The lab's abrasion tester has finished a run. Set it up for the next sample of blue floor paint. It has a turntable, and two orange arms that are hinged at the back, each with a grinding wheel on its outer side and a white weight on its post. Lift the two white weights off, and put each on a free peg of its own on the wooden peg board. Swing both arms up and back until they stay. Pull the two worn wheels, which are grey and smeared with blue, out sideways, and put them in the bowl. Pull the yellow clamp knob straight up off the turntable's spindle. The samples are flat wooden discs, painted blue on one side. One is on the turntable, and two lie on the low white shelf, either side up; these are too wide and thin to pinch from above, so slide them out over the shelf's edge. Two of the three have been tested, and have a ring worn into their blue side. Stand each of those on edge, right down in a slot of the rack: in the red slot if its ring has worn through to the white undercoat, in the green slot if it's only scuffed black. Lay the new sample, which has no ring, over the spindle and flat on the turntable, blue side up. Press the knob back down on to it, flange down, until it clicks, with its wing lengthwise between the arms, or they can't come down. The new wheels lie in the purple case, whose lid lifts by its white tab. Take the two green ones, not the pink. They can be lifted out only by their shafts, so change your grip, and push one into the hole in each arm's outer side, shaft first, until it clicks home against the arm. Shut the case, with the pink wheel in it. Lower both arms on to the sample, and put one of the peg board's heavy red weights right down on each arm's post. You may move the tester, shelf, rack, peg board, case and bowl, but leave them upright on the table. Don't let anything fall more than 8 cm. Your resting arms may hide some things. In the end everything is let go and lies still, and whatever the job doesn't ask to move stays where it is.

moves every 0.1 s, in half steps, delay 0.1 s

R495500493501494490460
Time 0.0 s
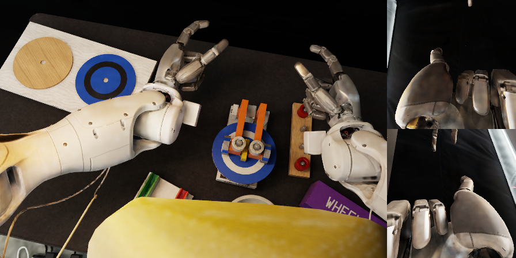C570 R555650339424491564450446432081e615610228 L513649352592487538475553581097e421615272

R488500483502486480460
R482500468502476464474
R475500457502468449487
R474500453503464441500
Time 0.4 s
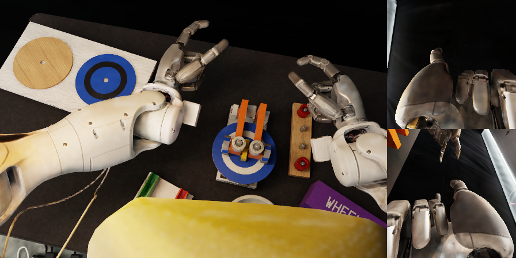C570 R552651333414511550450460423040e617603227 L513649352592487538475553581097e421615272

R472502447503460435500
R472502447505458435500
R470504447505458435500
R468510447503460435500
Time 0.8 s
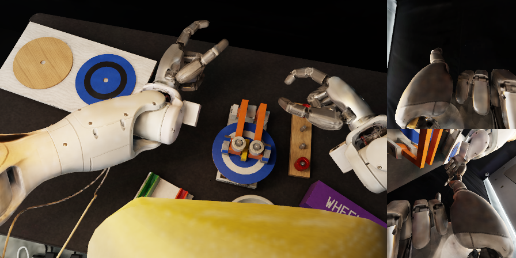C570 R546653320420554524463486408040e619589228 L513649352592487538475553581097e421615272

R468512447503460435500
R470518445505458435500
R468522445505458435500
R470524449503462439500
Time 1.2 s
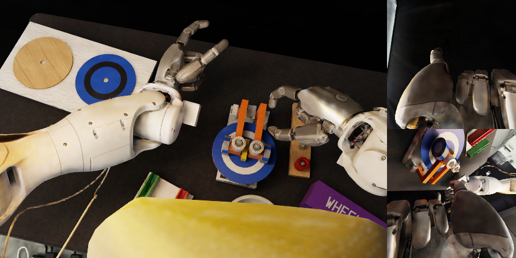C570 R539658307457590503494501400040e615575234 L513649352592487538475553581097e421615272

R472522453502464445500
R478516466501474460500
R485512478501484474500
R493506489501492488500
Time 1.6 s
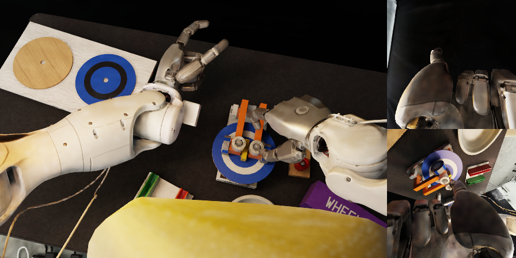C570 R536661300482598499511501401040e610569239 L513649352592487538475553581097e421615272

hold
hold
hold
R500518498
R500534498
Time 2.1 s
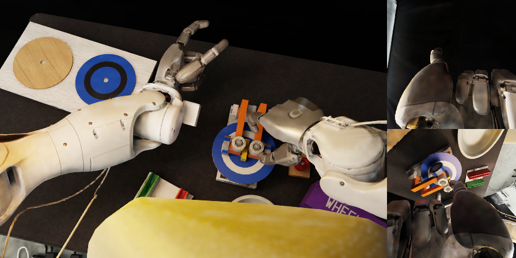C570 R536664300483599499512501401040e608569241 L513649352592487538475553581097e421615272

R498538498
R496538498
R498522498
R500504498
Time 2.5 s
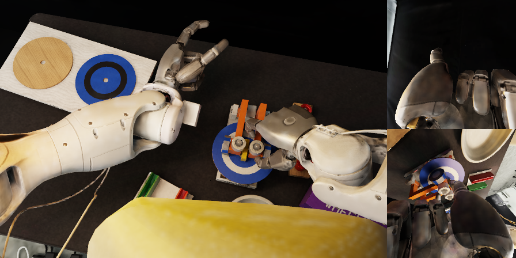C570 R535670299483599499512501401040e607572243 L513649352592487538475553581097e421615272

hold
hold
hold
R498500500500500500471
R498500500500500500471
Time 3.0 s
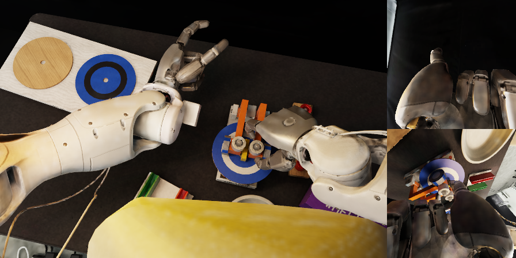C570 R535669300483599499512501401026e607572243 L513649352592487538475553581097e421615272

R500500500500500500487
R500500500500500500487
R500500500500500500487
hold
R500482500
R500466500e499470492
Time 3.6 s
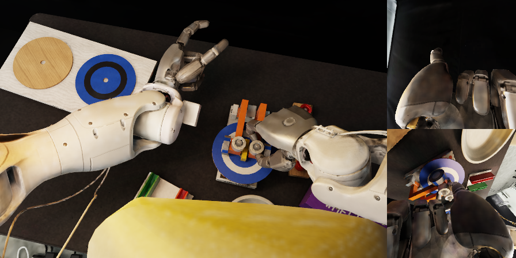C570 R535667300483599499512501401026e607570242 L513649352592487538475553581097e421615272

R502460502e499464490
R502458502
R519478504500492500490
R535496508500486500490
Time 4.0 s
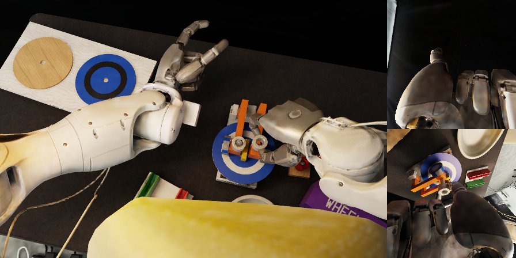C570 R537661300483598499515501401026e608566240 L513649352592487538475553581097e421615272

R562522515500480500490
R581542521500472500490
R589558520500470498490
R593566520500468500490
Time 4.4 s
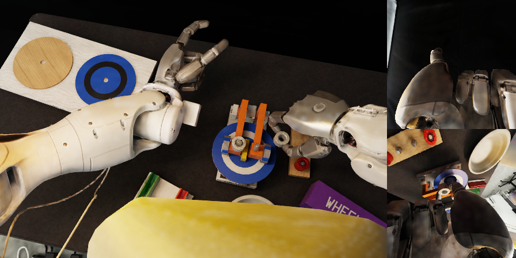C570 R553669304484599496535502406026e611570238 L513649352592487538475553581097e421615272

R578574517498472500490
R562578513500478500490
R539560508500484500490
R525542503498492498490
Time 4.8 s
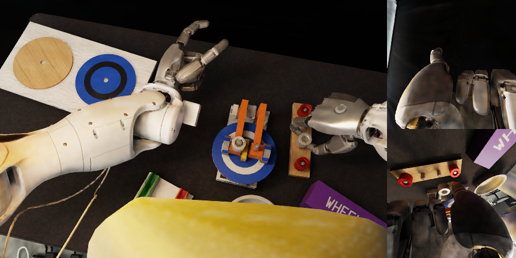C570 R567684307485599493550501414026e610579241 L513649352592487538475553581097e421615272

R510520503
R502504500
hold
hold
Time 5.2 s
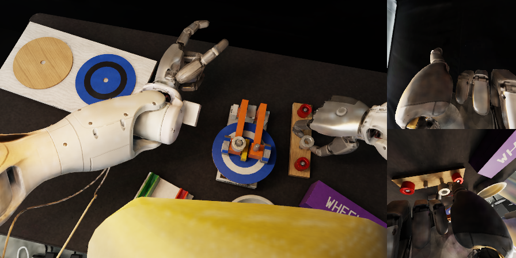C570 R568686308485599492551501414026e609583243 L513649352592487538475553581097e421615272

R500516500
R500532500
R500536498
R500534500
R500520500
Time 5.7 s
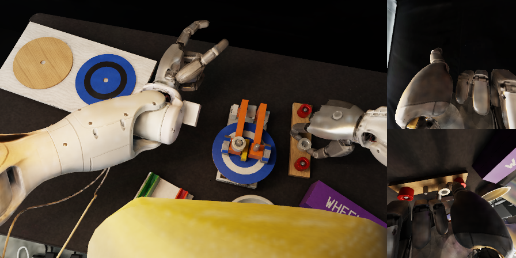C570 R568693308485599492551501414026e607586244 L513649352592487538475553581097e421615272

R500506498
hold
hold
R500500502500498500516
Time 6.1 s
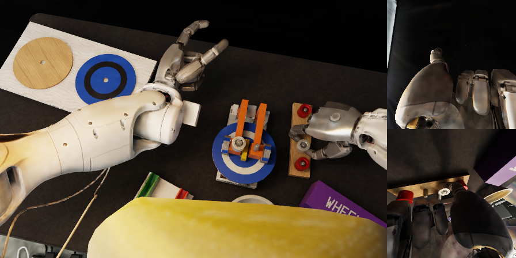C570 R568694308485599492551501414026e607587244 L513649352592487538475553581097e421615272

R500500502500498500516
R500498500500500500510
hold
R502490500
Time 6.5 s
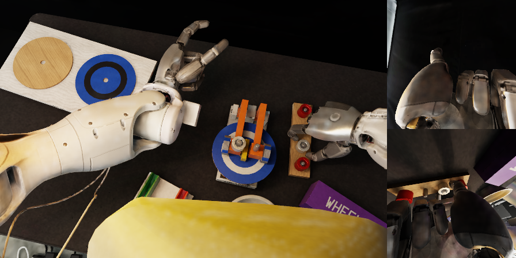C570 R568694308485599492552501415038e607587244 L513649352592487538475553581097e421615272

R502482502
R502466502
R500454500
R482432498500506502500
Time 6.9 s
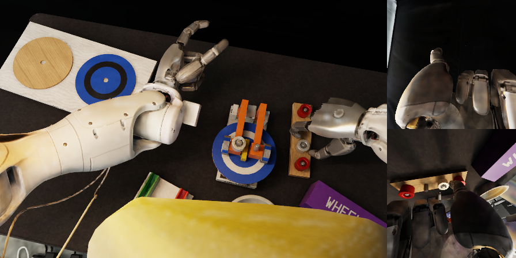C570 R567685308485599492551501414038e609580241 L513649352592487538475553581097e421615272

R465414496498512504500
R447404496499516508500
R431402492499520508500
R412420488497526510500
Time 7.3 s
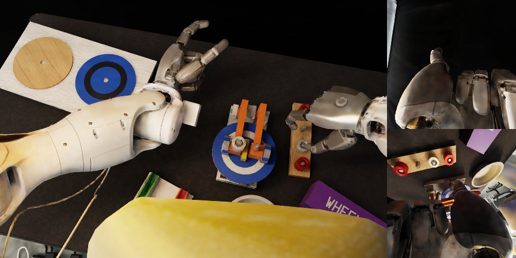C570 R554665306478597493538502408038e611571238 L513649352592487538475553581097e421615272

R395438484495530513500
R393470482495530513500
R393496484497528512500
R422512487497520508500
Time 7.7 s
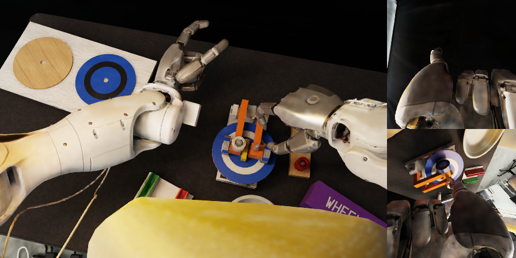C570 R532660303468595497516502401038e609569239 L513649352592487538475553581097e421615272

R451518492496512504500
R477510497498506502500
R494502499
hold
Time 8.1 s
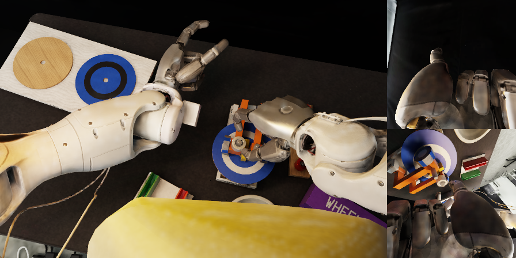C570 R527662302467594497512502401038e606572243 L513649352592487538475553581097e421615272

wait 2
R496514498
R494530499
R494538499
R494536499
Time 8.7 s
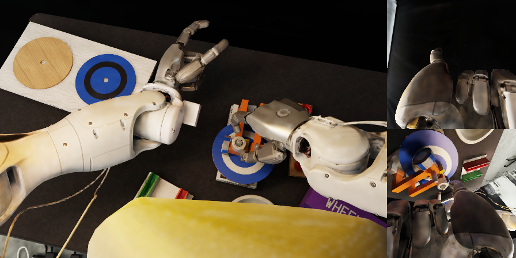C570 R526668302466594497512502401038e605574245 L513649352592487538475553581097e421615272

R496520498
R500504500
hold
hold
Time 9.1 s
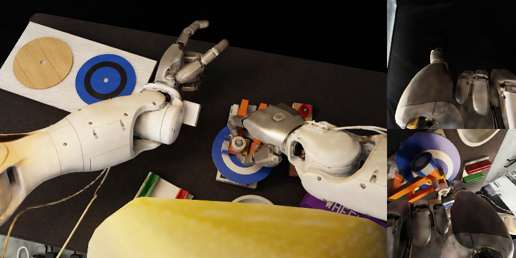C570 R526669302467594497512501401038e604576246 L513649352592487538475553581097e421615272

hold
R500500500500500500472
R500500500500500500472
R500500500500500500487
R500500500500500500487
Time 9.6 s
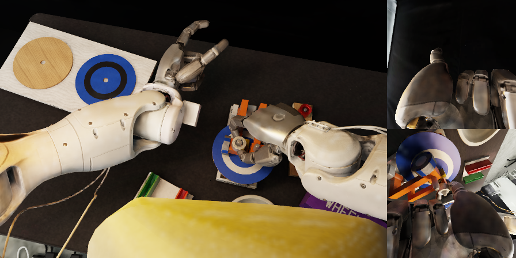C570 R526669302466594497512502401026e605575245 L513649352592487538475553581097e421615272

R500500500500500500487
hold
R500484500
R500468500
R502460502
R504458502500504500490
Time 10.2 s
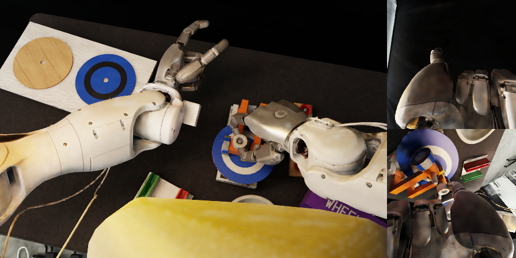C570 R526664302467594497512502401026e606573244 L513649352592487538475553581097e421615272

R521474510500518500490
R538490516500528500490
R561506523500544500490
R578516529500558500490
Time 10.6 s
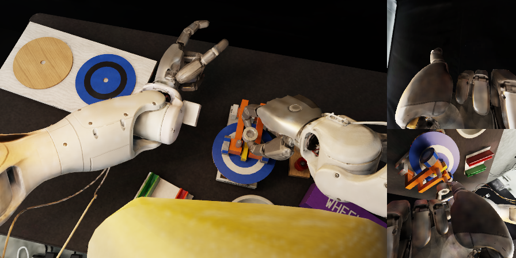C570 R537661306467594507484502401026e607569242 L513649352592487538475553581097e421615272

R588534532500566502490e498502502
R593548536500570502490e437448544
R590556534500568498490
R587558536502564496490
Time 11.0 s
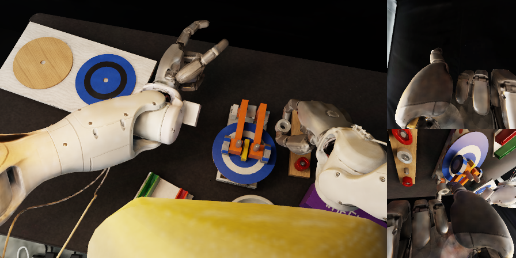C570 R557672313475594523436501424026e600569247 L513649352592487538475553581097e421615272

R572568528500554500490
R557568524500544500490
R540552516500530498490e465532528
R525536509500520498490
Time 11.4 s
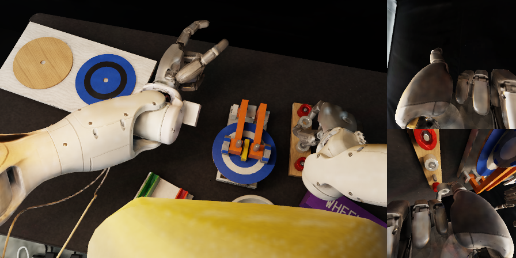C570 R568685318483594529416502446026e591572254 L513649352592487538475553581097e421615272

R511516505500510500490
R502504500
hold
hold
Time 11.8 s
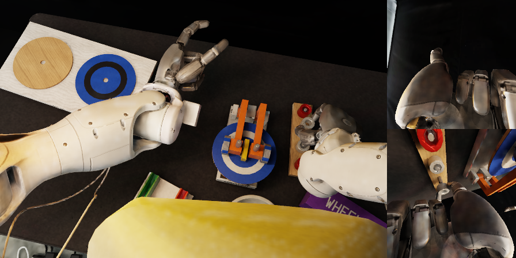C570 R569686318484594529415502448026e589575255 L513649352592487538475553581097e421615272

R500516500
R498530500
R498534498
R500534500e473518513
R500520500e475506511
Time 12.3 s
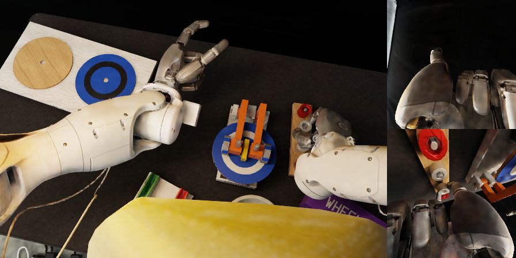C570 R569693318484594529414501449026e588579257 L513649352592487538475553581097e421615272

R498504500
hold
hold
R500500500500500502532 L498506486503508508460
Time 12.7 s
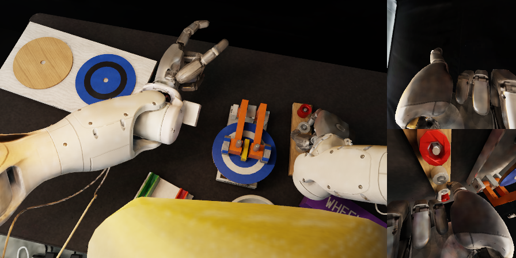C570 R569694318484594529414501448026e586579258 L513649352592487538475553581097e420614272

R500500500500500502532 L499512470506516517460
R500500500500500500519 L496524448510528531486
Re475488509 L496532428513540541500
R502490498e473476507 L492538416514546549500
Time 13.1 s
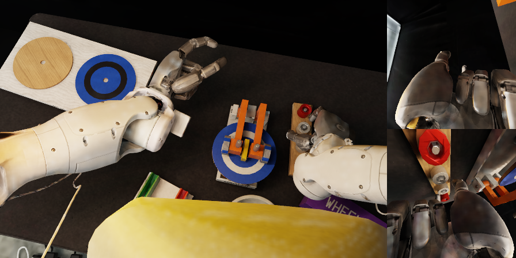C570 R569694318483594529414501449053e585578258 L513654340598506516483542589054e415608272

R500478500 L494542408516550553500
R502466496500498500500 L492540408516552553500
R501454492500496502500 L494540408516552553500
R486438480502482514500 L494536416516548549500
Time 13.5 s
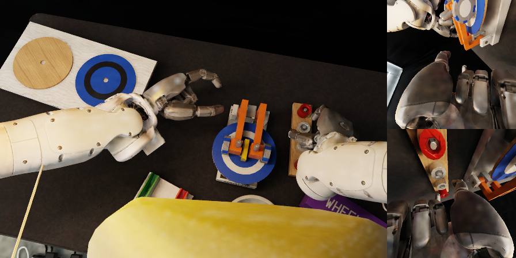C570 R569687317482594529415500447053e586571256 L512663320587546481507528596054e410597272

R468426469504468522500e540428461 L495534422515544545500
R452434453506452534500e559448449 L496524444512530533500
R437448439505436546500 L498514464506520521500
R441466440505440544500 L500508482503510510500
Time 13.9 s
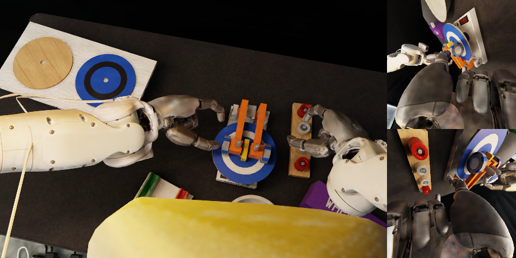C570 R555672305445582516449482416053e598563246 L511668307564569466524524594054e410591273

R445478444505444540500 L502502496
R459494458501460530500
R475506475500476520500
R486506487501488510500
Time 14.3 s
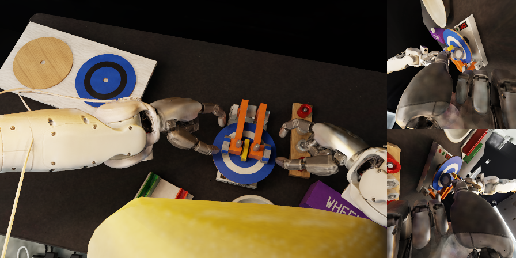C570 R547671297428570500477477405053e606566242 L511668307564569466524523594054e411590274

R498502496
hold
hold
hold
R488510499 L509510493
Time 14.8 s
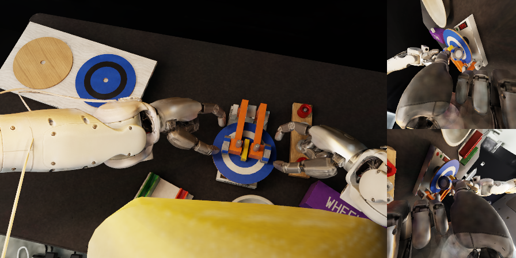C570 R546672297428569500478477405053e605569243 L511669306564569466524523594054e412591274

R476520499 L521520488
R474524499 L525524487
R474524499 L523524487
R484514498 L511512493
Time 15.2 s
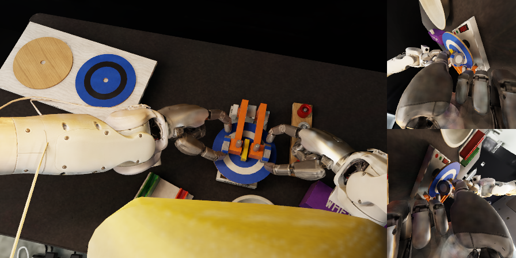C570 R541676297428569500478477405053e604571245 L516673304564569466524524594054e414593276

R496504498
hold
hold
L500500500500500500468
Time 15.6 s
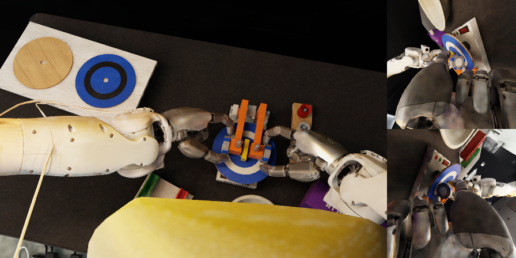C570 R540677297428569500478477405053e603572246 L516674303564569466525524594054e415593276

L500500500500500500468
L500500500500500500487
L500500502500500500487
L500500502500500500487
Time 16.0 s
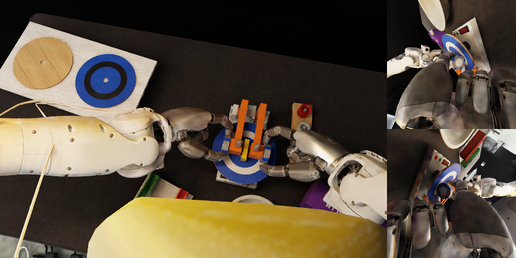C570 R540677297428569500478477405053e603572246 L516674303564569466525524594038e415593276

hold
L503484510506500499490
L504468518512500499490
L508456531516500496490
L511454539517500494490
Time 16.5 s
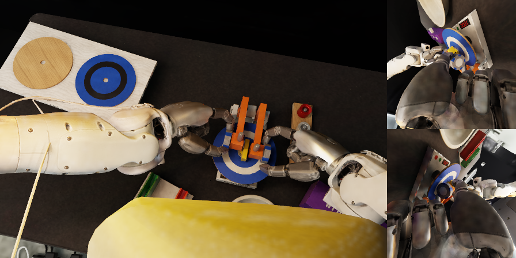C570 R540677297428569500478477405053e603572246 L517666308565571472525514596038e415591276

L511458545517500494490
L511464547518500496490
L514470551520500496490
L512476555520500496490
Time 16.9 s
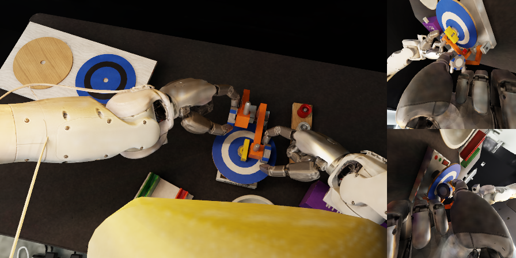C570 R540677297428569500478477405053e603572246 L519660318568571482525501597038e416589277

L511484557518500496490
L511490559517502494490
L510498555517502494490
L510504553516500496490
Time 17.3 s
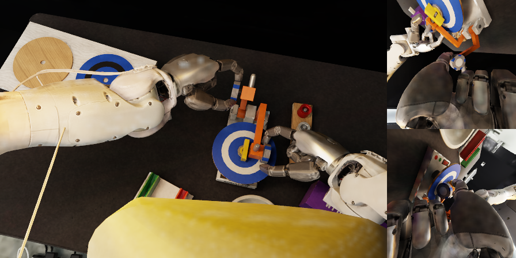C570 R540677297428569500478477405053e603572246 L521658331570571491525487596038e420591280

L508506537512500497490
L504506520508500497490
L497504510
L493500505
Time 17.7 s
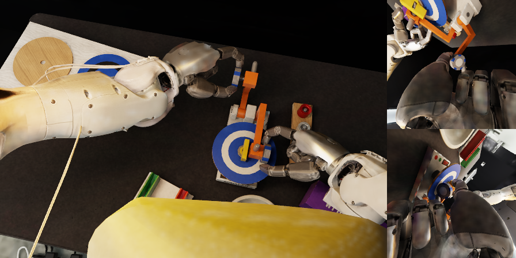C570 R540677297428569500478477405053e603572246 L522659337571570496524480595038e423593281

L494500503
hold
hold
hold
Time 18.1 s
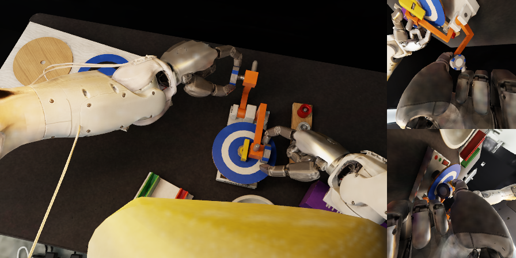C570 R540677297428569500478477405053e603572246 L521659337571570496524480595038e423593281

R500500500498500500469 L486500502
R500498500498500500469 L472500505
R500500500500500500487 L469500508
R500500500500500500488 L469500508
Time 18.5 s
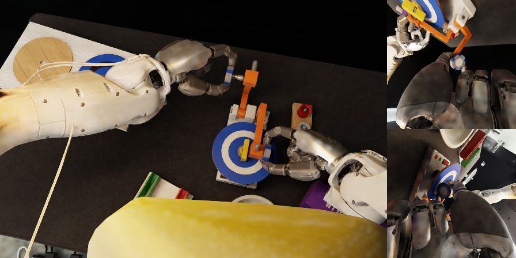C570 R540676297428569500478476405038e603572246 L516659338571570496524480595038e421593280

R500500500500500500488 L482500504
hold
R503482508506500499490
R504468518512500499490
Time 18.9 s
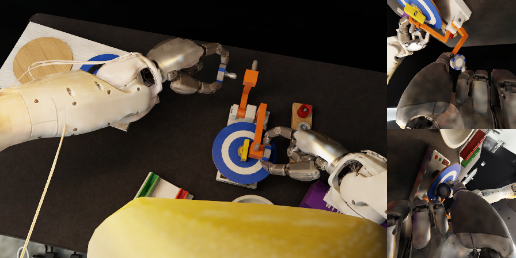C570 R541674298428569502478479405038e603570246 L514659339571570496524480595038e419592279

R508460531516500496490
R510454537518500496490
R511458545518500496490
R512464549518500496490
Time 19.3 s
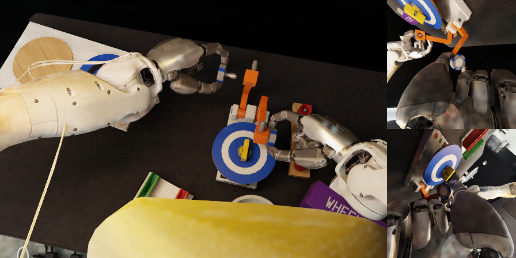C570 R543666306430571510477491403038e603567245 L514659339571570496524480595038e419592279

R514470553520500496490
R514476555520500496490
R517484556520500496490
R519490558520500496490
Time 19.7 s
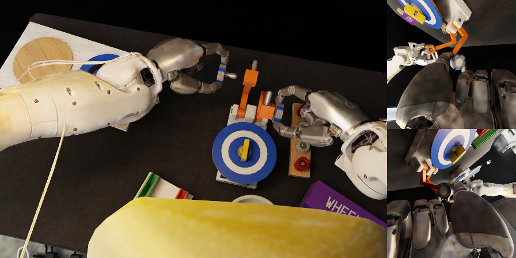C570 R547661318432571520477506403038e602568246 L514659339571570496524480595038e419592279

R518498554518500496490
R516504551516500496490e505538506
R512506537512500497490e508534501
R511506523506500499490
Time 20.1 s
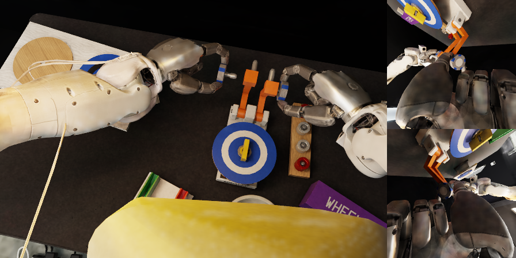C570 R550661329434570528477518404038e602573247 L514659339571570496524480595038e419592279

R511504509
R512502501
R508500499
hold
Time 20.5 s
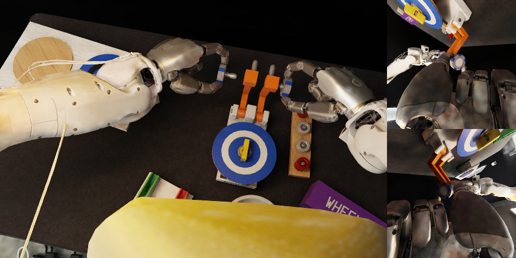C570 R552662330434570529477519404038e603575247 L514659339571570496524480595038e419592279

hold
hold
R512500499 L494504485498502500490
R526500495 L489508471494504503490
R531500490 L487510443493506505490
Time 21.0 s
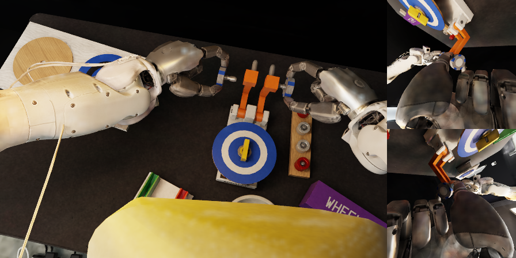C570 R555662330434570529478519404038e604575246 L513660335571570493526483595038e417592278

R531502486 L491512419491508505490
R515506472495498494490e522498479 L499514405491510507490
R499510460491496493490e520488480 L508512396491510509490
R491514437485492492490 L510514392489510507490
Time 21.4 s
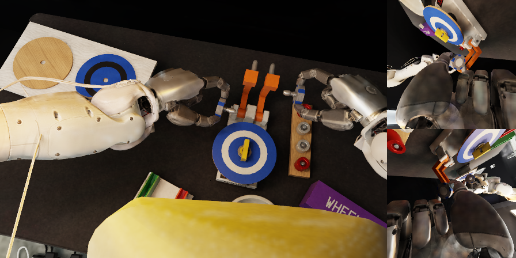C570 R558664321436574523481515403038e607571242 L514663311565573481535493593038e412590275

R482520411480488486490 L508518392491510507490
R476522398478488482490 L506520395493510509490
R473524388474488481490 L506522395491508509490
R475526386474486483490 L512526394489508509490
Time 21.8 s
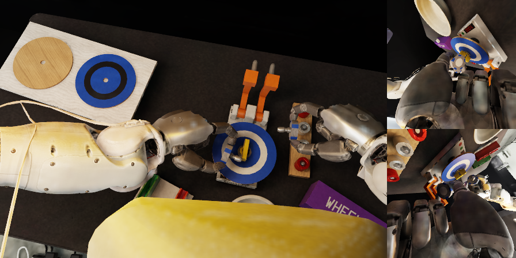C570 R553669298445584503491498400038e605563241 L516667288559576471542502591038e411590274

R475526386474486483490 L516528395487510512490
R473526384474486481490 L515528404487510510490
R473526386474486481490 L512526414489510507490
R476526392476486483490e471482513 L509520439493506505490
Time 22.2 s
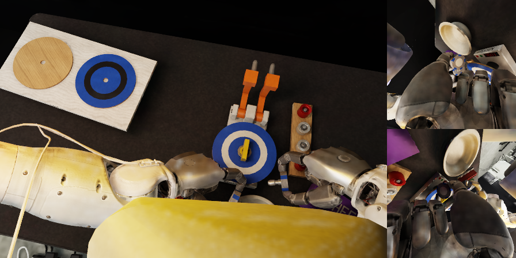C570 R548674275457588483499481402038e600556242 L519672269552576461547513587038e414592276

R478524400478486484490e474490515 L507512459494504505490
R484516427483492488490 L504506481
R489510453489494491490 L500502496
R495506476496498496490
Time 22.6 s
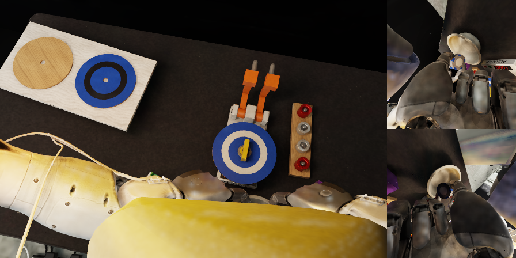C570 R544678258467589469504468405038e595554244 L520674264549576458549516586038e416593277

R499502494
hold
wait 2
R496524500 L504514500
R490546501 L506526499
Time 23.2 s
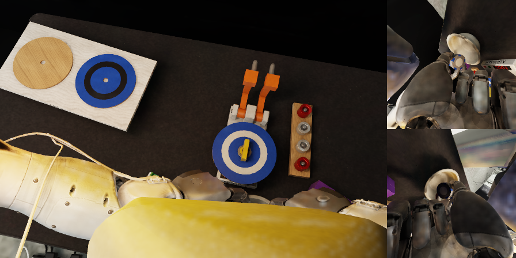C570 R544680257467589468504468405038e594556247 L520675264549576458549516586038e417595277

R488552497 L510536499
R490552497 L512544497
R494528499 L509538495
R498506500 L508530497
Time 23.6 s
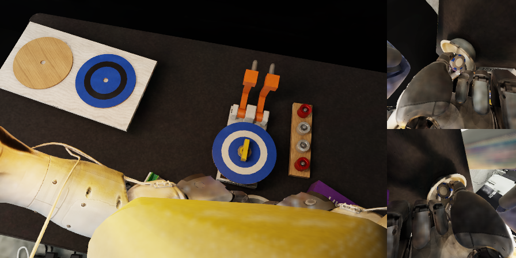C570 R542690257467589468504467406038e592565251 L521684264549576458548516586038e421599278

L506514499
hold
hold
hold
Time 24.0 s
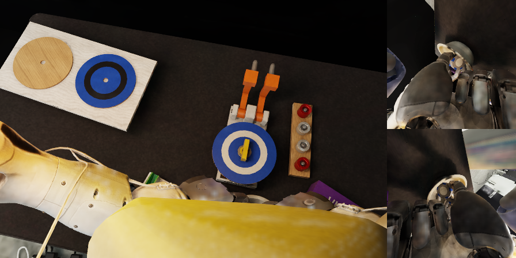C570 R542690257467589468504468405038e592565252 L522686264549576458549516586038e422601279

R500500500500498500518 L500500500500500498514
R500498500500498500518 L500498500500500498513
R500498498500500500511 L500498500500498500508
hold
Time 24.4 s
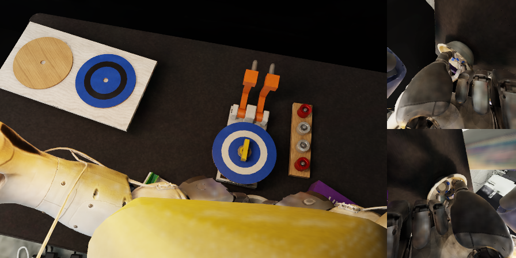C570 R541690257467589468504468405051e592564251 L522686264550576458548516586046e422600279

R504488500 L496488500
R506476499 L494476501
R508458503 L488460503
R513444505 L482448504498498500500
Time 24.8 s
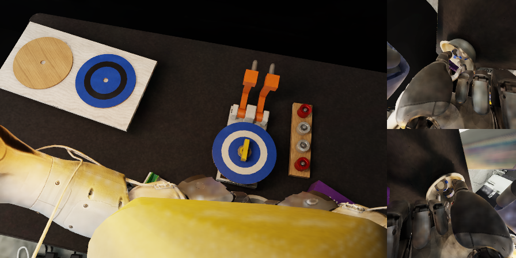C570 R543684257467589468504468405052e593560249 L521680264550576458549515586046e418598277

R503440526504506504500 L476456523481482496500
R491440547509512505500 L471464542465470494500
R482450573511516507500 L460464557453464493500
R476462593513518509500 L453464568443456492500
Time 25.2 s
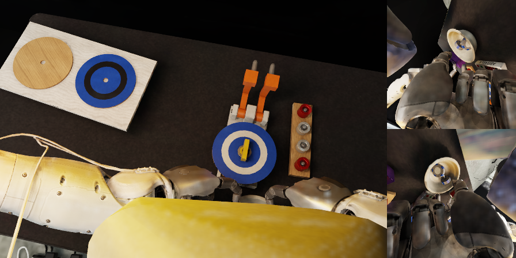C570 R541672268462589476498473404052e596553243 L514671272561562452532536587046e408593271

R473476600515520510500 L448472570439454497500
R471486602515522510500 L444476571440456501500
R474494594515520510500 L454492572437460497500
R478498585513518509500 L464508569437462491500
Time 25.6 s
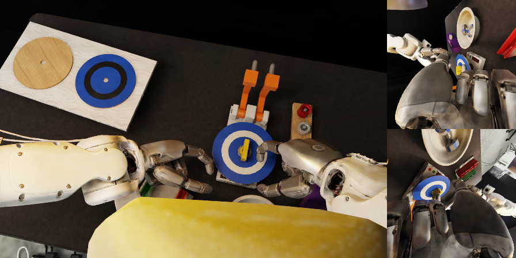C570 R535668290452587493484484403052e596556245 L503667288579537451506574566046e401591265

R485506558509512505500 L483524564437462493500
R490512535506508503500 L499538563435462497500
R494508517 L517544546439466495500
L530544533445470492500
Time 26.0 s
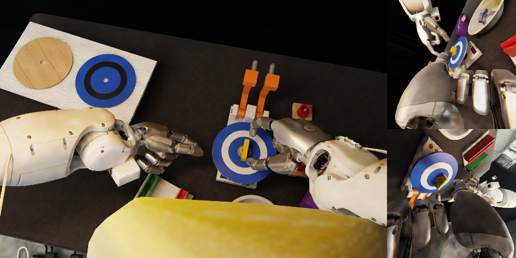C570 R533670300449586501477488403052e595561248 L503675302594509468498598519046e406597269

L526534519461480492500
L517524510475486495500
L508512503488494497500
L502504498
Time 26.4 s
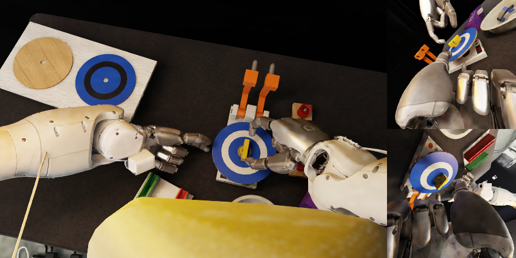C570 R533670300449586501477488403052e595561249 L506679304597501475500600503046e411601272

hold
hold
hold
R496514500
R490530503
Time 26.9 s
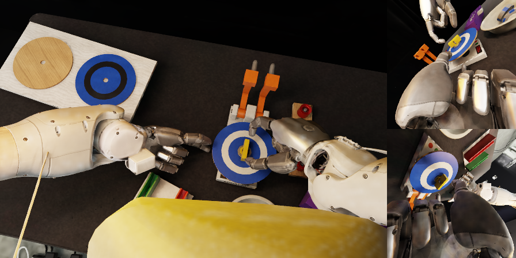C570 R532672300449586501477488403052e594564250 L506679304597501475500600503046e411601272

R488536501
R490536499
R494520499
R498504498
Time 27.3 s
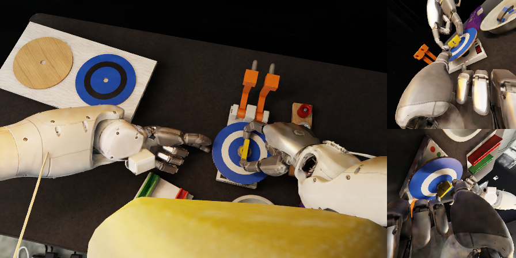C570 R530678300449586501477488403052e592567252 L506680304597501475500600503046e411601272

hold
hold
R500500500500498500474
R500498500500498500474
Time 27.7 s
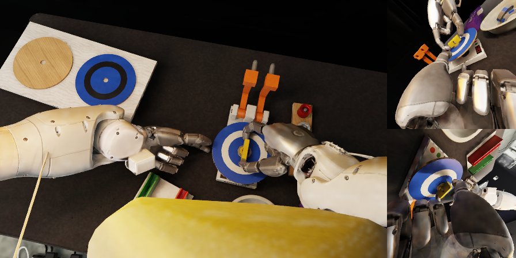C570 R530677300449586501478488403044e592568252 L506680304597501475500600503046e411601272

R500500500500500500486
R500500500500500500486
R500498500500500500486
hold
R500498500
R500494500
R500488500
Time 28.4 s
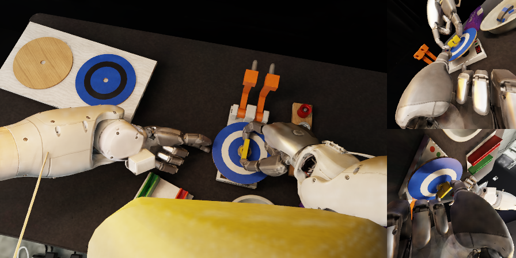C570 R530677300449586501478488403044e592567252 L506680304597501475500600503046e411601272

R500482500e513490490
R504474500e516484484
R508466499
R526478497
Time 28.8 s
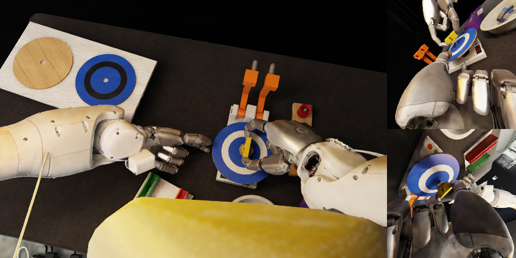C570 R532671300449586501478488403044e596564248 L506680304597501475500600503046e411601272

R546492495
R575502489
R599506487
R611518485
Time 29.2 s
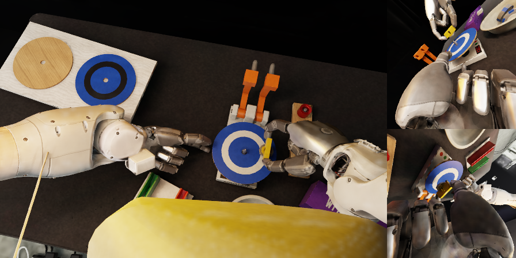C570 R550672297449586501478488403044e604563242 L506680304597501475500600503046e411601272

R617526485
R617540483
R613550485
R603554484
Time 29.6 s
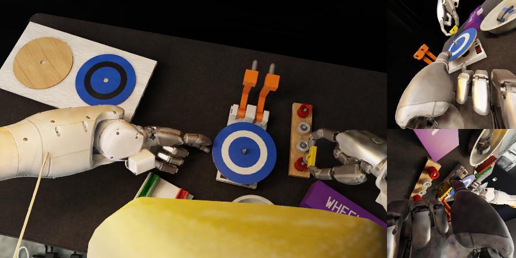C570 R572680294449586501478488403044e612567235 L506680304597501475500600503046e411601272

R593554485
R567540488
R543528491
R522512497
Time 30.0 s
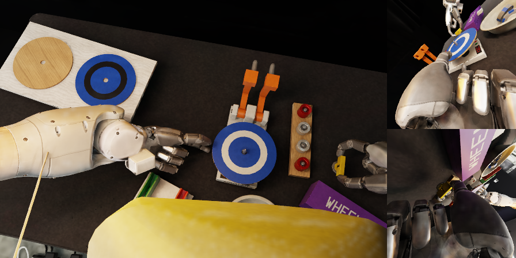C570 R588689292450586501478488403044e616575233 L506680304597501475500600503046e411601272

R504502500
hold
hold
R498514500
R498530498
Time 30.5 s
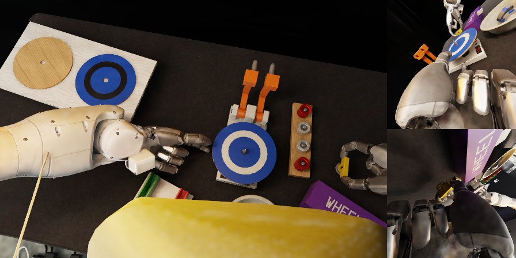C570 R589691292449586501478488403044e616577233 L506680304597501475500600503046e411601272

R498534498
R498532500
R500518500
Re505508493
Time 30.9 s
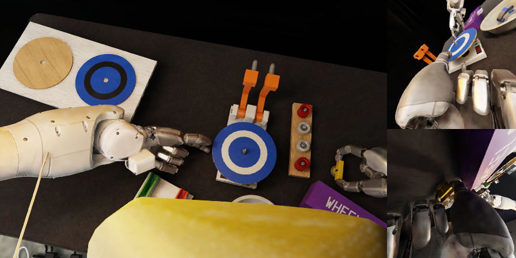C570 R588697291449586501478488403044e616582234 L506680304597501475500600503046e411601272

hold
hold
hold
hold
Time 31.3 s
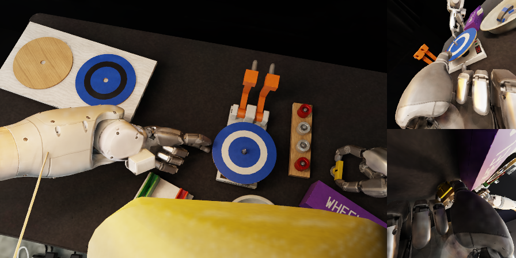C570 R588697291449586501478488403044e616583234 L506680304597501475500600503046e412602272

R500498500500500502514 L516500498498500500478
R500498500500500502513 L534500496498500500478
R500500500500500500507 L538500494500500500492
L535500492
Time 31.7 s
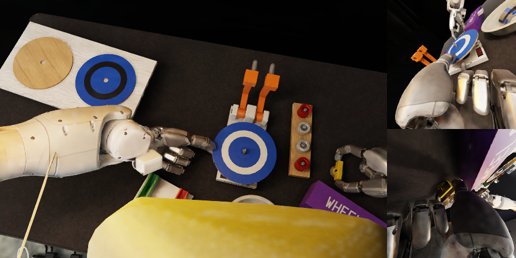C570 R589696291449586501478488403051e616582233 L511680303597501475500600502025e414602273

R504484502 L522498496
R510470501 L506498499
R512466501
R510464499e515478472
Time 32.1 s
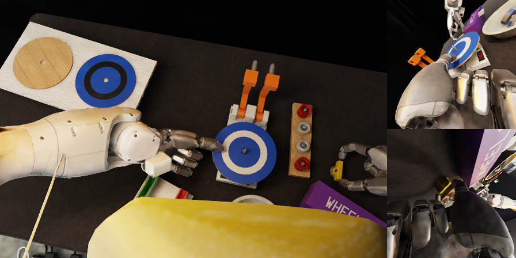C570 R590691292449586501478488403051e617579231 L514680302597501475500600502025e415603274

R506478499e512490479
R502494502
hold
hold
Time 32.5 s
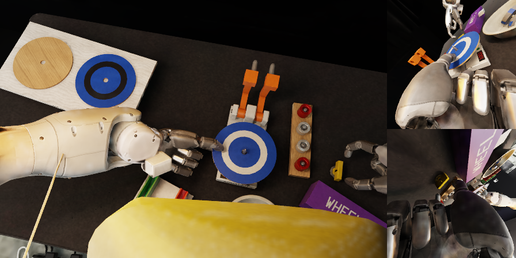C570 R591689292449586501478488403051e619577229 L514680302597501475500600502025e415603274

L500500500500500500475
L500500500500500500475
hold
hold
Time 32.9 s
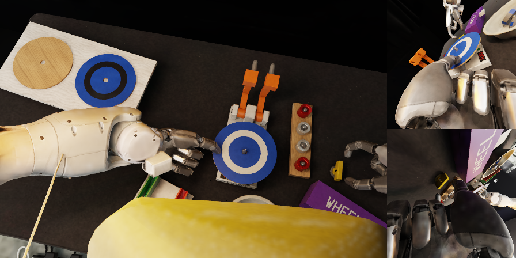C570 R591689292449586501478488403051e619577229 L514679302597500475500600502002e415602274

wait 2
L500484500
L500468500
L500452500
L500442500502500502500
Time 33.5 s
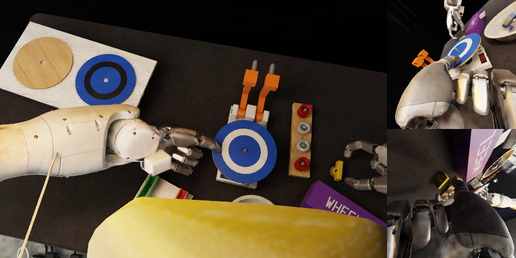C570 R591689292449586501478488403051e619577229 L514673302597501475499600502002e413600274

L505452493519508512500
L511464487533516520500
L514462478545524527500
L515458474558530532500e512432517
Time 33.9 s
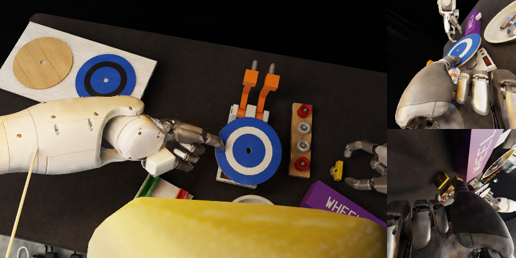C570 R591689292449586501478488403051e619577229 L516663298590528466484593533002e412589274

L511460475562534529500e520426520
L509464473563538527500
L501470474565542523500
L495474474563546519500
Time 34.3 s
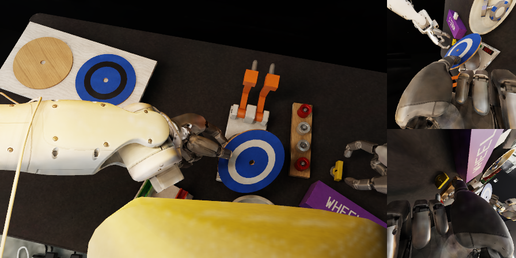C570 R591689292449586501478488403051e619577229 L517656294572559463484566574002e415577276

L489480475560550513500e522428501
L483482476557554510500e522426497
L477484476551558508500
L475486477547564505500
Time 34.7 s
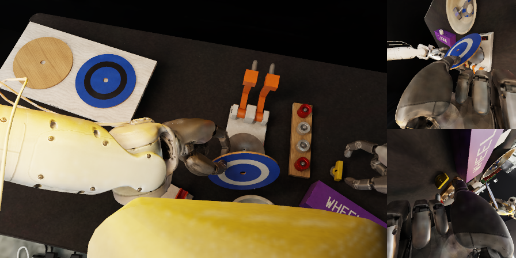C570 R591689292449586501478488403051e619577229 L514652288552580469516527595002e417564275

L473486479543568503500
L472488481539568504500
L468490486537570504500
L466492486533572506500
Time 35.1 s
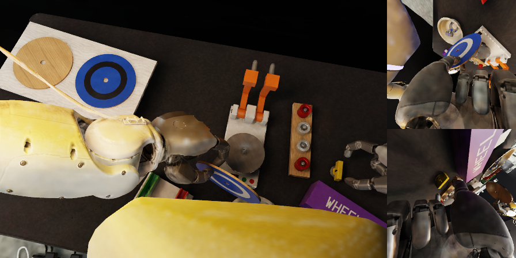C570 R591689292449586501478488403051e619577229 L508650285534590473564499577002e416557271

L466494486531572509500
L466494488531572509500
L464498484527574509500
L463500480525574509500
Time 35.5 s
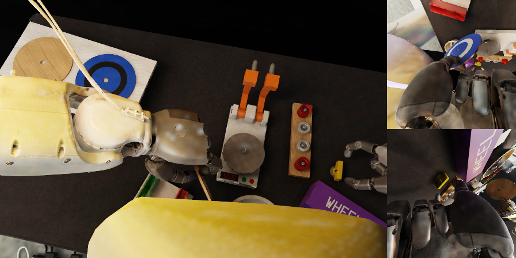C570 R591689292449586501478488403051e619577229 L500648282514597481596491528002e419550270

L463502474525574511500
L460504470523576511500
L462502468519570510500
L466502466517564510500
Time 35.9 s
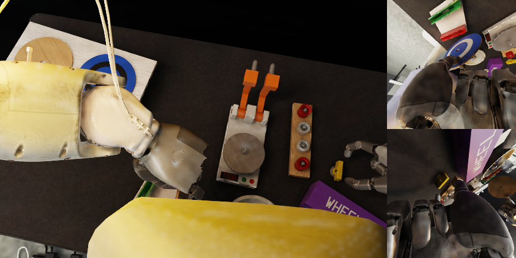C570 R591689292449586501478488403051e619577229 L492649275500600495596499471002e425545270

L477502472513548509500e552462494
L486502481509532507500e554460494
L491502493504516504500
hold
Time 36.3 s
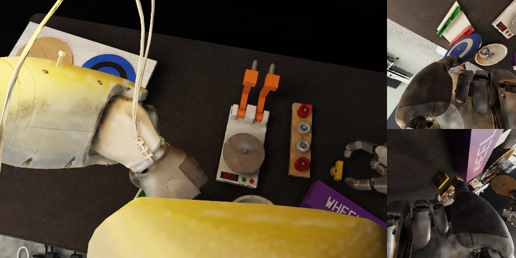C570 R591689292449586501478488403051e619577229 L489649271495600503585506447002e432540269

hold
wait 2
L500504498500488498500
L500508498500478496500
L500506500500484496500e507492495
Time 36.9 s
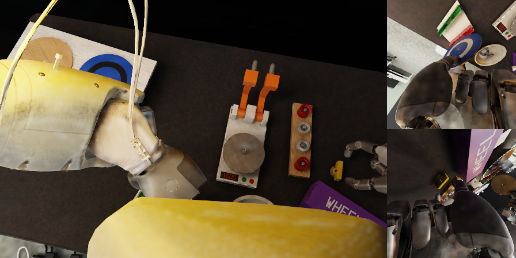C570 R591689292449586501478488403051e619577229 L489650271497600503589504455002e432540269

L500502500500494498500e520486496
L500514500
L500526500
L500534500
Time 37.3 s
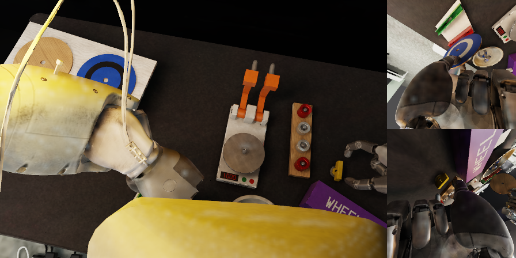C570 R591689292449586501478488403051e619577229 L489653271497600502590503457002e434540270

L500538500e525518523
L500534498e524516519
L500530498
L500518500
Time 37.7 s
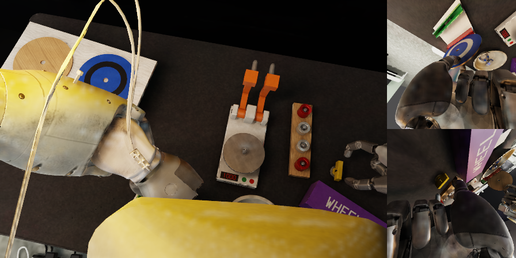C570 R591689292449586501478488403051e619577229 L489661270497600502590503457002e437544274

L500504500
hold
hold
L500500502500500500540
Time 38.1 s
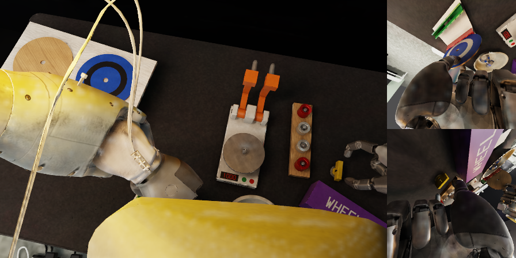C570 R591689292449586501478488403051e619577229 L489661270497600502590503457002e437545275

L500500502500498500540
L500500500500500500523
L500500500500500500505
L500490500
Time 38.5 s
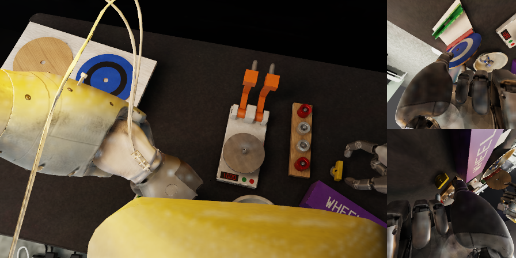C570 R591689292449586501478488403051e619577229 L489661271497600502590504457038e437544274

L500480500
L498468500498498500500
L498460502496496500500
L493470509489478495500
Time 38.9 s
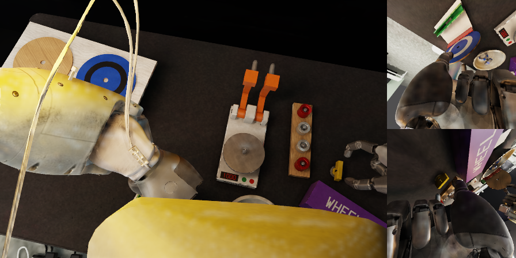C570 R591689292449586501478488403051e619577229 L489655271497600501591503458038e434542271

L487482512481460494500
L482486516473446493500e462506488
L478488523467434490500e450512488
L477490525465430490500
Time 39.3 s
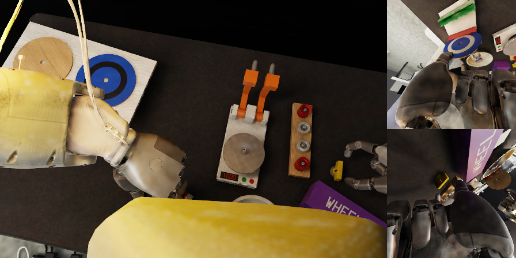C570 R591689292449586501478488403051e619577229 L484651275507598481600493499038e426542268

L476490523465430492500
L476492523463432492500
L476494523461432492500
L475498525457434493500
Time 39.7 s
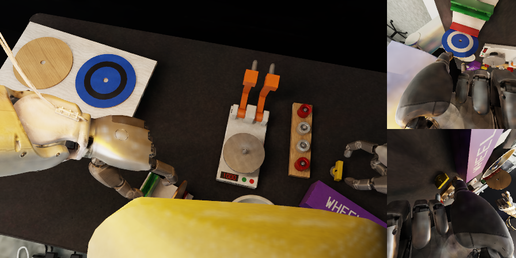C570 R591689292449586501478488403051e619577229 L479650280528589463585495553039e413547263

L475500525455436491500
L472502523451438492500e440540465
L468504524449438492500e443540462
L465506526449440490500
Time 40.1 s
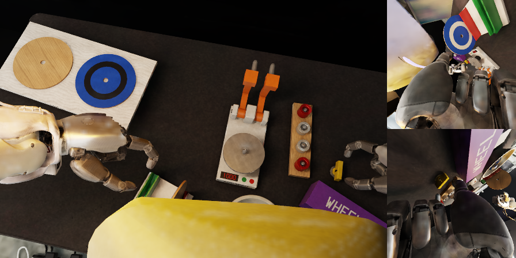C570 R591689292449586501478488403051e619577229 L471651286558567453545522586039e401555256

L461508527447442490500
L457506525444444488500
L455504525444446488500
L453500526444446488500
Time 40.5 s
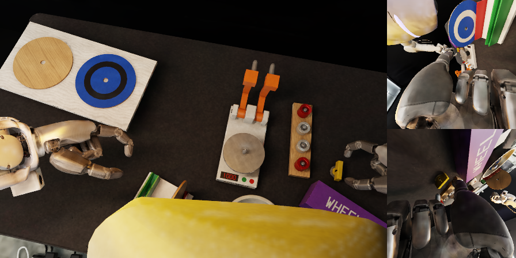C570 R591689292449586501478488403051e619577229 L462652291580544458515553583039e396558252

L450498524444446486500
L451496526444446486500
L451492526442446486500e528466519
L451496530444446488500e544458533
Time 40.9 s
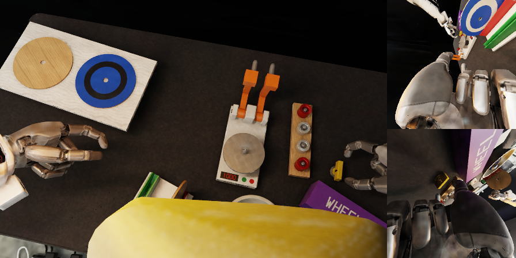C570 R591689292449586501478488403051e619577229 L452651296597520483492585553039e397555251

L451502532445446492500
L456518535449442496500
L458532541455438497500e539490538
L463560545464432498500e527514545
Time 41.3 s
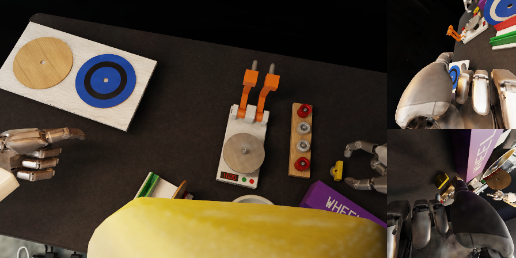C570 R591689292449586501478488403051e619577229 L442655304596515522483598510039e402552256

L465582548470430501500
L469588544480434498500
L473590541490438499500
L481568528496454498500
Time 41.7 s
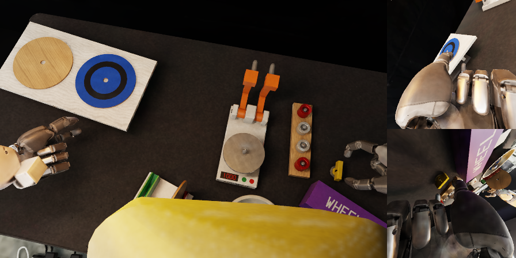C570 R591689292449586501478488403051e619577229 L435673315573521565484598486039e401562261

L488544516498470498500
L493522509500486500500
L498506500
hold
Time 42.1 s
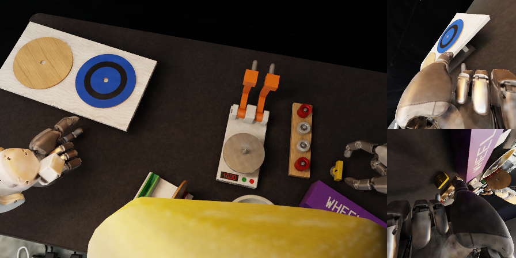C570 R591689292449586501478488403051e619577229 L434679317565521573487598483039e399570261

hold
L508500513
L515500528
L523500540
L528500549
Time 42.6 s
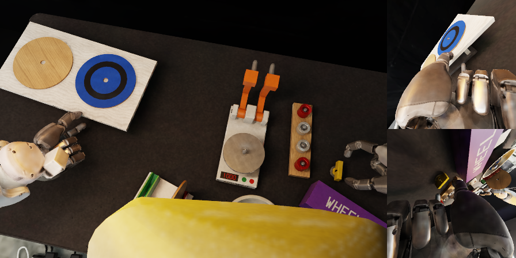C570 R591689292449586501478488403051e619577229 L437679322564521574487598484039e400571263

L525500541
L520502532
L510502515
hold
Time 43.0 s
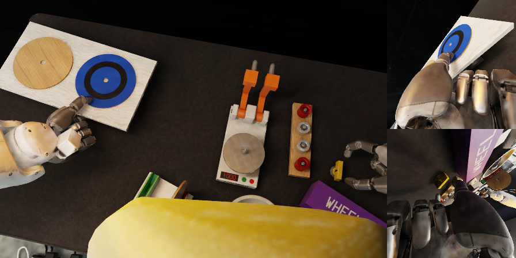C570 R591689292449586501478488403051e619577229 L441678329565521573487598484039e404572267

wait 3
L500502500
L500504500
L500504500
L500504500
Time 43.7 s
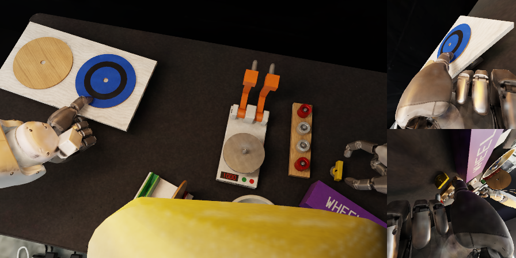C570 R591689292449586501478488403051e619577229 L441679329565521573487598483039e404573268

L500504502
L500504502
hold
L500500500
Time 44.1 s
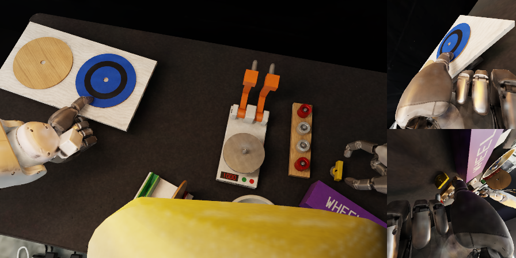C570 R591689292449586501478488403051e619577229 L441680329565521573487598484039e404573268

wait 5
L500504500
L500506498
L492506487
L485504476
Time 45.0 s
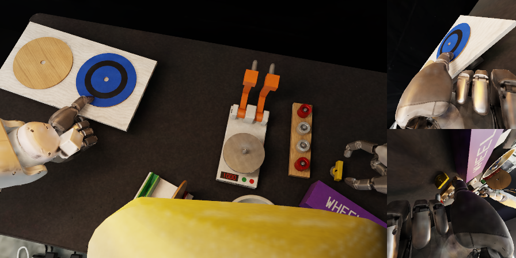C570 R591689292449586501478488403051e619577229 L441680329565520574487598485039e404573267

L480504466
L478504462
L478504462
L478504462
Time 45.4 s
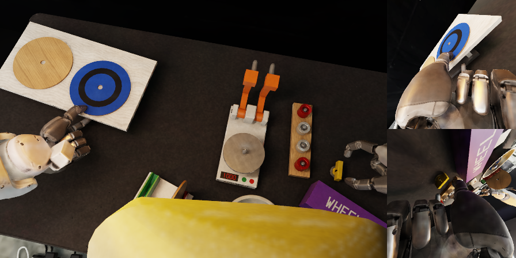C570 R591689292449586501478488403051e619577229 L436680321565520574487598485040e400572264

L480502466
L482500470
L490498485e486500483
Le491502489
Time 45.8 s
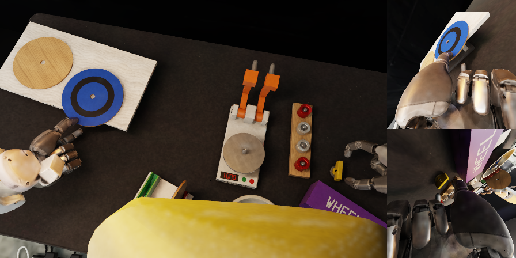C570 R591689292449586501478488403052e619577229 L433680316564521573487598483040e398571261

hold
hold
hold
L500496500
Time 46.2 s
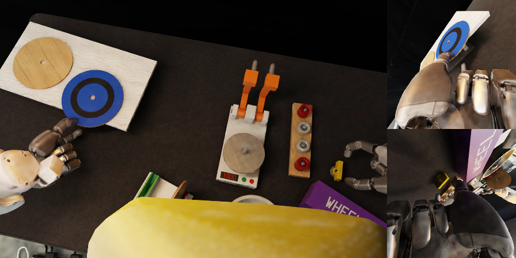C570 R591689292449586501478488403052e619577229 L433680316564521574487598483040e397572260

L500492500
L503488510509500493500
L504486520519500488500
L503488522523500487500
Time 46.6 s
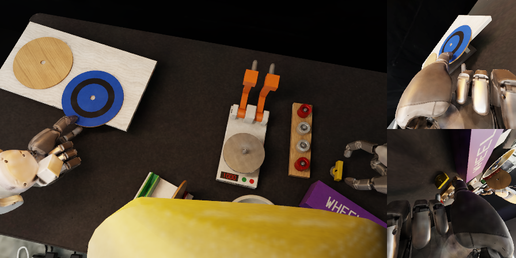C570 R591689292449586501478488403052e619577229 L434678318566513574492599490040e396573259

L503488524524500485500
L502494514513498492500
hold
hold
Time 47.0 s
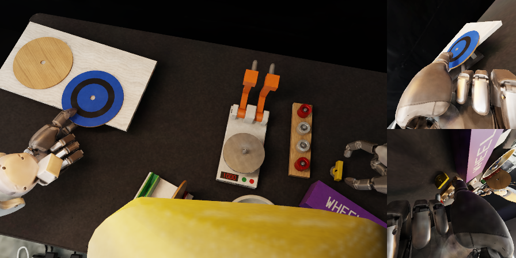C570 R591689292449586501478488403052e619577229 L434676321566501575497600501040e396577259

hold
hold
L500500500500500500460
L500500500500500500460
L500498500500500500493
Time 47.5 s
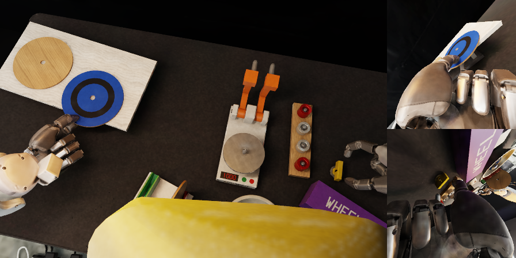C570 R591689292449586501478488403052e619577229 L435676322565500576498600502002e396577259

hold
hold
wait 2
Le493504489
L500488500e486498480
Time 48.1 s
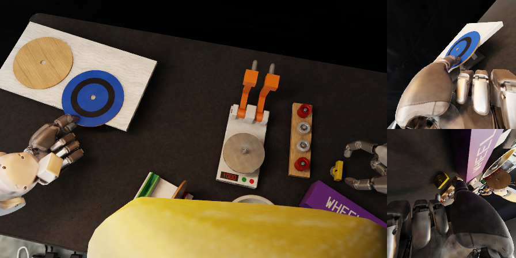C570 R591689292449586501478488403052e619577229 L434676321566501576497600501002e394576257

L498476498
L500462500502502500500
L502452502504504500500
L510462499513518505500
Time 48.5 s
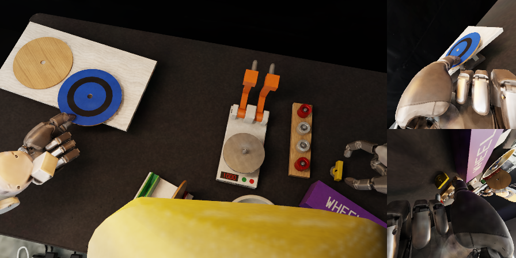C570 R591689292449586501478488403052e619577229 L434669321566501575497600501002e393574254

L513476492519532512500
L517480486528546519500
L524480481539558524500
L528480477539562526500e500504500
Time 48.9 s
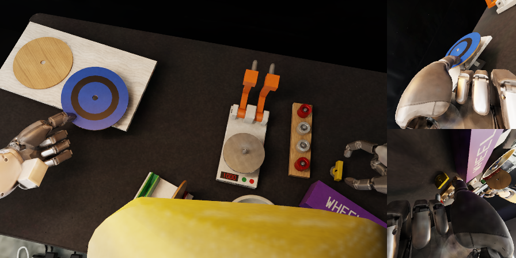C570 R591689292449586501478488403052e619577229 L437665317588499547487596526002e394570255

L530480476539562528500e495502493
L532478480542562529500
L534478478540562534500
L536480478540560536500e506478499
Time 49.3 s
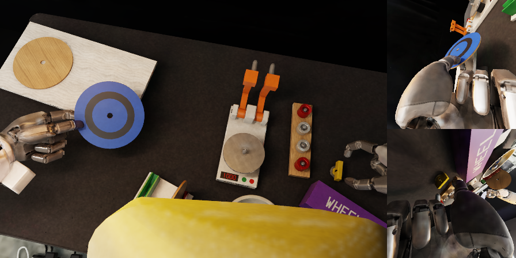C570 R591689292449586501478488403052e619577229 L444661312599515501487579559002e396568257

L538480478540558534500e499480490
L534480478542556533500
L534480478546558533500
L533482476546558531500e512468497
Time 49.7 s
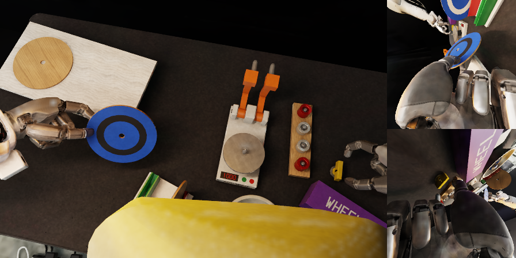C570 R591689292449586501478488403052e619577229 L451657307583546469502554584002e399561258

L531482474546558531500e505472487
L530482476547560527500
L529484475547562525500
L529482471547562521500e522464497
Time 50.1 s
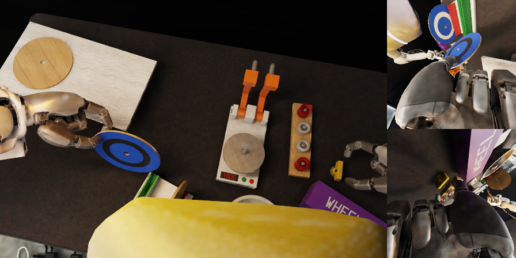C570 R591689292449586501478488403052e619577229 L457654302551576459535525590002e404552258

L527482469544564519500e519466494
L525484469544566515500
L523486469542568513500
L522486467537572510500
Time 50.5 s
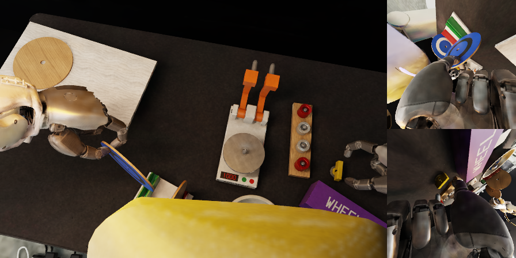C570 R591689292449586501478488403052e619577229 L462650294521593469574506567002e411544259

L522486467535574508500
L522490467531574507500
L521492469529574503500
L521496469524578501500e554478516
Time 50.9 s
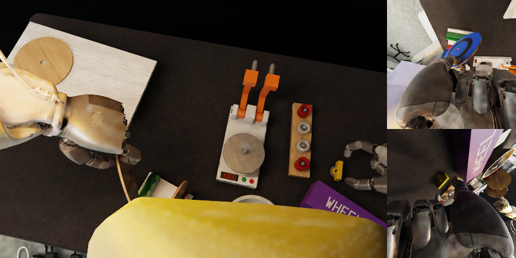C570 R591689292449586501478488403052e619577229 L467648287502599487599500516002e420538261

L521498473523578503500e556480518
L520502478517574504500
L520504480512568503500
L514502484508550503500
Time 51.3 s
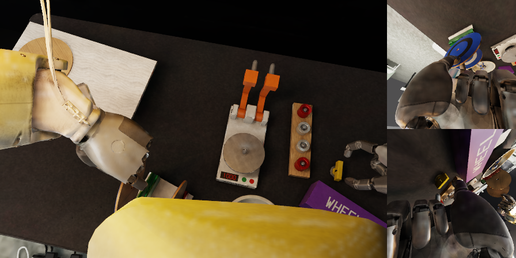C570 R591689292449586501478488403052e619577229 L471648282496600501592504460002e429536264

L511500491504534502500
L506500497502518500500
hold
hold
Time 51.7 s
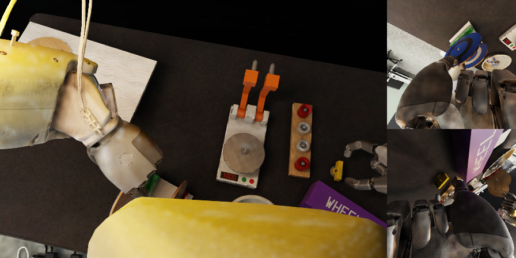C570 R591689292449586501478488403052e619577229 L472649281495600503585506448002e431536265

hold
L502504498500494498500
L502508496500484496500
L502506498500488496500
L500502500500494496500
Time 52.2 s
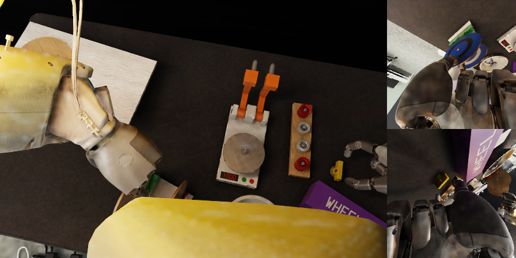C570 R591689292449586501478488403052e619577229 L472650280497600502589504454002e430537266

L500514500
L502526500e508514517
L502532500e508520521
L500536500
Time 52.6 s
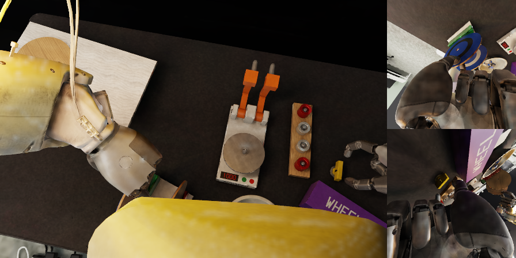C570 R591689292449586501478488403052e619577229 L472655280497600502589503455002e430540268

L502534502
L502530502
L500516500
hold
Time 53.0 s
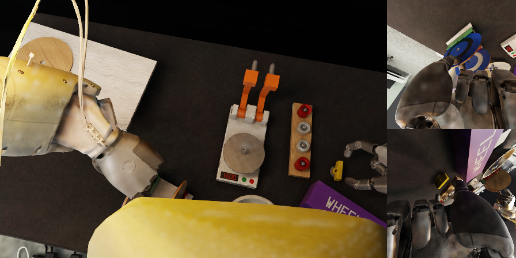C570 R591689292449586501478488403052e619577229 L472661280498600502589503455002e430544271

hold
hold
L502500502500500500540
L502500502500500500540
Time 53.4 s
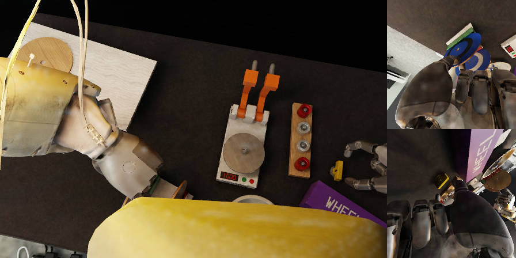C570 R591689292449586501478488403052e619577229 L472661280498600502589503455017e430544272

L500498500500500500523
L500498500500500500505
L500490500
L500480500
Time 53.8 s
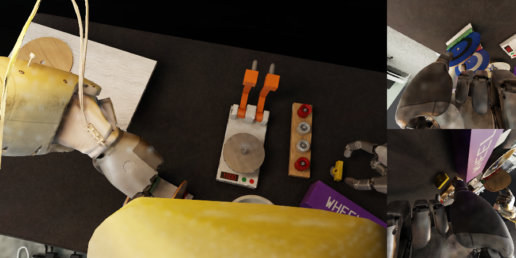C570 R591689292449586501478488403052e619577229 L472660280498600502589503455038e430543271

L500468500
L498460500498496500500
L491468507494476497500
L483476512489458495500
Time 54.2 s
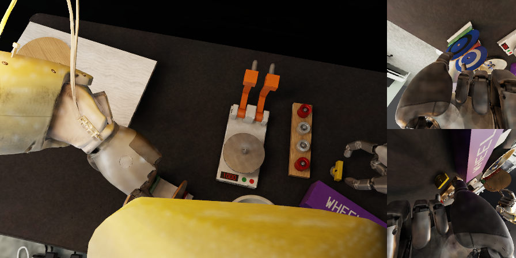C570 R591689292449586501478488403052e619577229 L471653281498600500593501463038e428539266

L476482517485442496500
L472488521481430494500e451502473
L470494524479426494500e449508476
L470498524477426497500
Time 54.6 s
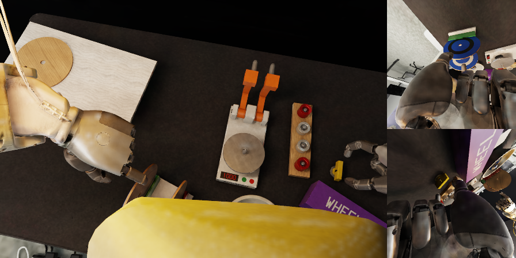C570 R591689292449586501478488403052e619577229 L465650285506599486599496514039e420539262

L471502525475428497500
L471506527473428495500
L469512528469430493500
L467514528467430494500e477518497
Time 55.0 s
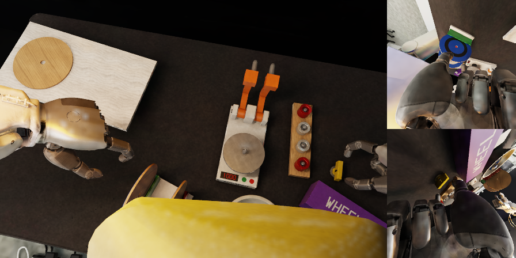C570 R591689292449586501478488403052e619577229 L458652291521594473576502565039e412542258

L465514528465432492500e477518495
L463514528465434490500
L461510525462434486500
L459508525460434484500
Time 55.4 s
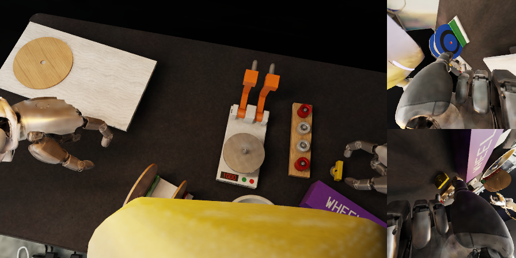C570 R591689292449586501478488403052e619577229 L448655297549580464528524593039e405548256

L457504525458438483500
L453502526458438481500
L452498524457440479500
L450494522455442477500
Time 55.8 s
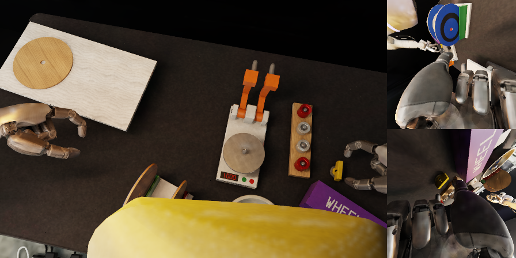C570 R591689292449586501478488403052e619577229 L437655302576558470491554583039e400552253

L448490522455442475500
L448488522455442475500e507498509
L446488524455442475500e518492520
L445490526453444477500
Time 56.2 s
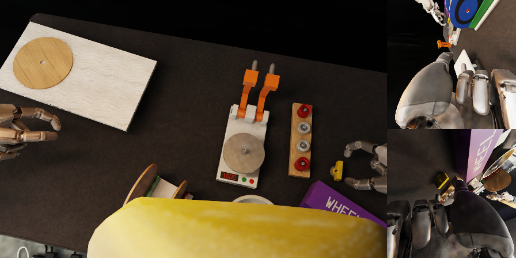C570 R591689292449586501478488403052e619577229 L426653307594534494474583549039e401553254

L445498530453442479500
L446504534456440481500e530496537
L448520538462436484500e533504545
L451538544467434490500
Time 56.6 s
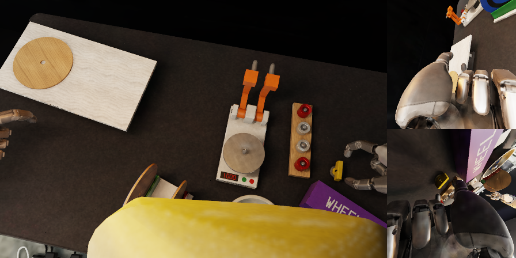C570 R591689292449586501478488403052e619577229 L414656315592524532473596506039e403555258

L451558548473430491500
L451572550479426490500
L457576547489432489500
L461578545499438490500
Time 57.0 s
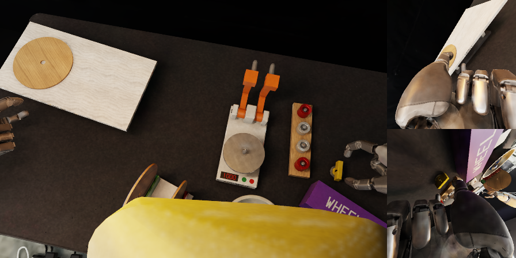C570 R591689292449586501478488403052e619577229 L405671326565524572484597482039e400564260

L469560530501454494500
L480540516502470496500
L491518511502486498500
L498504500
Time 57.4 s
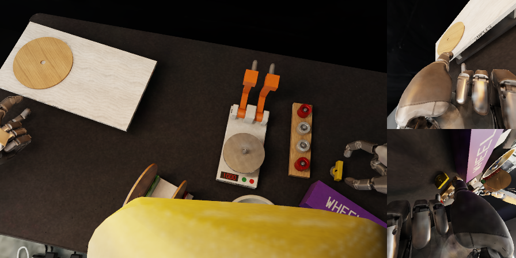C570 R591689292449586501478488403052e619577229 L401679329551521583491598481039e397572259

hold
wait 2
L506500515
L509500529
L515502543
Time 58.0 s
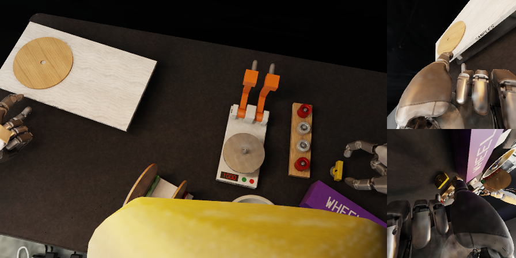C570 R591689292449586501478488403052e619577229 L402678333551521583490598481039e398574261

L518502552
L517500544
L514502533
L506502515
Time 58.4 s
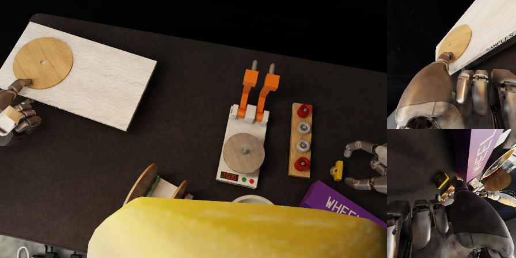C570 R591689292449586501478488403052e619577229 L406679342551521583490598481039e401576265

hold
hold
hold
L500502500
L500504500
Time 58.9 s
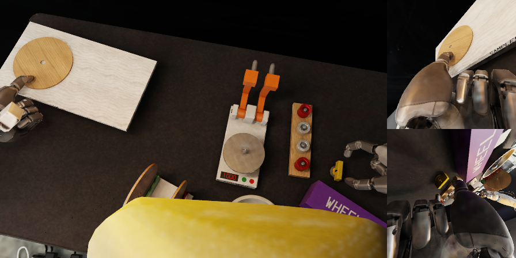C570 R591689292449586501478488403052e619577229 L406679343551521583490598481039e402576266

hold
L500504500
L500504500
L502504502
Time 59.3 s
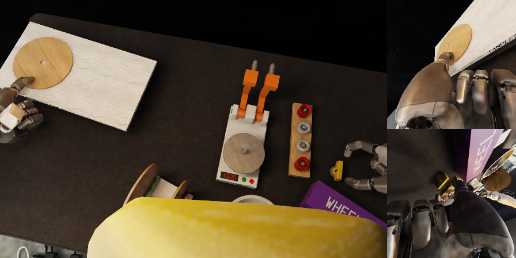C570 R591689292449586501478488403052e619577229 L406680343551521583490598481039e402577266

L502504502
L500500500
hold
hold
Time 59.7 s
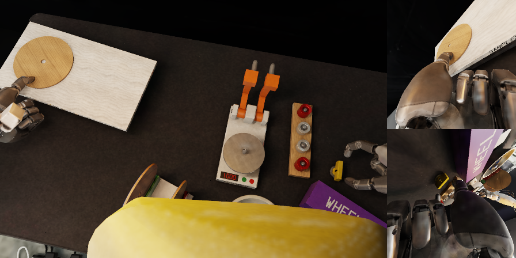C570 R591689292449586501478488403052e619577229 L406680343551521583491598481039e402577267

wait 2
L500502500
hold
L500504498
L500506498
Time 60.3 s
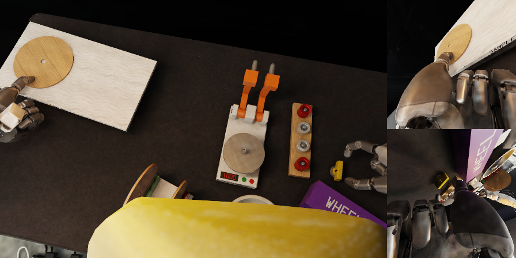C570 R591689292449586501478488403052e619577229 L406680343551521583491598482039e402577266

L494506483
L488504467
L483504458
L481504454
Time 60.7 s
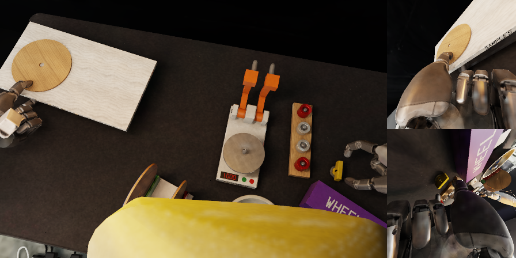C570 R591689292449586501478488403052e619577229 L404680338551520583491598482040e400576264

L483502456
L485500459
L492500479
L498500496
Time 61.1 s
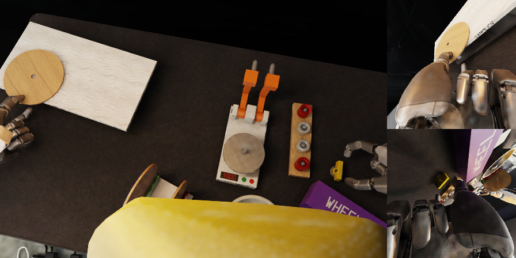C570 R591689292449586501478488403052e619577229 L402680331551521583491598481040e397574260

Le493502493
Le493502493
hold
hold
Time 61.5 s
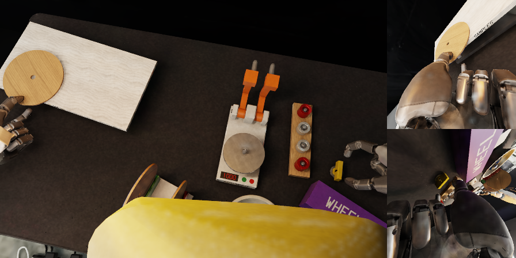C570 R591689292449586501478488403052e619577229 L402680331551521583490598481040e396574259

hold
L498496500
L498492500
L499488508512500497500
L498486514523500493500
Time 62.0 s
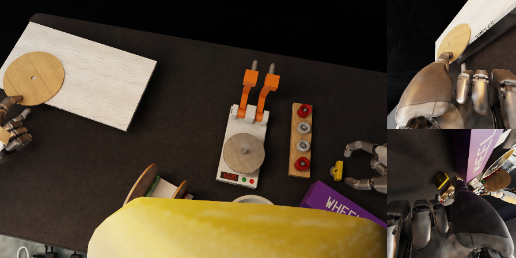C570 R591689292449586501478488403052e619577229 L401679331551517584492598485040e396575259

L496488515525500491500
L496488517525500489500
L497494508515500494500
hold
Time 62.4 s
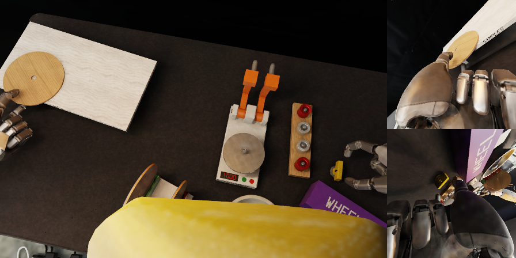C570 R591689292449586501478488403052e619577229 L401677334552501586498600501040e395580258

hold
hold
hold
R488488501502496500473 L500498502500500500460
R476476505504492498473 L500498502500500500460
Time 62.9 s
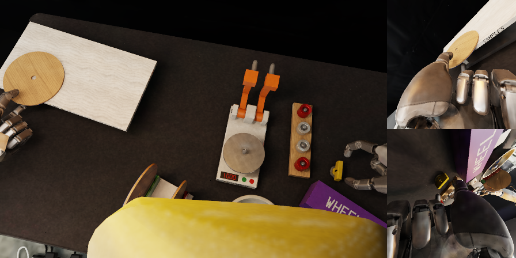C570 R590688292449586501479488403035e618575229 L401677334552500585498600501008e395580258

R459454511507486495492 L500500500500500500493
R441436515511480495500
R432424518514476496500
R425418517515474494500
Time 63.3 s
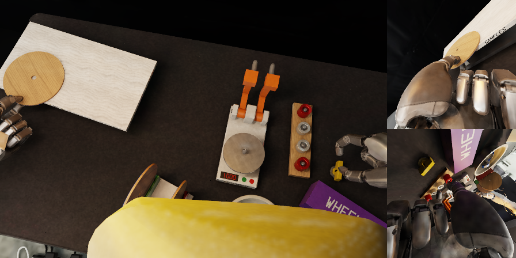C570 R578675294451587500493496400025e616567230 L401676334552500586498600502002e395580258

R423416517515474494500 L500500498
R424416519515474494500
R424418519515474494500 L500486500
R423418517515474494500 L500470500
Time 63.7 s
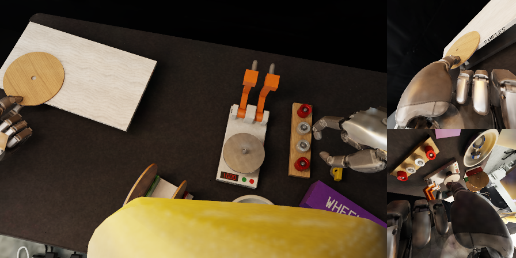C570 R558654299456590502516510402025e610554230 L401675334552501585497600500002e394578256

R423418517515474492500 L502460502
R423418517513474492500 L506456501500500498500
R425418515513474494500 L524464497495500494500
R423418515515474494500e474468499 L540472493493502491500
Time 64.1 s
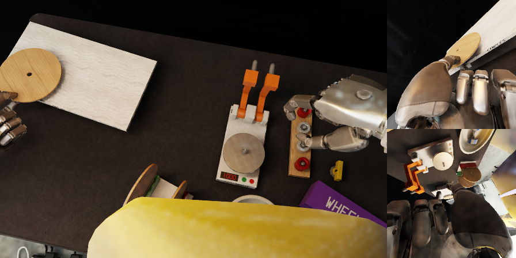C570 R544638302459591503533518407025e604546230 L403668333552502585499600498002e393572253

R429424516513476494500 L563474485486504483500
R437430515512478497500 L584474478482506480500
R453450509510484497500 L598468475479508478500
R470468505506490497500 L603468472475506477500
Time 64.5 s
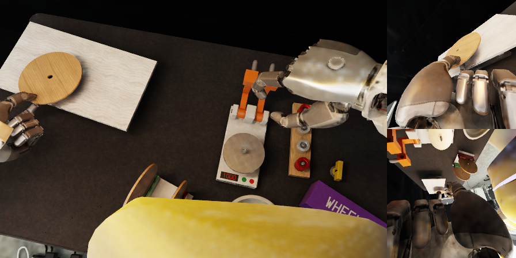C570 R529623306462592505549525416025e598540231 L423662327557508582515597480002e395563253

R486486502 L605468472475506475500
R496498500 L605466470477508474500
L605466472477508474500e532462518
Re512508499 L607468472475508475500e535466524
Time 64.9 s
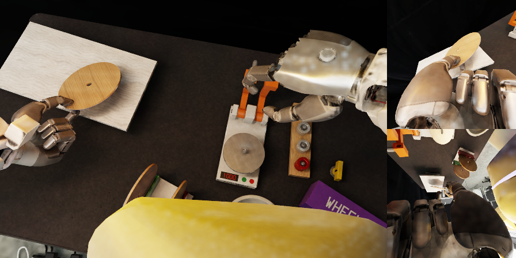C570 R528622306462592505550525417025e597540231 L443656321562511577530588463002e399556254

Re512510499 L607470470475508477500
L605470470475506477500
L605468470475506475500
L607470470477508474500
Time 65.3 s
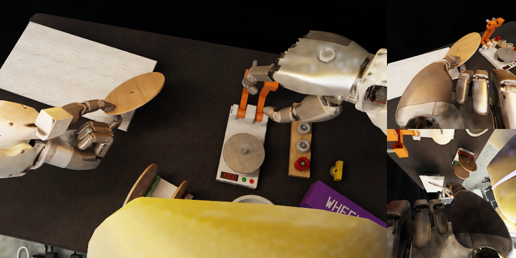C570 R528622306462592505550525417025e598540231 L470649313570514570544569443002e404553259

L607470470477508474500
L605470468475506475500
L605470470475506477500
L605470470475508477500e505536528
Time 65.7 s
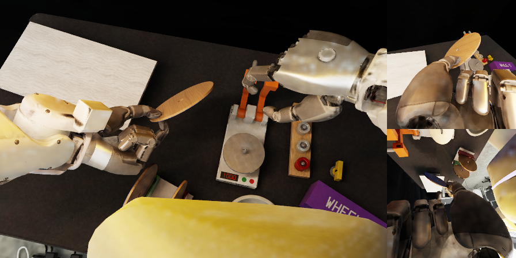C570 R528622306462592505550525417025e599541231 L491643307575513564551550430002e406556263

L597474471477508476500e503542526
L588476476479504478500
Re510508499 L564482481484504486500
Re510508499 L543488487491504491500e503526512
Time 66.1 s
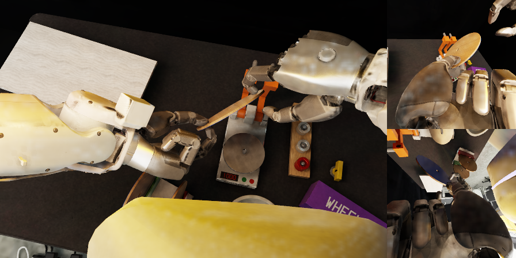C570 R528622306462592505550525417025e599541231 L509639301580511558553530421002e409562268

L520494496495500494500e492524503
hold
L500498504
L500498504
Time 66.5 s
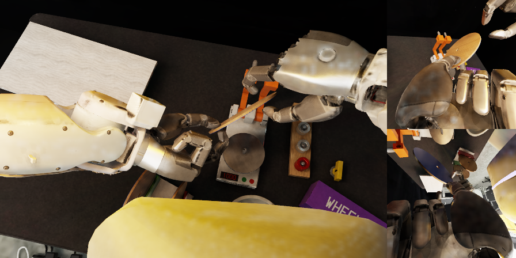C570 R528622306462592505550525417025e600542231 L512638301581511558553527420002e409564270

hold
hold
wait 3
R498510498506498503500
R496522496513496505500
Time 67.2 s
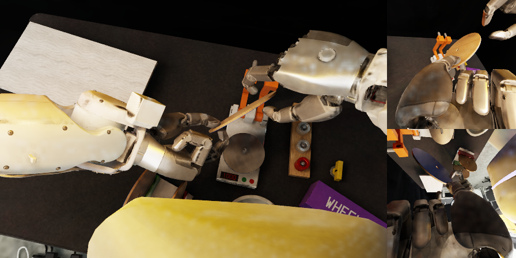C570 R528622306461592507550528418025e600542231 L512638301581511558554527420002e409564270

R496518496508496503500
R498508498504498504500
R494514501
R490522501
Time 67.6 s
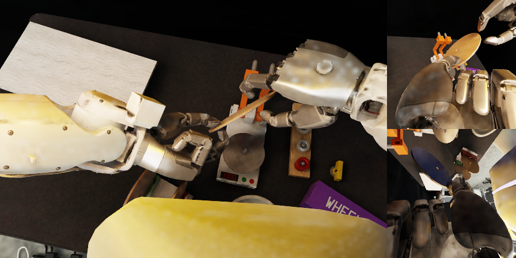C570 R527626306459590511551533420025e601544233 L512638301581511558554527420002e409564270

R490524501
R490524501
R494512501
hold
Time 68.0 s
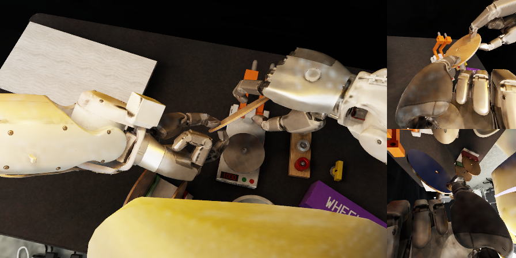C570 R525630306459591511551533420025e599546235 L512638301581511558554527420002e409564270

hold
hold
R498500500500500500474
R498500500500500500474
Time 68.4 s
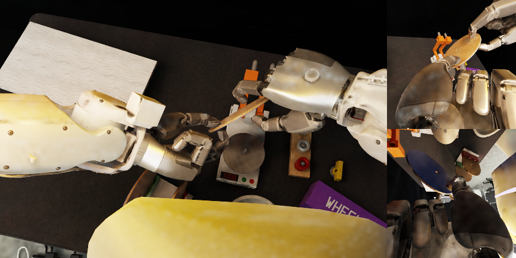C570 R525630306459591511551532420003e599546235 L512638301581511558554527420002e409564270

hold
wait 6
L500500500500502500525
L500500500500502500525
R502500500 L500500498500500500515
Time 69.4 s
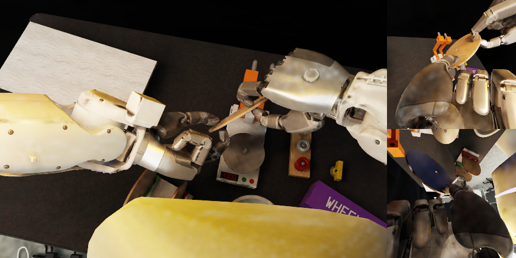C570 R525630306459591511551533420002e599546235 L512638301581511558553528420021e408565269

Le483520492
L487498493e467526480
L476498485
R504502500490506503500 L467494478502500502500
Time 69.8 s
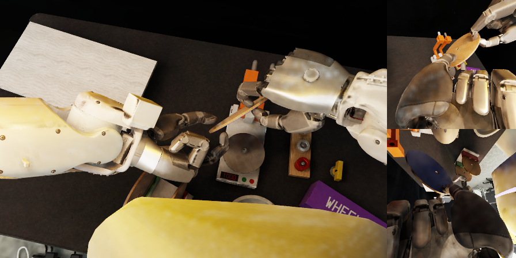C570 R525630306459591511551533420002e600546236 L509638299581511558553527420023e404567266

R506504501479512506500 L459494475504502502500
R510512503463524510500 L461494492519508508500e454522453
R516516502449534516500 L467494508534514516500e465518462
R520522502442536519500 L464492520551520526500
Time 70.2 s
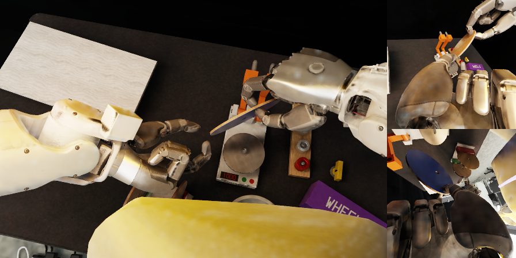C570 R528633306450586490529507405002e602550237 L500636297585508552542548423023e396569257

R520528502436538519500 L461492525562524533500
R520536502434540522500 L463494528566524533500
R521540504436542521500 L465498530568526534500
R521544504436540519500 L468502534568524534500
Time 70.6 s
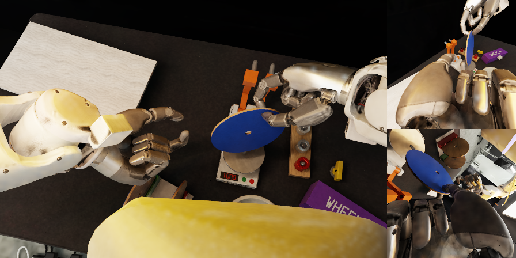C570 R532641306430565471501460408002e604558240 L492636303592509537510588454023e392569252

R520548502436540519500 L470504538570522534500e488512485
R520554500436540519500 L472506539570520534500e488516487
R520556502436540521500 L472506539570518532500
R520562502436540521500 L472506537570518534500
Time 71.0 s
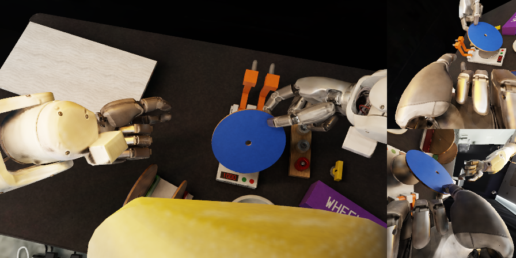C570 R536650306414540470487424436002e604567243 L487638310595515528484599500023e392569250

R520568502434540520500 L474504537572518534500
R518570500440536519500 L480504535573514536500
R516572498446534518500 L484504534571510536500
R512554499459524513500 L488504532566510535500e518504530
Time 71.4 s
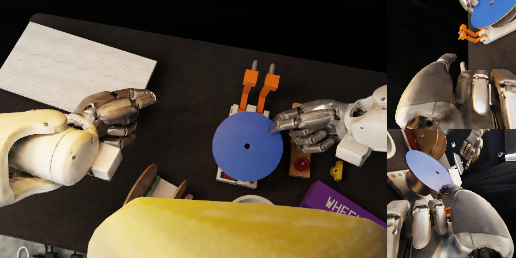C570 R540666306402513486489402485002e604579247 L481640318591528529460571558023e395567254

R508536499473514509500 L491502529564508531500e520512534
R502516500487508506500 L497500523547504523500
R500504498 L500502514530502515500
L499498508517502506500
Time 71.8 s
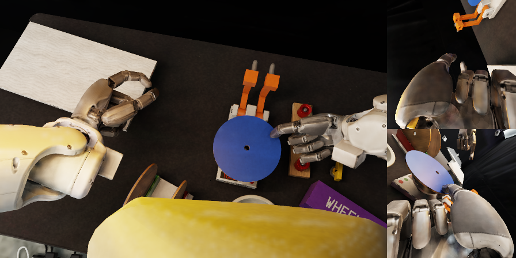C570 R540669306401509489492401494002e603584248 L480641322588533535453544576023e398567259

L500496502
L502494502
L502494502
L500494502
L500494502
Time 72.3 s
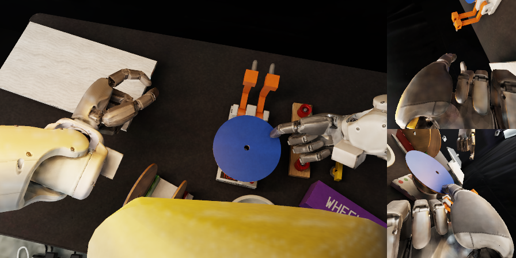C570 R540669306401509490492401494002e603584248 L480641322588533535453543577023e399568260

L500496502
hold
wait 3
R500504502498500500500
R500506502496500500500
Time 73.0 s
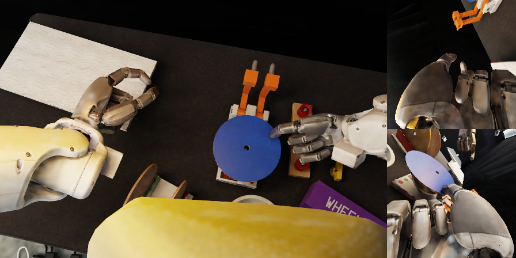C570 R541669307401509490492400495002e603585248 L480641322588532536453542577023e398568260

R500506502496500500500
R500506502496500500500
R500520500
R500532500e480518514
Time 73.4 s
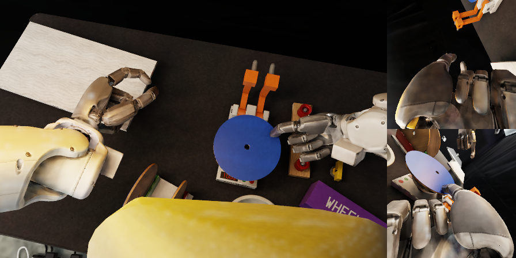C570 R541672307401508490492400497002e601587249 L480641322588532536453542577023e398568260

R500536498e478520515
R498538498
R500524500
R500506500
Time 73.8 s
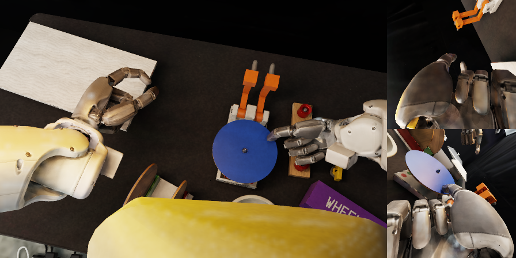C570 R541678307401508490492400498002e598591251 L480641322588532536453542577023e398568260

hold
hold
R500500500500500500540
R500500500500500500540
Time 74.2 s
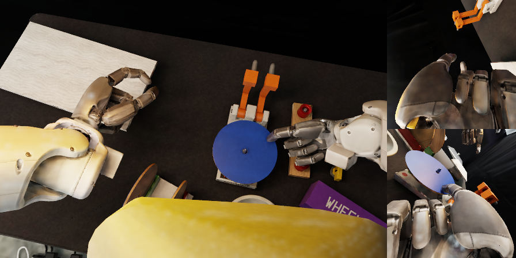C570 R541678307401508489492400498026e598591251 L480641322588532536453542577023e398568260

R500500500500498500534
R502500500500498500518
R512500501500500500507
R522498501
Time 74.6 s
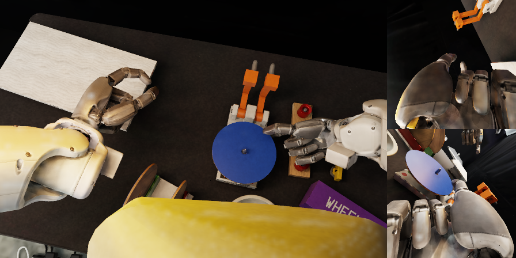C570 R542678308401508489492400497051e599591251 L480641322588532536453542577023e398568260

R532496502
R538496502
R543494493515492488500
R549490486530484478500
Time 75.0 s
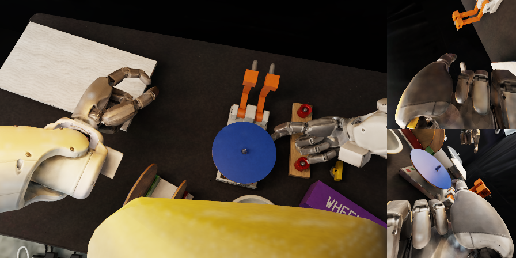C570 R550678307402513487488401492051e601589249 L480641322588532536453542577023e398568260

R562490481545476471500
R573498471558470463500
R577502469562468461500
R577504469564468460500
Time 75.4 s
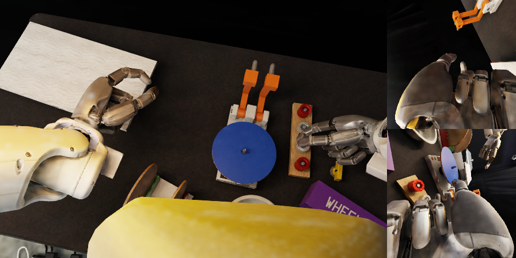C570 R565678301414546478470419449051e608578242 L480641322588532536453542577023e398568260

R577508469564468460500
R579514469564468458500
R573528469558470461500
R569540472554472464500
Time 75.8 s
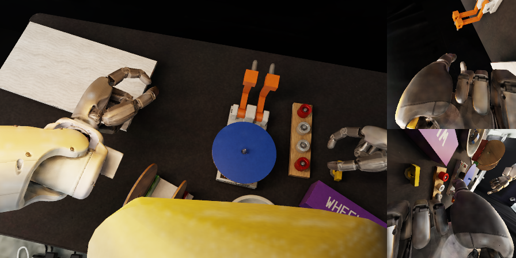C570 R584684294441580493471471409051e615573234 L480641322588532536453542577023e398568260

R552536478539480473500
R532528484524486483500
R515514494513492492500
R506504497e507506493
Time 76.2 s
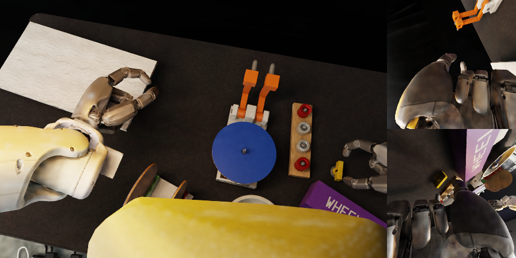C570 R590689291450587502477489403051e616575232 L480641322588532536453542577023e398568260

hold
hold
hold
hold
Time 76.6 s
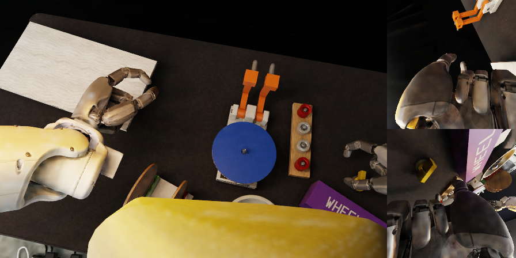C570 R590688292450587502477489403051e617575231 L480641322588532536453542577023e398568260

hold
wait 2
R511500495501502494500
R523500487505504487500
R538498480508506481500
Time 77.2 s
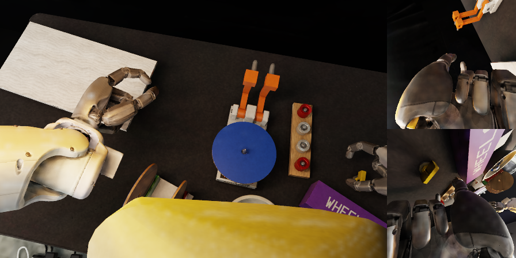C570 R593689290454589504475492403051e617574231 L480641322588532536453542577023e398568260

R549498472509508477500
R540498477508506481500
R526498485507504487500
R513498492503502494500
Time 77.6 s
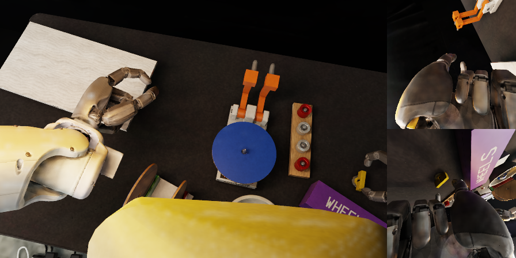C570 R602688285468594511470501405051e617570229 L480641322588532536453542577023e398568260

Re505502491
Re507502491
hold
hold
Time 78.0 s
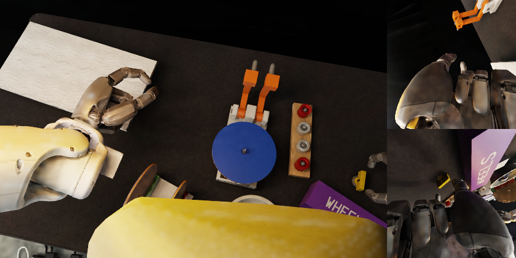C570 R603688285469594511470502405051e618571228 L480641322588532536453542577023e398568260

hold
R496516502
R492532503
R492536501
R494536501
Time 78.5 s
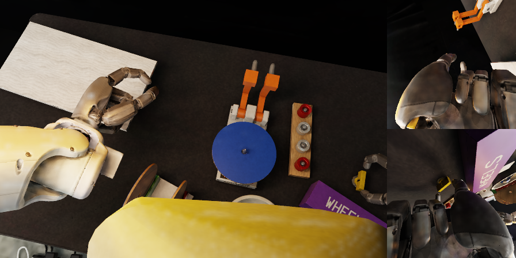C570 R601694285469594511470502405051e618574230 L480641322588532536453542577023e398568260

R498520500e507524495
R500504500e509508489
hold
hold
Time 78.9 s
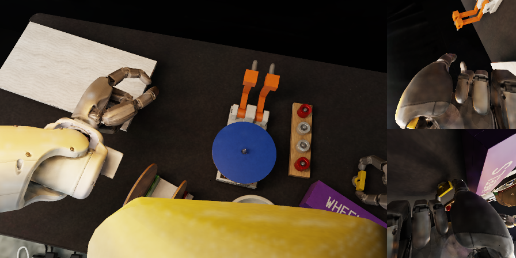C570 R601696285469594511470502405051e618577230 L480641322588532536453542577023e398568260

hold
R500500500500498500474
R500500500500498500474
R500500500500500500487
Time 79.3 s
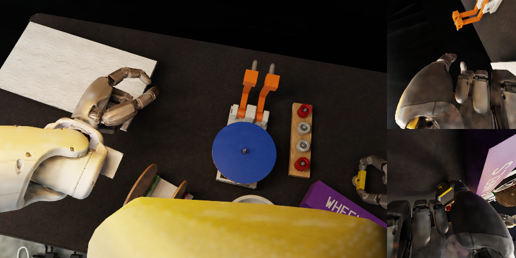C570 R601696285469594511471502404043e618577230 L480641322588532536453542577023e398568260

R500500500500500500487
R500500500500500500487e510506485
Re512506483
R502490500
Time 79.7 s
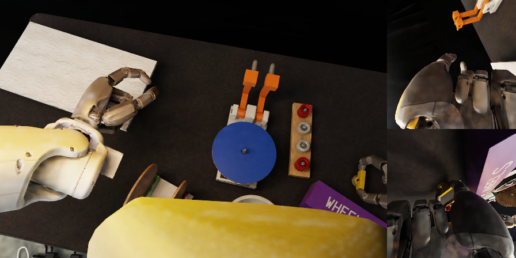C570 R601696285469594511470502404043e619577228 L480641322588532536453542577023e398568260

R500478500
R496466502
R496460502
R479452506
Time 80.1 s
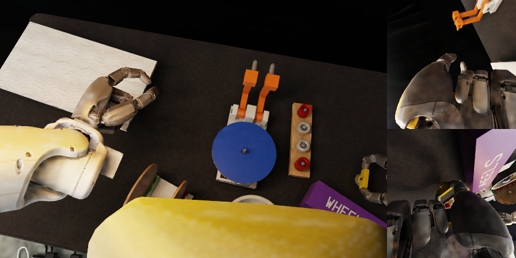C570 R601690285469594511470501405043e619572226 L480641322588532536453542577023e398568260

R461446509e502462480
R435432515502496500490e494452485
R416422522
R400434526500496500490
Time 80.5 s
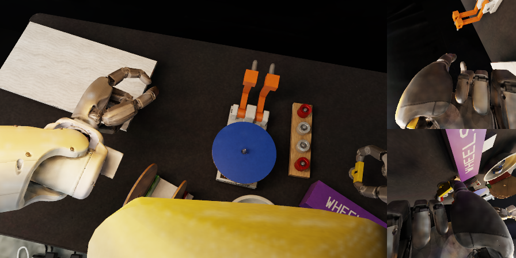C570 R587676288468594511471501404043e617562226 L480641322588532536453542577023e398568260

R386448527
R380464526502494500490
R376476526502494500490
R374484526500494500490
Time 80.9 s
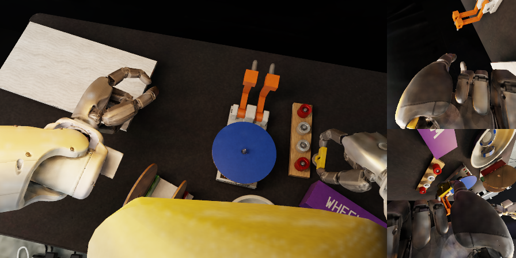C570 R562668294468594510473501404043e608557234 L480641322588532536453542577023e398568260

R374488526502494500490
R380494526502494500490
R388498525e420502559
R423510517e429502548
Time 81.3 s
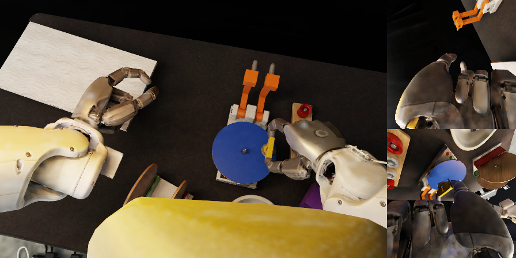C570 R536667299468594509475501403043e596558246 L480641322588532536453542577023e398568260

R455522509
R479512506
R492498503
R496494504
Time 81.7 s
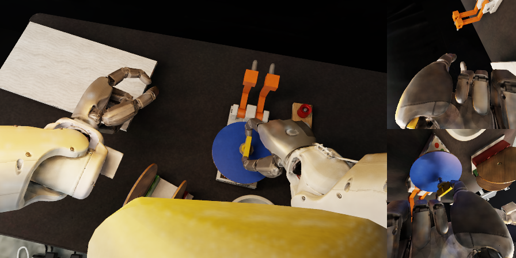C570 R531671300468594509476501403043e588559252 L480641322588532536453542577023e398568260

R496494504
R498494502
R498494502
R498496502
hold
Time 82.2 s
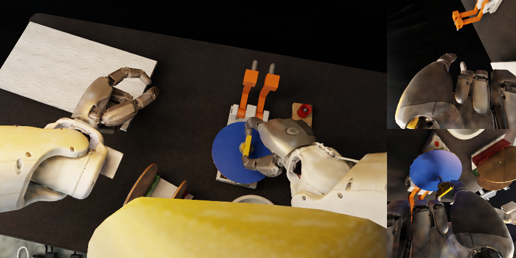C570 R531670300468594509476501403043e588560252 L480641322588532536453542577023e398568260

hold
hold
R500512500
R500526500
R500528500
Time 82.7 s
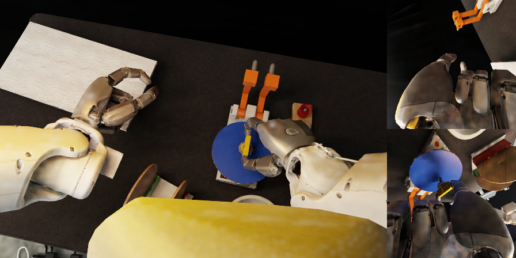C570 R531673300468594509476502403043e587561253 L480641322588532536453542577023e398568260

R500526500e476508515
R500518500e473502513
R500512500
R500506500
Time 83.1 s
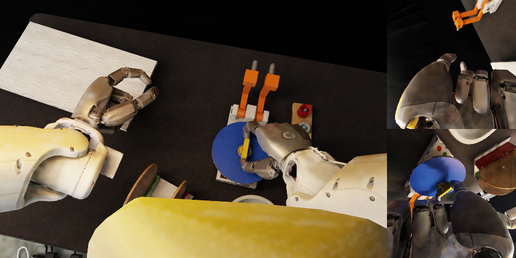C570 R531677300468594509476502403043e584563255 L480641322588532536453542577023e398568260

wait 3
R500502500
hold
hold
R500502500
R500504500
R500500500
hold
R502500500
hold
R500500498500500500514
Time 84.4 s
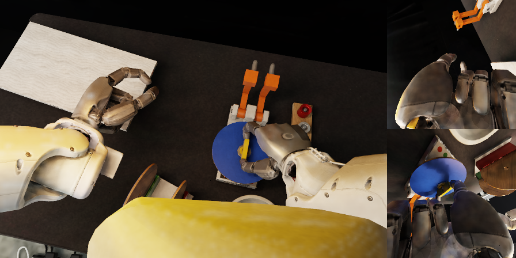C570 R531677300468594510477502403043e584564255 L480641322588532536453542577023e398568260

R500500498500500500514
R500500500500500500508
hold
R488494501
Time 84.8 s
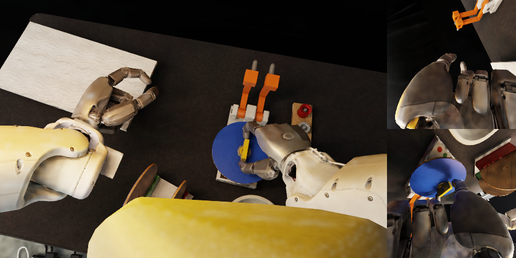C570 R531677300468594509477502403051e584563255 L480641322588532536453542577023e398568260

R478488503
R474484503
R474482501
R496484486504494504500
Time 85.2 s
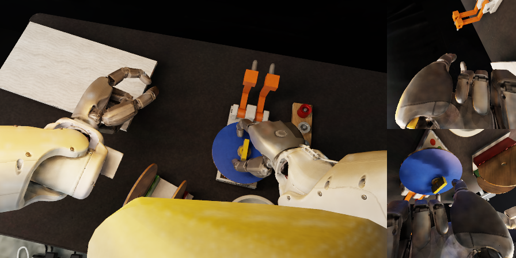C570 R526673300467594510478502403051e584561254 L480641322588532536453542577023e398568260

R521486473507488505500e515480486
R547488456505482506500e535476474
R564488442503478506500
R573502433500478500500
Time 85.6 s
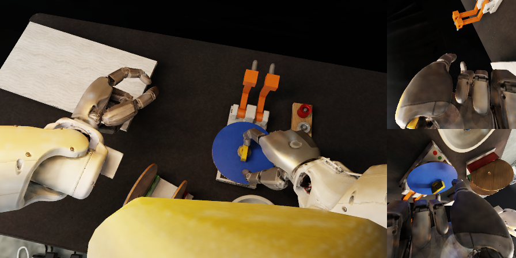C570 R537671289462592507492504400051e590557249 L480641322588532536453542577023e398568260

R578514429500478496500
R576518423499474492500e556498461
R571520419501470488500e554500462
R572530421496476482500
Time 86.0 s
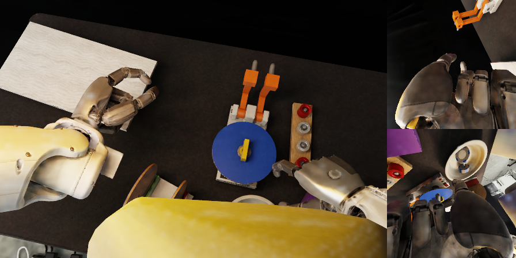C570 R554676272470595499514503401051e598556244 L480641322588532536453542577023e398568260

R566538422490480479500
R564550428503486477500e513524505
R565560432517492476500e527556507
R555560439524498479500
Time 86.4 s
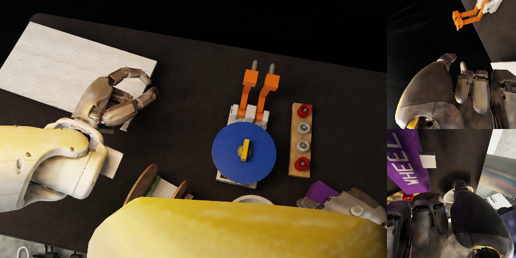C570 R567686258486599501523504403051e606562236 L480641322588532536453542577023e398568260

R550556448528500483500
R542542465525504487500e631598306
R533530474519504490500e566572356
R517514486507504495500
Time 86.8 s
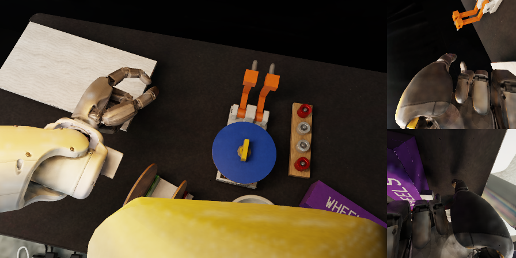C570 R575695250496598518526518405051e626578214 L480641322588532536453542577023e398568260

R504504496
hold
hold
hold
R500500502500500500460
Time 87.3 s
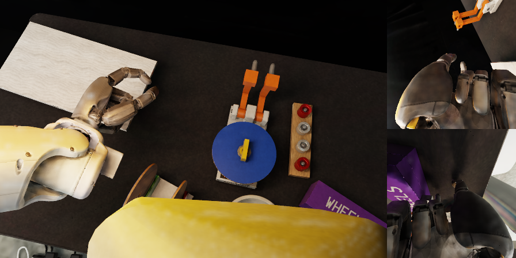C570 R576695249497598518525518405051e628581207 L480641322588532536453542577023e398568260

R500500502500500500460
R500500500500500500475e509512459
R500500500500500500490e512518444
R502500514
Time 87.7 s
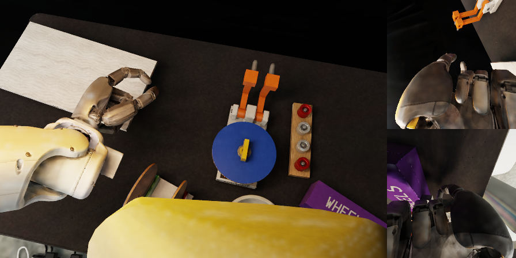C570 R576695250497598518524518405000e628582205 L480641322588532536453542577023e398568260

R501500528
R504500532e504514481
R505500530e505516475
R508500517
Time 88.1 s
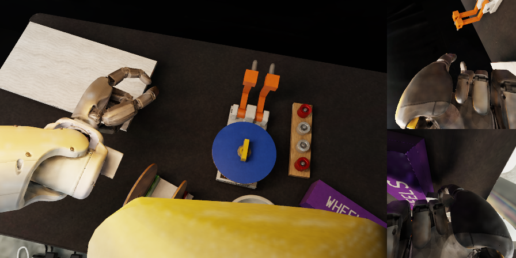C570 R576696256496598518524519405000e629583205 L480641322588532536453542577023e398568260

R505500509
R507484505488498497500
R508466501475498495500e505480457
R511446511479484494500e506472447
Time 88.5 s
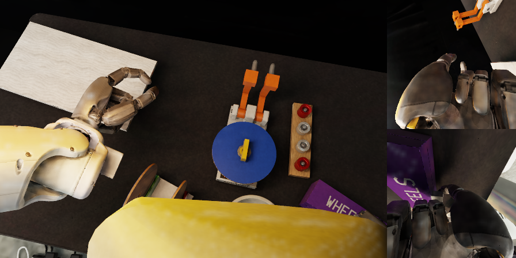C570 R577692257499600508526508404000e628580203 L480641322588532536453542577023e398568260

R516432518483468494500
R524434532492460497500
R527442539500456500500
R534456546500472500500
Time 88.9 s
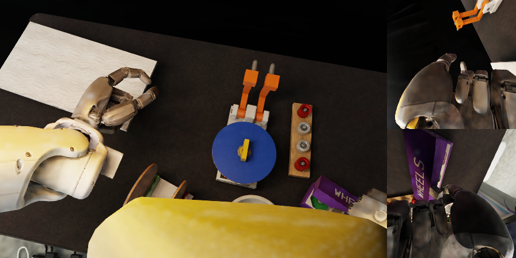C570 R581679263501600501553501415000e628572200 L480641322588532536453542577023e398568260

R540466552500490502500
R533478541
R526490531
R512498513
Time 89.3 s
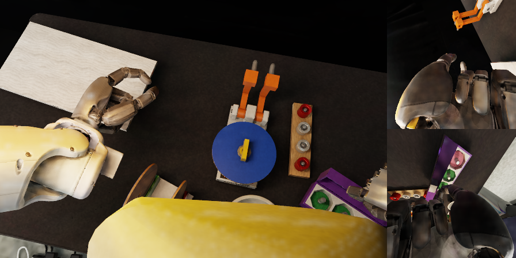C570 R589674274501600502557502418000e627569204 L480641322588532536453542577023e398568260

hold
R501498494
R502498496
R500500496
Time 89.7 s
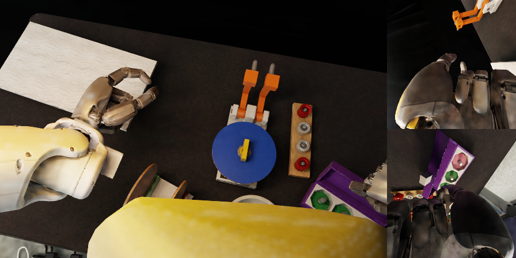C570 R589674274500600502557502418000e627569205 L480641322588532536453542577023e398568260

R500500496
hold
hold
hold
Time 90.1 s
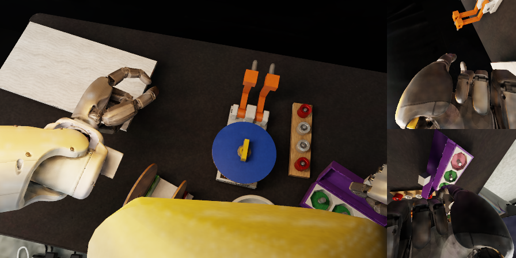C570 R589674273500600502557501418000e627569203 L480641322588532536453542577023e398568260

hold
R495494491498500500522
R488490479498500500522
R490484481488512499513
R496478486478524501500
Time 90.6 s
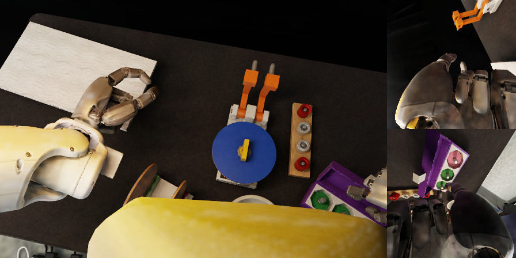C570 R587672270500600497553497415019e627567199 L480641322588532536453542577023e398568260

R505446473485542510500
R511418456492560517500
R499446470501566530500
R520480478505574530500e439382545
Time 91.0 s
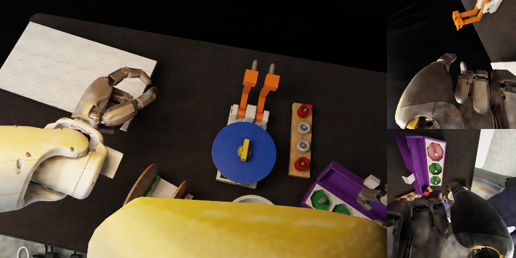C570 R587661262478597494510497401020e625560196 L480641322588532536453542577023e398568260

R506544499499558528500e499506544
R496592519491546529500
R485592506505550528500
R481580492519556522500
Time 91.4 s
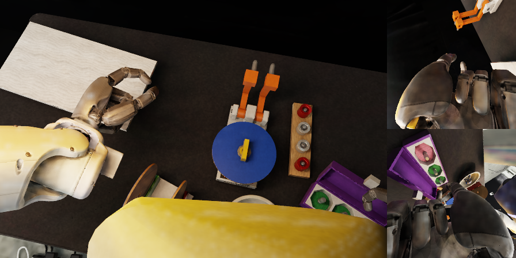C570 R586675264460592507476496403020e625562200 L480641322588532536453542577023e398568260

R481558492516540516500e523594473
R485544494509524509500e512570483
R494522499504512504500
R500506496
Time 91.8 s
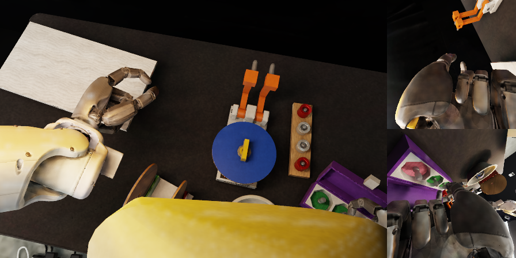C570 R583685263456587523456501410020e629579196 L480641322588532536453542577023e398568260

hold
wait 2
R501514510
R502528518
R502532514
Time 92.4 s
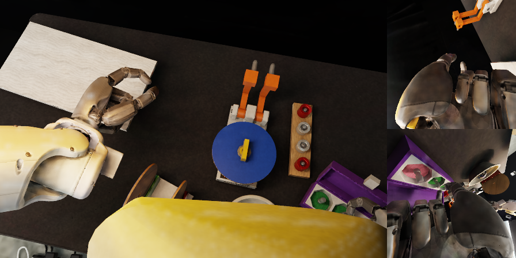C570 R583688265456587524455502411020e629581198 L480641322588532536453542577023e398568260

R502530514e497524525
R501518508e499518506
R500506498
hold
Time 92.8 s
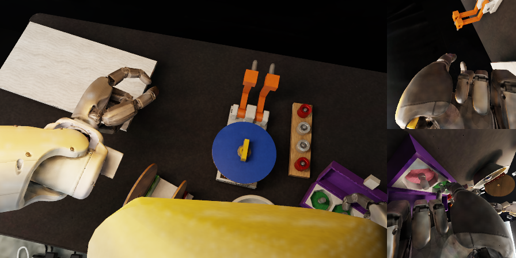C570 R583692267456587524455502411020e629585202 L480641322588532536453542577023e398568260

hold
hold
R500500500500500500479 L500500500500500500530
R500500500500500500479 L500500500500500500530
R500500500500500500493 L500500500500500500514
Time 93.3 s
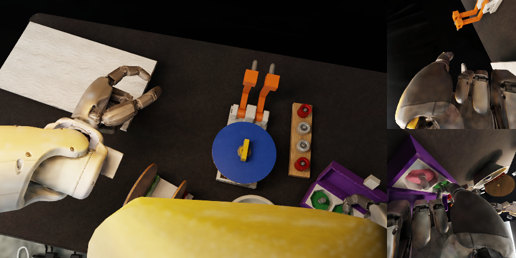C570 R583692267456587524455502411009e629585201 L480641322588532536453542577051e398568260

R500500500500500500493
R500500500500500500493e502508482
Re503510477
R500484500 Le491510493
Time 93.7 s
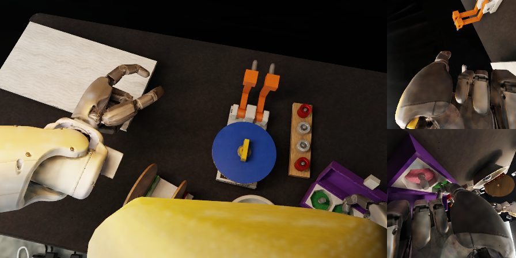C570 R583692267456587524455502410009e629585197 L480641322588532536453542577052e398568260

R500466500 Le491512493
R500454504
R499446506502498498493
R486452518509490495493 L512498497489498493500
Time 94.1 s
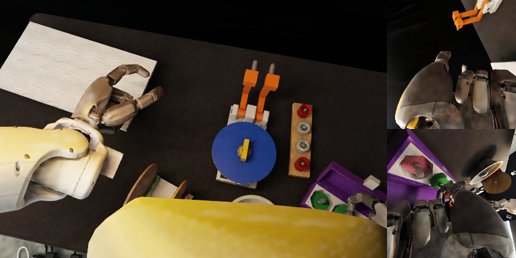C570 R582681267457587523458503409009e630584189 L480640322588532535453544576052e398569259

R475458529513486492493 L521496494478496486500
R458452539517476488493 L535496490461496476500
R445444549524470485493 L549496486448494468500
R436438556526466483493 L556492483442492464500
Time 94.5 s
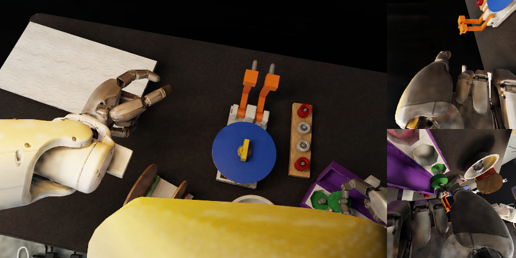C570 R574672275459587528473518405009e629582192 L488640320591526531460570559052e398569260

R432436560526462483493 L562492481435492461500
R430434560528462483493 L562492481433492459500
R430434558530462480493 L562492481433492459500
R432434560530462480493 L562492483435492459500
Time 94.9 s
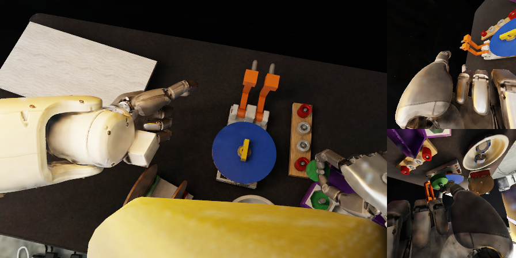C570 R556656290462586535509541409009e626573209 L503638316595509529489599505052e402571265

R431432562528464483493 L562494481435492459500
R428432561528464483493e474478557 L562494481433494459500
R430432560528462483493e472480554 L562492481435494459500
R438440555526466483493 L558492481439492463500
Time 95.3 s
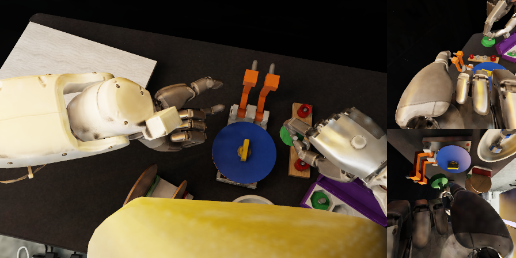C570 R543643302462583541536554424009e621567221 L515636313594496533517591461052e407574270

R441442551524470485493 L554494482444494466500
R458458537517478490493 L539494488461496474500
R473472525513486494493 L525496491474498483500e507526507
R487484514508494497493 L511496495487500491500e500520502
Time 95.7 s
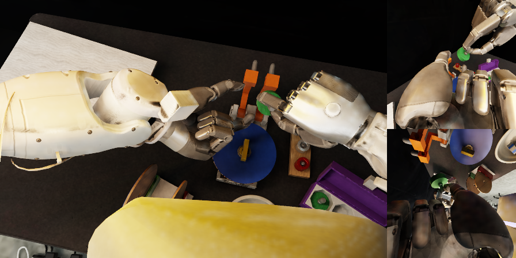C570 R533634310461580545553560440009e615563229 L524635310591490540536568436052e411578274

R496494504
R500496504
R502496504
R502496502
R500496502
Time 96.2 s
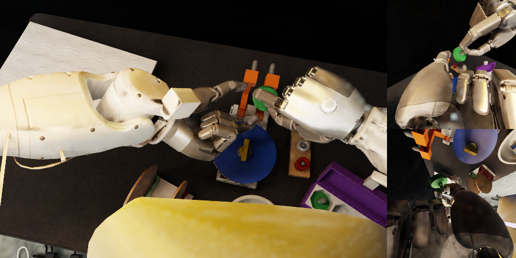C570 R533633311462580546554560440009e614563230 L524635310591490540536567435052e411580274

hold
hold
hold
hold
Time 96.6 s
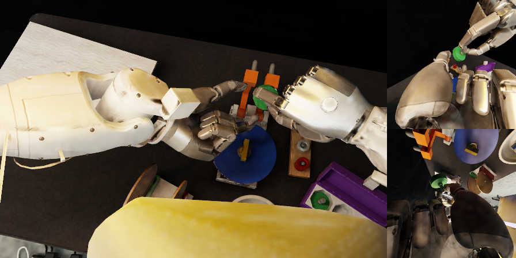C570 R533633311462580546554560441009e615563230 L524635310591490540536567435052e412580275

L517498506
L533496510
L536496514
L536496516
L521498508
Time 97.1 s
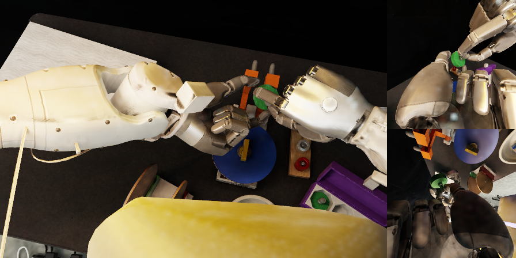C570 R533633311462580546554560441009e615563230 L532634313591490540536567435052e416580278

L504500502
hold
hold
L500500500500500500472
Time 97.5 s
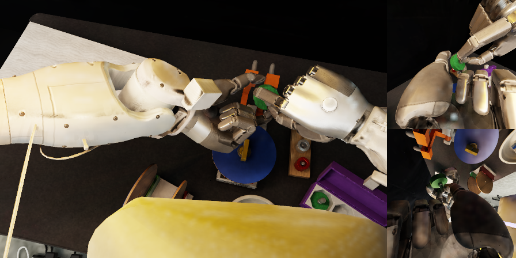C570 R533633311462580546554560441009e615563230 L532634313591490539536567435052e417580279

L500500500500500500472
L500500500500500500487
L500500500500500500487
L500500500500500500487
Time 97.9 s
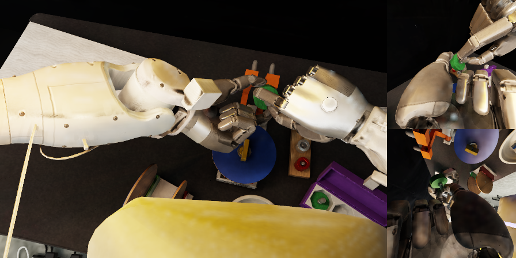C570 R533633311462580546554560441010e615563230 L532634313591490540536567435041e417580279

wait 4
R500500500500500500517
R500500500500500500517
R500500500500500500511
hold
R507488493
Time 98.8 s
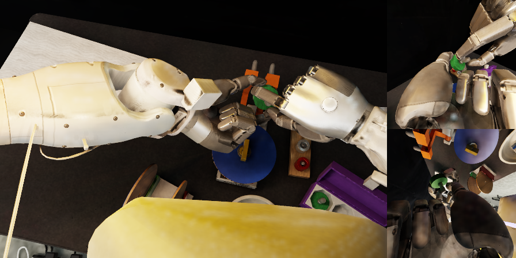C570 R533633311462580546554560441022e615563228 L532634313591490540536567435041e418580279

R513474486
R516470482 L504500502510508501490
R522470477498502502500 L506500503518516502490
R527498473491512505500 L511502505535526504490
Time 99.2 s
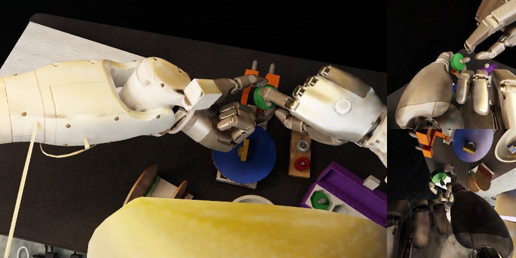C570 R537627307461580546553560440022e618562223 L533634313594488533531572438041e420579280

R529528473487518508500 L517502504551536504490
R538558463480528514500 L521502506557542508490
R547578452474536517500 L521504508563544509490
R552588448470540518500 L521504508563544509490
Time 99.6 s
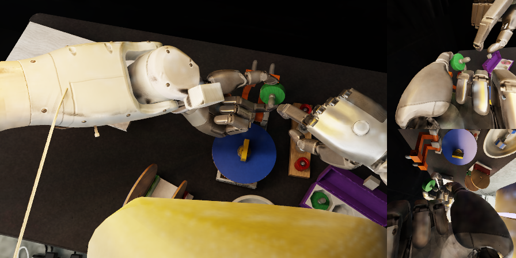C570 R547642297463584540528551419022e624569213 L537635316599488491510596475041e428576283

R556592445468544520500 L519506508564544511490
R556594445468544522500 L519508512564546513490
R554594445468542522500 L520510514562546513490
R554594445468542520500 L520512514560548511490
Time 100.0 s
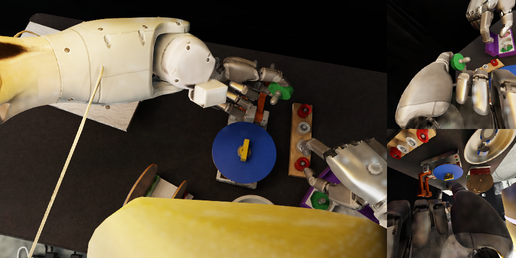C570 R558660286462586532496533406022e628577206 L540637318591507460500599517041e438572285

R556594445468544520500e510544465 L520516514560550513490
R552588448470540520500e507540471 L528520513560548517490e579474503
R549582452474538517500 L534524514559548519490e584476498
R534560466481528512500 L540528514559546523490
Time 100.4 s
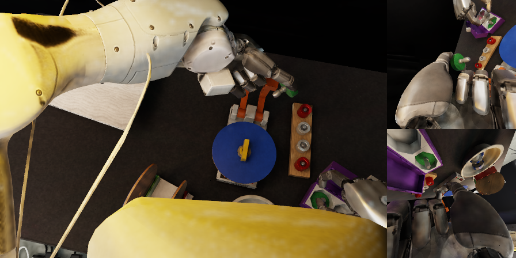C570 R570681273458587525461507408022e629584201 L547642323564547440504577564041e456567286

R521540475487518510500 L544534511560542527490
R509518489494508505500 L540540514561540527490
L534546516563540527490
L524546515561536523490
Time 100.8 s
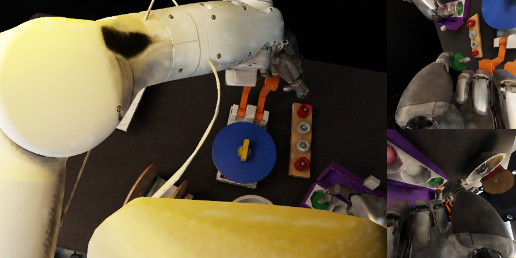C570 R572685271457587523455502411022e629586201 L555651327534584457515541590041e470567284

L516546516556532518490e528514495
L508534513540522514490e506522503
L503524508525512509490
L503512506513506505490
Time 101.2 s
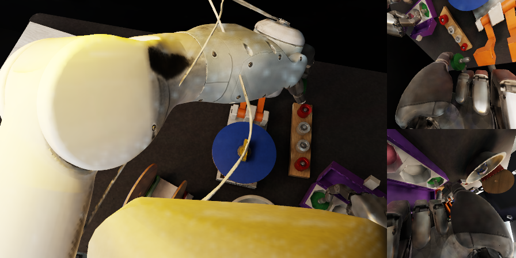C570 R572685271457587524455502411022e629586201 L557657329521595477526517595041e476568282

hold
hold
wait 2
L498500500500500498490
L496502500500502496490
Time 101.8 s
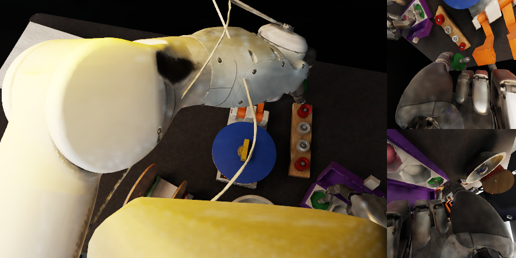C570 R572685271456587524455502411022e629586201 L557658329521595478526517595041e476569283

L494502505
L493502505500500496490e471518513
L484500504e463518514
L475502507
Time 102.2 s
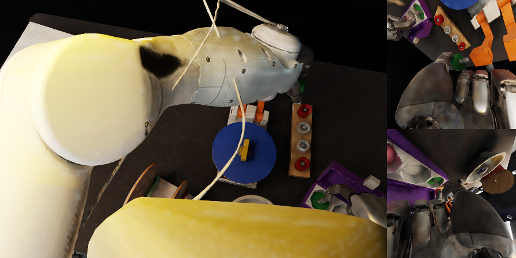C570 R572685271456587524455502411022e629586201 L554658330523595477527516595041e471570284

L473500509
L471498507
L473500507
L475502509e471508507
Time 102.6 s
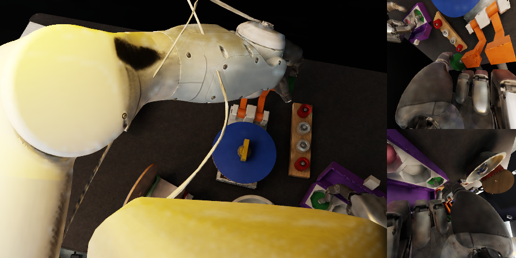C570 R572685271456587524455502411022e629586201 L549658331523594477528516595041e467570285

L481502506e473512507
L485502506
L491502505
L494502503
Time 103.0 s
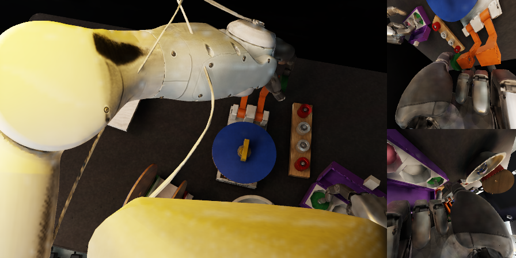C570 R572685271456587524455502411022e629586201 L547658332523594477528516595041e464570286

L496502502
L496502502
L496502502
L496502502
L494502503
L494502503
R501512510 L496500502500500500516
R502526518 L496500502500500500516
R500530516 L496502502500500502510
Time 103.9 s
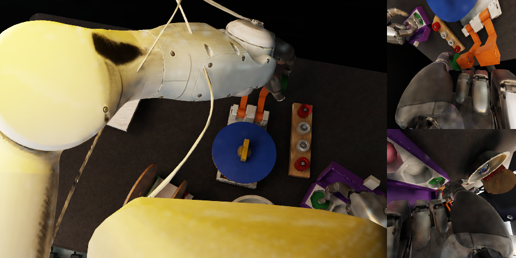C570 R572688273457587524455502411022e629587204 L546658332523594477528516595051e464570286

R500530516
R501518510 L500478500
R498504500 L500456500
R500500500 L500448502e480480498
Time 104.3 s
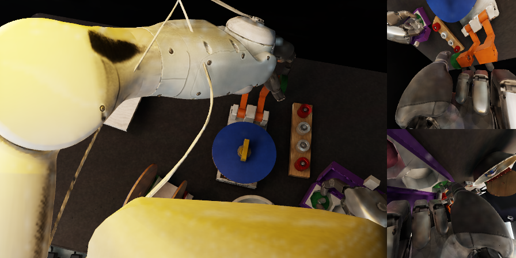C570 R573692275457587524455502411022e627589209 L546653332523595477528516595052e462568286

Re502508486 L500450500e480482498
Re502508486 L500472502
L500494502
hold
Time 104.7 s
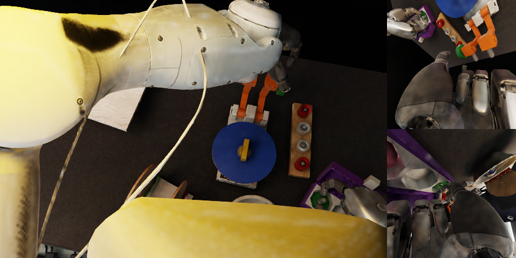C570 R572692275457587524455502411022e628590208 L546647332523595477528516595052e460565285

hold
hold
hold
hold
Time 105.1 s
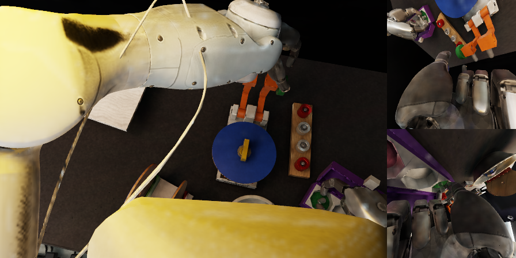C570 R572691275456587524455502411022e628590208 L546647332523595477528516595052e459565285

hold
R500500500500500500476 L497492492497498488500
R500500500500500500476 L492482487495496476500
R500500500500500500494 L482468480491492459500
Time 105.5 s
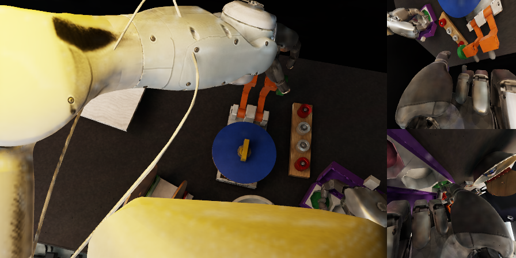C570 R572691275456587524455502411009e628590208 L545644330536590475528515595052e450567285

R500500500500500500494 L476458470488488445500
R500500500500500500494 L468450467487486435500
L468444463484486429500
R500484500 L468450467485486435500
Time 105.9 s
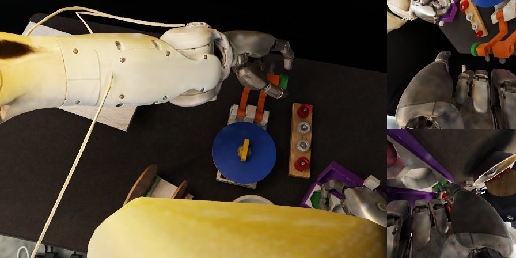C570 R572691275456587524455502411009e628589206 L539634321576558472526513596052e431573283

R500468500 L470456469487488439500
R500454502e509488453 L479468478491492457500
R498444504500500502494e508488443 L486480487493494473500
R492446517501500512494 L493490495496498486500
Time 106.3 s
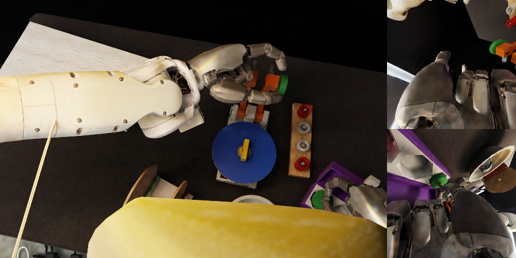C570 R572682275456587523456502410009e629587201 L535628317591532473524512596052e421581280

R485448530502500520494
R477436545505502530494
R470424556506502538494
R467418560507500540494
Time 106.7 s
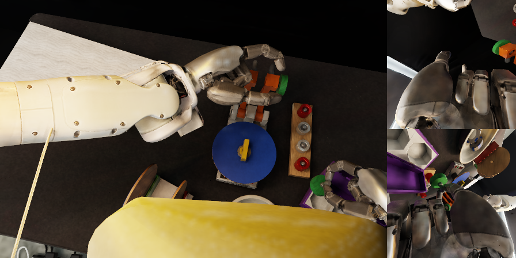C570 R567668285438574526455494411009e629586198 L535628317591531473524512596052e420582280

R465414562507500540494
R465416562505500540494
R465416562505500542494
R465416562507500541494
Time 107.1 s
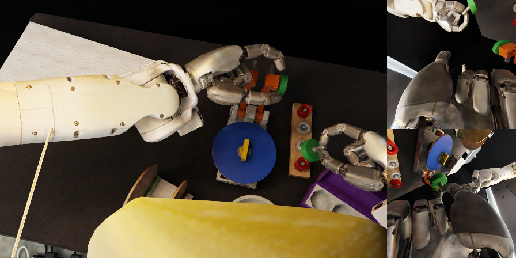C570 R557646301416546530459483410009e628585205 L535628317591531473524512596052e420582280

R465416562507500541494
R468424556504500538494
R469432550504500534494
R476452535505500524494
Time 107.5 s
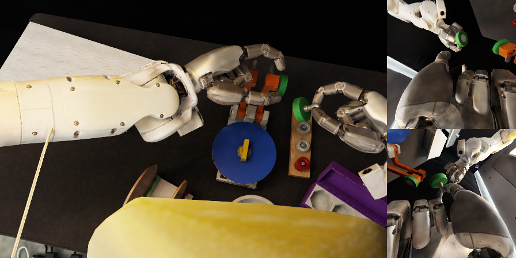C570 R551630312407520531464476410009e627586212 L535628317591531473524512596052e420582280

R484470522504498516494
R493486511501500508494
R498498502
hold
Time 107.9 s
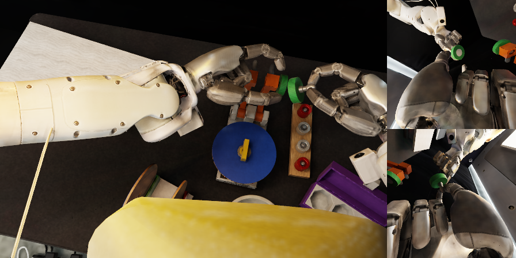C570 R549627315406515531466475409009e626586215 L535628317591531473524512596052e420582280

hold
L517506494
L535510490500500498500
L541514487
L539514488
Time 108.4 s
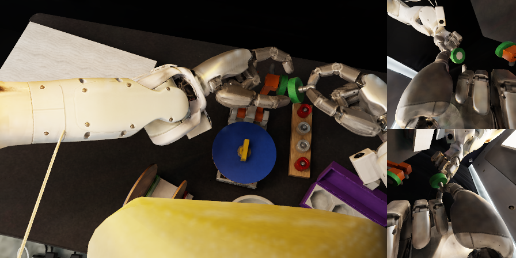C570 R549627315406515531466475409009e626586215 L541630315592530473525511596052e423583282

L521508494
L506502497
hold
hold
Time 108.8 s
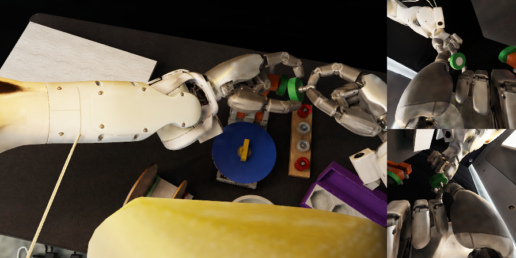C570 R549627315406515531466475409009e626586215 L543631314592530473525511596052e426584283

hold
L500502502500500500472
L500502500500500500472
L500500500500500500487
L500500502500500500487
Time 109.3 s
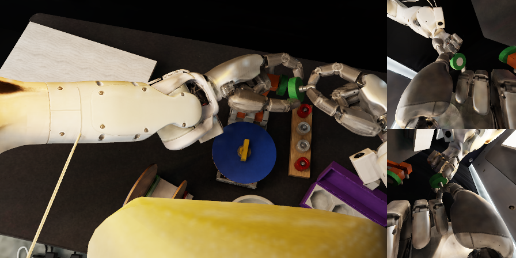C570 R549627315406515532466475410009e626586215 L544631314592530473525511596041e427584283

L500500500500500500487
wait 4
R500500500500498500518 L500500500
R500500500500500500518
R500498500500500500511 L498500500
L498500500
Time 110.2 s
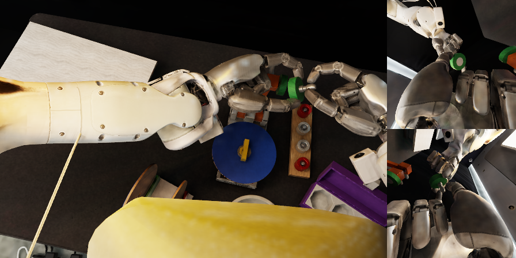C570 R549627314406515531466475409022e626586214 L543631315592530473525511596041e426584283

R517498494
R533496490 L500502500
R539496489 L485512510505502507490
R539496489500502500500 L470522520508504513490
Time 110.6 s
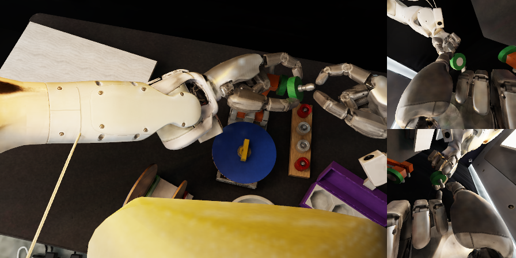C570 R555626313406515531466475409022e627586211 L542632315591532473525510596041e426583283

R524516501496516496500 L444536543511502525490
R512538513493528493500 L424548559512500535490
R504566522484540480500 L413554568517498540490
R499586528476550468500 L409560569521500542490
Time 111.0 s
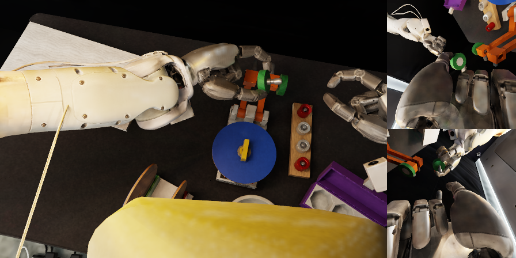C570 R559636316417526549445472421022e626584212 L527642327579556477524507597041e424579282

R507574509472536449500 L421564565521502542490
R519562488464518434500 L432568560521502542490
R550552466472504435500 L468558538516504530490
R572552445477492440500 L500546520510504521490
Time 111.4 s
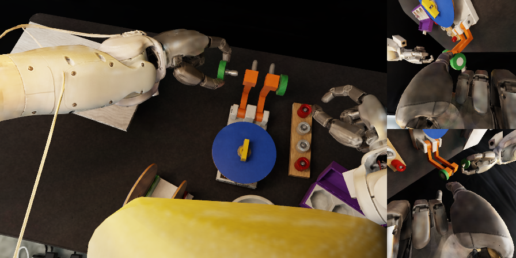C570 R568653311451573548423491436022e624576218 L514656339558580486525499597041e426576282

R579552431484484464500 L507524507505502511490
R575548421490476485500e526488425 L502506502
R581550420492476501500e528508408
R584550426495476509500
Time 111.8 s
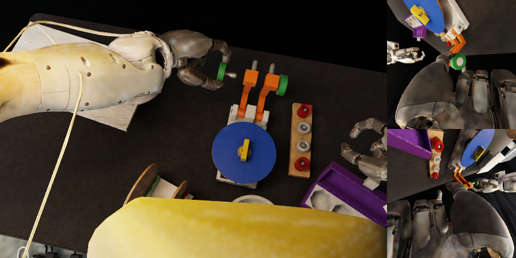C570 R583663296453581535434493425022e626573207 L515658340555582487526498597041e429576284

R581550430495478513500
R575544435496480515500
R555532453497486510500
R535522472499492508500
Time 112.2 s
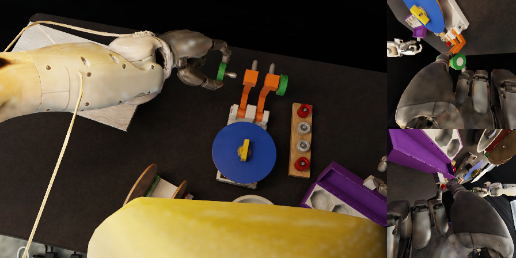C570 R599673282441577525446486417022e629579192 L515658340555582487526498597041e429576284

R517510486498496504500
R504502496
hold
hold
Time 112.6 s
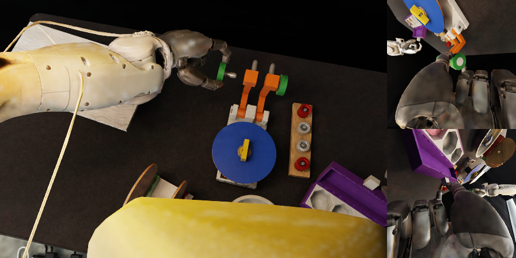C570 R601674281439576523448484416022e630580191 L515658340555582487526498597041e429576284

hold
L502500500
L504500498500498498490
L506500497500496496490
L506500497500494496490
L513500494
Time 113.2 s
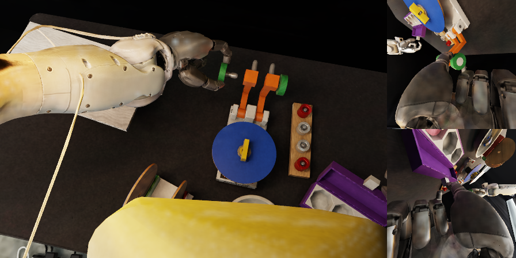C570 R601674281439576523448484416022e630580191 L516658339557581489523498597041e430577284

L523498493
L531498492
L533500492
L527500493
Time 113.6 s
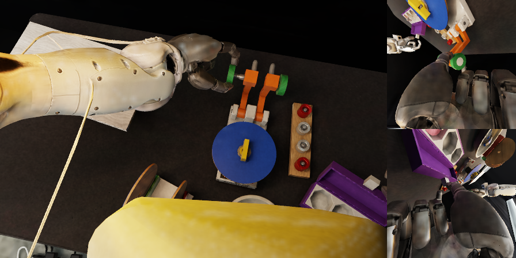C570 R601674281439576523448484416022e630580191 L522658338557581489523498597041e432577285

L519500494
L514500496
L512500497
L506500497
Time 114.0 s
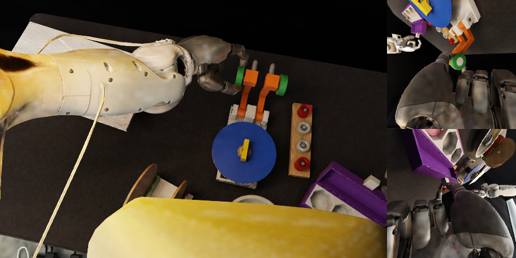C570 R601674281439576523448484416022e630580191 L524658337557581489523497597041e434577285

hold
hold
hold
R488508497502500500518
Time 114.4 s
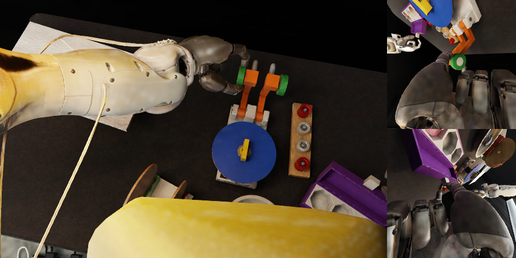C570 R600674281439576524448485416027e630580192 L525658337557581489523497597041e435577285

R477516497502500500518
R475520495500500500509
R475520495
R483512496
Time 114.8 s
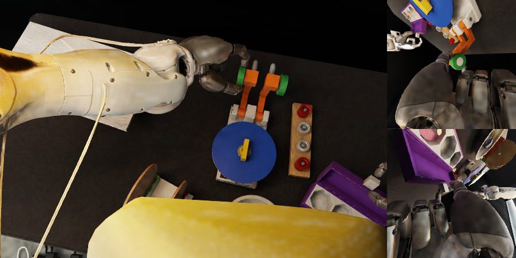C570 R596678280440576524448485416039e630580194 L525658337557581489523498597041e435577285

R492506499
R491498493509500493500
R486490483519500488500
R481486474528500483500
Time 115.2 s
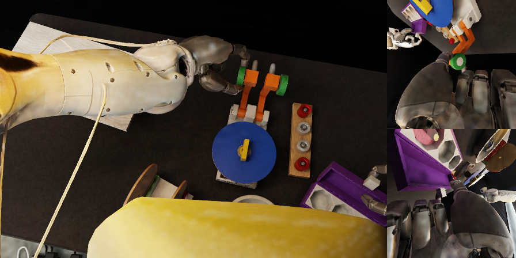C570 R593678278443577529448494415039e630581193 L525658337557581489523498597041e435577285

R476484467536500478500
R469488461536500480500
R465492458532498478500
R468512465519486470500e497528472
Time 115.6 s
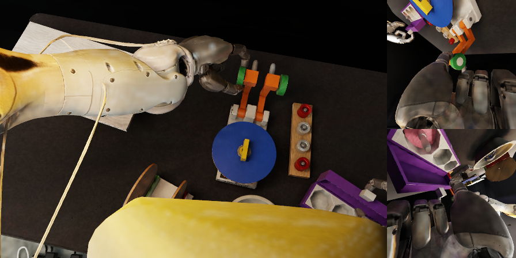C570 R587675270457576549451526417039e630584187 L525658337557581489523498597041e435577285

R473530477508478463500e500520498
R483538478501488476500
R482536480499494492500
R484520480
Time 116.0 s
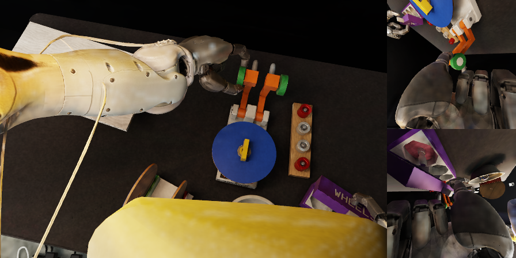C570 R582682265466581547466536413039e630587188 L525658337557581489523498597041e435577285

R486504481e499516470
R486500481e497516456
R485500478
R492500487
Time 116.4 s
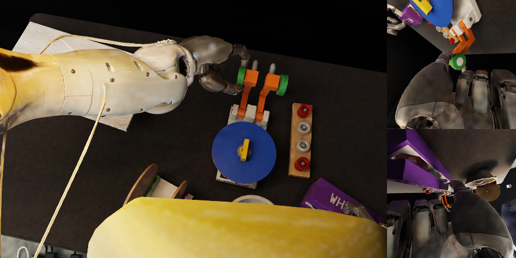C570 R579682261466581547466536413040e629589186 L525658337557581489523498597041e435577285

hold
hold
hold
R495490513500500502515 L496496484496500502490
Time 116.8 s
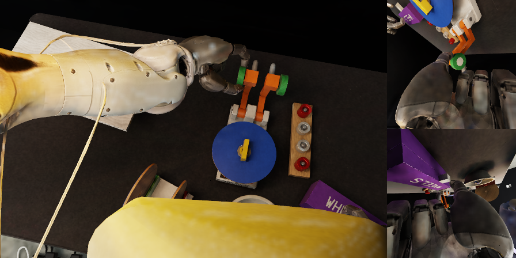C570 R579682260466581547466536413040e629589185 L525658337557581489523498597041e434577285

R491480525498498504515 L492490467492500503490
R484464550499496506507 L487492453490500501490
R478452569499494508500 L486496445490500501490
R469448584499492510500 L485502443490500503490
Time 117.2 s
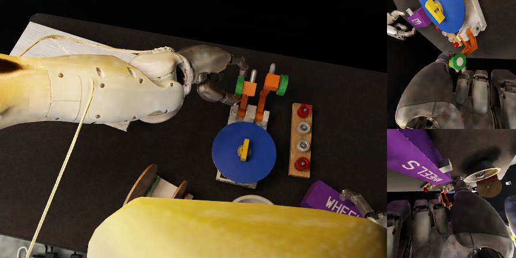C570 R574674273460580544467532411053e629588190 L522657325555581482523506597041e430574283

R467448594497492510500e500492556 L485508443490500503490
R465454599497490510500e497494565 L486516447490500503490
R465460597497490512500 L486522449490500503490
R463462601497490512500 L488528451490500501490
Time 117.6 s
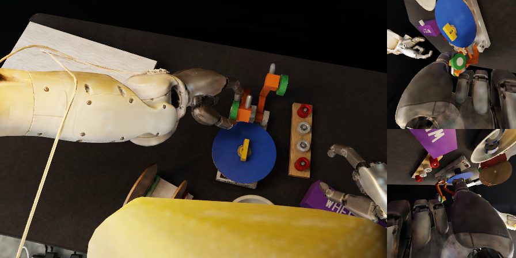C570 R568665292451577540469528409053e628586203 L519660315554581476522514596041e427573282

R461466603497490512500 L489534455490500501490
R461472601497490512500 L491538459490500503490
R461474601495490513500 L494542464490500503490
R463476595495492511500 L495534476492502501490
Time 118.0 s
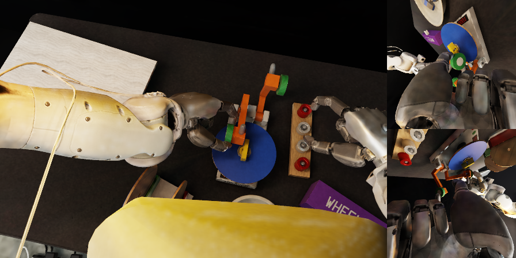C570 R560658315441573534473522406053e623585221 L517669305552580470522522595041e426576282

R466480586497492510500 L498524484494502501490
R475492561499494508500 L501512492
R482502538498496504500
R492504517
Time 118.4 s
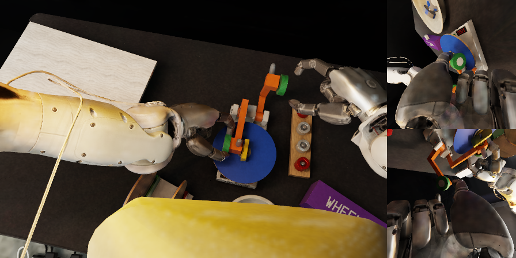C570 R555656329435570531476519405053e618587232 L517672304551579467522524594041e427578283

R496500502
hold
hold
R493512505502498502500 L502498500502500500514
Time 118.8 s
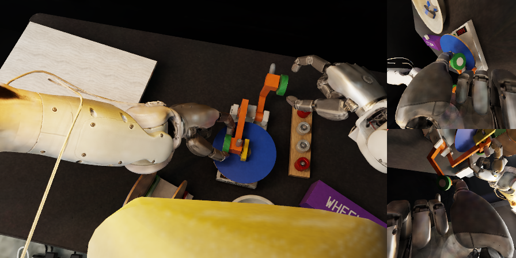C570 R554656330435570530476519405053e616588234 L517672304551579467522524594041e427578283

R483524510 L500498500502500500512
R477526511 L500498500500500498506
R477522511
R487512506 L491488507
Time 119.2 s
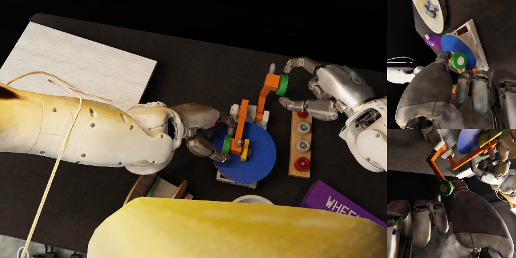C570 R550662332435569530477520405053e614590236 L517672303552579468522524594048e426577282

R496502502 L483476512
L481470512
L481470512
L489484507
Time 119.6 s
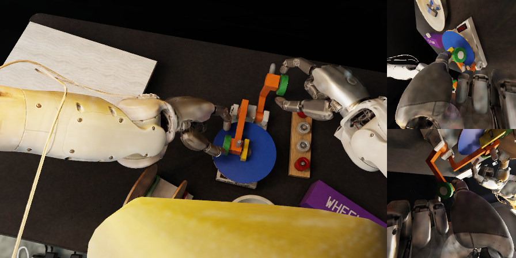C570 R550662332435569530477520405053e613591237 L513666306552579468522524594048e423575281

L496496502
hold
hold
hold
R500500500500500502471
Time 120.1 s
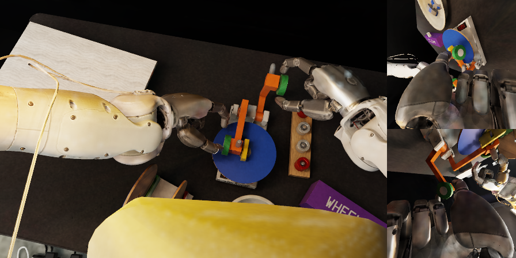C570 R550662332434569530477520405047e613591237 L513665306552579468522524595048e422574280

R500500498500500502471
R500500498500500500488
R500500500500500500489
R500500500500500500489
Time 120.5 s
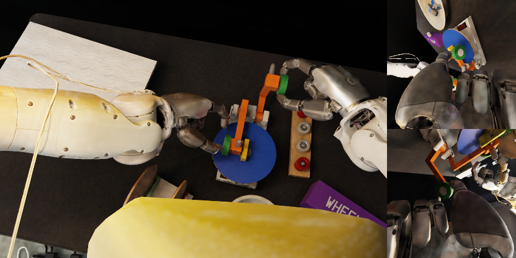C570 R550662332434569530477520405040e613591237 L513665306552579468522524595048e422574280

hold
R496496482494500501490
R492490467488500503490
R489492453484500504490
R487496443482500504490
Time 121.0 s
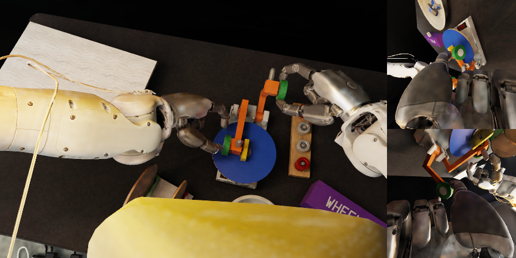C570 R548660325433570525477512404040e616589234 L513665306552579468522524595048e422574280

R487502443482500504490
R485508443482500504490
R486516445483500506490
R486522447483500506490
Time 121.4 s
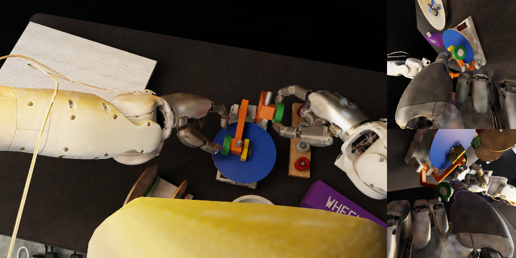C570 R544663311430570514476496403040e619587229 L513665306552579468522524595048e422574280

R486530449482500504490
R487534453482500504490
R487540459482500504490
R488544463482500504490
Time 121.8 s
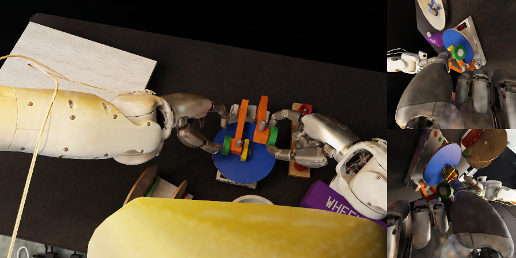C570 R542670302428569506477484404040e620589228 L513665306552579468522524595048e422574280

R491536473486500504490
R494526485492500503490
R495512494
hold
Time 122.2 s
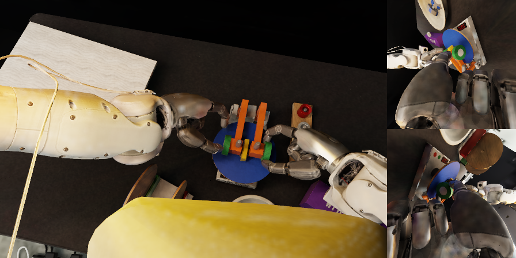C570 R540676298427568501477477406040e619591228 L513665306552579468522524595048e422574280

hold
hold
R500500500500500500514 L487490506499488494500
R500500500500500500514 L473478513498478486500
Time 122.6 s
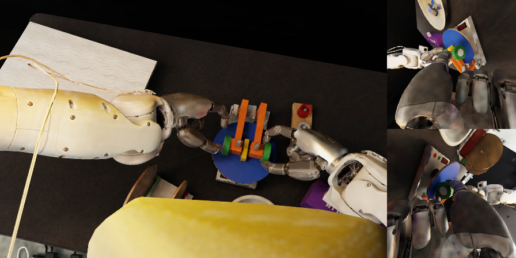C570 R540676298427568501477477406042e619591228 L512664307555578469519524595048e418574278

R500500500500500500508 L449460528495458474500
L430444538494442462500
R508492499 L418438544493434459500
R516484500 L414434544491430457500
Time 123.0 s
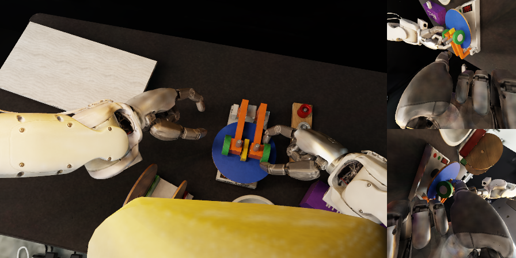C570 R541674298427568501477477406049e620590227 L495652315583556499481529594048e401578264

R527480503500500498500 L416436542493434459500
R533478504498502496500 L422440539493438460500
R534492518499514490500 L443458529495454472500
R536508532498522484500 L464474518498470482500
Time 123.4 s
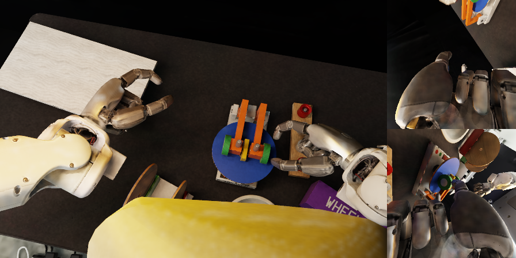C570 R548672300430571504471477407049e621588226 L482642321588536530456540580048e391582253

R542522550497532476500 L483486508499486490500
R552530565497544470500 L496498502
R556534570496548466500
R559536576496550462500
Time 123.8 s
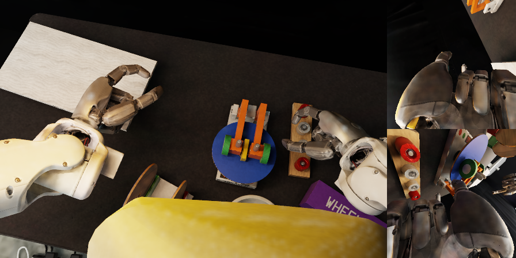C570 R562679316456587523435487425049e612584237 L480640322588532536453543577048e390583250

R552534571494546466500e405452603
R545530563495542470500e365426618
R530512551499526474500
R516510530500516484500
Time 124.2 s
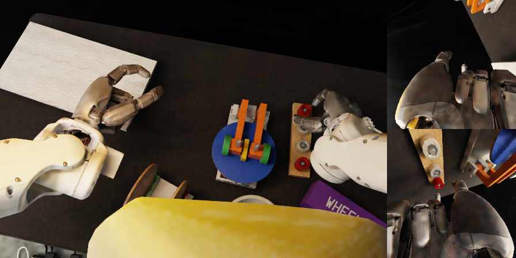C570 R570684327480594529417499445049e597579251 L480640322588532536453543577048e390583251

R510508513499508494500
hold
hold
hold
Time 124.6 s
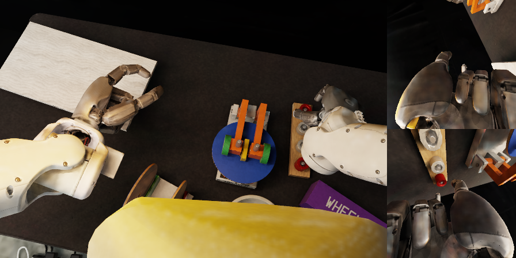C570 R572685328483594529415501448049e591578255 L480640322588532536453543577048e390583251

hold
R500516502500500498489
R500532504500500498489
R498538504
R496536504e466518516
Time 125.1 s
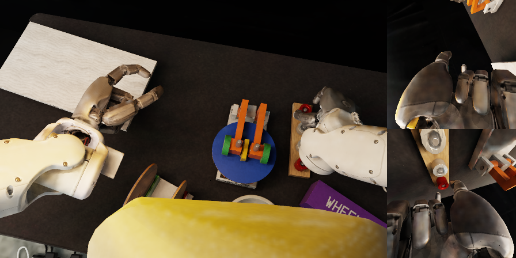C570 R572692329484594529414502448040e588581257 L480640322588532536453543577048e390583251

R496520502e469504514
R496502502
hold
hold
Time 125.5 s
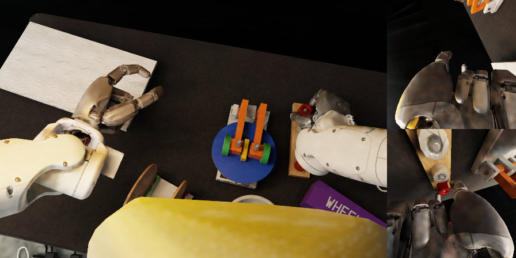C570 R572693330484594529415502448040e586583258 L480640322588532536453543577048e390583251

hold
R500500500500500500472
R500500500500500500472
R500500500500500500488
R500500500500500500488e477488509
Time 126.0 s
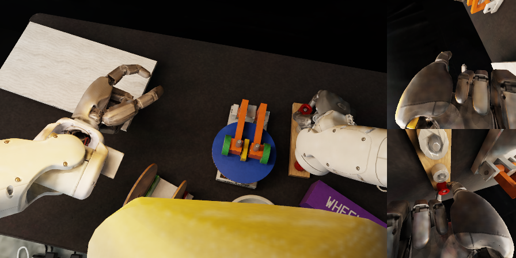C570 R571693330484594529415502448026e585582258 L480640322588532536453543577048e390583251

R500500500500500500488e471486509
hold
R500488500
R500478500
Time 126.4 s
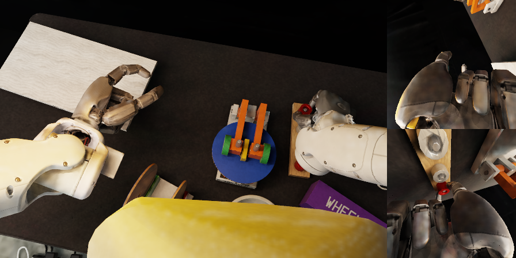C570 R571691330484594529415502448026e583579259 L480640322588532536453543577048e390583251

R500464500
R500456500e476448501
R485442492502486500490e475432497
R470430483502474500490
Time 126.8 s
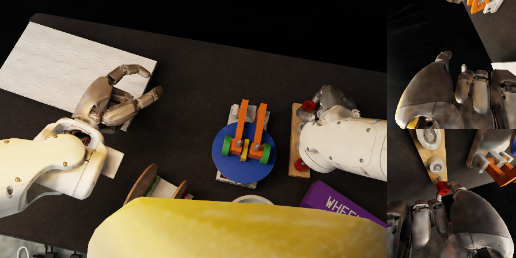C570 R569682328482594528417501444026e582570257 L480640322588532536453543577048e390583251

R461416474500464500490
R448404466500452500490
R435416457502440500490
R424430450502432500490
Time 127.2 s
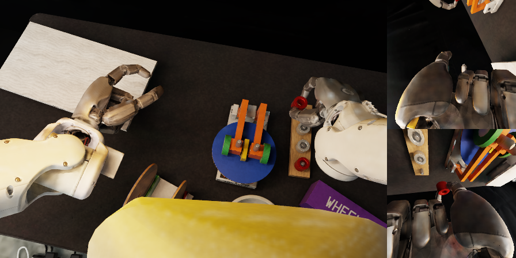C570 R555664321472594520445502416026e582553251 L480640322588532536453543577048e390583251

R417450443500426498490
R413464440500424498490
R417488443498428500490e490490497
R424508448498432500490e491510511
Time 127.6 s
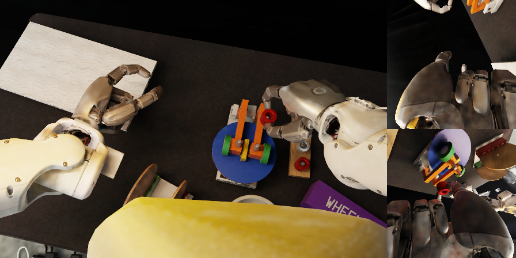C570 R534656309467594502502503400026e580546247 L480640322588532536453543577048e390583251

R447518460496452500490
R467520474496470500490
R488512487496488500490
R504504496e500500500
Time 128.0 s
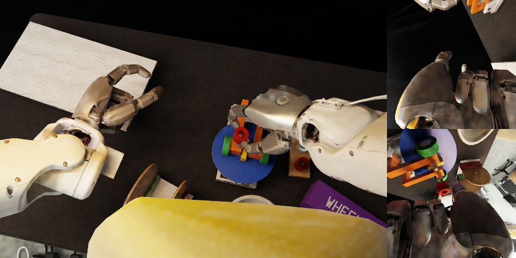C570 R525659303467594493529503404026e579548250 L480640322588532536453543577048e390583251

R508502497e500498498
R508504497
R506504497
R506502497
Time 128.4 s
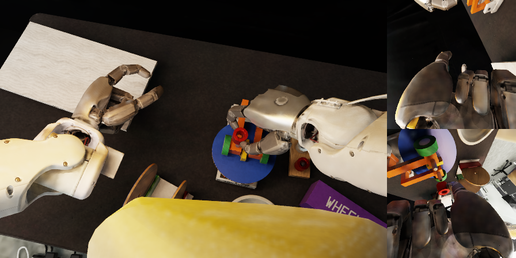C570 R525659303467594492528502404026e580549250 L480640322588532536453543577048e390583251

R504500500
hold
hold
hold
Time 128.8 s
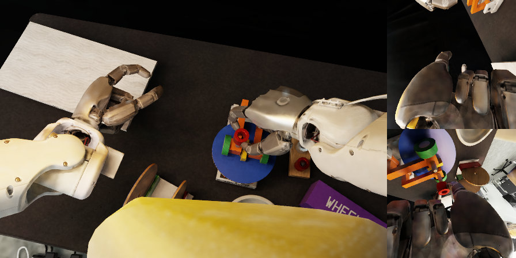C570 R525659302467594492528502404026e579548250 L480640322588532536453543577048e390583251

hold
R500512498502500498490
R498524498
R498530498
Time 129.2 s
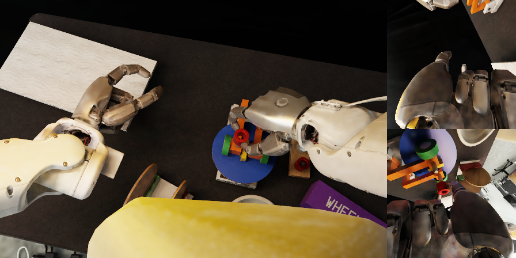C570 R525662302468594493528502404026e579551251 L480640322588532536453543577048e390583251

R500532500e517532512
R500530500e523532509
R500526500
R500514500
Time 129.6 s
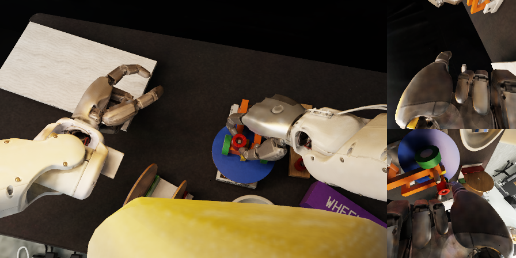C570 R525668302468594492528502404026e580555253 L480640322588532536453543577048e390583251

hold
hold
hold
R500500500500500500516
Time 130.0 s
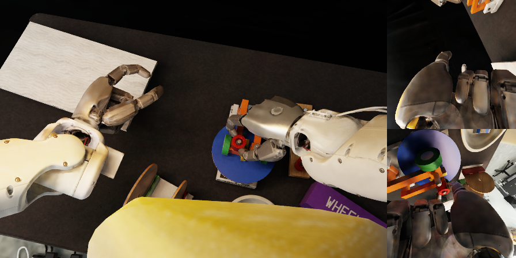C570 R525668302468594492528502404026e580556253 L480640322588532536453543577048e390583251

R500498500500500500516
R500498500500500500510
hold
R502490500e521500492
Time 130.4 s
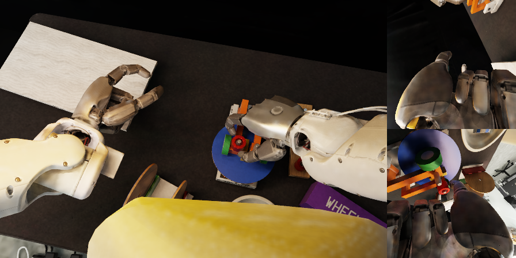C570 R525668302468594493528502404037e581555253 L480640322588532536453543577048e390583251

R504478500e525494487
R510468501500498500500
R514462500
R536472498502486496500
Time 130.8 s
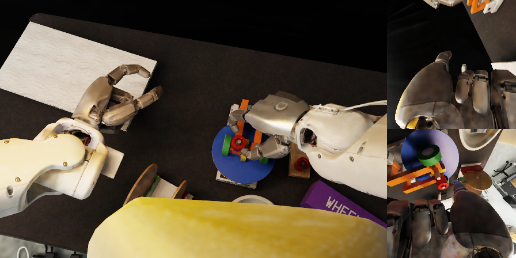C570 R528661302469595492532502405037e585553249 L480640322588532536453543577048e390583251

R558482493503476494500
R585498488505466491500
R605514486507456489500
R601550486507458491500
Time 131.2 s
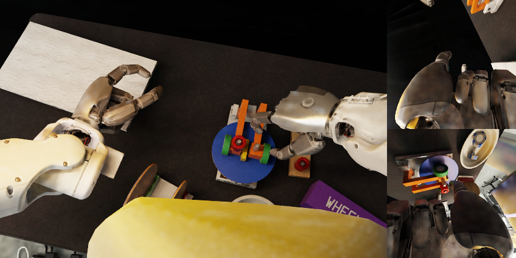C570 R548663300478597489558503418037e590555248 L480640322588532536453543577048e390583251

R591580488505462491500
R575590485503468492500
R565590487503472494500e526580515
R547566491502480496500e527564505
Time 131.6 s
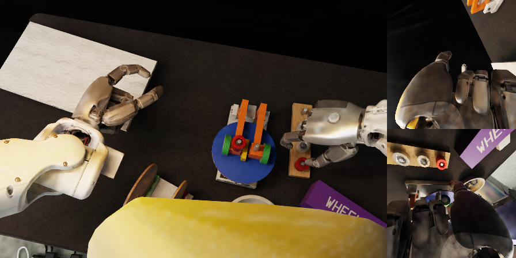C570 R562680298487598488575502434037e593564251 L480640322588532536453543577048e390583251

R530542495502488498500
R514520498502494498500
R504504498
hold
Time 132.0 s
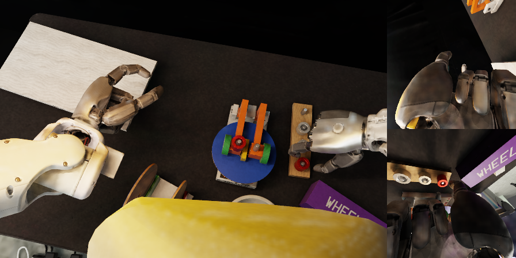C570 R566685297489599488578501437037e596572251 L480640322588532536453543577048e390583251

hold
hold
R498518498
R498534498
R498538496
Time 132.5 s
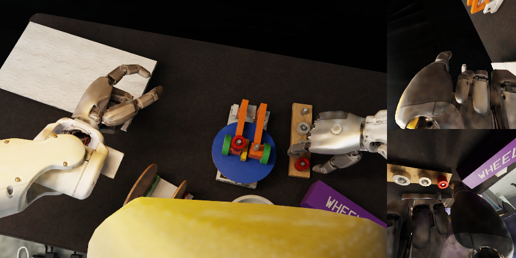C570 R566689297489599488578501437037e595574252 L480640322588532536453543577048e390583251

R496536496
R498520498e512522497
R500504500e513510492
hold
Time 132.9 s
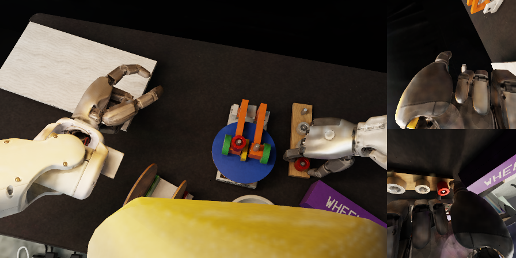C570 R566693296489599488578501437037e596579252 L480640322588532536453543577048e390583251

hold
hold
hold
hold
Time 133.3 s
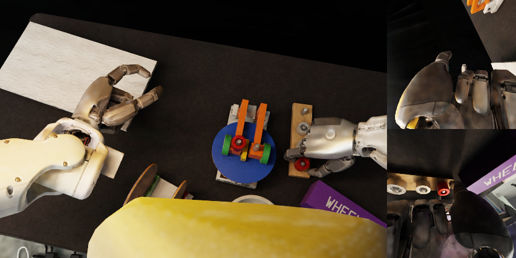C570 R566693296489599488578501437037e596579252 L480640322588532536453543577048e390583251

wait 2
R500500500500500500472
R500500500500500500472
R500500500500500500487
R500500500500500500488
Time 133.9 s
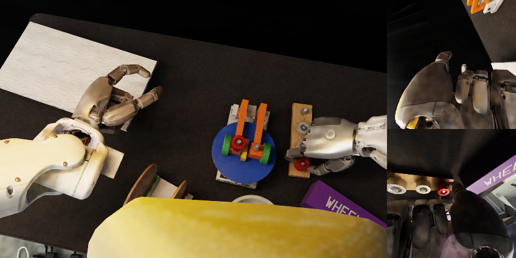C570 R566693296489599488578501437026e597579252 L480640322588532536453543577048e390583251

R500500500500500500488
Re513506492
R500480500e519490488
R500462500
R490440503500504500490
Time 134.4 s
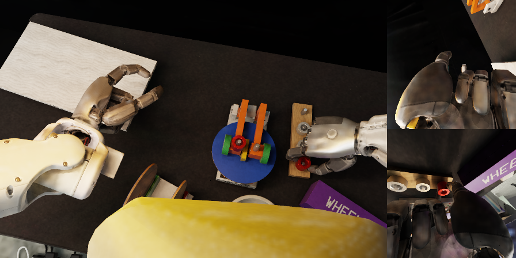C570 R565687296489599488577501437026e598573249 L480640322588532536453543577048e390583251

R482422502500508500490
R468402506502518500490
R457390507500526500490
R437402511500534500490
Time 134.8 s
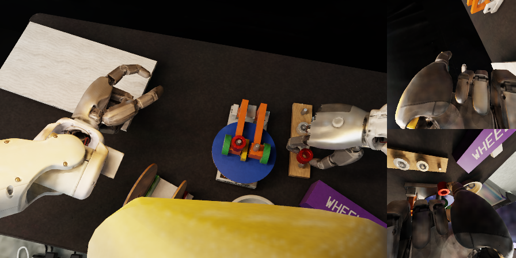C570 R557666297487599489565501424026e598558244 L480640322588532536453543577048e390583251

R419414511502542500490
R411446510502546500490
R409474510502548500490
R432500506500534500490
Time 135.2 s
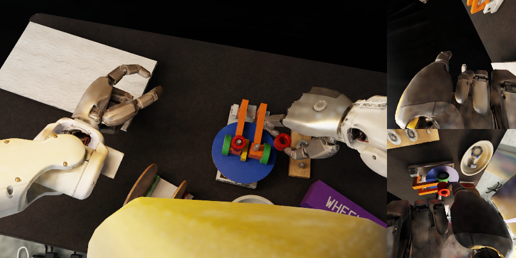C570 R541657300484599495537502407026e595549242 L480640322588532536453543577048e390583251

R454518503500520500490
R476512501500508500490
R492500499
R496496500
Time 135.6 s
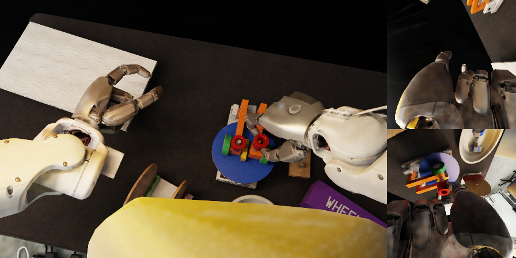C570 R535659300484599496528501404026e592550244 L480640322588532536453543577048e390583251

R496496500
R496498500e510506497
Re510506499
hold
hold
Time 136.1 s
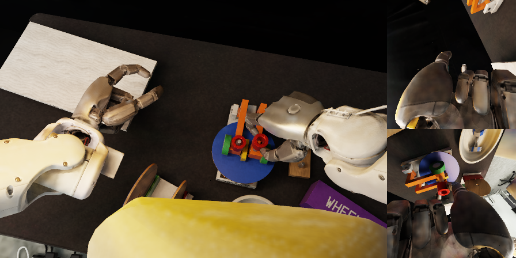C570 R535659300483599496529501404026e592551245 L480640322588532536453543577048e390583251

hold
R500510500
R500522500500500498490
R500530500
R500534500
R500530500
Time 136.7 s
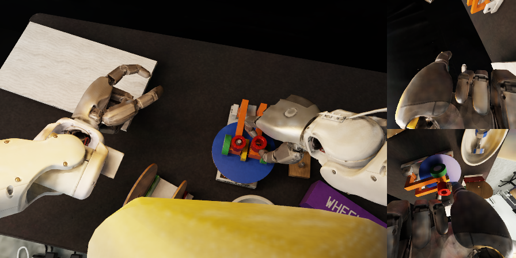C570 R535665300484599496529501404026e591554247 L480640322588532536453543577048e390583251

R500526500
R500514500
hold
hold
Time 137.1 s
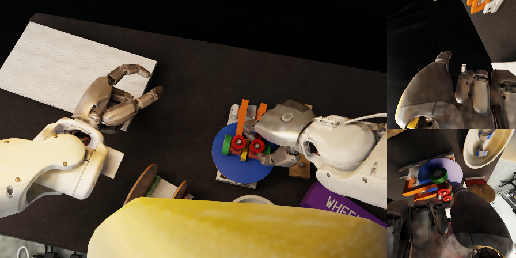C570 R535668300484599496529501404026e591556248 L480640322588532536453543577048e390583251

hold
R500500500500500500516
R500500500500500500516
R500500500500500500510
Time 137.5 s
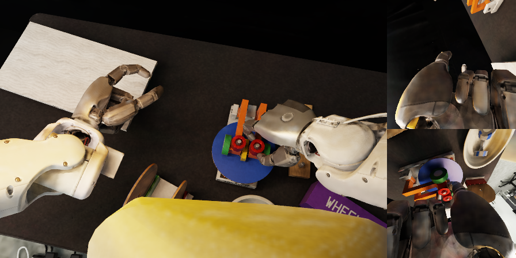C570 R535668300484599496529501404036e591556248 L480640322588532536453543577048e390583251

hold
R500488500
R502478500
R506468499
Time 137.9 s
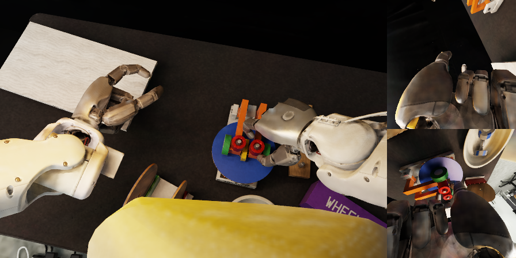C570 R535666300484599496529501404037e592554247 L480640322588532536453543577048e390583251

R510460499
R532462496
R553468492
R575466489
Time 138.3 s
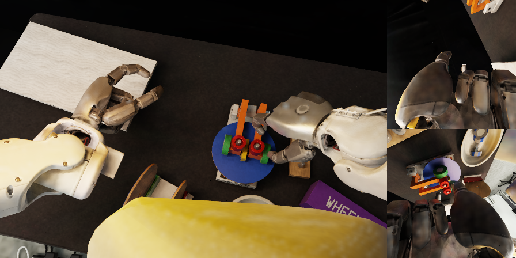C570 R545657299484599496529501404037e597549239 L480640322588532536453543577048e390583251

R589462488
R569472490
R545482493
R522490496
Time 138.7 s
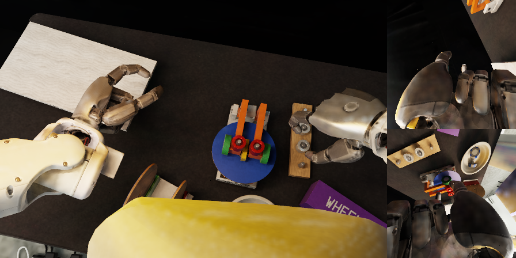C570 R558652297484599496529501404037e603545231 L480640322588532536453543577048e390583251

R504498498
R500500498
hold
hold
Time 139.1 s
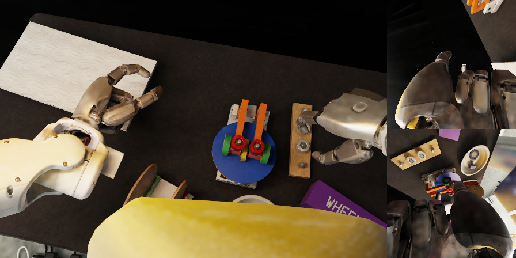C570 R558651297484599496529501404037e604545230 L480640322588532536453543577048e390583251

hold
hold
hold
hold
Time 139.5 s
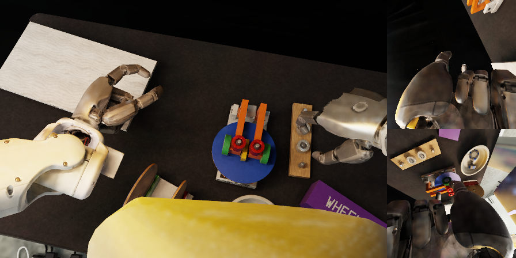C570 R558651297484599496529501404038e603545230 L480640322588532536453543577048e390583251

hold
hold
hold
hold
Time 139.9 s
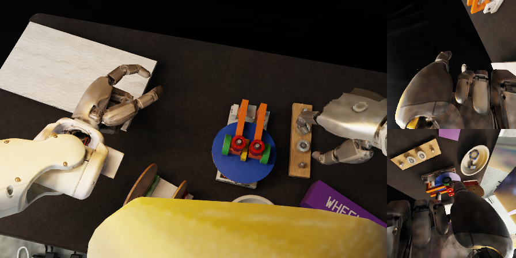C570 R558651297484599496529501404038e603545230 L480640322588532536453543577048e390583251

hold
hold
hold
hold
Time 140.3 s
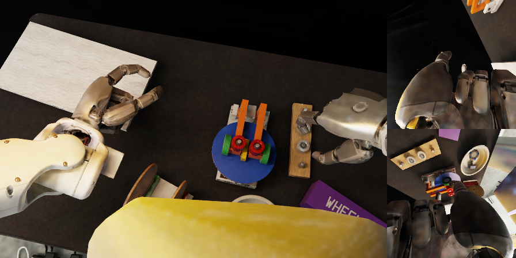C570 R558651297484599496529501404038e603545230 L480640322588532536453543577048e390583251

done
